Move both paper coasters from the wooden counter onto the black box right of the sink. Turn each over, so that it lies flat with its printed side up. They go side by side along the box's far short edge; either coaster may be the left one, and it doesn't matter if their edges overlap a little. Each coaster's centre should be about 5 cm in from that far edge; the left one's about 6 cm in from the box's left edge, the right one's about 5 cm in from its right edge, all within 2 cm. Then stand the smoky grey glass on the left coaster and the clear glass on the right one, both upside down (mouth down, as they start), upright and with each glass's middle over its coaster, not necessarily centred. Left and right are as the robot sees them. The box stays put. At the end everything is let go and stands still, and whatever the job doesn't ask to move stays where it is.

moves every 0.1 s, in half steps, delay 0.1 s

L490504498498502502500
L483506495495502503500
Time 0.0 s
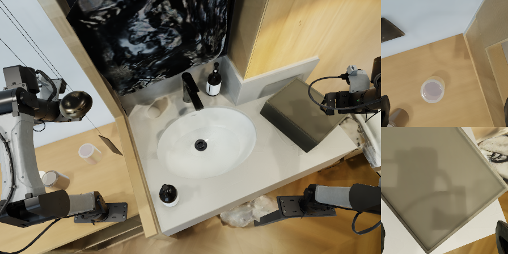C562 R619656354499589546600499505099 L398657347500590544600496508098

L458516487491506507500
L437524479487510508500
L411534465480518509500
L400542455476528508500
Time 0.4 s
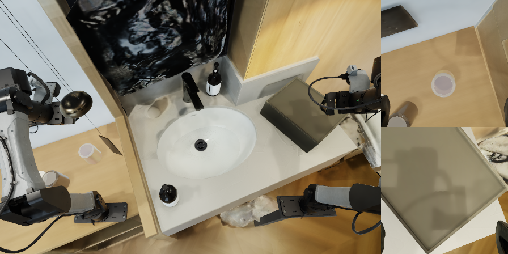C562 R619656354499589546600499505099 L390660344497592538600499510098

L392544443479536507500
L391544435481542503500
L395544426486546500500
L399544424490550496500
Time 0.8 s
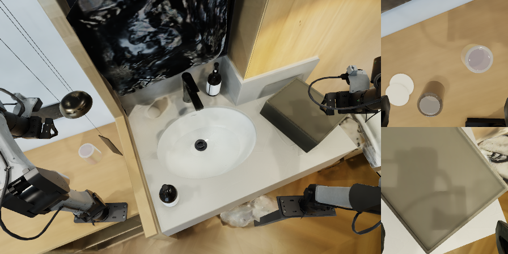C562 R619656354499589546600499505099 L370668332499597524600501503098

L400546420494552497500
L400548418499554496500
L398554416504556499500
L394556417508556501500
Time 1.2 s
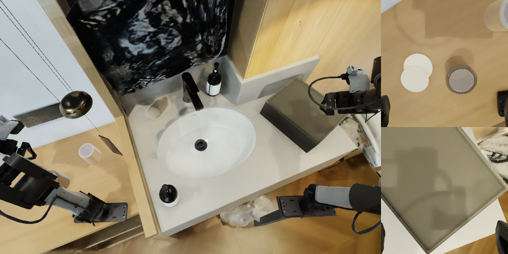C562 R619656354499589546600499505099 L352678316507598516599495487098

L398564420510556504500
L393570425511556508500
L410580442511550510500
L424588457508544512500
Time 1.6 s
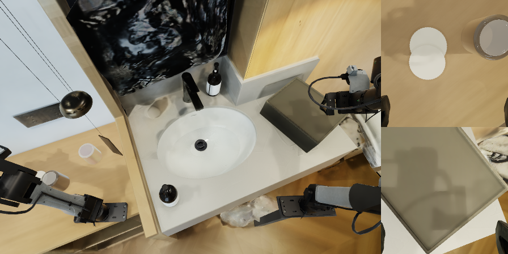C562 R619656354499589546600499505099 L333693299514598515593492464098

L461584481507532507500
L492584497504522501500
L505562505502512498500
L507540507502506498500
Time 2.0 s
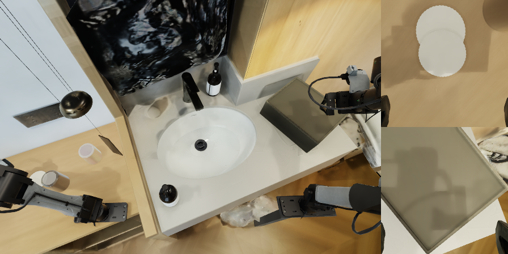C562 R619656354499589546600499505099 L329705297512598515588496453098

L501520506
L499510506
L495506505
L495506505
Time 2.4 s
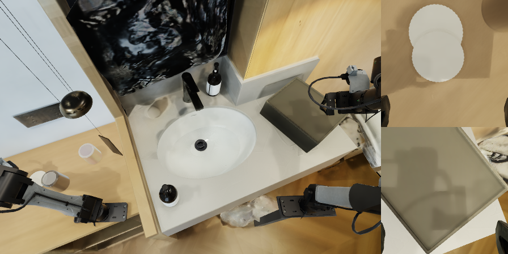C562 R619656354499589546600499505099 L330709297513598515588495453098

L495506505
L497506506
L499506506
L499504506
L499502506
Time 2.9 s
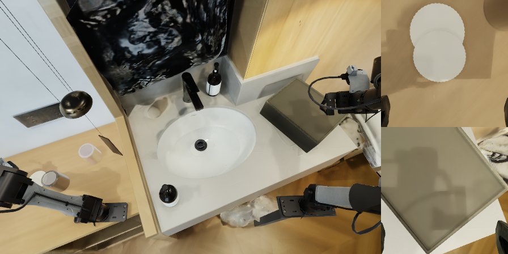C562 R619656354499589546600499505099 L329709297513598515588496452098

L499500506
L499498506
L499498504
hold
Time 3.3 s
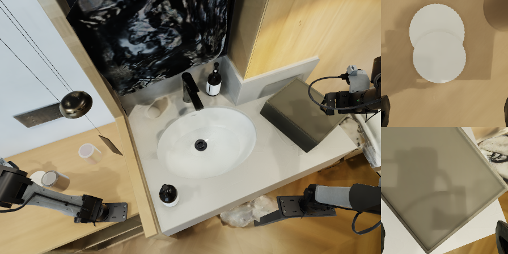C562 R619656354499589546600499505099 L329710297513598515588496452098

hold
hold
hold
L497508504
L497516508
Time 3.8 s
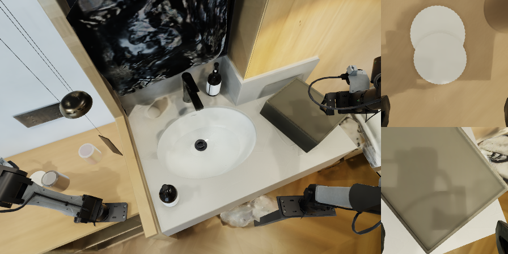C562 R619656354499589546600499505099 L329709298513598516588496452098

L499542516500502500500
L505566521
L512584522499502494500
L515588521499500494500
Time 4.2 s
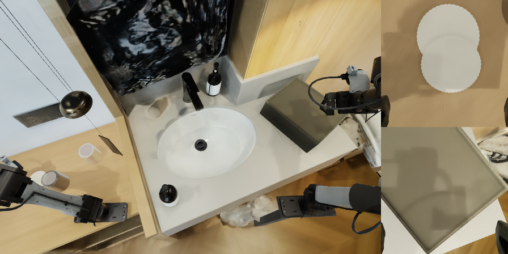C562 R619656354499589546600499505099 L327717301510598517586500449098

L516576513499496494500
L517564509497494493500
L514544502497494493500
L512530502499494496500
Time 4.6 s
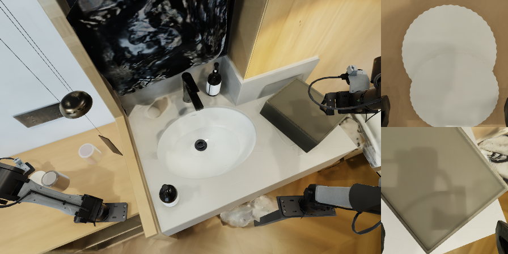C562 R619656354499589546600499505099 L329730304512598516585498448098

L508516499499494496500
L507508497499494496500
L509506497499494496500
L507506497499494496500
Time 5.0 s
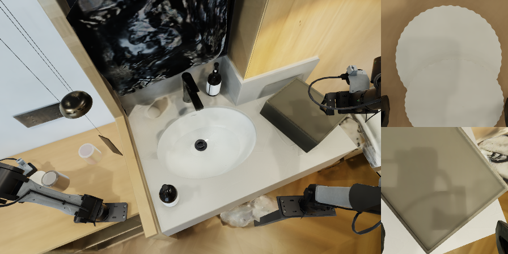C562 R619656354499589546600499505099 L329731304512598516585498448098

L509508497499496496500
L507506497499496496500
L507506497
L507506497
L507506497
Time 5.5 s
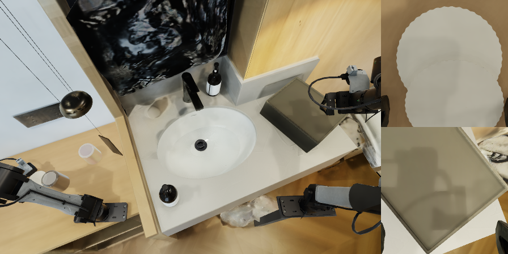C562 R619656354499589546600499505099 L329731304512598517586498449098

L507506495498498498478
L507506495496498497478
L507506495496500497489
L505504493
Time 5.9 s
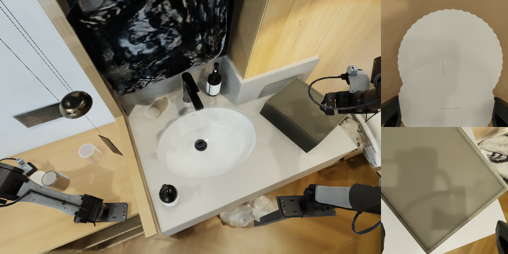C562 R619656354499589546600499505099 L329731304512598518587498450078

L505504493
L505504493
L492492499
L480480501
L477456502
L475432502
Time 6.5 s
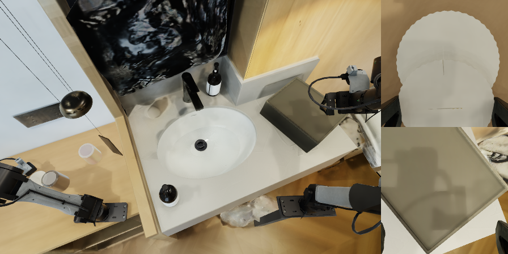C562 R619656354499589546600499505099 L330731304516597517587495450077

L478416500498500510500
L480412499500500514500
L480426501499502516500
L471436501501502520500
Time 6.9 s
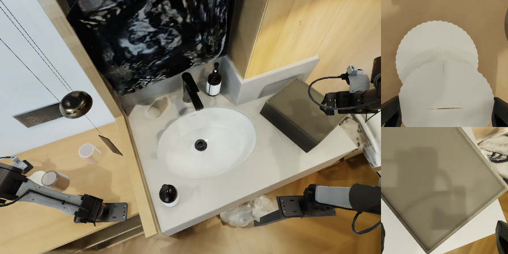C562 R619656354499589546600499505099 L332725304521597516586489451077

L471450501501502518500
L476456500499502516500
L474456500499502516500
L474456500499502516500
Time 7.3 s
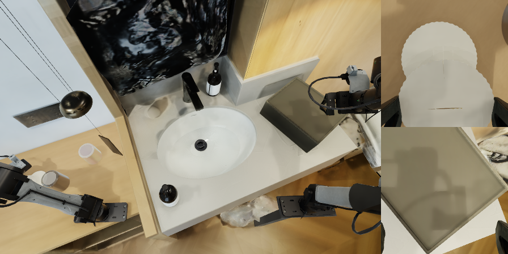C562 R619656354499589546600499505099 L331723304519597516587491451077

L478462500502502514500
L488478500500502510500
L496492499
hold
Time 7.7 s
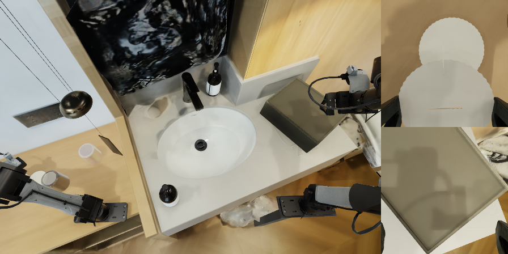C562 R619656354499589546600499505099 L328717304513598516587497451077

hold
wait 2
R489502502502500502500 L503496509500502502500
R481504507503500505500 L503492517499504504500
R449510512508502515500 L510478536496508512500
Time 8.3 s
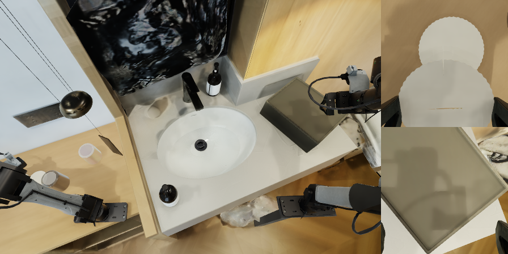C562 R618656354498589546600499506099 L328717304512598516586497450077

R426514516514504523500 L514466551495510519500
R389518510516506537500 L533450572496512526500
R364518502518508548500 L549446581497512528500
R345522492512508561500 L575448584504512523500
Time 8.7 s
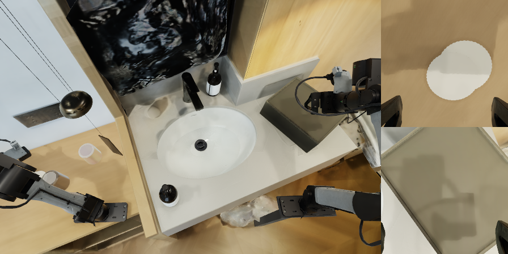C562 R605659358489584552599508508099 L330709315501599514580508441077

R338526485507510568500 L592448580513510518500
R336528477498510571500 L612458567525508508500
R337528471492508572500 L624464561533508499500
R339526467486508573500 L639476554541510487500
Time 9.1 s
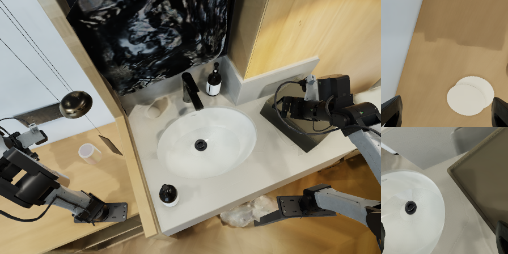C562 R577664358463572559592537513099 L345698329488597523570525433077

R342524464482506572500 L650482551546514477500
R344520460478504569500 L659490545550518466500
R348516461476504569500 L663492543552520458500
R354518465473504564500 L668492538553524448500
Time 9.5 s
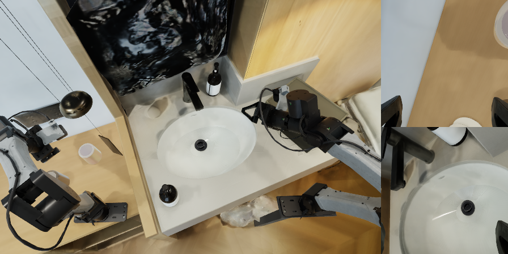C562 R548666353436553556571569516099 L368692337496588547564539433077

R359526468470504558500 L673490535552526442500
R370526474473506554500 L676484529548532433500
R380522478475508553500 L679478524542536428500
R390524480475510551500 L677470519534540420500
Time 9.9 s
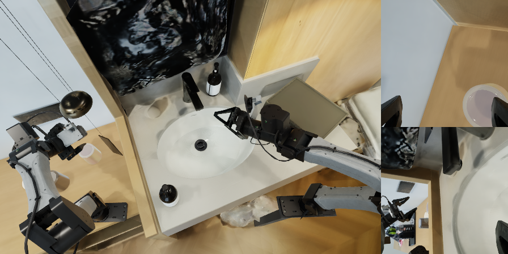C562 R521665348418530549541590513099 L393689343522570568561545435077

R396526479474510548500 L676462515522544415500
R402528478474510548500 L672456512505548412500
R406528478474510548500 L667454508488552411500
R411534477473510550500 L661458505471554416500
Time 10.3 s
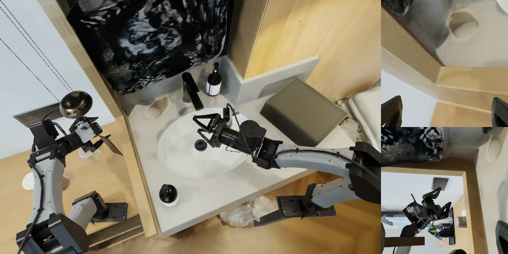C562 R501666343412507547511599506099 L420680349559543569555541427077

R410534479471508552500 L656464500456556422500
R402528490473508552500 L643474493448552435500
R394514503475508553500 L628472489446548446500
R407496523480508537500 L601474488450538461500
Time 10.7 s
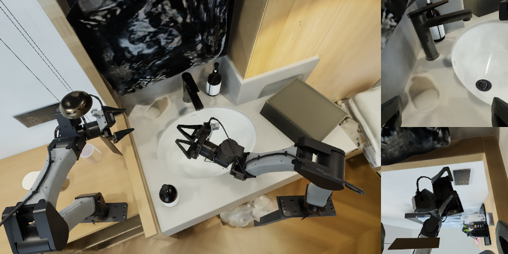C562 R484672338413487547483598495099 L446673350587524542539517409077

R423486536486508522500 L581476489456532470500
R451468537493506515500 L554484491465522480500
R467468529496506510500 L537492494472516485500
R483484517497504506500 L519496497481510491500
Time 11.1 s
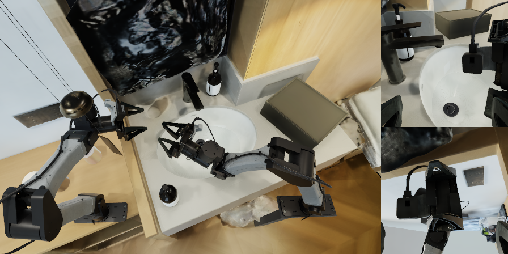C562 R472672341415481549472595489099 L459669349595518524525498403077

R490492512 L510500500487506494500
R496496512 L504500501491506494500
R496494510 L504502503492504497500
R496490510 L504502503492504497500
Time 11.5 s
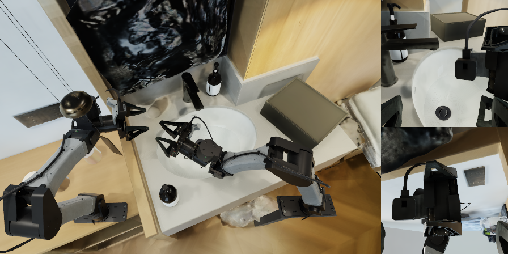C562 R470672341415481549472595488099 L460668348596516521523492403077

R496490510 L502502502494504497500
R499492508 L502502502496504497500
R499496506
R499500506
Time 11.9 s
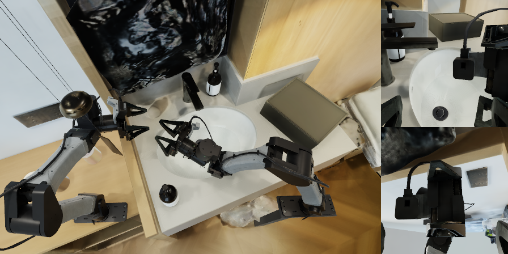C562 R470671342416480550470595488099 L460669348597516519521490403077

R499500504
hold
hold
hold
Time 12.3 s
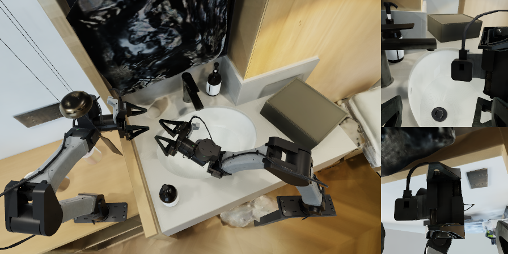C562 R470671342416480551470595488099 L460669348597515519520490403077

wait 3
L490502500498494502522
L480506501498490502522
L452514498495478505510
L426524496490466511500
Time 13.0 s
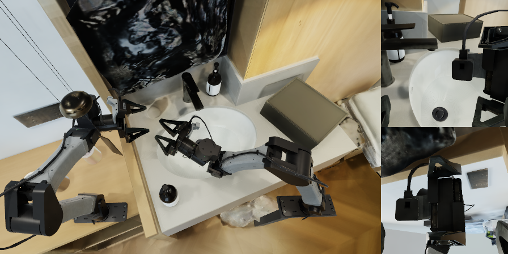C562 R470671343416480551470595488099 L459668348597516520522489403097

L395544487487452516500
L375566481486442522500
L360580477484434526500
L353584471481430529500
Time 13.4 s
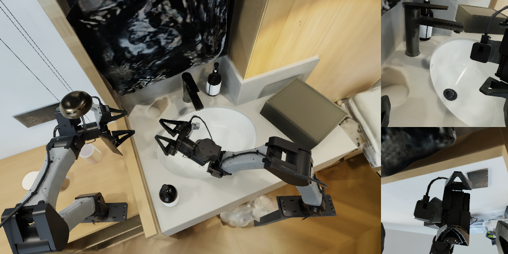C562 R470671343416480551470595488099 L442672346587525543548480414098

L349582471475430530500
L345580470473430530500
L341570471468436531500
L339558467464440531500
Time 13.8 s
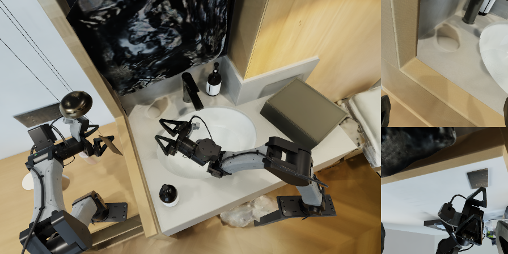C562 R470671343416480551470595488099 L417682342560542568580472446098

L335540466462448534500
L334536460458452534500
L334534450452458533500
L338532441448462532500
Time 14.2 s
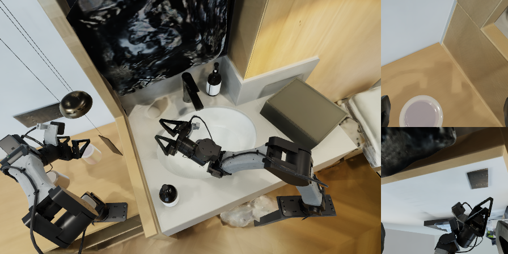C562 R470671343416480551470595488099 L390688337532563571595473481098

L339532433444468529500
L344534423441472527500
L357534419441478523500
L370532416444480519500
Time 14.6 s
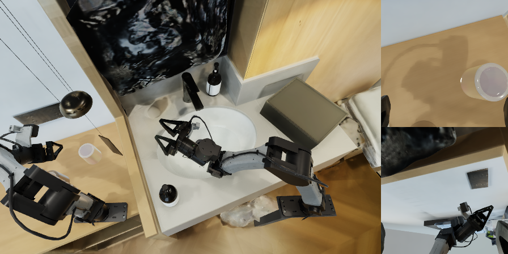C562 R470671343416480551470595488099 L363691330510582556598484506098

L395528422451486514500
L417524427458488511500
L447520442466494509500
L465516454475496506500
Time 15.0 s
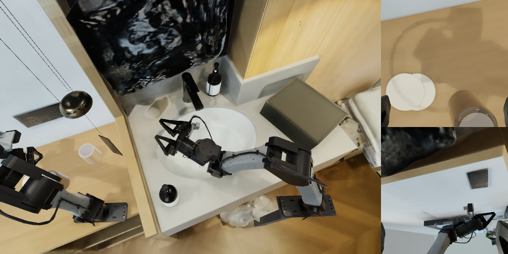C562 R470671343416480551470595488099 L346694321500593538598493518098

L485512467481498503500
L496508475488500500500
L501506480490500498500
L503506482492500499500
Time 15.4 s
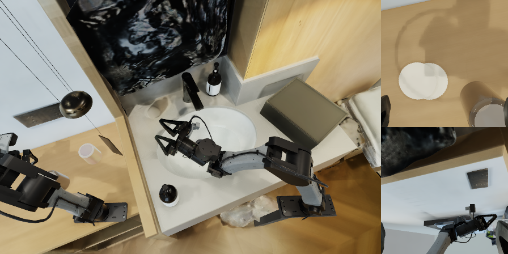C562 R470671343416480551470595488099 L342695318497595532598497519098

L503508484492500499500
L503508484494500497500
L504506487
L502506490
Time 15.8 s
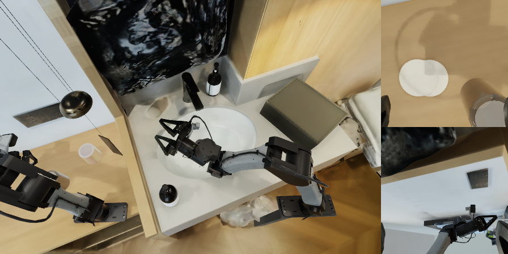C562 R470671343416480551470595488099 L342695317497595530598497520098

L503504496
L502504498
L502504498
L502502498
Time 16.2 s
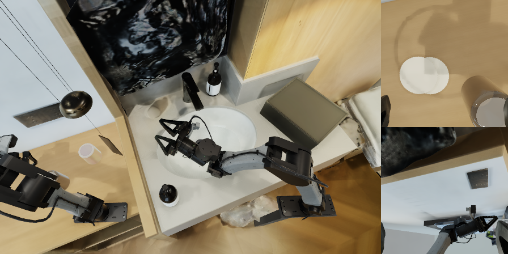C562 R470671343416480551470595488099 L342695316497596529598497519098

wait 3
L500500500498494498500
L498498500497488495500
L490492496495472491500
L482482497494456487500
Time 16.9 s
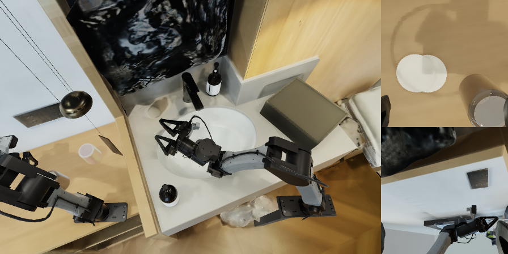C562 R470671343416480551470595488099 L343696316499596528597494522098

L470472495490432484500
L464468494487414482500
L463470490485400481500
L461474489483392483500
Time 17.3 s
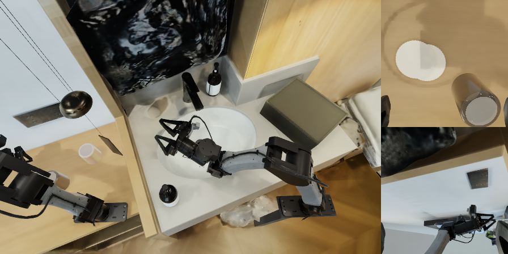C562 R470671343416480551470595488099 L340692315502598522586487550098

L464478488482388485500
L462484488480386487500
L462494488479386490500
L460506487477384492500
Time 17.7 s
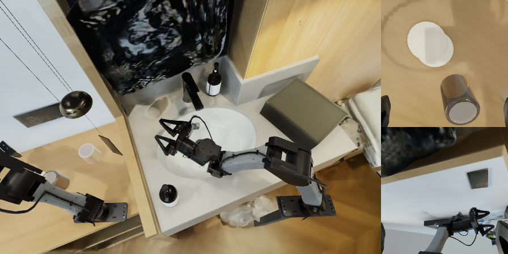C562 R470671343416480551470595488099 L334690313503599513547487587098

L461540489479392494500
L461568493480402499500
L472586497484430501500
L492594497488456498500
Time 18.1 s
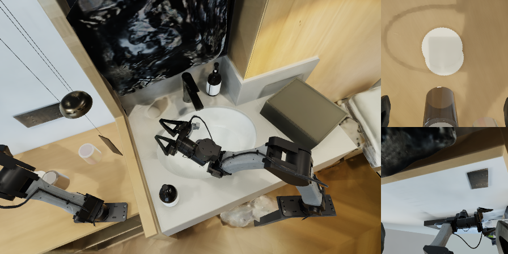C562 R470671343416480551470595488099 L327696313502600506499495600098

L505576497490478496500
L508552499492488497500
L506528501494494499500
L506516503496496501500
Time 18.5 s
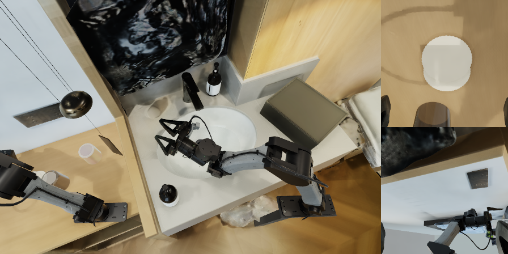C562 R470671343416480551470595488099 L327707312504600503486498599098

L504512503
L504510503
L504508503
L504508503
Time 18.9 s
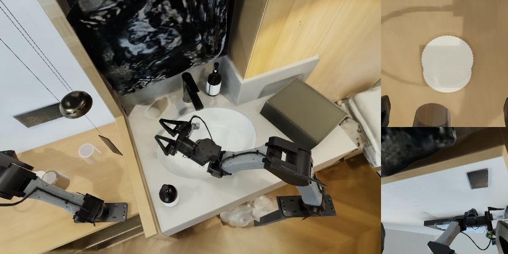C562 R470671343416480551470595488099 L327708312504600503485498599098

L504504503
hold
hold
hold
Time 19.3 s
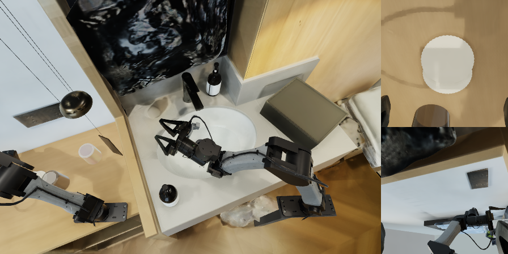C562 R470671343416480551470595488099 L327709312503600501485499599098

hold
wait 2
L498508502
L498516502
L500542502
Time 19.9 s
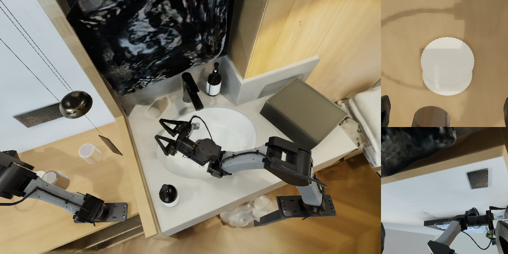C562 R470671343416480551470595488099 L327710312503600501484499599098

L500566502
L504584501
L511596498497502493500
L515588496497500491500
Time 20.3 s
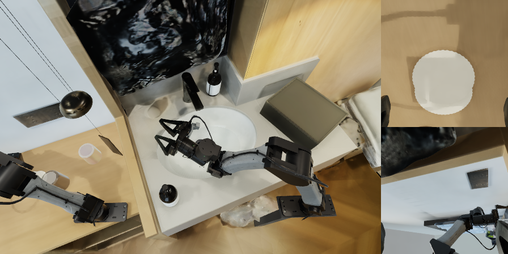C562 R470671343416480551470595488099 L325721313499600502485498599098

L517576495497500491500
L513552496497500493500
L511538498
L507524497
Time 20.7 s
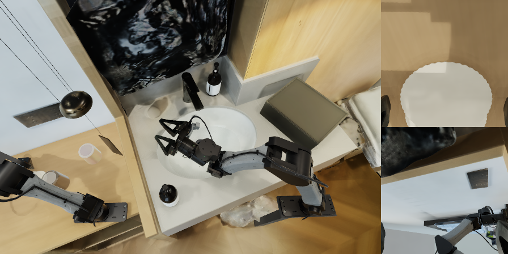C562 R470671343416480551470595488099 L327730313501600501485499599098

L505516497
L505514497
L504514499
L504514499
L505512497
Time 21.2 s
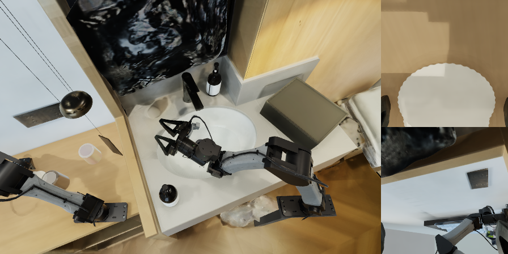C562 R470671343416480551470595488099 L327731313501600501485499599098

L502510498
L502508498
L502508498
L502508498500500498478
L502508498500500498478
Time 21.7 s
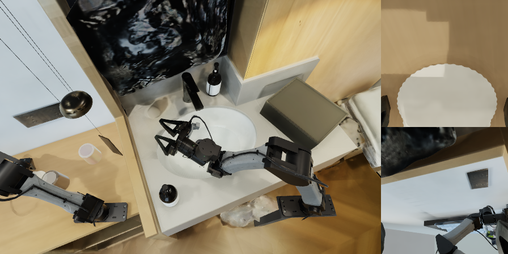C562 R470671343416480551470595488099 L327731313502600501485499599092

L504508499498500498489
L504508499
L504508499
L504508499
L491496503
L481484507
L478458509
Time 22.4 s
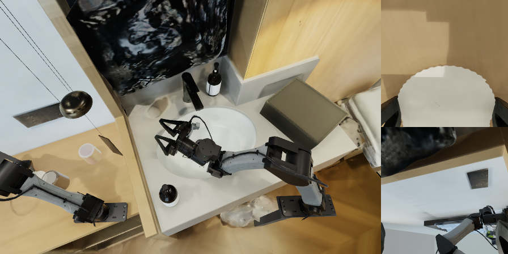C562 R470671343416480551470595488099 L327731313502600501485500599078

L478434509
L483418505503500507500
L487414506504500511500
L487426506506500511500
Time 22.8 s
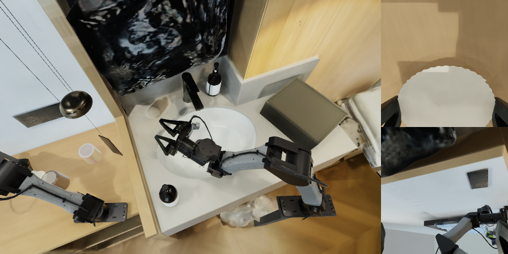C562 R470671343416480551470595488099 L328727312508600498485503599078

L479436507506500515500
L476450508506500515500
L483458507506500511500
L483458507506500511500
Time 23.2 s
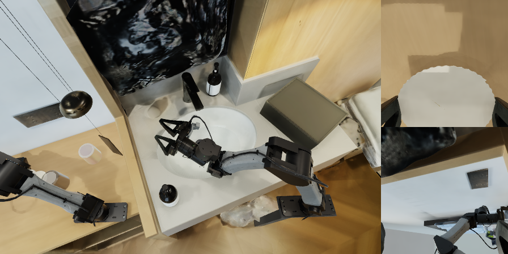C562 R470671343416480551470595488099 L328723312508600499485502599078

L483458507506500511500
L483462507504500511500
L489476504503500507500
L498492502
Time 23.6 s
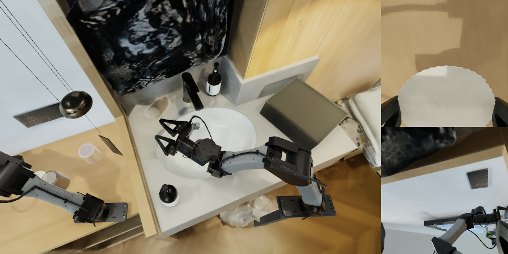C562 R470671343416480551470595488099 L326719313503600501485500599078

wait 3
R500498500 L509500508502504498500
L515498517505508497500
R500498500500500498500 L536492540512520492500
L554486564516530488500
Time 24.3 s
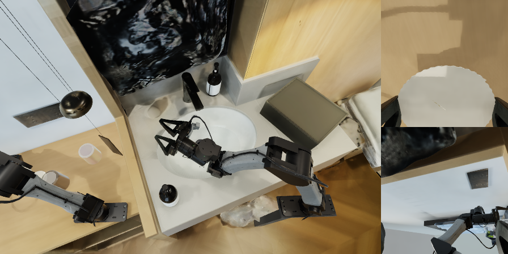C562 R470671343416480551470595488099 L326718314503600501486499599078

R500498500503500496500 L585472589527542486500
R500496500 L607462603535548486500
R500494500505500497500 L631450601548550490500
R502490500505500495500 L645444593556548493500
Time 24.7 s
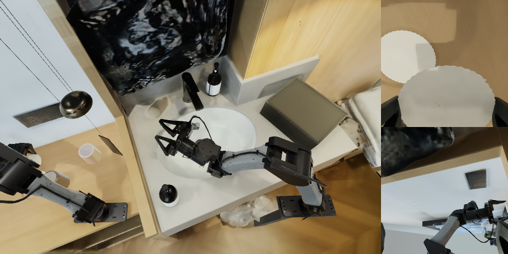C562 R470672343416481551471595488099 L339711327508599512506488599078

R502488502505500495500 L653436580565546499500
R502482500505500497500 L654432572574546504500
R502474498507500497500 L663438558580550507500
R501470496507498497500 L670444549582554510500
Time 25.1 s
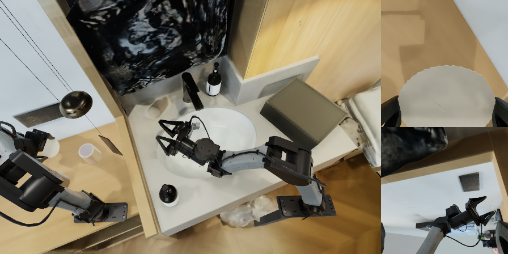C562 R469674343416485552476597489099 L361698338508590543530457585078

R503462496508498499500 L672456539580560509500
R503454496510498502500 L669464530576566509500
R503450494510498500500 L660472523569572510500
R503450494510496500500 L657476518563578512500
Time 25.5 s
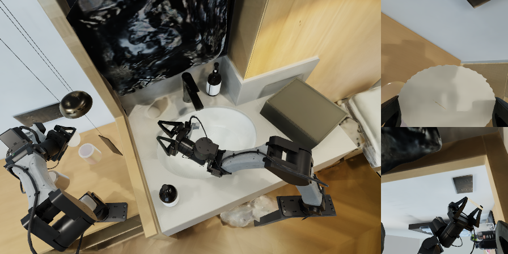C562 R469676344415489552481598491099 L386688344514565575558433547078

R505448495510496500500 L650476515558582516500
R503450494510496502500 L646476512556584517500
R503452492510496502500 L640474509554586519500
R503454492508496501500 L637474505549588520500
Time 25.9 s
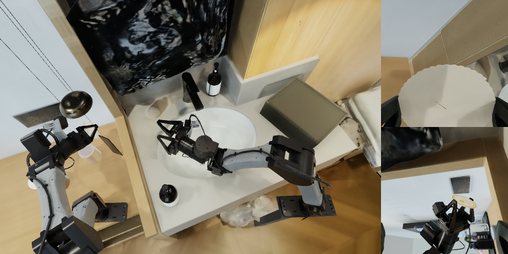C562 R469675344415491551485599493099 L408682347540541582576435496078

R503454492508496501500 L636472500549588522500
R505452493508496501500 L632470500551588523500
R505452493508496503500 L632468502553586521500
R505452493508496503500 L629460503558586520500
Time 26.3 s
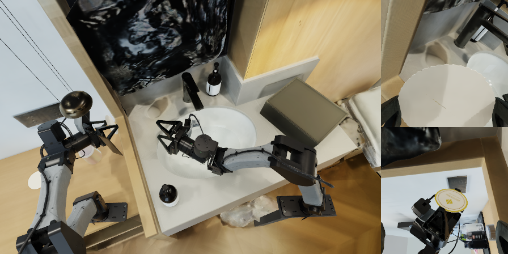C562 R469674344414493551489599495099 L432676349573527563567455441078

R503456494508496503500 L626456501560580516500
R503456494508498503500 L620458498561576512500
R503462494505498505500 L603472493551564509500
R503476496 L586480492544554505500
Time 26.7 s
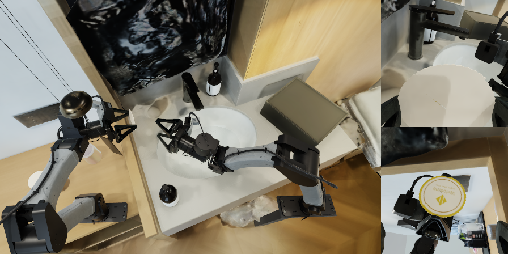C562 R469670344414491550489599498099 L449670350590520539543478412078

R500494498 L562488492534540502500
R498504498500500498500 L544490493526530500500
R500504500 L523496496514520500500
L512498498510514500500
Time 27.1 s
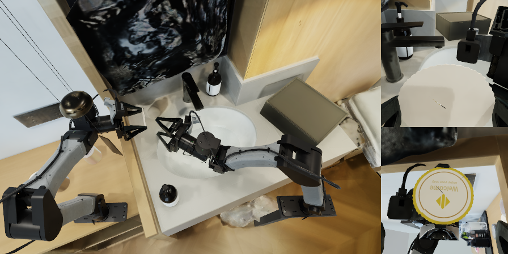C562 R469668343414490549488599499099 L458668349596517524526493404078

L509500497506510499500
L509504497504508499500
L509504497502508498500
L507504497502508498500
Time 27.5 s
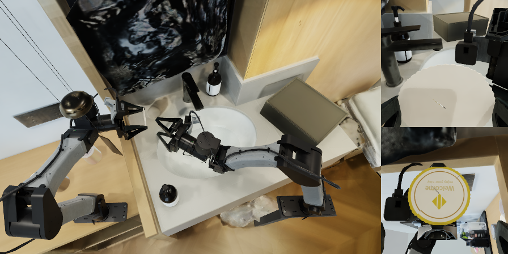C562 R469668343413490549488599499099 L459668349596517523524496403078

L504502499502506498500
hold
hold
hold
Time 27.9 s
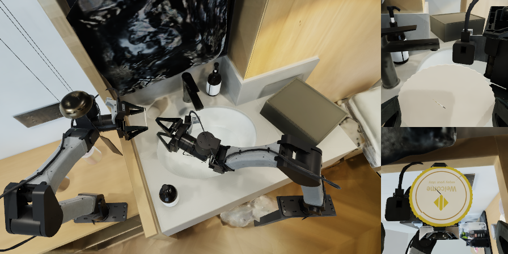C562 R469668343413490549488599499099 L459668349597516520521496402078

hold
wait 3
R491500507
R482498513
R463494528
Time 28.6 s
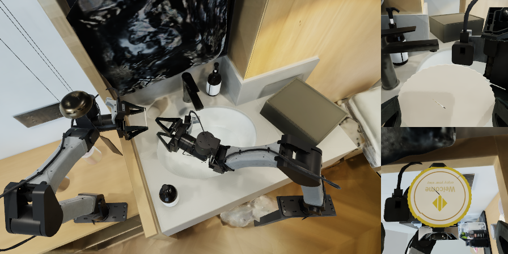C562 R469667343413490549488599499099 L459668348597516520521497402078

R446504544
R440526547499500494500
R440548541498498489500
R453552525497496491500
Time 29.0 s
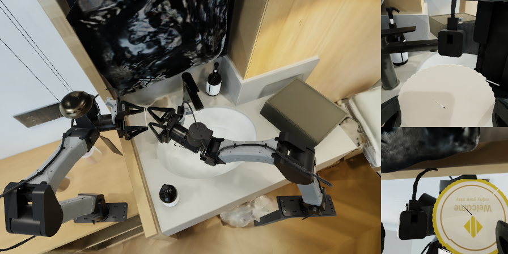C562 R462660349415487550485599500099 L459668349597516520521497402078

R463548516497496493500
R472546508497496493500
R477544502497494493500
R482544501497494493500
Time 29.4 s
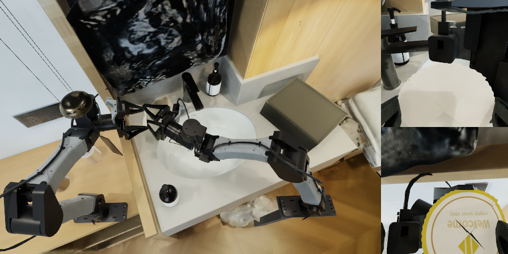C562 R459661352415488551486599500099 L459668349597516521521497402078

R482544499497496493500
R482544499497496493500
R484544499497496495500
R486544500497496493500
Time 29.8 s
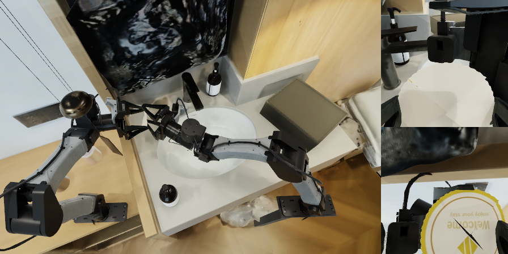C562 R458661352414488550486599500099 L459668349597516521521497402077

R490542500497498493500
R494536501497498493500
R500514500
hold
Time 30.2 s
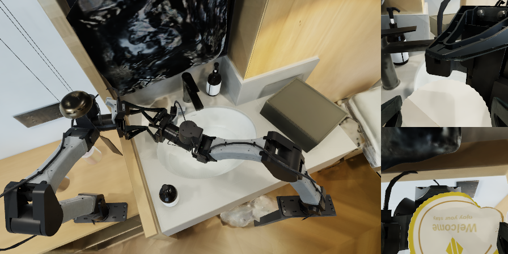C562 R456667352413491549489599499099 L459668349597516520521497402076

R504492501
R504492501
R504494501
R504494501
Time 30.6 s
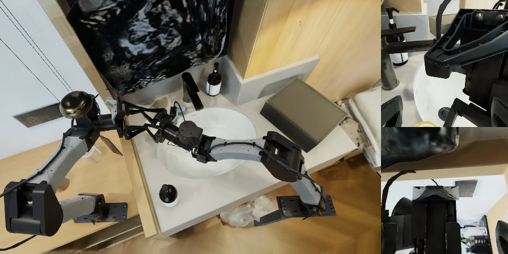C562 R456667352413491549489599499099 L459668349597515520520497402076

R504494501
R504494501
R504494501
R504494501
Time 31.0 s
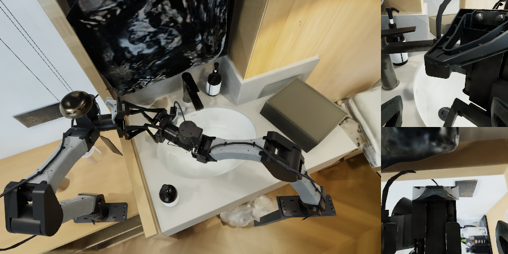C562 R456667352413491549489599499099 L459668349597515520520497402076

R504494501
R504494501
R504494501
R504492501
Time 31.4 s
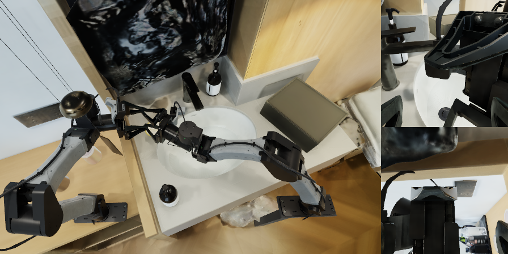C562 R456668352413492549490599499099 L459668349597515520520497402076

R502490500
R502490500
R502488500
R502490500
R502490500
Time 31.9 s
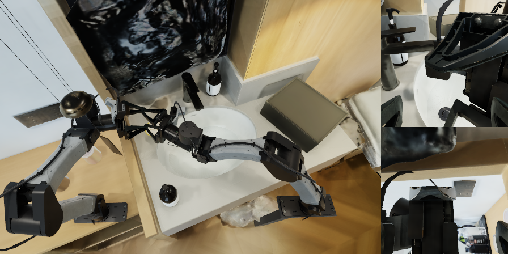C562 R456668352413492549490599499099 L459668349597515520521497402076

R502490500
R502492500
R502496500
hold
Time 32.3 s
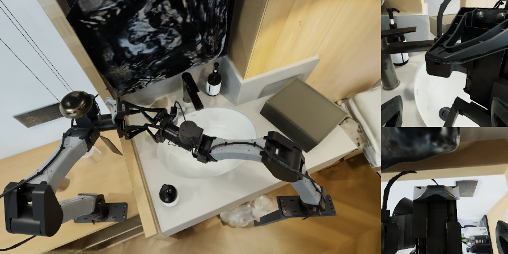C562 R457667352413491549489599499099 L459668349597515520521497402076

hold
hold
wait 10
R510500502500500502500 L496502497500500500522
R520502501 L492500497500502500522
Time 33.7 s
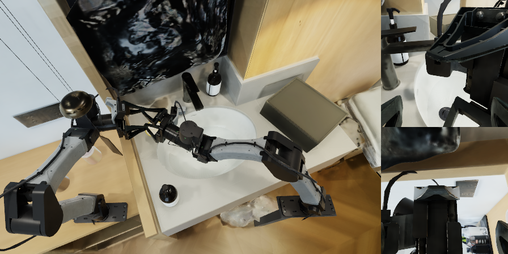C562 R457667352413491549489599499099 L459668349597515520521497402081

R540506492503500496500 L477498494500502500511
R556510481506500491500 L463492492
R540512456526494468500 L430482496502488500500
R517516436543490446500 L407470499504476501500
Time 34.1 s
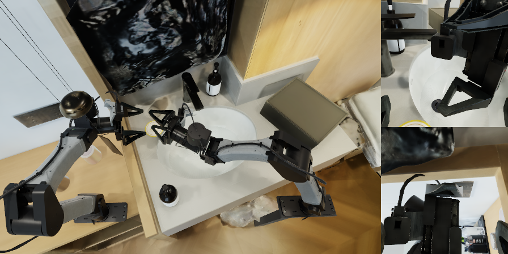C562 R466669350413495550494600500099 L454672347596519521524485404097

R506520438560482429500 L384472501495458505500
R506522442570478422500 L374480503486446510500
R513524460572472421500 L367492504477436516500
R518522475574468419500 L365504506470432521500
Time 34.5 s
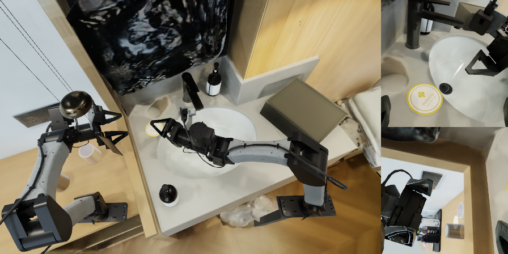C562 R469674344412516545529593522099 L437671345587526541547472417097

R522518489574464421500 L364512504462432522500
R518502499575460425500 L360516501456432521500
R516492513577458430500 L357518494450432520500
R515490521575456429500 L354522488444432517500
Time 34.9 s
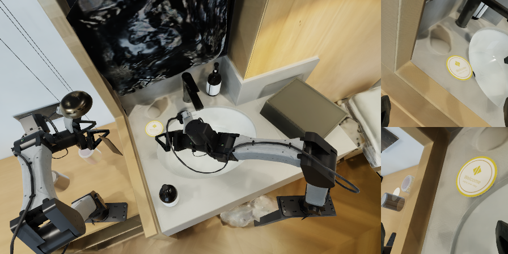C562 R475684341420546538560560553099 L417673343565546561576459450097

R502500525572456433500 L348526477439430514500
R489514529570456435500 L343528468435430512500
R465544539555468448500 L339528457433428511500
R449580548539478458500 L336528448432428509500
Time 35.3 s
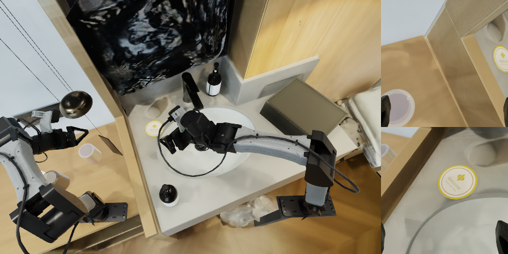C562 R477681343428558538558519579099 L395677339540570560589454496097

R453584541523488469500 L334532438432428509500
R464570533512494480500 L331534429430428507500
R478538523508498489500 L333540419432428507500
R485522516505500495500 L334542416434428507500
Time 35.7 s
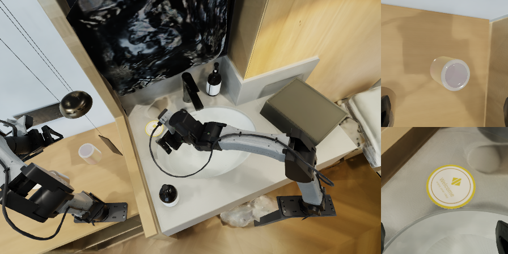C562 R471690347433563540553503585099 L370682331519589541582463543097

R488520512505500495500 L339550410436432508500
R488524510503500494500 L343556409438434508500
R488524510503500494500 L366572417446442507500
R488522510503500494500 L387582426454450507500
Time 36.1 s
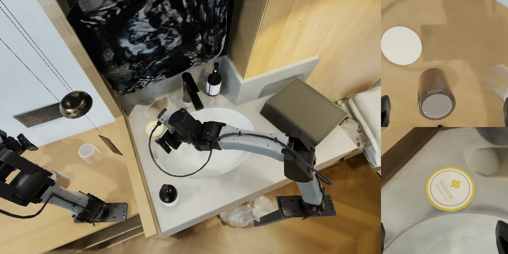C562 R471690348433563540553502585099 L346691320508599515563483576097

R492524509503500494500 L423582451470466507500
R497520506 L451580467483478507500
R499510504 L482562477489488502500
L499554480491492494500
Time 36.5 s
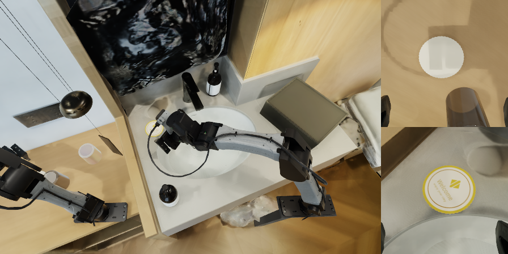C562 R470693349435564541553500585099 L334703315501600503552497585097

L499536484495494495500
L496526485494494497500
L496520487496494497500
L494518487496494497500
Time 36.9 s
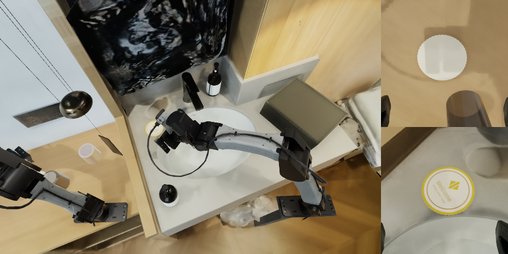C562 R470693349435564541553499585099 L335706314502600502551497586097

L496518487496494497500
L496518487496496497500
L496516489496496497500
L497510493
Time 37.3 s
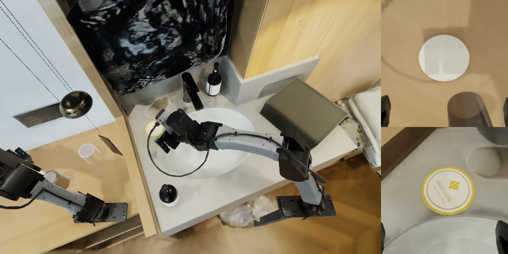C562 R470693349435564541553499585099 L334708313503600501550498587097

L499504496
hold
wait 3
R495504505498496500500
R490506512498490500500
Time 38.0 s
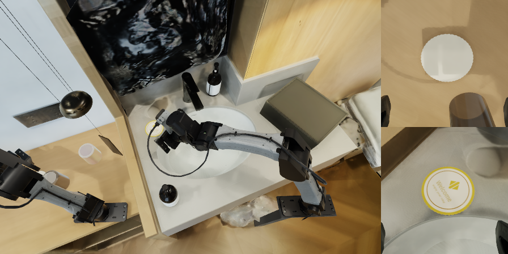C562 R470693349435564541553499585099 L334709313503600500549498587097

R477510529498474500500
R465516539498460500500
R456524535500458502500
R449530524500460502500
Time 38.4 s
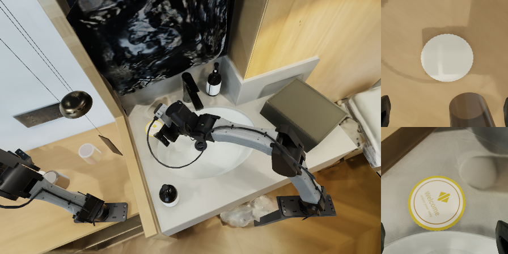C562 R467695358432564536546499589099 L334709313503600500549498587097

R447536501498470502500
R447538491498480502500
R462536484498486502500
R474534486498490502500
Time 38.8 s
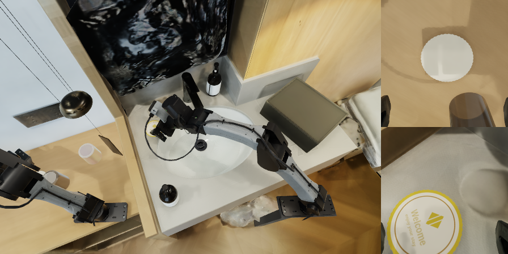C562 R461702363429564529537498593099 L334709313503600500549498587097

R483522483497492504500
R485514483499492504500
R489508482497492504500
R491514480496492501500
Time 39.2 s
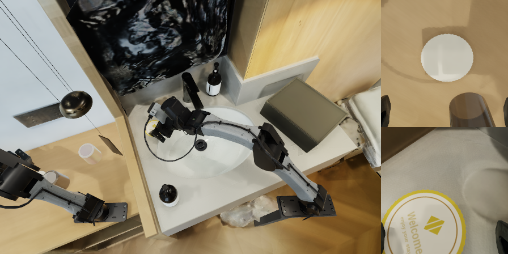C562 R459704363429564529537498593099 L334709313503600500549498587097

R491516480496492499500
R493516481496492499500
R493514481496492499500
R493512481496494501500
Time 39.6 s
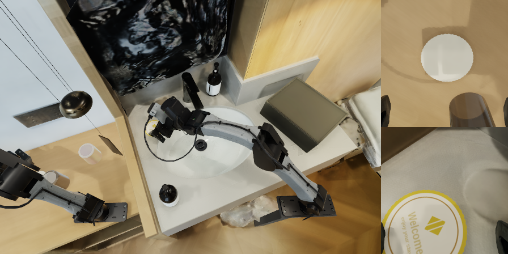C562 R459704363428564529536499593099 L334709313503600500549498587097

R495512483498494500500
R496514485
R498516486
R500512490
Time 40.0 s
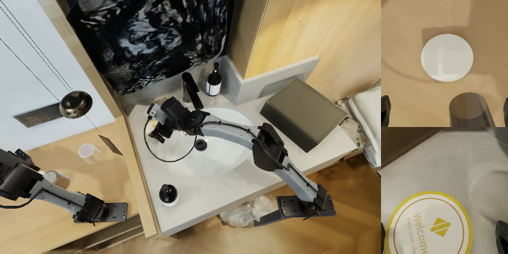C562 R458705362427563527534499594099 L334709313503600500549498587097

R501508496
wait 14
R498508498
R494512497
R496512497
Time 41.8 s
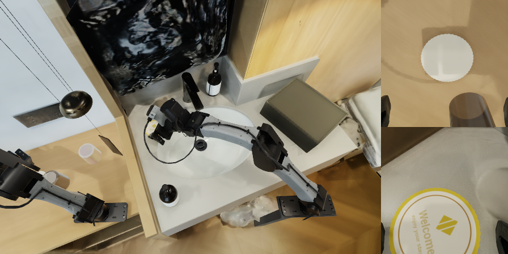C562 R458705361427563526533499594099 L334709313503600500549498587097

R497512495
R499512496
R499512496
R499512496
R499512496
R499512494
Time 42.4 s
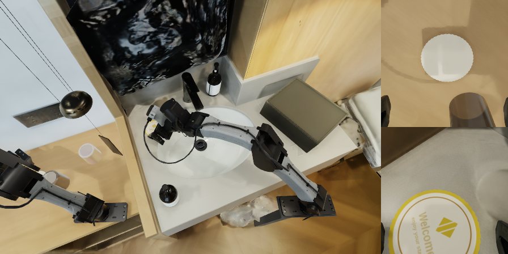C562 R458705361427563526533499594099 L334709313503600500549498587097

R499512494
R499512494
R501512496
R501512496
R501512496
R501512496498500498477
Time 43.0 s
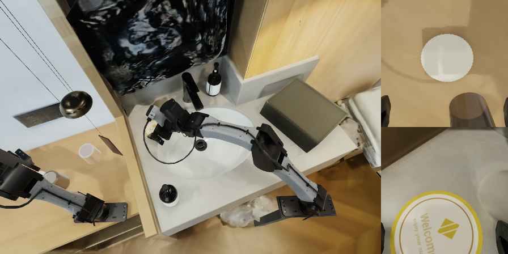C562 R457705361426563526533499594099 L334709313503600500549498587097

R501510496498500498477
R504510501498500498489
R507510505
R507510505
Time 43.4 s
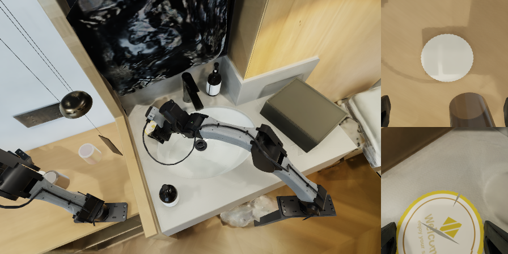C562 R456705360426562525532500595077 L334709313503600500549498587097

R507510505
R507510505
R507510505
R507510505
R507510505
R507510505
R507510505
R507510505
R507510505
R499500508
R492490513
R490474512
R494462511
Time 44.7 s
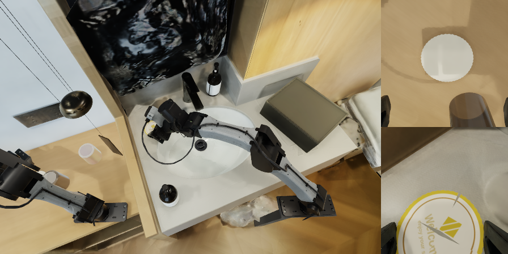C562 R456705360428564525532500595076 L334709313503600500549498587097

R501450508
R503438507501502506500
R501440508503502509500
R498440510504502511500
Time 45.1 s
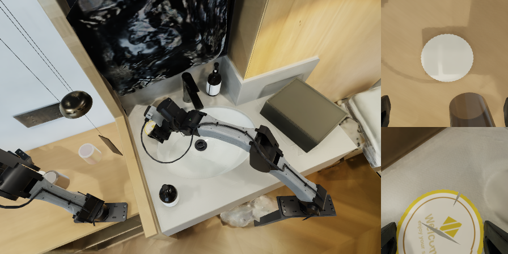C562 R457706360430567524532500595076 L334709313503600500549498587097

R498440510504502511500
R498440510504502511500
R498440510504502511500
R498440510504502511500
R498442510504502511500
R498442510504502511500
R497444508505502509500
R497444506505500509500
R495448507504500511500
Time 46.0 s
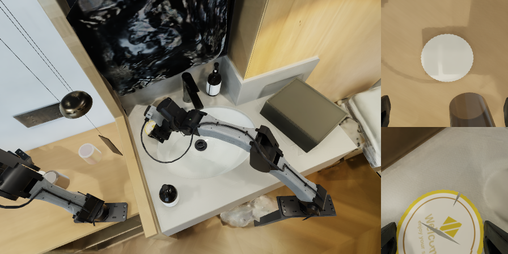C562 R457704360430567524532501595076 L334709313503600500549498587097

R497462504505500507500
R496472501503500505500
R498482502
R500492502
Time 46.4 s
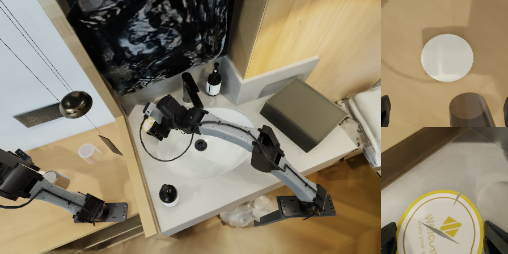C562 R456699360428564525533500595076 L334709313503600500549498587097

hold
R500506498
R500506500
R500506500
R500506500
R500506500
R500506500
R500506500
R500504500
R500504500
R504500499
R509494497
R522480491
R533466483
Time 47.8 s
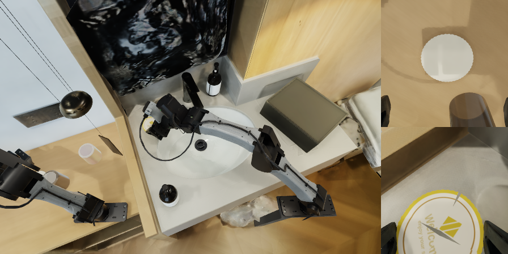C562 R456698360427564525533500595076 L334709313503600500549498587097

R541440470504498503500
R544422465508496503500
R556406459512496504500
R562398458515494505500
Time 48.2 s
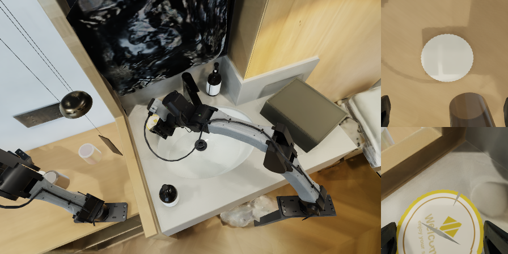C562 R463687356426562526532499595076 L334709313503600500549498587097

R588402470514494502500
R608410486512496502500
R633434508506498501500
R649458529500502498500
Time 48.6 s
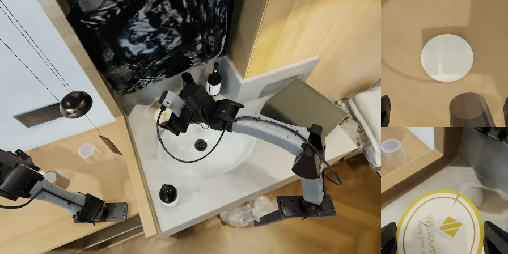C562 R477666352422556530532494595076 L334709313503600500549498587097

R658486540492506497500
R653502534488504498500
R652514527486506498500
R650518525486506500500
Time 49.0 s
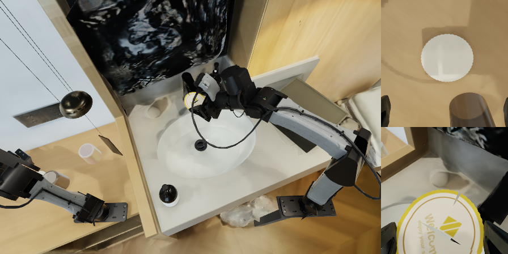C562 R505656361424554536540495591076 L334709313503600500549498587097

R650520523486510502500
R649524521484512501500
R649528521484516501500
R646530522484518501500
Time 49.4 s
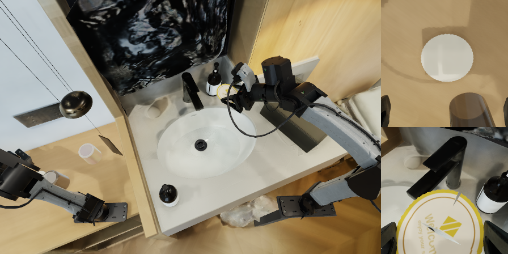C562 R533654368429555543552501585076 L334709313503600500549498587097

R646528524486522502500
R646526526486524502500
R645524530488528500500
R645522532490530498500
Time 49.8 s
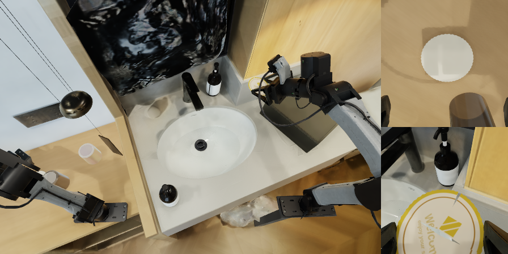C562 R561654375438556555568505573076 L334709313503600500549498587097

R644522534491532494500
R644516536493534493500
R643512540497534491500
R645514544498536489500
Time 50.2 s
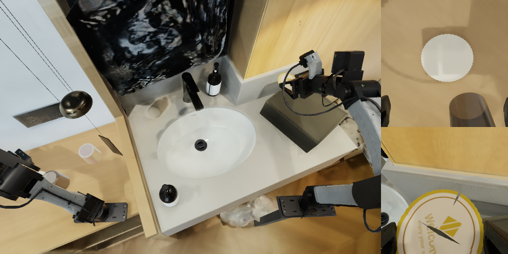C562 R588654381454559566584505554076 L334709313503600500549498587097

R622546545494530489500
R602576547489526490500
R560594540491514492500
R530614529487506496500
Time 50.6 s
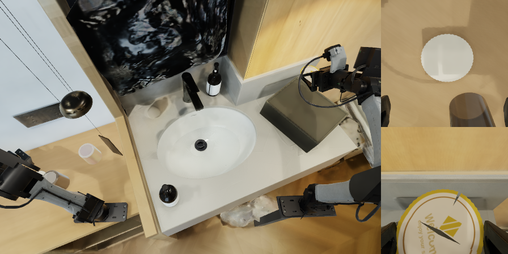C562 R607654388470558576593499538076 L334709313503600500549498587097

R508608515484500499500
R502594511484500499500
R501570506486500500500
R499558504486500500500
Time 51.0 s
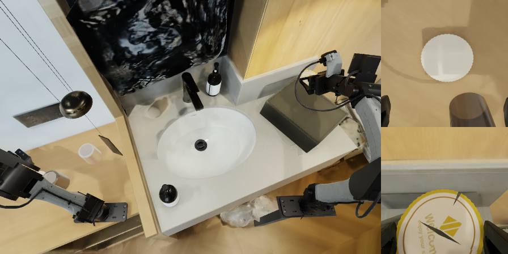C562 R610663391472559576593498536076 L334709313503600500549498587097

R501554504486500502500
R501554504488500502500
R501554504488498502500
R500554502488498502500
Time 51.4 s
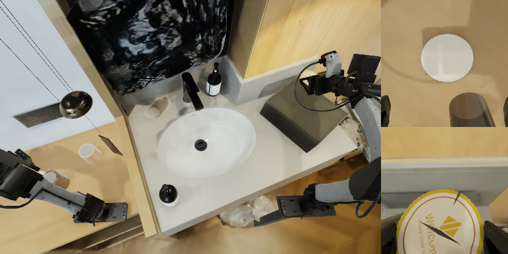C562 R610664391473559576594498535076 L334709313503600500549498587097

R500544502488498502500
R498524500494498501500
R498508500
R498502498
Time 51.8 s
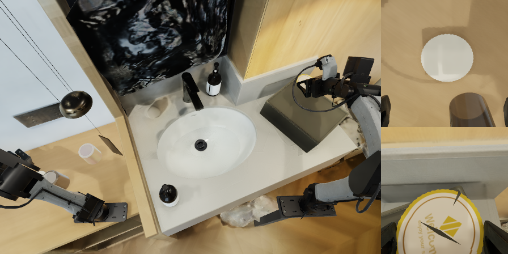C562 R610669391472563572594501535076 L334709313503600500549498587097

hold
hold
R496502499 L500502500500494500500
R496504499 L500502500500488500500
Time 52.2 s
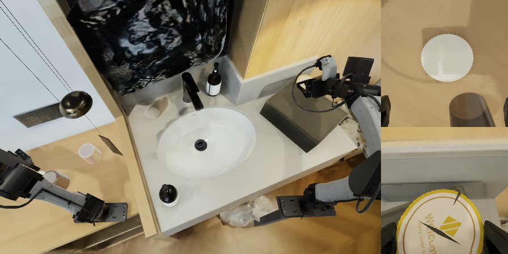C562 R610670391472563572593500536076 L334709313503600500549498587097

R498512502 L500506500500468500500
R499514506 L502508500500452500500
R499524506 L504514499500430498500
R499530508 L504520499500412498500
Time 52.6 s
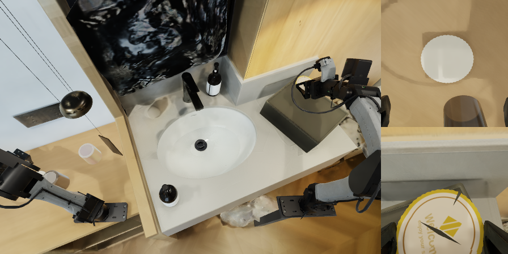C562 R610672391472563572593500536076 L334709313503600500536499593097

R499536506 L502534498500402498500
R497538506 L502546498500398498500
R497534506 L504572499499414496500
R497530504 L504594499499428494500
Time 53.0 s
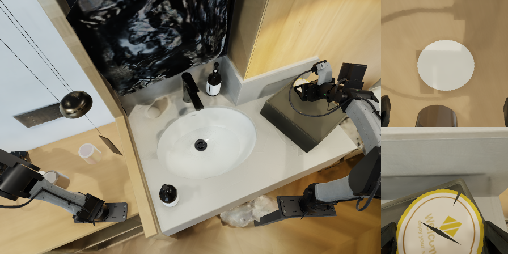C562 R610677392472563572593500536076 L333714314500600502493498600097

R497522504 L509598497497454491500
R497518504 L513592494496474489500
R497512504 L511566496497486491500
R497510504 L511548496497494493500
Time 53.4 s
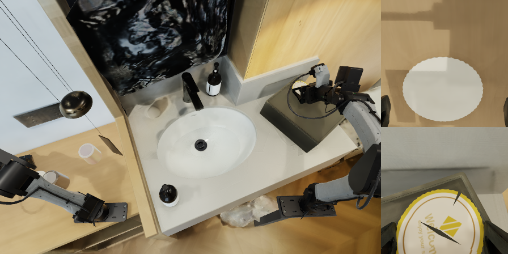C562 R610681393472563572593500536076 L332727314500600502471498596097

R495506503 L511530496497496493500
R497504504 L509522497499498494500
R496502501 L507518497
R496502501 L507518497
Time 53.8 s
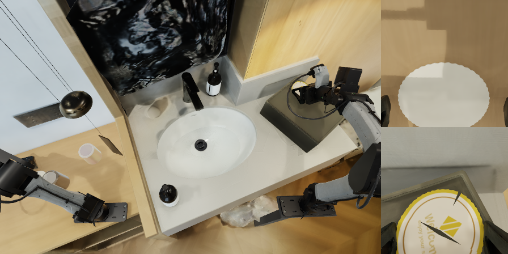C562 R610682393472563572593500536076 L332730314500600502470498595097

R498502502 L509518497497498495500
R498502502 L509518497497498495500
L506516499
L504510501
L502506500
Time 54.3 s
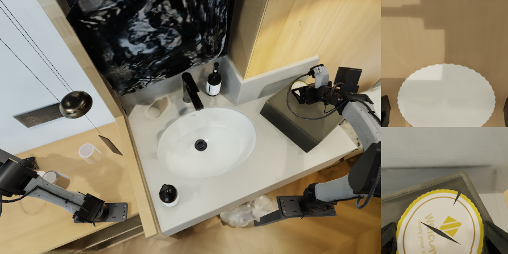C562 R610682393472563572593500536076 L333731313502600501469499595097

L502506500
L502506500
R498500500500502500512 L502506500500498498478
R498500500500502500512 L502506500500498498478
R500500500500502500505 L502506498498500498489
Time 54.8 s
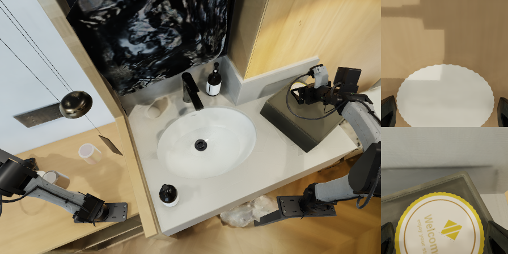C562 R609682393471563572593501536088 L333731313502600501469499595078

R504498501 L504506499
R504498501 L502506498
R504498501 L502506498
R504498501 L504506499
R504498501 L502506498
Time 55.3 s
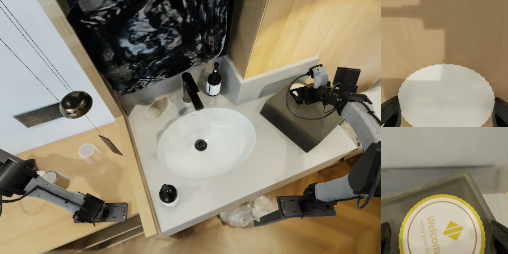C562 R609682393472563572593501536088 L333731313502600501469499595078

L502506498
L502506500
L502506498
L502506498
L502506498
L502506500
R502486498 L491494505
R503474496 L478482509
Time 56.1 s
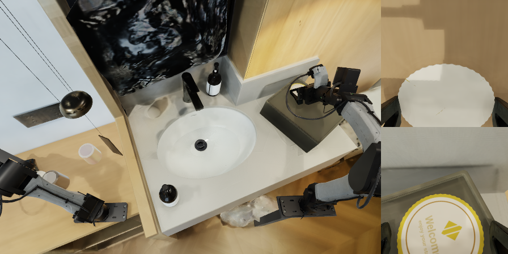C562 R610682393472563572594501535088 L333731313502600501469499595078

R504448490 L476456510
R506414491 L478432511
R507402497512498498500 L485416508503500509500
R506408499515498496500 L487412506504500513500
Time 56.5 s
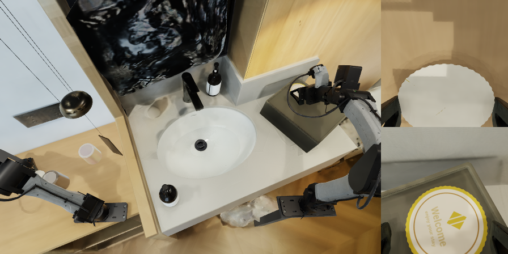C562 R609680390472567568594503535088 L333728313508600499469504595078

R504434499512498498500 L485424508506500513500
R502454500510498500500 L478436511507500517500
R502464500508498499500 L478452511506500515500
R502464498508498499500 L483458507504500513500
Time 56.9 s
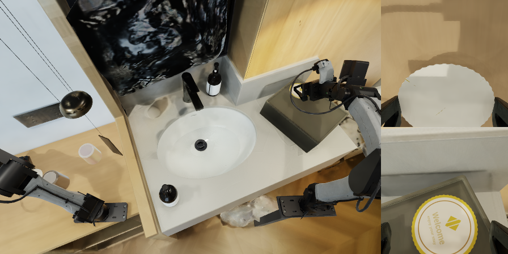C562 R610674390472566570594502535088 L334723313508600499469503595078

R502464500508498499500 L483460507504500513500
R502464500508498499500 L483460507506500513500
R500466500508498499500 L483464507504500511500
R496476497506496499500 L489476504503500507500
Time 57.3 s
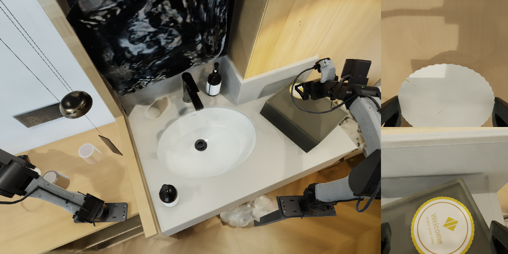C562 R610672391473565571594502534088 L332720314504600500469501595078

R496490499 L495490503
hold
hold
hold
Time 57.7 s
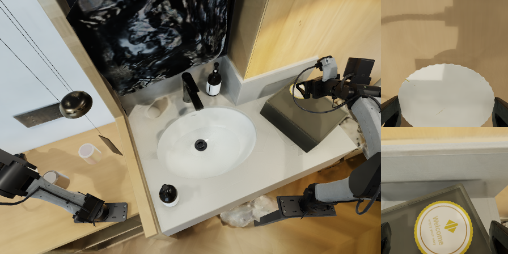C562 R610670390472563572593501536088 L331718314502600501469500595078

hold
R492502499500500502511 L503498509504504503500
R484502497499502504511 L508494515505508505500
R459502493500502512506 L522482536515522509500
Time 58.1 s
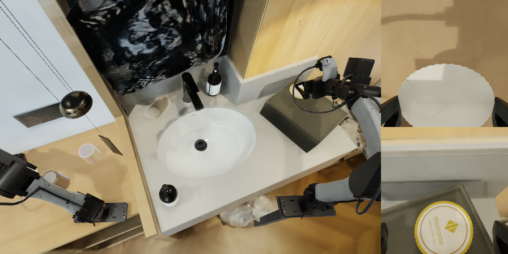C562 R610670390472563572593500536096 L331717314502600501469499595078

R439500490499504518500 L534474554522534512500
R405508476497504530500 L562466577532552515500
R388518467491506539500 L580462592537566518500
R373524457486508548500 L603456600543576521500
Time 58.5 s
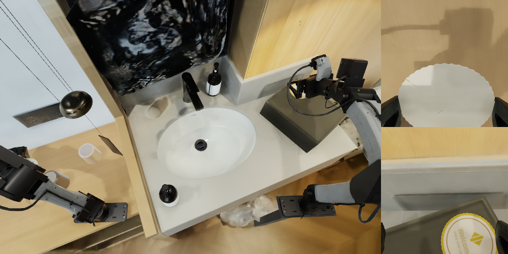C562 R599666389465557574592506539098 L335710322491599513484485598078

R368524452481512554500 L615454600547582524500
R367526445476512557500 L635456589547586522500
R370526442474512561500 L647458579547588520500
R374528441469512562500 L659462565548590518500
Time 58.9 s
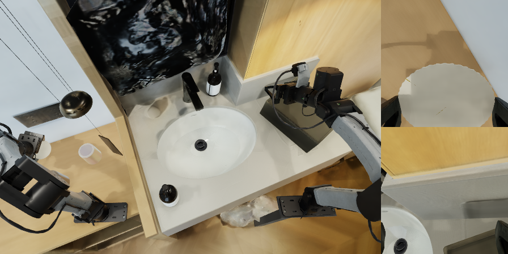C562 R574664381448547571585531543098 L351699337484589542526462589078

R376530439467512561500 L667464556550590518500
R376530441464510561500 L675470543550590516500
R378532443462510561500 L681474534550590516500
R379530445458508560500 L681480524548592514500
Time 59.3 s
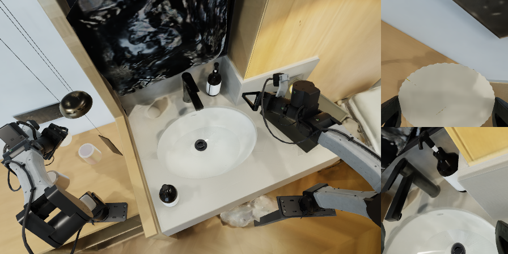C562 R550663371431533565569559543098 L376690345497572569565449556078

R381538448456508558500 L678484515547592512500
R378548451452506555500 L669484510547594512500
R378558453451506551500 L663484505545594512500
R380560454449504548500 L658478502545594512500
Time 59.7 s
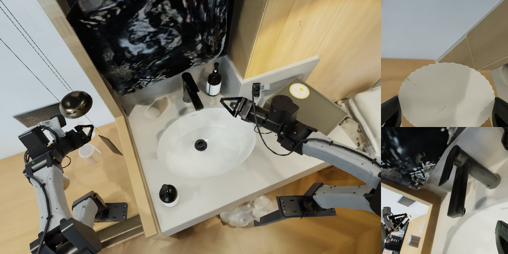C562 R526658360419515557542583538098 L402683347525552582585449507078

R380560452450504546500 L652476499545594510500
R383562448450502544500 L646474498545594510500
R381560448452502543500 L643474495543594509500
R380550452454502543500 L641478495541594507500
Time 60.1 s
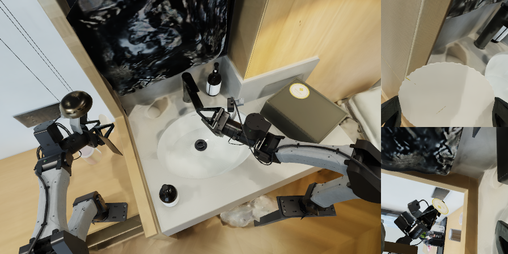C562 R504662349413502549515596523098 L424675349558534574580461455078

R380540456457502541500 L638470497545592508500
R387534475462502534500 L629460495550586504500
R396532491469504527500 L619460493550580502500
R418524515477508516500 L599472488543568499500
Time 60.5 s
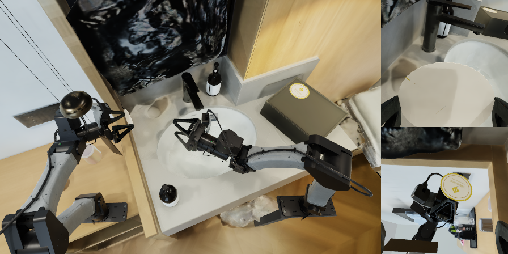C562 R483666341411491545494600507098 L445672350585524547552478418078

R435520526485508508500 L585482486535558498500
R457516525489508504500 L561490484527544496500
R470520521492506501500 L543494487521532495500
R485530516492506497500 L526498490515522496500
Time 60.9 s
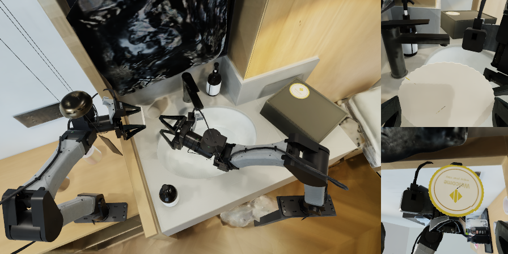C562 R472664343412487546487599502098 L457669350595518527529492405078

R490534509492506497500 L516500490507516497500
R495534505492506497500 L512502492504512499500
R495534505492506497500 L509500493504510499500
R495534507492506497500 L509504493504510499500
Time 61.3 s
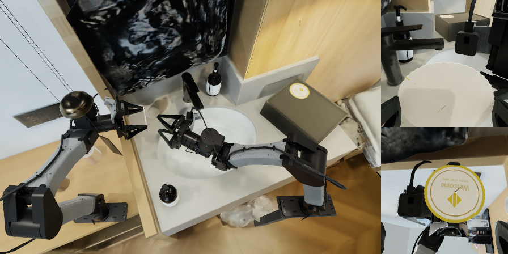C562 R471664344412487546487599502098 L458668349596516524525495403078

R495534507492506497500 L509504493502510498500
R497528506494506497500 L507504495502508498500
R499516504 L505502497
R500506500
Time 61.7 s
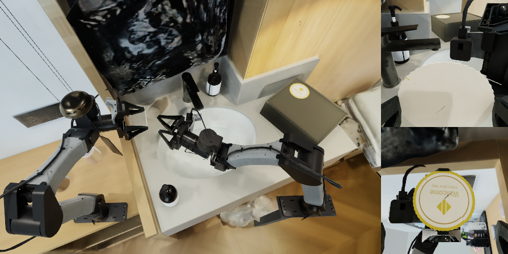C562 R471668345413490549488599499098 L459669349596516521522496403078

hold
R499502496
R499502496
R499502496
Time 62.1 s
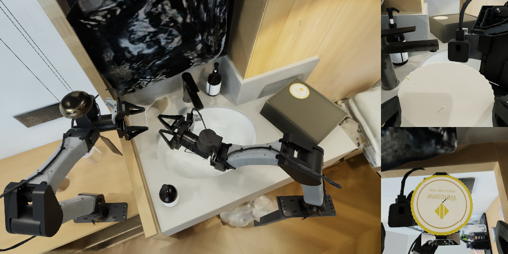C562 R471668346414490550488599499098 L459668348597515520521497402078

R499500496
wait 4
R496500501
R491500505
R478496509
R469492513
R467488517
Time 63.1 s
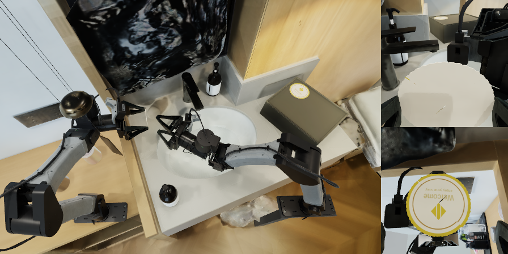C562 R469669346414490550488599499098 L459668349597515520521497402078

R467490517
R473492514
R480492513
R490494509
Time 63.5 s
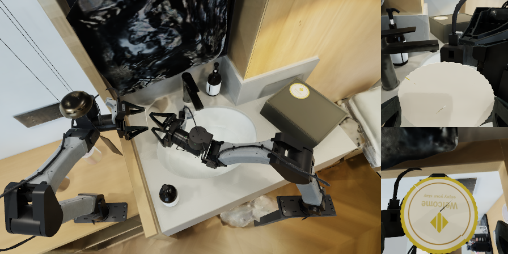C562 R464668348414490550488599499098 L459668349597515520521497402078

R495494507
R499496506
R499496506
R499498506
R499496506
R499498506
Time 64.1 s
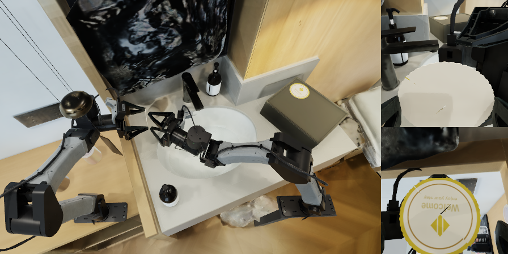C562 R463667348414490550488599499098 L459668349597515520521497402078

hold
hold
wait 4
R493498503
R489498506
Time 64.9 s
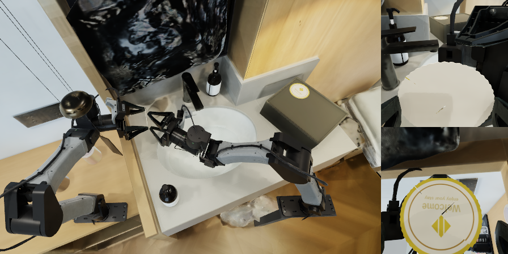C562 R462667348414490550488599499098 L459668349597515520521497402078

R482498513
R477498518
R479500519
R485498520
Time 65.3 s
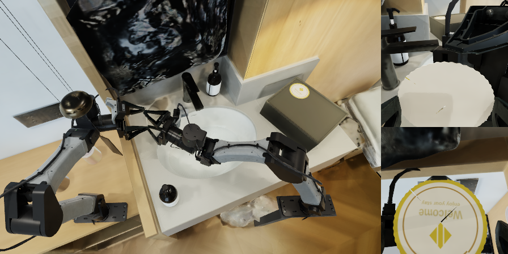C562 R459667350413490549488599499098 L459668349597515520521497402078

R493498515
R498496510
R503498507
R503500507
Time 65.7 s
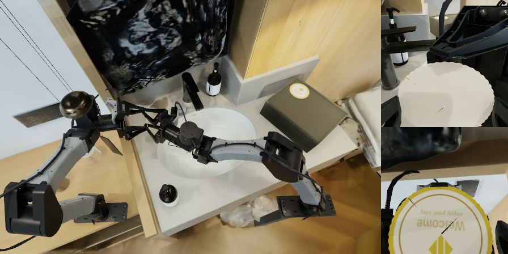C562 R457666351413490549488599499098 L459668349597515520521497402078

R503502507
R503502507
R503502505
hold
hold
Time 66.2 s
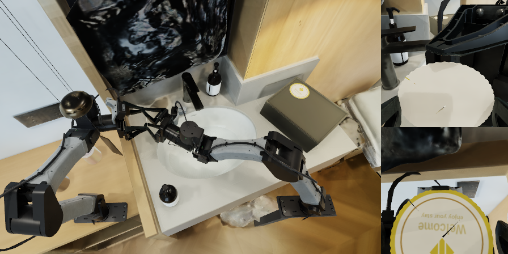C562 R457666352414490549488599499098 L459668349597515520521497402078

hold
R500502500500500500478
R500502500500500500478
R500502500500500500489
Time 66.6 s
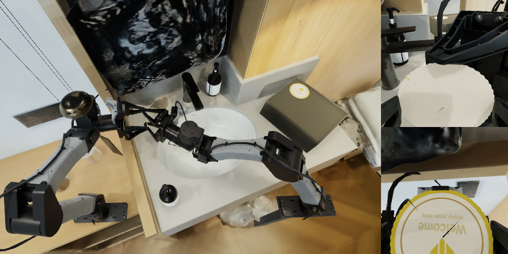C562 R457667352414490549488599499083 L459668349597515520521497402078

hold
hold
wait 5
L500498500498500500521
L500498500500500500521
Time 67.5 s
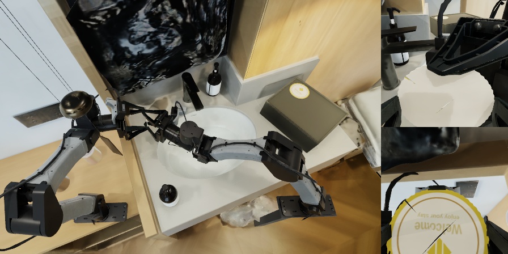C562 R457667352414490549488599499078 L459668349597515520521497402083

L500498500500500500511
hold
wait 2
L496496499
L490496496500502500500
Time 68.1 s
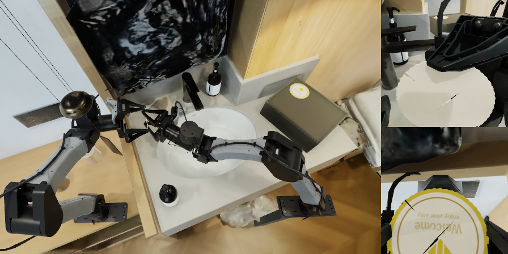C562 R457667352414490549488599499078 L459669348597516520521496402098

R510504502 L475492494
R522504504 L459482493508502499500
R546508493500498498500 L412476495514482502500
R566498481501496496500 L375472495519462507500
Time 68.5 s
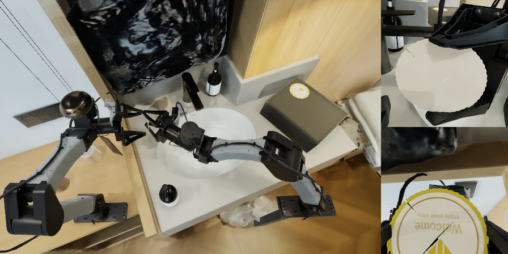C562 R458670352413492549489599498078 L455672346596519520524484404098

R563462438501480484500 L355480484517442517500
R553426399502466474500 L352492473512430524500
R561406413512462465500 L358514466501422531500
R572406443521466461500 L363538461488418533500
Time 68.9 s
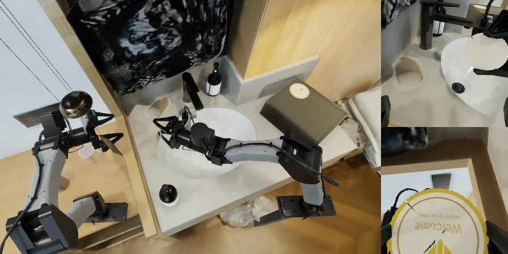C562 R468673345410510542508599493078 L432671343582526551556483419098

R596424494532474455500 L367552460478416535500
R617434540540480452500 L365556457474414534500
R632426573548488457500 L366562451468412533500
R633408579553488464500 L366568443464412531500
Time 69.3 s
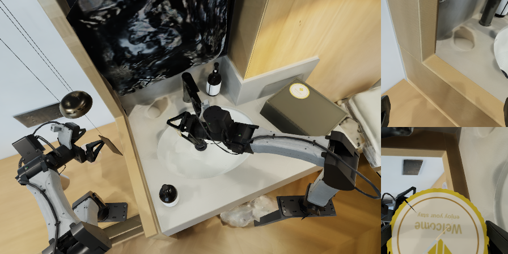C562 R486670346414538533541591502078 L411677335545543578589486457098

R634404573554486466500 L376588451465418525500
R636410571554486466500 L385602459466424519500
R641418564553488464500 L422598483476448510500
R644424559549488463500 L451588500485468504500
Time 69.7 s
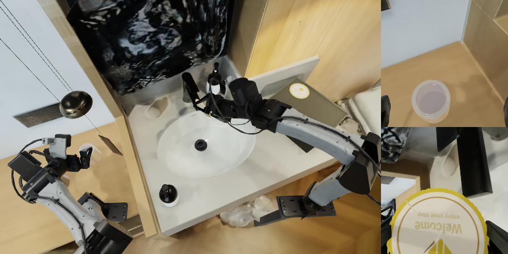C562 R514663362426554540565574519078 L392692329502560580600496500098

R650428551547488463500 L477562506492482501500
R653430546547488461500 L493544505494492499500
R655436534543486459500 L495522503496494499500
R658438526542486456500 L496510501
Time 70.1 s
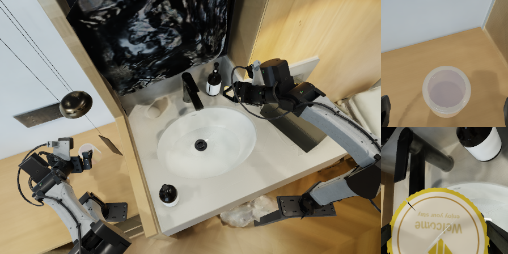C562 R538660371438563547578556528078 L390699330498563578600496505098

R659444516538484456500 L494506501
R661450509536484453500 L494504501
R660462500535482451500 L494504501
R659474494531482448500 L494502501
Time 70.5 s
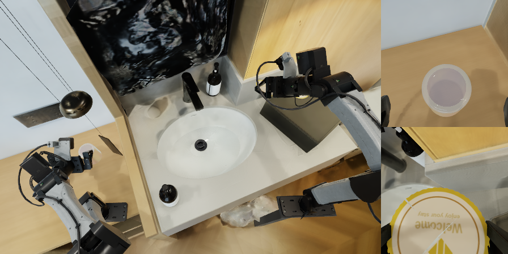C562 R567657375454572553589532533078 L390700331498563577600496506098

R641502493524480451500 L496504499
R622526496520480455500
R571556498513482468500
R530574505508484479500
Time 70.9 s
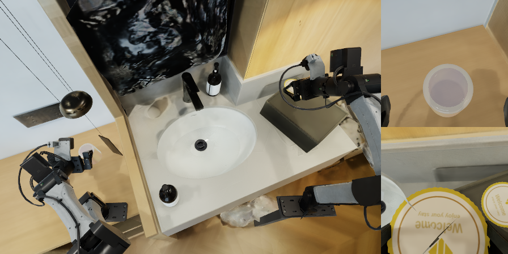C562 R591660376469575558592508539078 L390700331497563577600496507098

R502560500504488488500
R497542495501494494500
R497516493
R499502492
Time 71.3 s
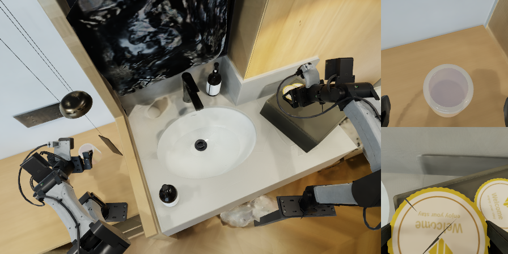C562 R593670377471577557590502543078 L390700331497563577600496507098

R499494492
R499494492
R501494492
R501494492
R501494494
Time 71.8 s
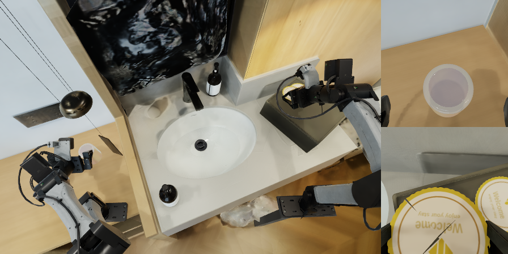C562 R593670377471576557590502544078 L390700331497563577600496507098

hold
hold
hold
hold
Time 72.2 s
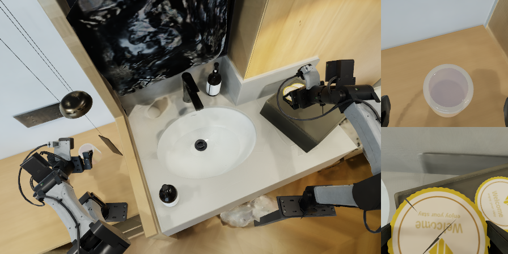C562 R593670376471576558590501544078 L390701331497563577600496507098

hold
hold
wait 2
R500504502 L499508504502504500500
R497508504 L499518508500506500500
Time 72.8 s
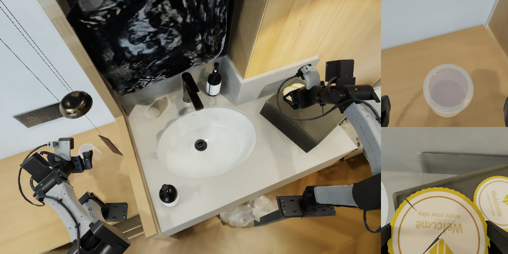C562 R594670376471576558590500543078 L389701331497563577600497507098

R497520506 L502542514500514498500
R494530509 L507558519500522498500
R492544509 L514568525500522498500
R490552511 L515566529500520498500
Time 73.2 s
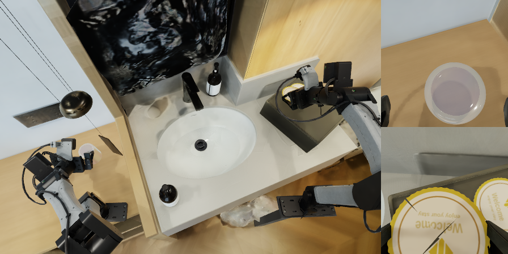C562 R593673378471575560590500544078 L387710334501563577600497501098

R490552509 L517548529500514498500
R493548507 L520538526499508496500
R493540505494500501500 L517522519
R493534505494500501500 L510514512
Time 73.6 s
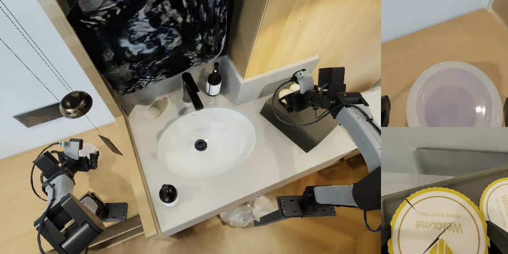C562 R593678379471574561590499544078 L389717338506563577600498495098

R493526503494500501500 L505508507
R493522503494500501500 L504504503
R495520503494500501500 L504500503
R495518503494500501500 L504498503
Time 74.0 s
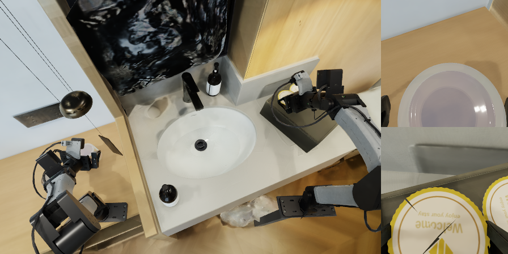C562 R592680379471574561590499544078 L389718339506564577600496496098

R495518503494500501510 L504498503500500498495
R495518503494500501510 L506498503500500498495
R496514501494500501506 L504498503500500498492
R498508502 L502498500500498500492
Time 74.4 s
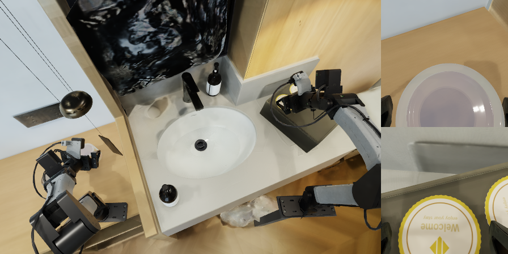C562 R592681379471575559589499545087 L390718339506564577600496496092

L500498500500498500492
L500498500502500500492
L500500500500500500492
L500500500500500500492
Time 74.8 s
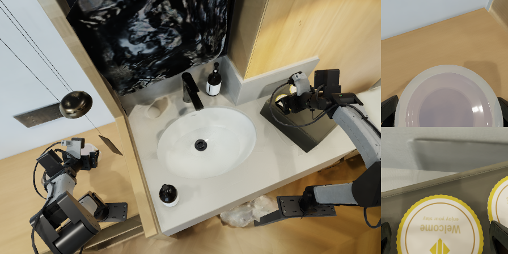C562 R592682380471576558589500545088 L390718339506564577600495496080

L500500500500500500492
L500500500500500500492
R500496500 L500500500500500500492
R500496502 L500500500500500500492
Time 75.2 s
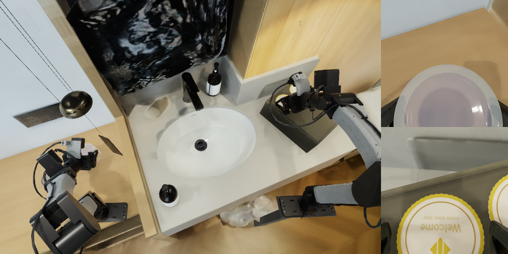C562 R592683379471576558590500544088 L390718339506564577600495496068

R500496502 L500500500500500500492
R500496502 L500500500500500500495
R500496502 L500500500500500500495
R500496502 L500500500500500500506
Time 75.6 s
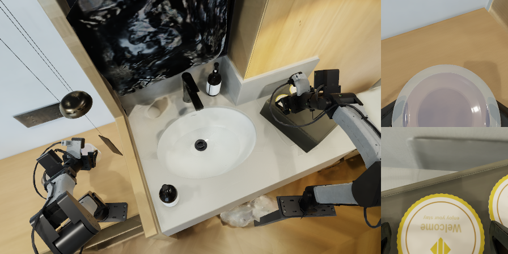C562 R592683379471576558590501544088 L390718339506564577600495496067

R500496502
R500496502
R500496502
R500496502
R500496502
hold
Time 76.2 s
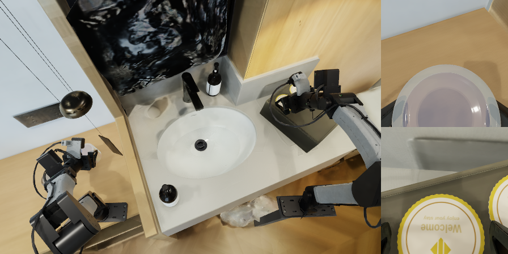C562 R592683379471576558590500544088 L390718339506564577600495496067

hold
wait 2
R500488500 L500494502
R502476500 L500490502
R492448499502498500500 L497472506
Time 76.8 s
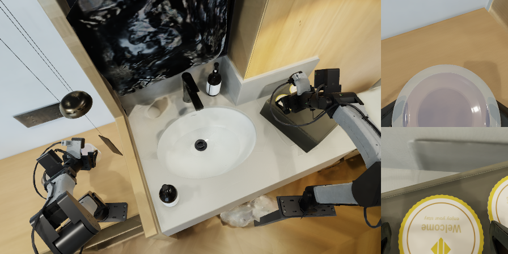C562 R592681379471576558590501544088 L390718339506564577600495496067

R485428495504496501500 L494458511
R442414484508482501500 L496430522504504503500
R407412474512468504500 L497404530509508506500
R371426460515456507500 L508372540517516507500
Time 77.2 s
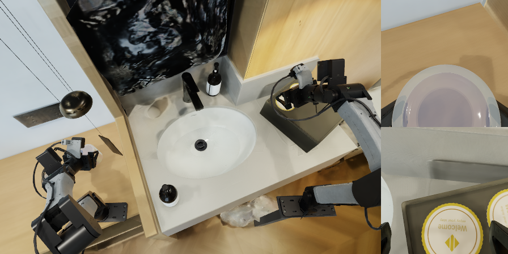C562 R586669378468575557587500550088 L391716338509568573600492496067

R358436454517450509500 L519356544521522508500
R345452444516444511500 L539352543524532504500
R342452439518442515500 L556352540524540502500
R340462439515442519511 L571356534524548502500
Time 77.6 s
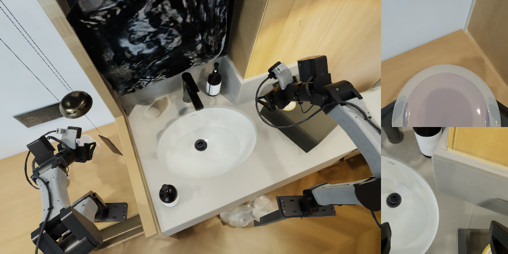C562 R561660370450569552571497571088 L395700342516566574599491487067

R340468437513440518511 L582358532526552502500
R338482439509440520505 L592370530524558500500
R336492440507440521500 L601380525523562498500
R336500440504442523500 L612396523521568497500
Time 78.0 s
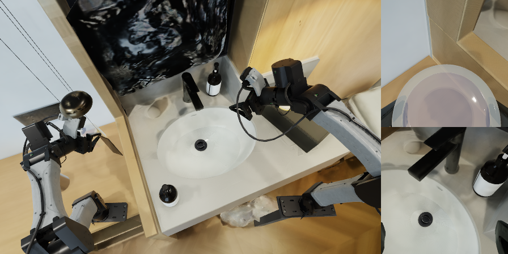C562 R534655361429559539546497589098 L408684345535562570592491463067

R338504439502442523500 L618406522519574497500
R340514439500444522500 L625424517515578496500
R340522441498444522500 L625438515515578496500
R345538446497448520500 L620454508514574498500
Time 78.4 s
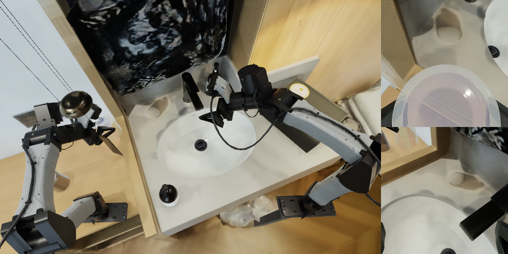C562 R505656353414547518519498598098 L426676347559561552572488432067

R348552450495450517500 L615464501514570498500
R363564461496458513500 L600470494516562501500
R375568469496466512500 L589472490516556503500
R403562484497478508500 L571470489516546503500
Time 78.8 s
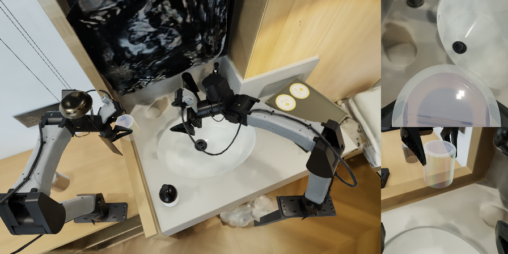C562 R479665347408539497496499600098 L443676346572563528545488411067

R424554493497486506500 L558470491518538501500
R451534500497492504500 L539472496516526501500
R467522501497494504500 L527472498514520498500
R484508497497494504500 L516470503512512498500
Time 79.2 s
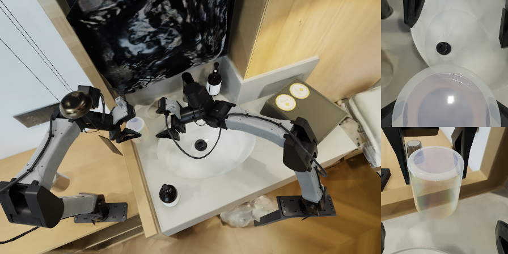C562 R467675347408538491491500600098 L451677344574565516529491405067

R490502496497494504500 L511470506511510496500
R495502493 L511468506511508496500
R497504493 L509468508511506494500
R497506493 L509468506511506494500
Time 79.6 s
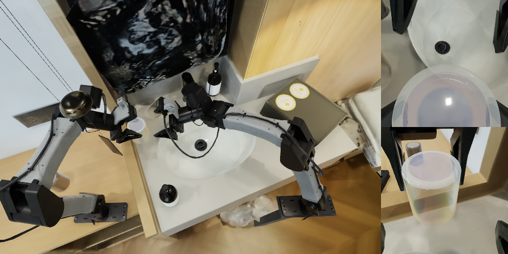C562 R465675347407537491490500600098 L452677343574566515527492404067

R497506493 L509468506509506493500
R499506496 L509472506509506493500
R499504496 L508480501505506495500
L507490497
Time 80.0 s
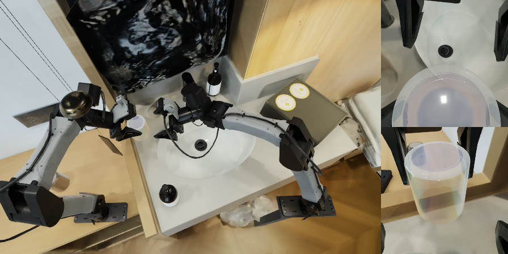C562 R465675346407536489488501599098 L452674345575564517525496403067

L504496499
hold
hold
hold
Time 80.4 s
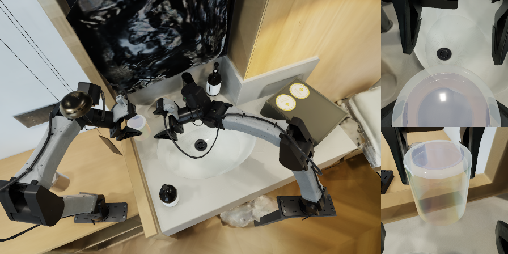C562 R465675346407536488488501599098 L453673344576563516524496403067

hold
R490504500
R480506499
R452512494
R431518489
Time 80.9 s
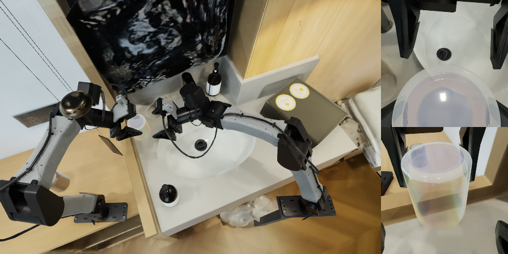C562 R463675346407535488487500599098 L453673344576563516524496403067

R427526488
R434532493499506494500
R457526503501508494500
R472516512503510496500
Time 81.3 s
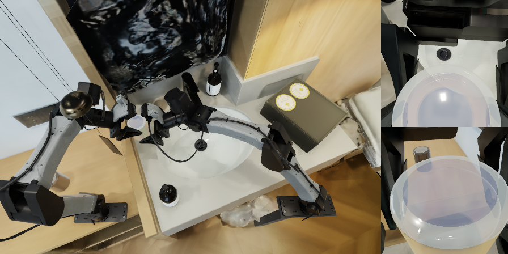C562 R451679342408535484484501599098 L453673344576563516524495403067

R488506514502510498500
R496502513502508498500
R498504510500506498500
R499504508500506498500
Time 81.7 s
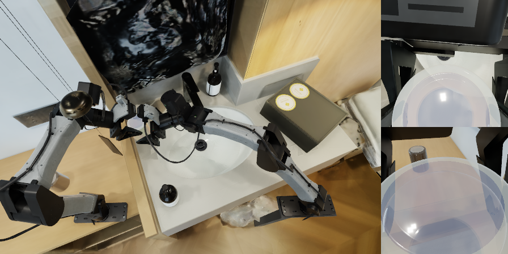C562 R448680343407535486486501599098 L453673344576563516524495403067

R499506508500506498495
R499506508503506496495
R499506506502504498492
R499504504502502498492
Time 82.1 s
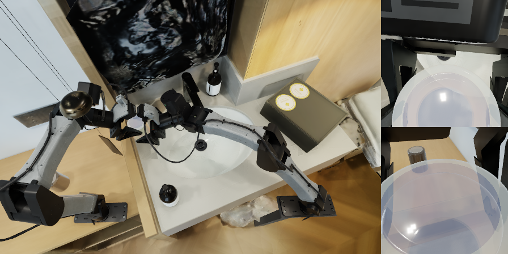C562 R448680344407536488487501599092 L453673344576563516524495403067

R500504502500500498492
R500502500500500498492
R500502500500500500492
R500498500502500500492
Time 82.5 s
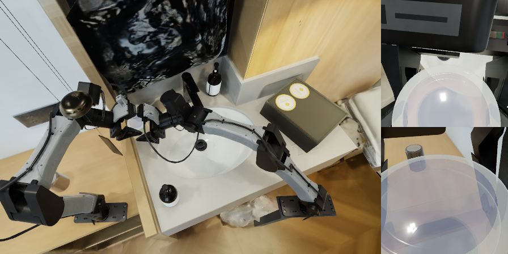C562 R448681344408537488488501599078 L453673344576563516524495403067

R500498498502500500492
R500498498500500500492
R500498498500500500492
R502498498500500500492
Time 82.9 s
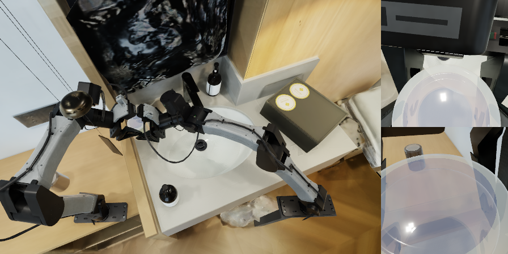C562 R448681344408537489488500599070 L453673344576563516524495403067

R500498498500500500495
R500498498500500500495
R502498498500500500506
hold
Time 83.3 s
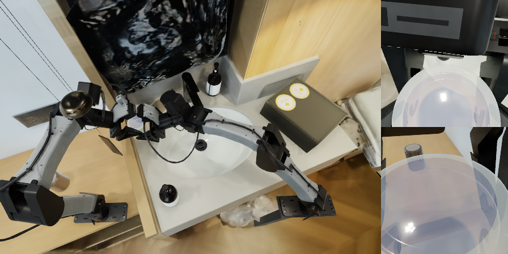C562 R448681344408537489488500599070 L453673344576563516524495403068

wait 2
L500500500500500500517
L500500500500500500517
R500494498 L500502500500498500510
R500484500 L498504500
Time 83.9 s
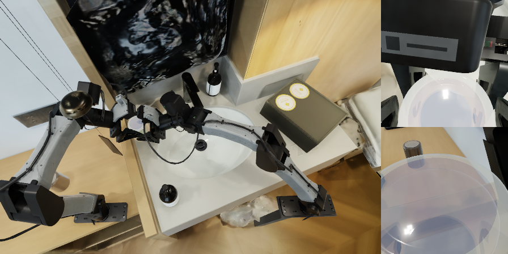C562 R448683344408538489489501599070 L453672344576563516524496403083

R500484502 L498506498
R500484502 L498506498
R508482503 L493500495
R516480503499498504500 L487494492500500502500
R542470505 L461480493496494499500
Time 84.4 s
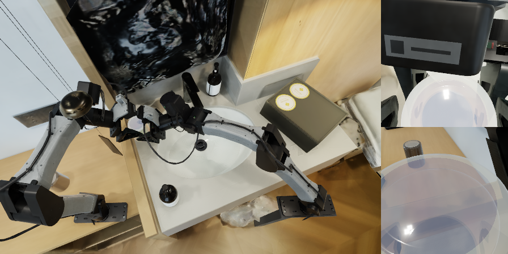C562 R448683344408538489489501599070 L453672344576563516524495403084

R564454505499500504500 L438462498496488499500
R600404511504508503500 L395460509494464499500
R628362523510518502500 L367470510488444500500
R648346535512530500500 L346494487486430510515
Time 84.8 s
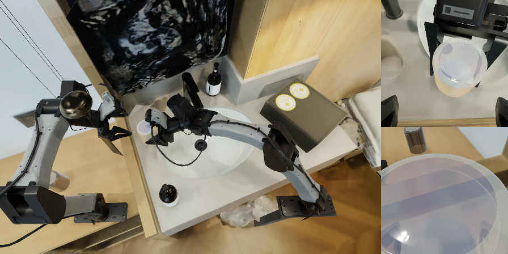C562 R459686343411545490491506599070 L441669343574564521537487408084

R655354542514538498500 L342506464489424518515
R660390547511542496500 L344526438490420525507
R663424554507546495500 L345552419482418523500
R666450560505550497500 L352566413481416517500
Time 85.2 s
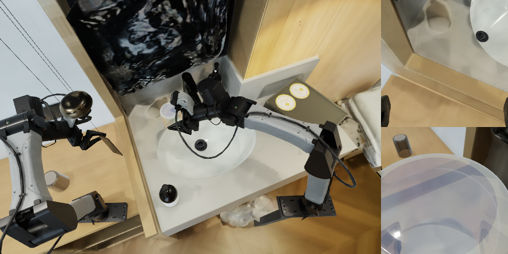C562 R483665348412547507509501600070 L415667338553569548574489433098

R668460562502552498500 L359566412484416512500
R670466561502554502500 L375560410491420507500
R673468559501556506500 L387554410497424504500
R673478559501558508500 L399550410504426503500
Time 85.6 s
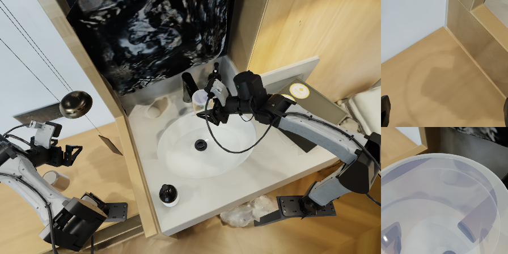C562 R510660357418548531535500594070 L391675325519574565598492480098

R670482563502558511500 L407546412510428502500
R668492564502560512500 L410544410517428505500
R668498564502562512500 L412546406521428508500
R668504564502564511500 L428564423521440510500
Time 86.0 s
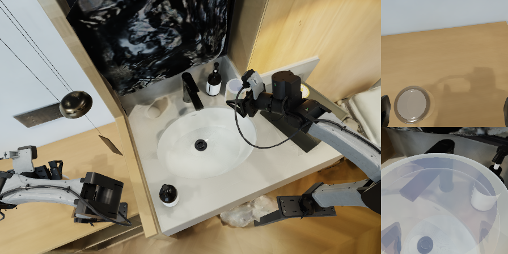C562 R538657367429543555562502579070 L374682309483570569596496528098

R668504564505564509500 L441582441519452507500
R670504565505564507500 L471582479514474500500
R670504565505564505500 L493574507512488492500
R666504562506564503500 L505554519508494487500
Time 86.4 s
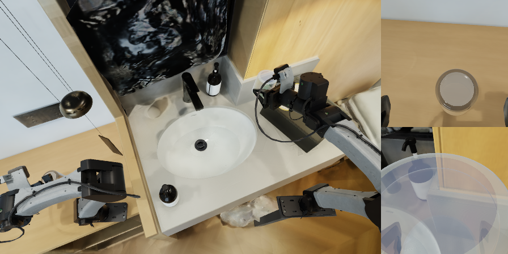C562 R568659380453539579587503550070 L362695300459563566586502551098

R663506558506562499500 L509542518506496487500
R654512548505556497500 L509528510504496487500
R647518545503554496500 L510524504502496488500
R632534538499546496500 L508520499502496490500
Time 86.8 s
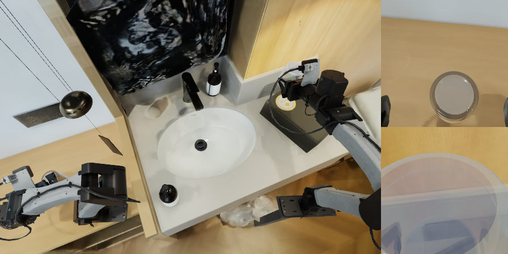C562 R590658389476536590597502525070 L362697303460562568586499551098

R620550536497542495500 L508520499499498492500
R591572527495532495500 L506520499499498494500
R568584519494526497500 L506518499499498494500
R541588509492516499500 L507514497
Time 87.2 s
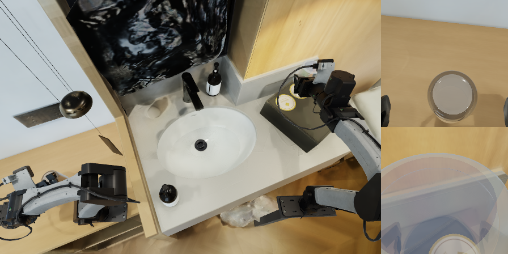C562 R606664394494534594600500506070 L362698303461562568586497551098

R528584503492510499500 L502508498
R520568501494508499500 L502506498
R516558501496508499500 L502504498
R516544501496506499500
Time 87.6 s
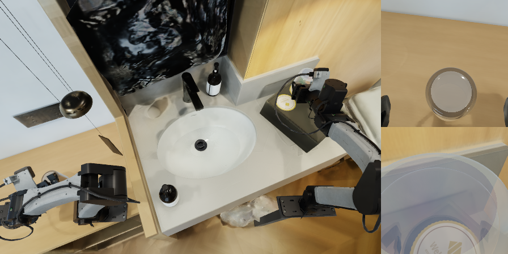C562 R609675395497535593600500503070 L363699303461563568585496552098

R516536501496506499500
R514524500498506500500
R516518501498506500500
R516516501496506499500
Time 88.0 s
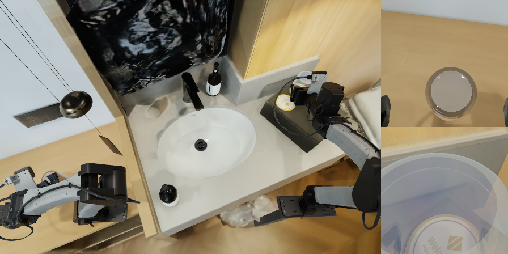C562 R609678395497535593600500503070 L363699303461563568585496552098

R514516500496506499500
R516516503498506500500
R516516501498506500500
R514514500496506499500
R508508499
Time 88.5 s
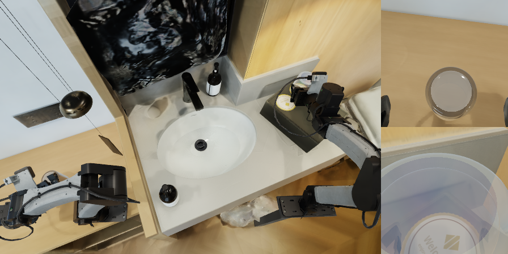C562 R610679395498536593600500502070 L363699303461563568585496552098

R506506501
R506506501
R504506501
R504506501
R504504501
R504504501
R504504501
R504504501
R504504501
R502504500
R502502500
R504502501
R502504500
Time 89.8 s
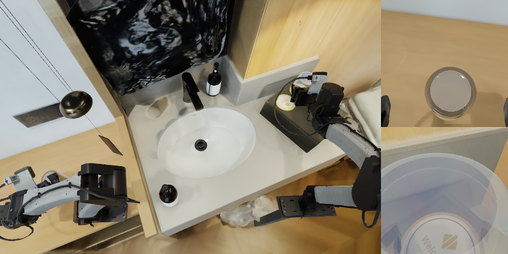C562 R610679395499536593600500501070 L363699303462563568585496552098

hold
R502504500
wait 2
L500508502
L499518504
L498540510
L499556516
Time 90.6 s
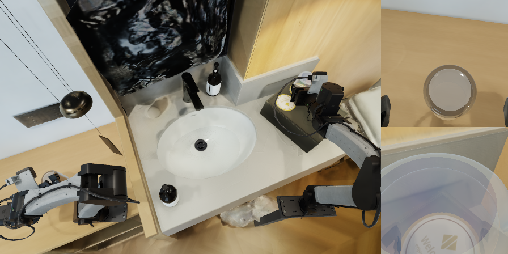C562 R610679395500536593600500501070 L363702303462563568586497552098

L498566524501500496500
L493568527501498492500
L490554525501496492500
L490548521502492486500
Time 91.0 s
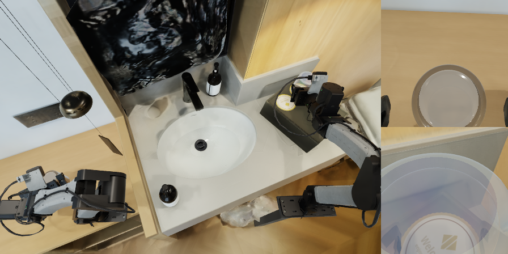C562 R610679395500536593600500500070 L362711307461561569588501548098

L491530515500490488500
L492520509500490490500
L493512503501492492500
L494506499501494496500
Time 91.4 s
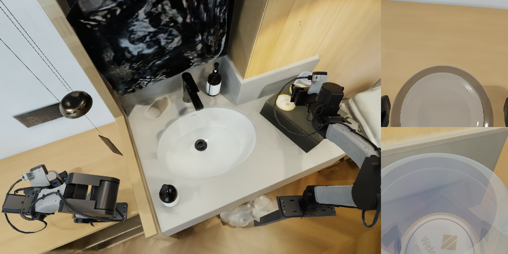C562 R610679395500536593600500500070 L361716310463562569587498549098

L496504499
L496502499
R500502498500500500517 L496502499500496498495
R500502498500500500517 L494502499500496498495
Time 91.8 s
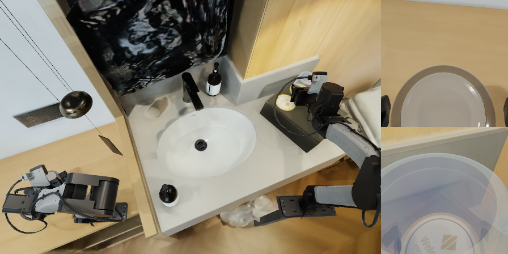C562 R611680395501537593600499500073 L361716310463562569587497550097

R494498497502496500510 L496502499500496498492
R486488498504492503500 L498502500500498498492
R486488498504492503500 L500502500500500500492
R486488498504492503500 L500500500500500500492
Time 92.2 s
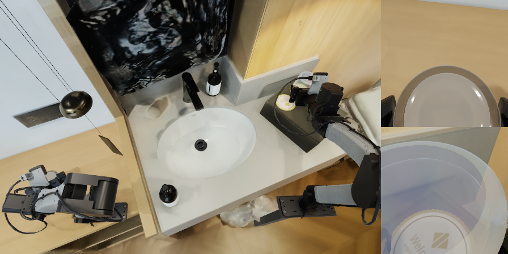C562 R613681395503538592600499497087 L360717310462563568586496551086

R487490496504494501500 L500500500500500500492
R488490496504494501500 L500500500500500500492
R490490498504496501500 L500500500500500500492
R492488501 L500500500500500500492
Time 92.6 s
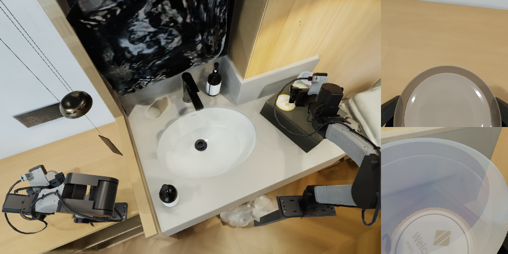C562 R612681395502538593600499498087 L360717310462563568586496551074

R496492499 L500500500500500500492
R498494500 L500500500500500500492
L500500500500500500492
L500500500500500500495
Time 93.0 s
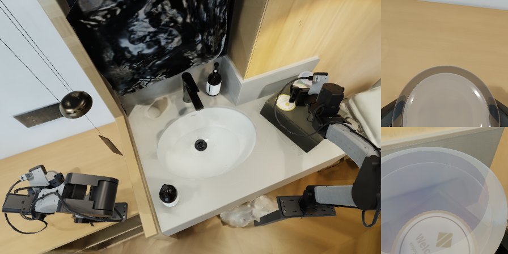C562 R612680395501537593600499499087 L360717310462563568586496551068

L500500500500500500495
L500500500500500500506
hold
hold
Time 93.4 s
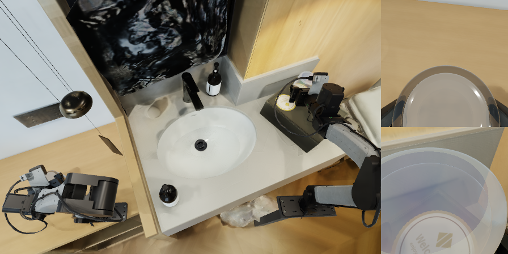C562 R612680395501537593600499499087 L360717310462563568586496551068

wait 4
R502496490 L498494502
R503492480 L496488501
R504484450 L493468503
R502482427 L489450506
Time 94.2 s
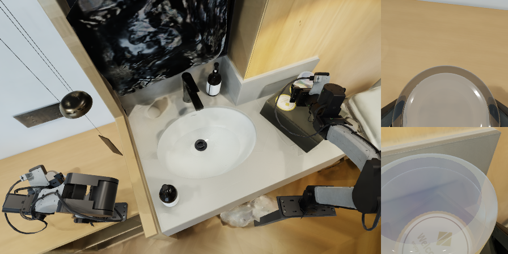C562 R612678393501536593600499499087 L360717310463563568586495551068

R471474404498490500500 L495426519500506502500
R442466395500480498500 L497400532503514509500
R397462414499460496500 L512382551506526515500
R362458441499444494500 L530378564510536514500
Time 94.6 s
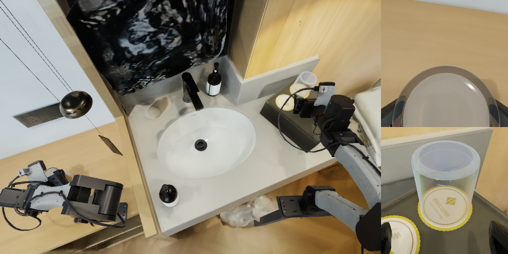C562 R607672376496536593600498505087 L364710313471567568588491547068

R342460464497436493500 L553386572510544512500
R336442473501432494500 L566390576512550510500
R334430474505432497512 L579394576514554511500
R332440474503432496512 L585396575515556507500
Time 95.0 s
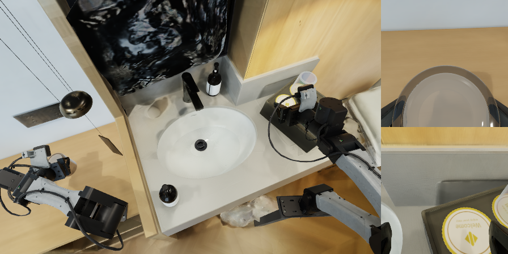C562 R581666368466538586592495538090 L375698323488567573597490524068

R329450469501432496505 L596400571517560505500
R329454467501432496500 L601402565518562503500
R330456462501434496500 L608406560518564501500
R331460456500434498500 L610410557516566499500
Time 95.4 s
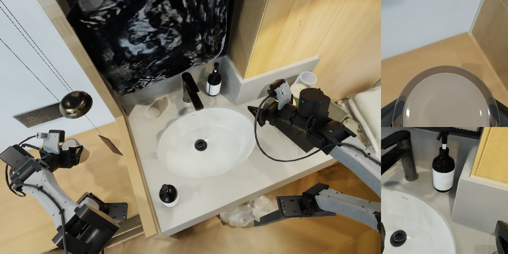C562 R554658363438538569572493569098 L391688333514565574599490491068

R330468451500434498500 L613410553517568497500
R328476447500436500500 L615410550519568495500
R329488445498436500500 L620412546521570495500
R329496443498436502500 L623412543519570493500
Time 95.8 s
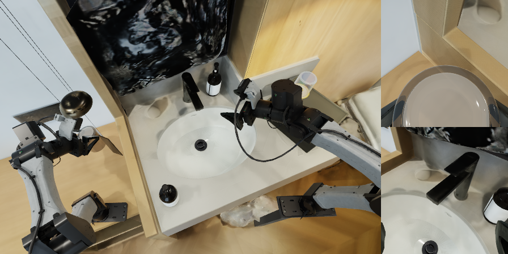C562 R526654355419539544545492589098 L409680340542564564589486456068

R330508449495438503500 L625416539519570493500
R328520451495438503500 L628422535520570491500
R332540460491442505500 L626440523519570495500
R337556467491444505500 L624454512519568497500
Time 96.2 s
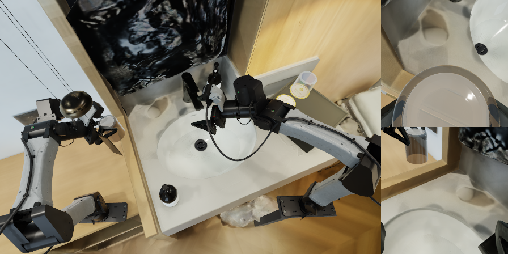C562 R495657347409539512511495599098 L432674347567561542562485423068

R355570480489454504500 L608468500518562501500
R368576488491462505500 L595476491517556505500
R393568494493474503500 L573478488517546505500
R413560498495484503500 L557480489519538505500
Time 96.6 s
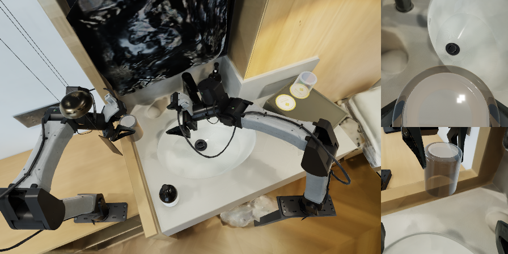C562 R476668347408538495494499600098 L446675346574563523539487409068

R440540498497490504500 L536478494518526503500
R456528497498494502500 L527474498516520501500
R470516495 L516468503514512498500
R479510494 L511466506513508496500
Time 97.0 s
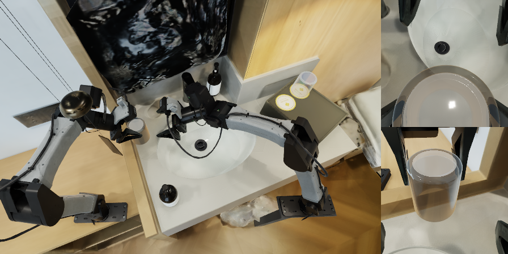C562 R467675347407537491490499600098 L452677344574566515527490404068

R483510495 L507464505513506494500
R485512495 L507464505513506494500
R485514495 L507464505513506494500
R485514495 L507464505511506494500
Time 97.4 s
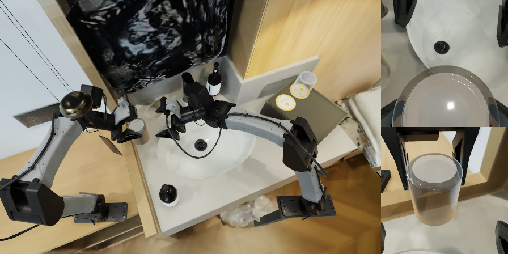C562 R467674347407536491490499599098 L452677344574566515527491404068

R488514496 L508468503509506493500
R492510497 L506478499505504495500
R496502497 L505488497
L503494496
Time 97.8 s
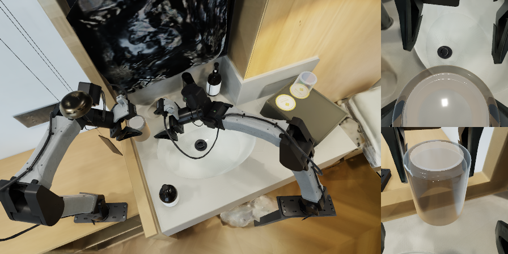C562 R465676347407537490489500599098 L453674345575564516525495403068

L502494498
L500496500
hold
hold
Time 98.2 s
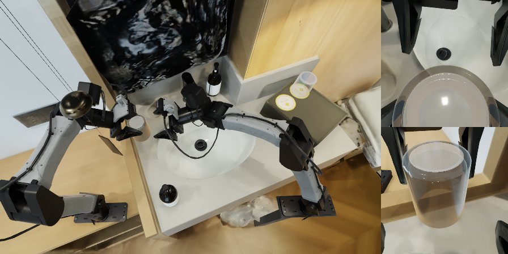C562 R465675347407536489488500599098 L453673344576563516524495403068

hold
R490504498
R480508497
R453518492
R433526489
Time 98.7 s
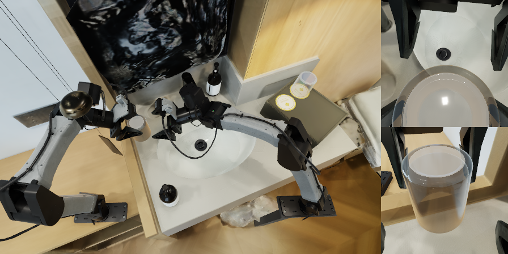C562 R462675346407535488488500599098 L453673344576563515524495403068

R429532490
R434534497500506498500
R454522509500508498500
R473514516502508498500
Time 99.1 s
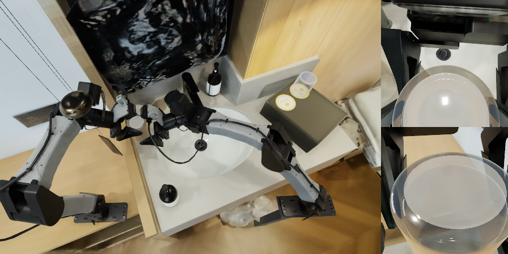C562 R450680342408535485484501599098 L453673344576563515524495403068

R489504518502508498500
R497500516502508498500
R500502514502508498500
R500504512502508498500
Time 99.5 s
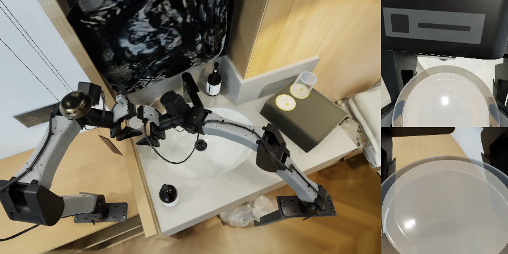C562 R448681342408536486485502599098 L453673344576563515524495403068

R500504512502506498495
R500504512502506498495
R500504510502506498492
R501504508502504498492
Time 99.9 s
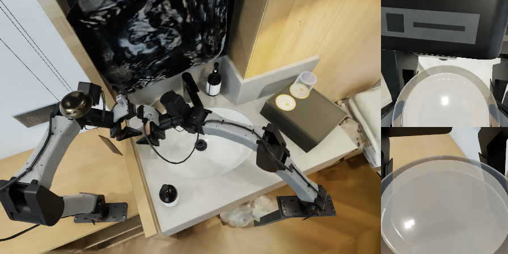C562 R448681343408536487486501599092 L453673344576563515524495403068

R501504504502502500492
R500502502500500500492
R500502500500500500492
R500502500500500500492
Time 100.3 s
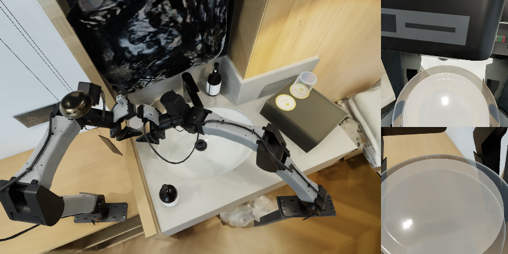C562 R448681344408536489488501599080 L453673344576563515524495403068

R500502500500500500492
R500502500500500500492
R500502500500500500492
R500502498500500500492
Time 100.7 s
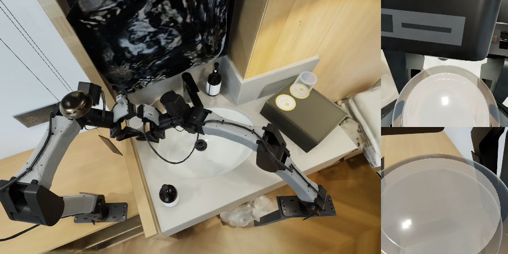C562 R448681344407536489489500599071 L453673344576563515524495403068

R500502498500498500495
R500502498500498500495
R500502498500500500506
hold
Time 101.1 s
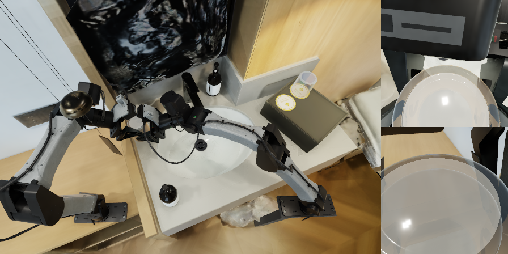C562 R448681344407536489489500599071 L453673344576563515524495403068

hold
hold
L500500500500500500516
L500500500500500500516
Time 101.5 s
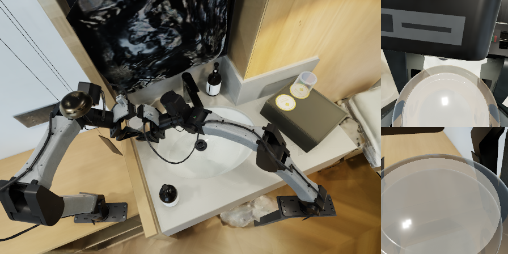C562 R448681344407536489489500599071 L453673344576563516524495403071

L500502498500500500510
R500488500 L500508500
R500484500 L498510500
R500484500 L498510500
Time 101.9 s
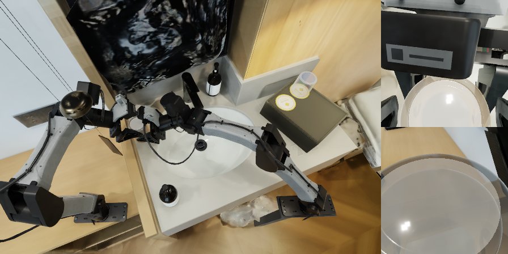C562 R448684344408538489489501599071 L453672344576562516524496403084

R508482501 L494504497
R516480501 L488500496
R544468503 L467484492498498500500
R570442508 L446466497500496498500
R604384511509508508500 L411450512501476494500
R630332524518516513500 L387448524500462490500
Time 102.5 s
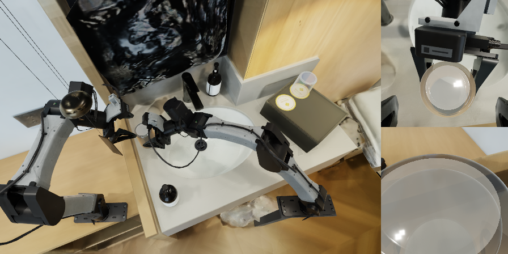C562 R454693342411545488490507599071 L446669342576563516528491405084

R650308535524528514500 L372460511497440493514
R659318541527538511500 L373466495498428502514
R667360546522546504500 L395476472497424508507
R670400553516550499500 L413494461492422511500
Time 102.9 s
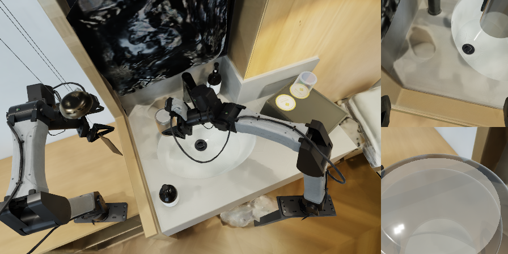C562 R477670346410542504504499600071 L426661344567561542558493419097

R674432561511554498500 L433516466488430508500
R678442566509558497500 L439526474485436504500
R682448563506562501500 L452530484484450499500
R683450559505564505500 L461530491486462500500
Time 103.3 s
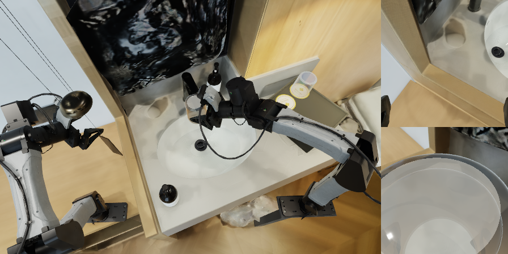C562 R504661354416545529530494595071 L417657339546562563581499441097

R685462555503566507500 L472528497486474498500
R686474553501566508500 L478528500488482498500
R686488551499568508500 L481526503488488498500
R686496549498570510500 L484524501490490500500
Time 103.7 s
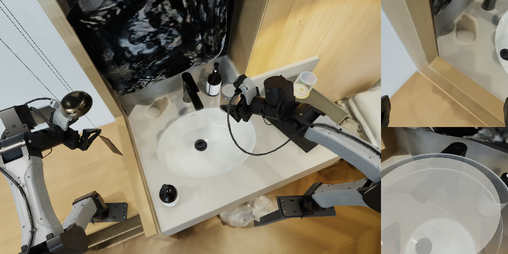C562 R533658363429544555559494581071 L415658338540563566587498450097

R681504546500568510500 L486524502492492501500
R677508544502568511500 L488522502492492501500
R666510540504564511500 L489518502492494499500
R656510536506560511500 L492510501496496499500
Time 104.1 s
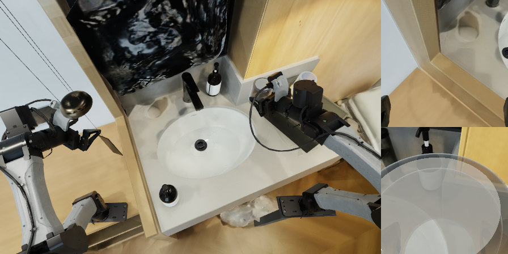C562 R561661372451543576583497555071 L414660338538565566588497452097

R640512534509552510500 L496506501
R629514530509548508500 L500504500
R606526524507538505500
R588536517506532503500
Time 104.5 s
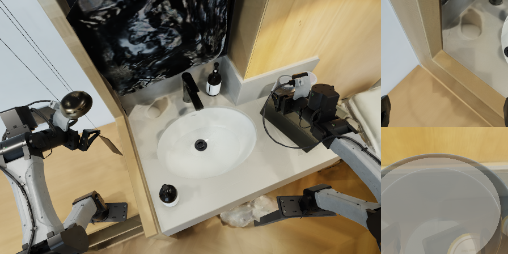C562 R583666379472539588595499530071 L413661338537566566589496454097

R554544507504520501500
R528550501502512500500
R514544498502506500500
R514542498
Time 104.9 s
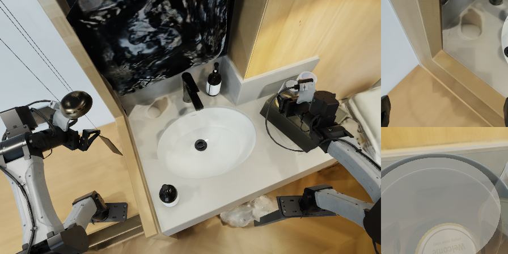C562 R590674380480537591597499522071 L413661338537566566589496454097

R514530500
R514522500
R514510502
R514510502
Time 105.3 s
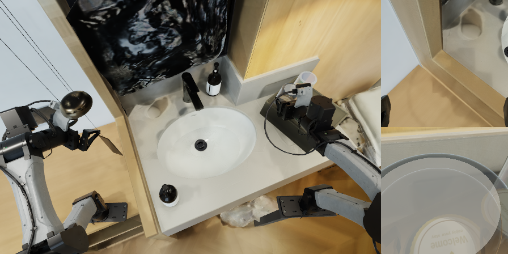C562 R590678380480536591597499522071 L413661338537566566589496454097

R514510502
R514510502
R514510500
R514508500
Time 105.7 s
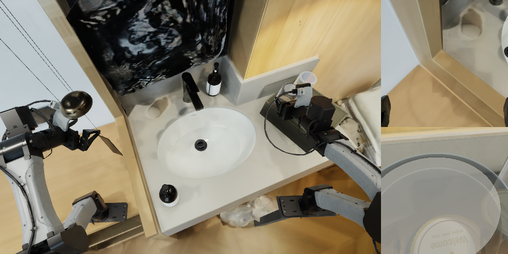C562 R590678380480536591598499522071 L413661338537566566589496454097

R514508500
R510510500
R508508499
R506508499
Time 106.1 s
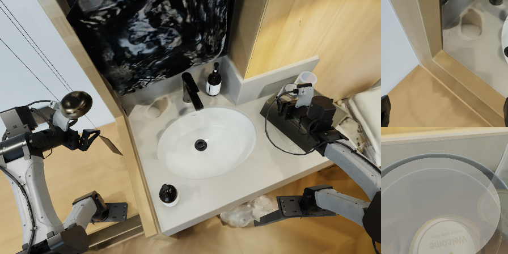C562 R591678380481535591598499521071 L413661338537566566589496454097

R504508499
R504508499
R502508498
R502506498
R502506498
R502506498
R502506498
R502506498
R502506498
R502506498
R502506498
R502506500
R502504500
R502504500
R502504500
R502504500498500500516
R502504500498500500516
R496494501502498500509
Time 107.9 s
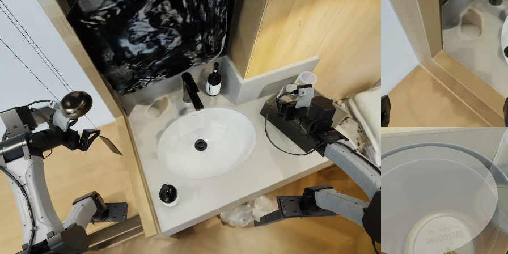C562 R593681380483539591598499518082 L413661338537565566589496454097

R487472506508494503500
R487472504510494504500
R487472504508494503500
R489472492508494503500
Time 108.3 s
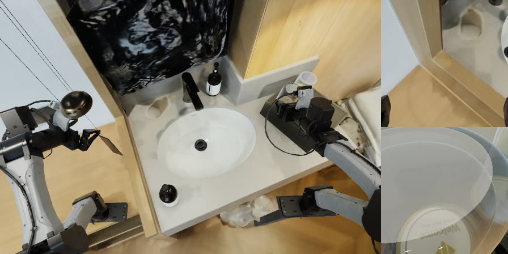C562 R593682380485539591598498517086 L413661338537565566589496454097

R493470481506496503500
R500462449506496503500
R507460422506496503500
R511452411498498502500
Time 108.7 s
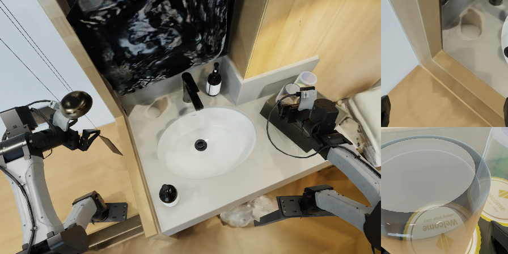C562 R594676373484537592598498517086 L413661338537565566589496454097

R509454410488498500500
R506438440480498497500
R502402466484498499500
R497404483486496500500
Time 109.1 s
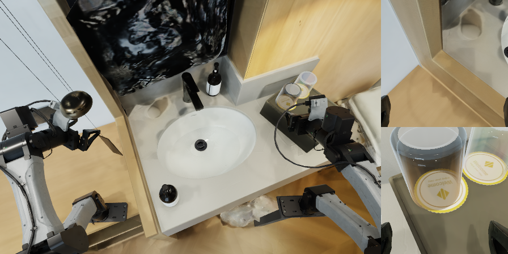C562 R597672360485550585598498518086 L413661338537565566589496454097

R495424491486496500500
R494456497486498500500
R492466499492496501500
R494476499
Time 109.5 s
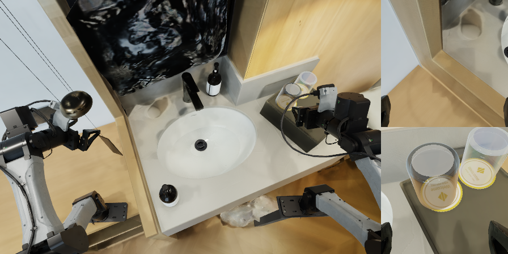C562 R597662358486558580598498518086 L413661338537565566589496454097

R494484499
R494486499
R492488499
R492488499
R492488499
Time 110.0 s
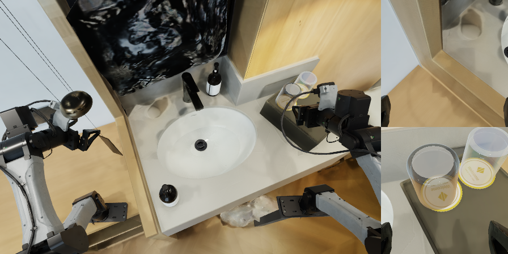C562 R597661358487560579598498518086 L413661338537565566589496454097

R494490499
R496496499
hold
hold
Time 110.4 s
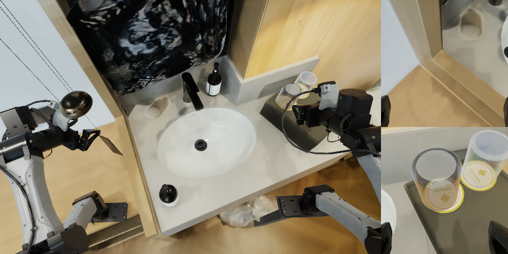C562 R596660358485559579598499519086 L413661338537565566589496454097

hold
hold
hold
hold
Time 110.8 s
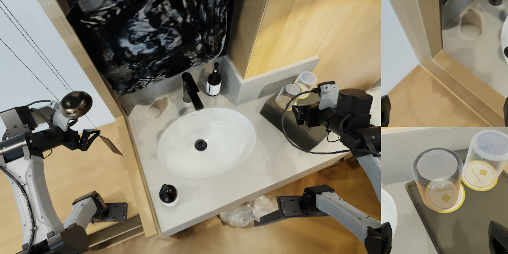C562 R596660358485559579598500519086 L413661338537565566589496454097

hold
hold
hold
hold
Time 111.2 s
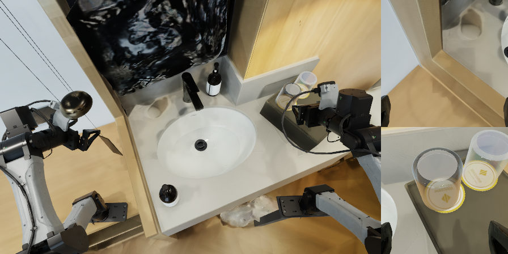C562 R596660358485559579598500519086 L413661338537565566589496454097

hold
hold
hold
hold
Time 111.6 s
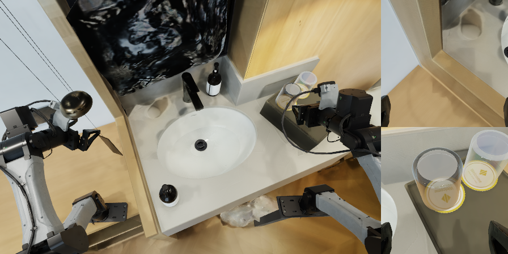C562 R596660358485559579598500519086 L413661338537565566589496454097

done
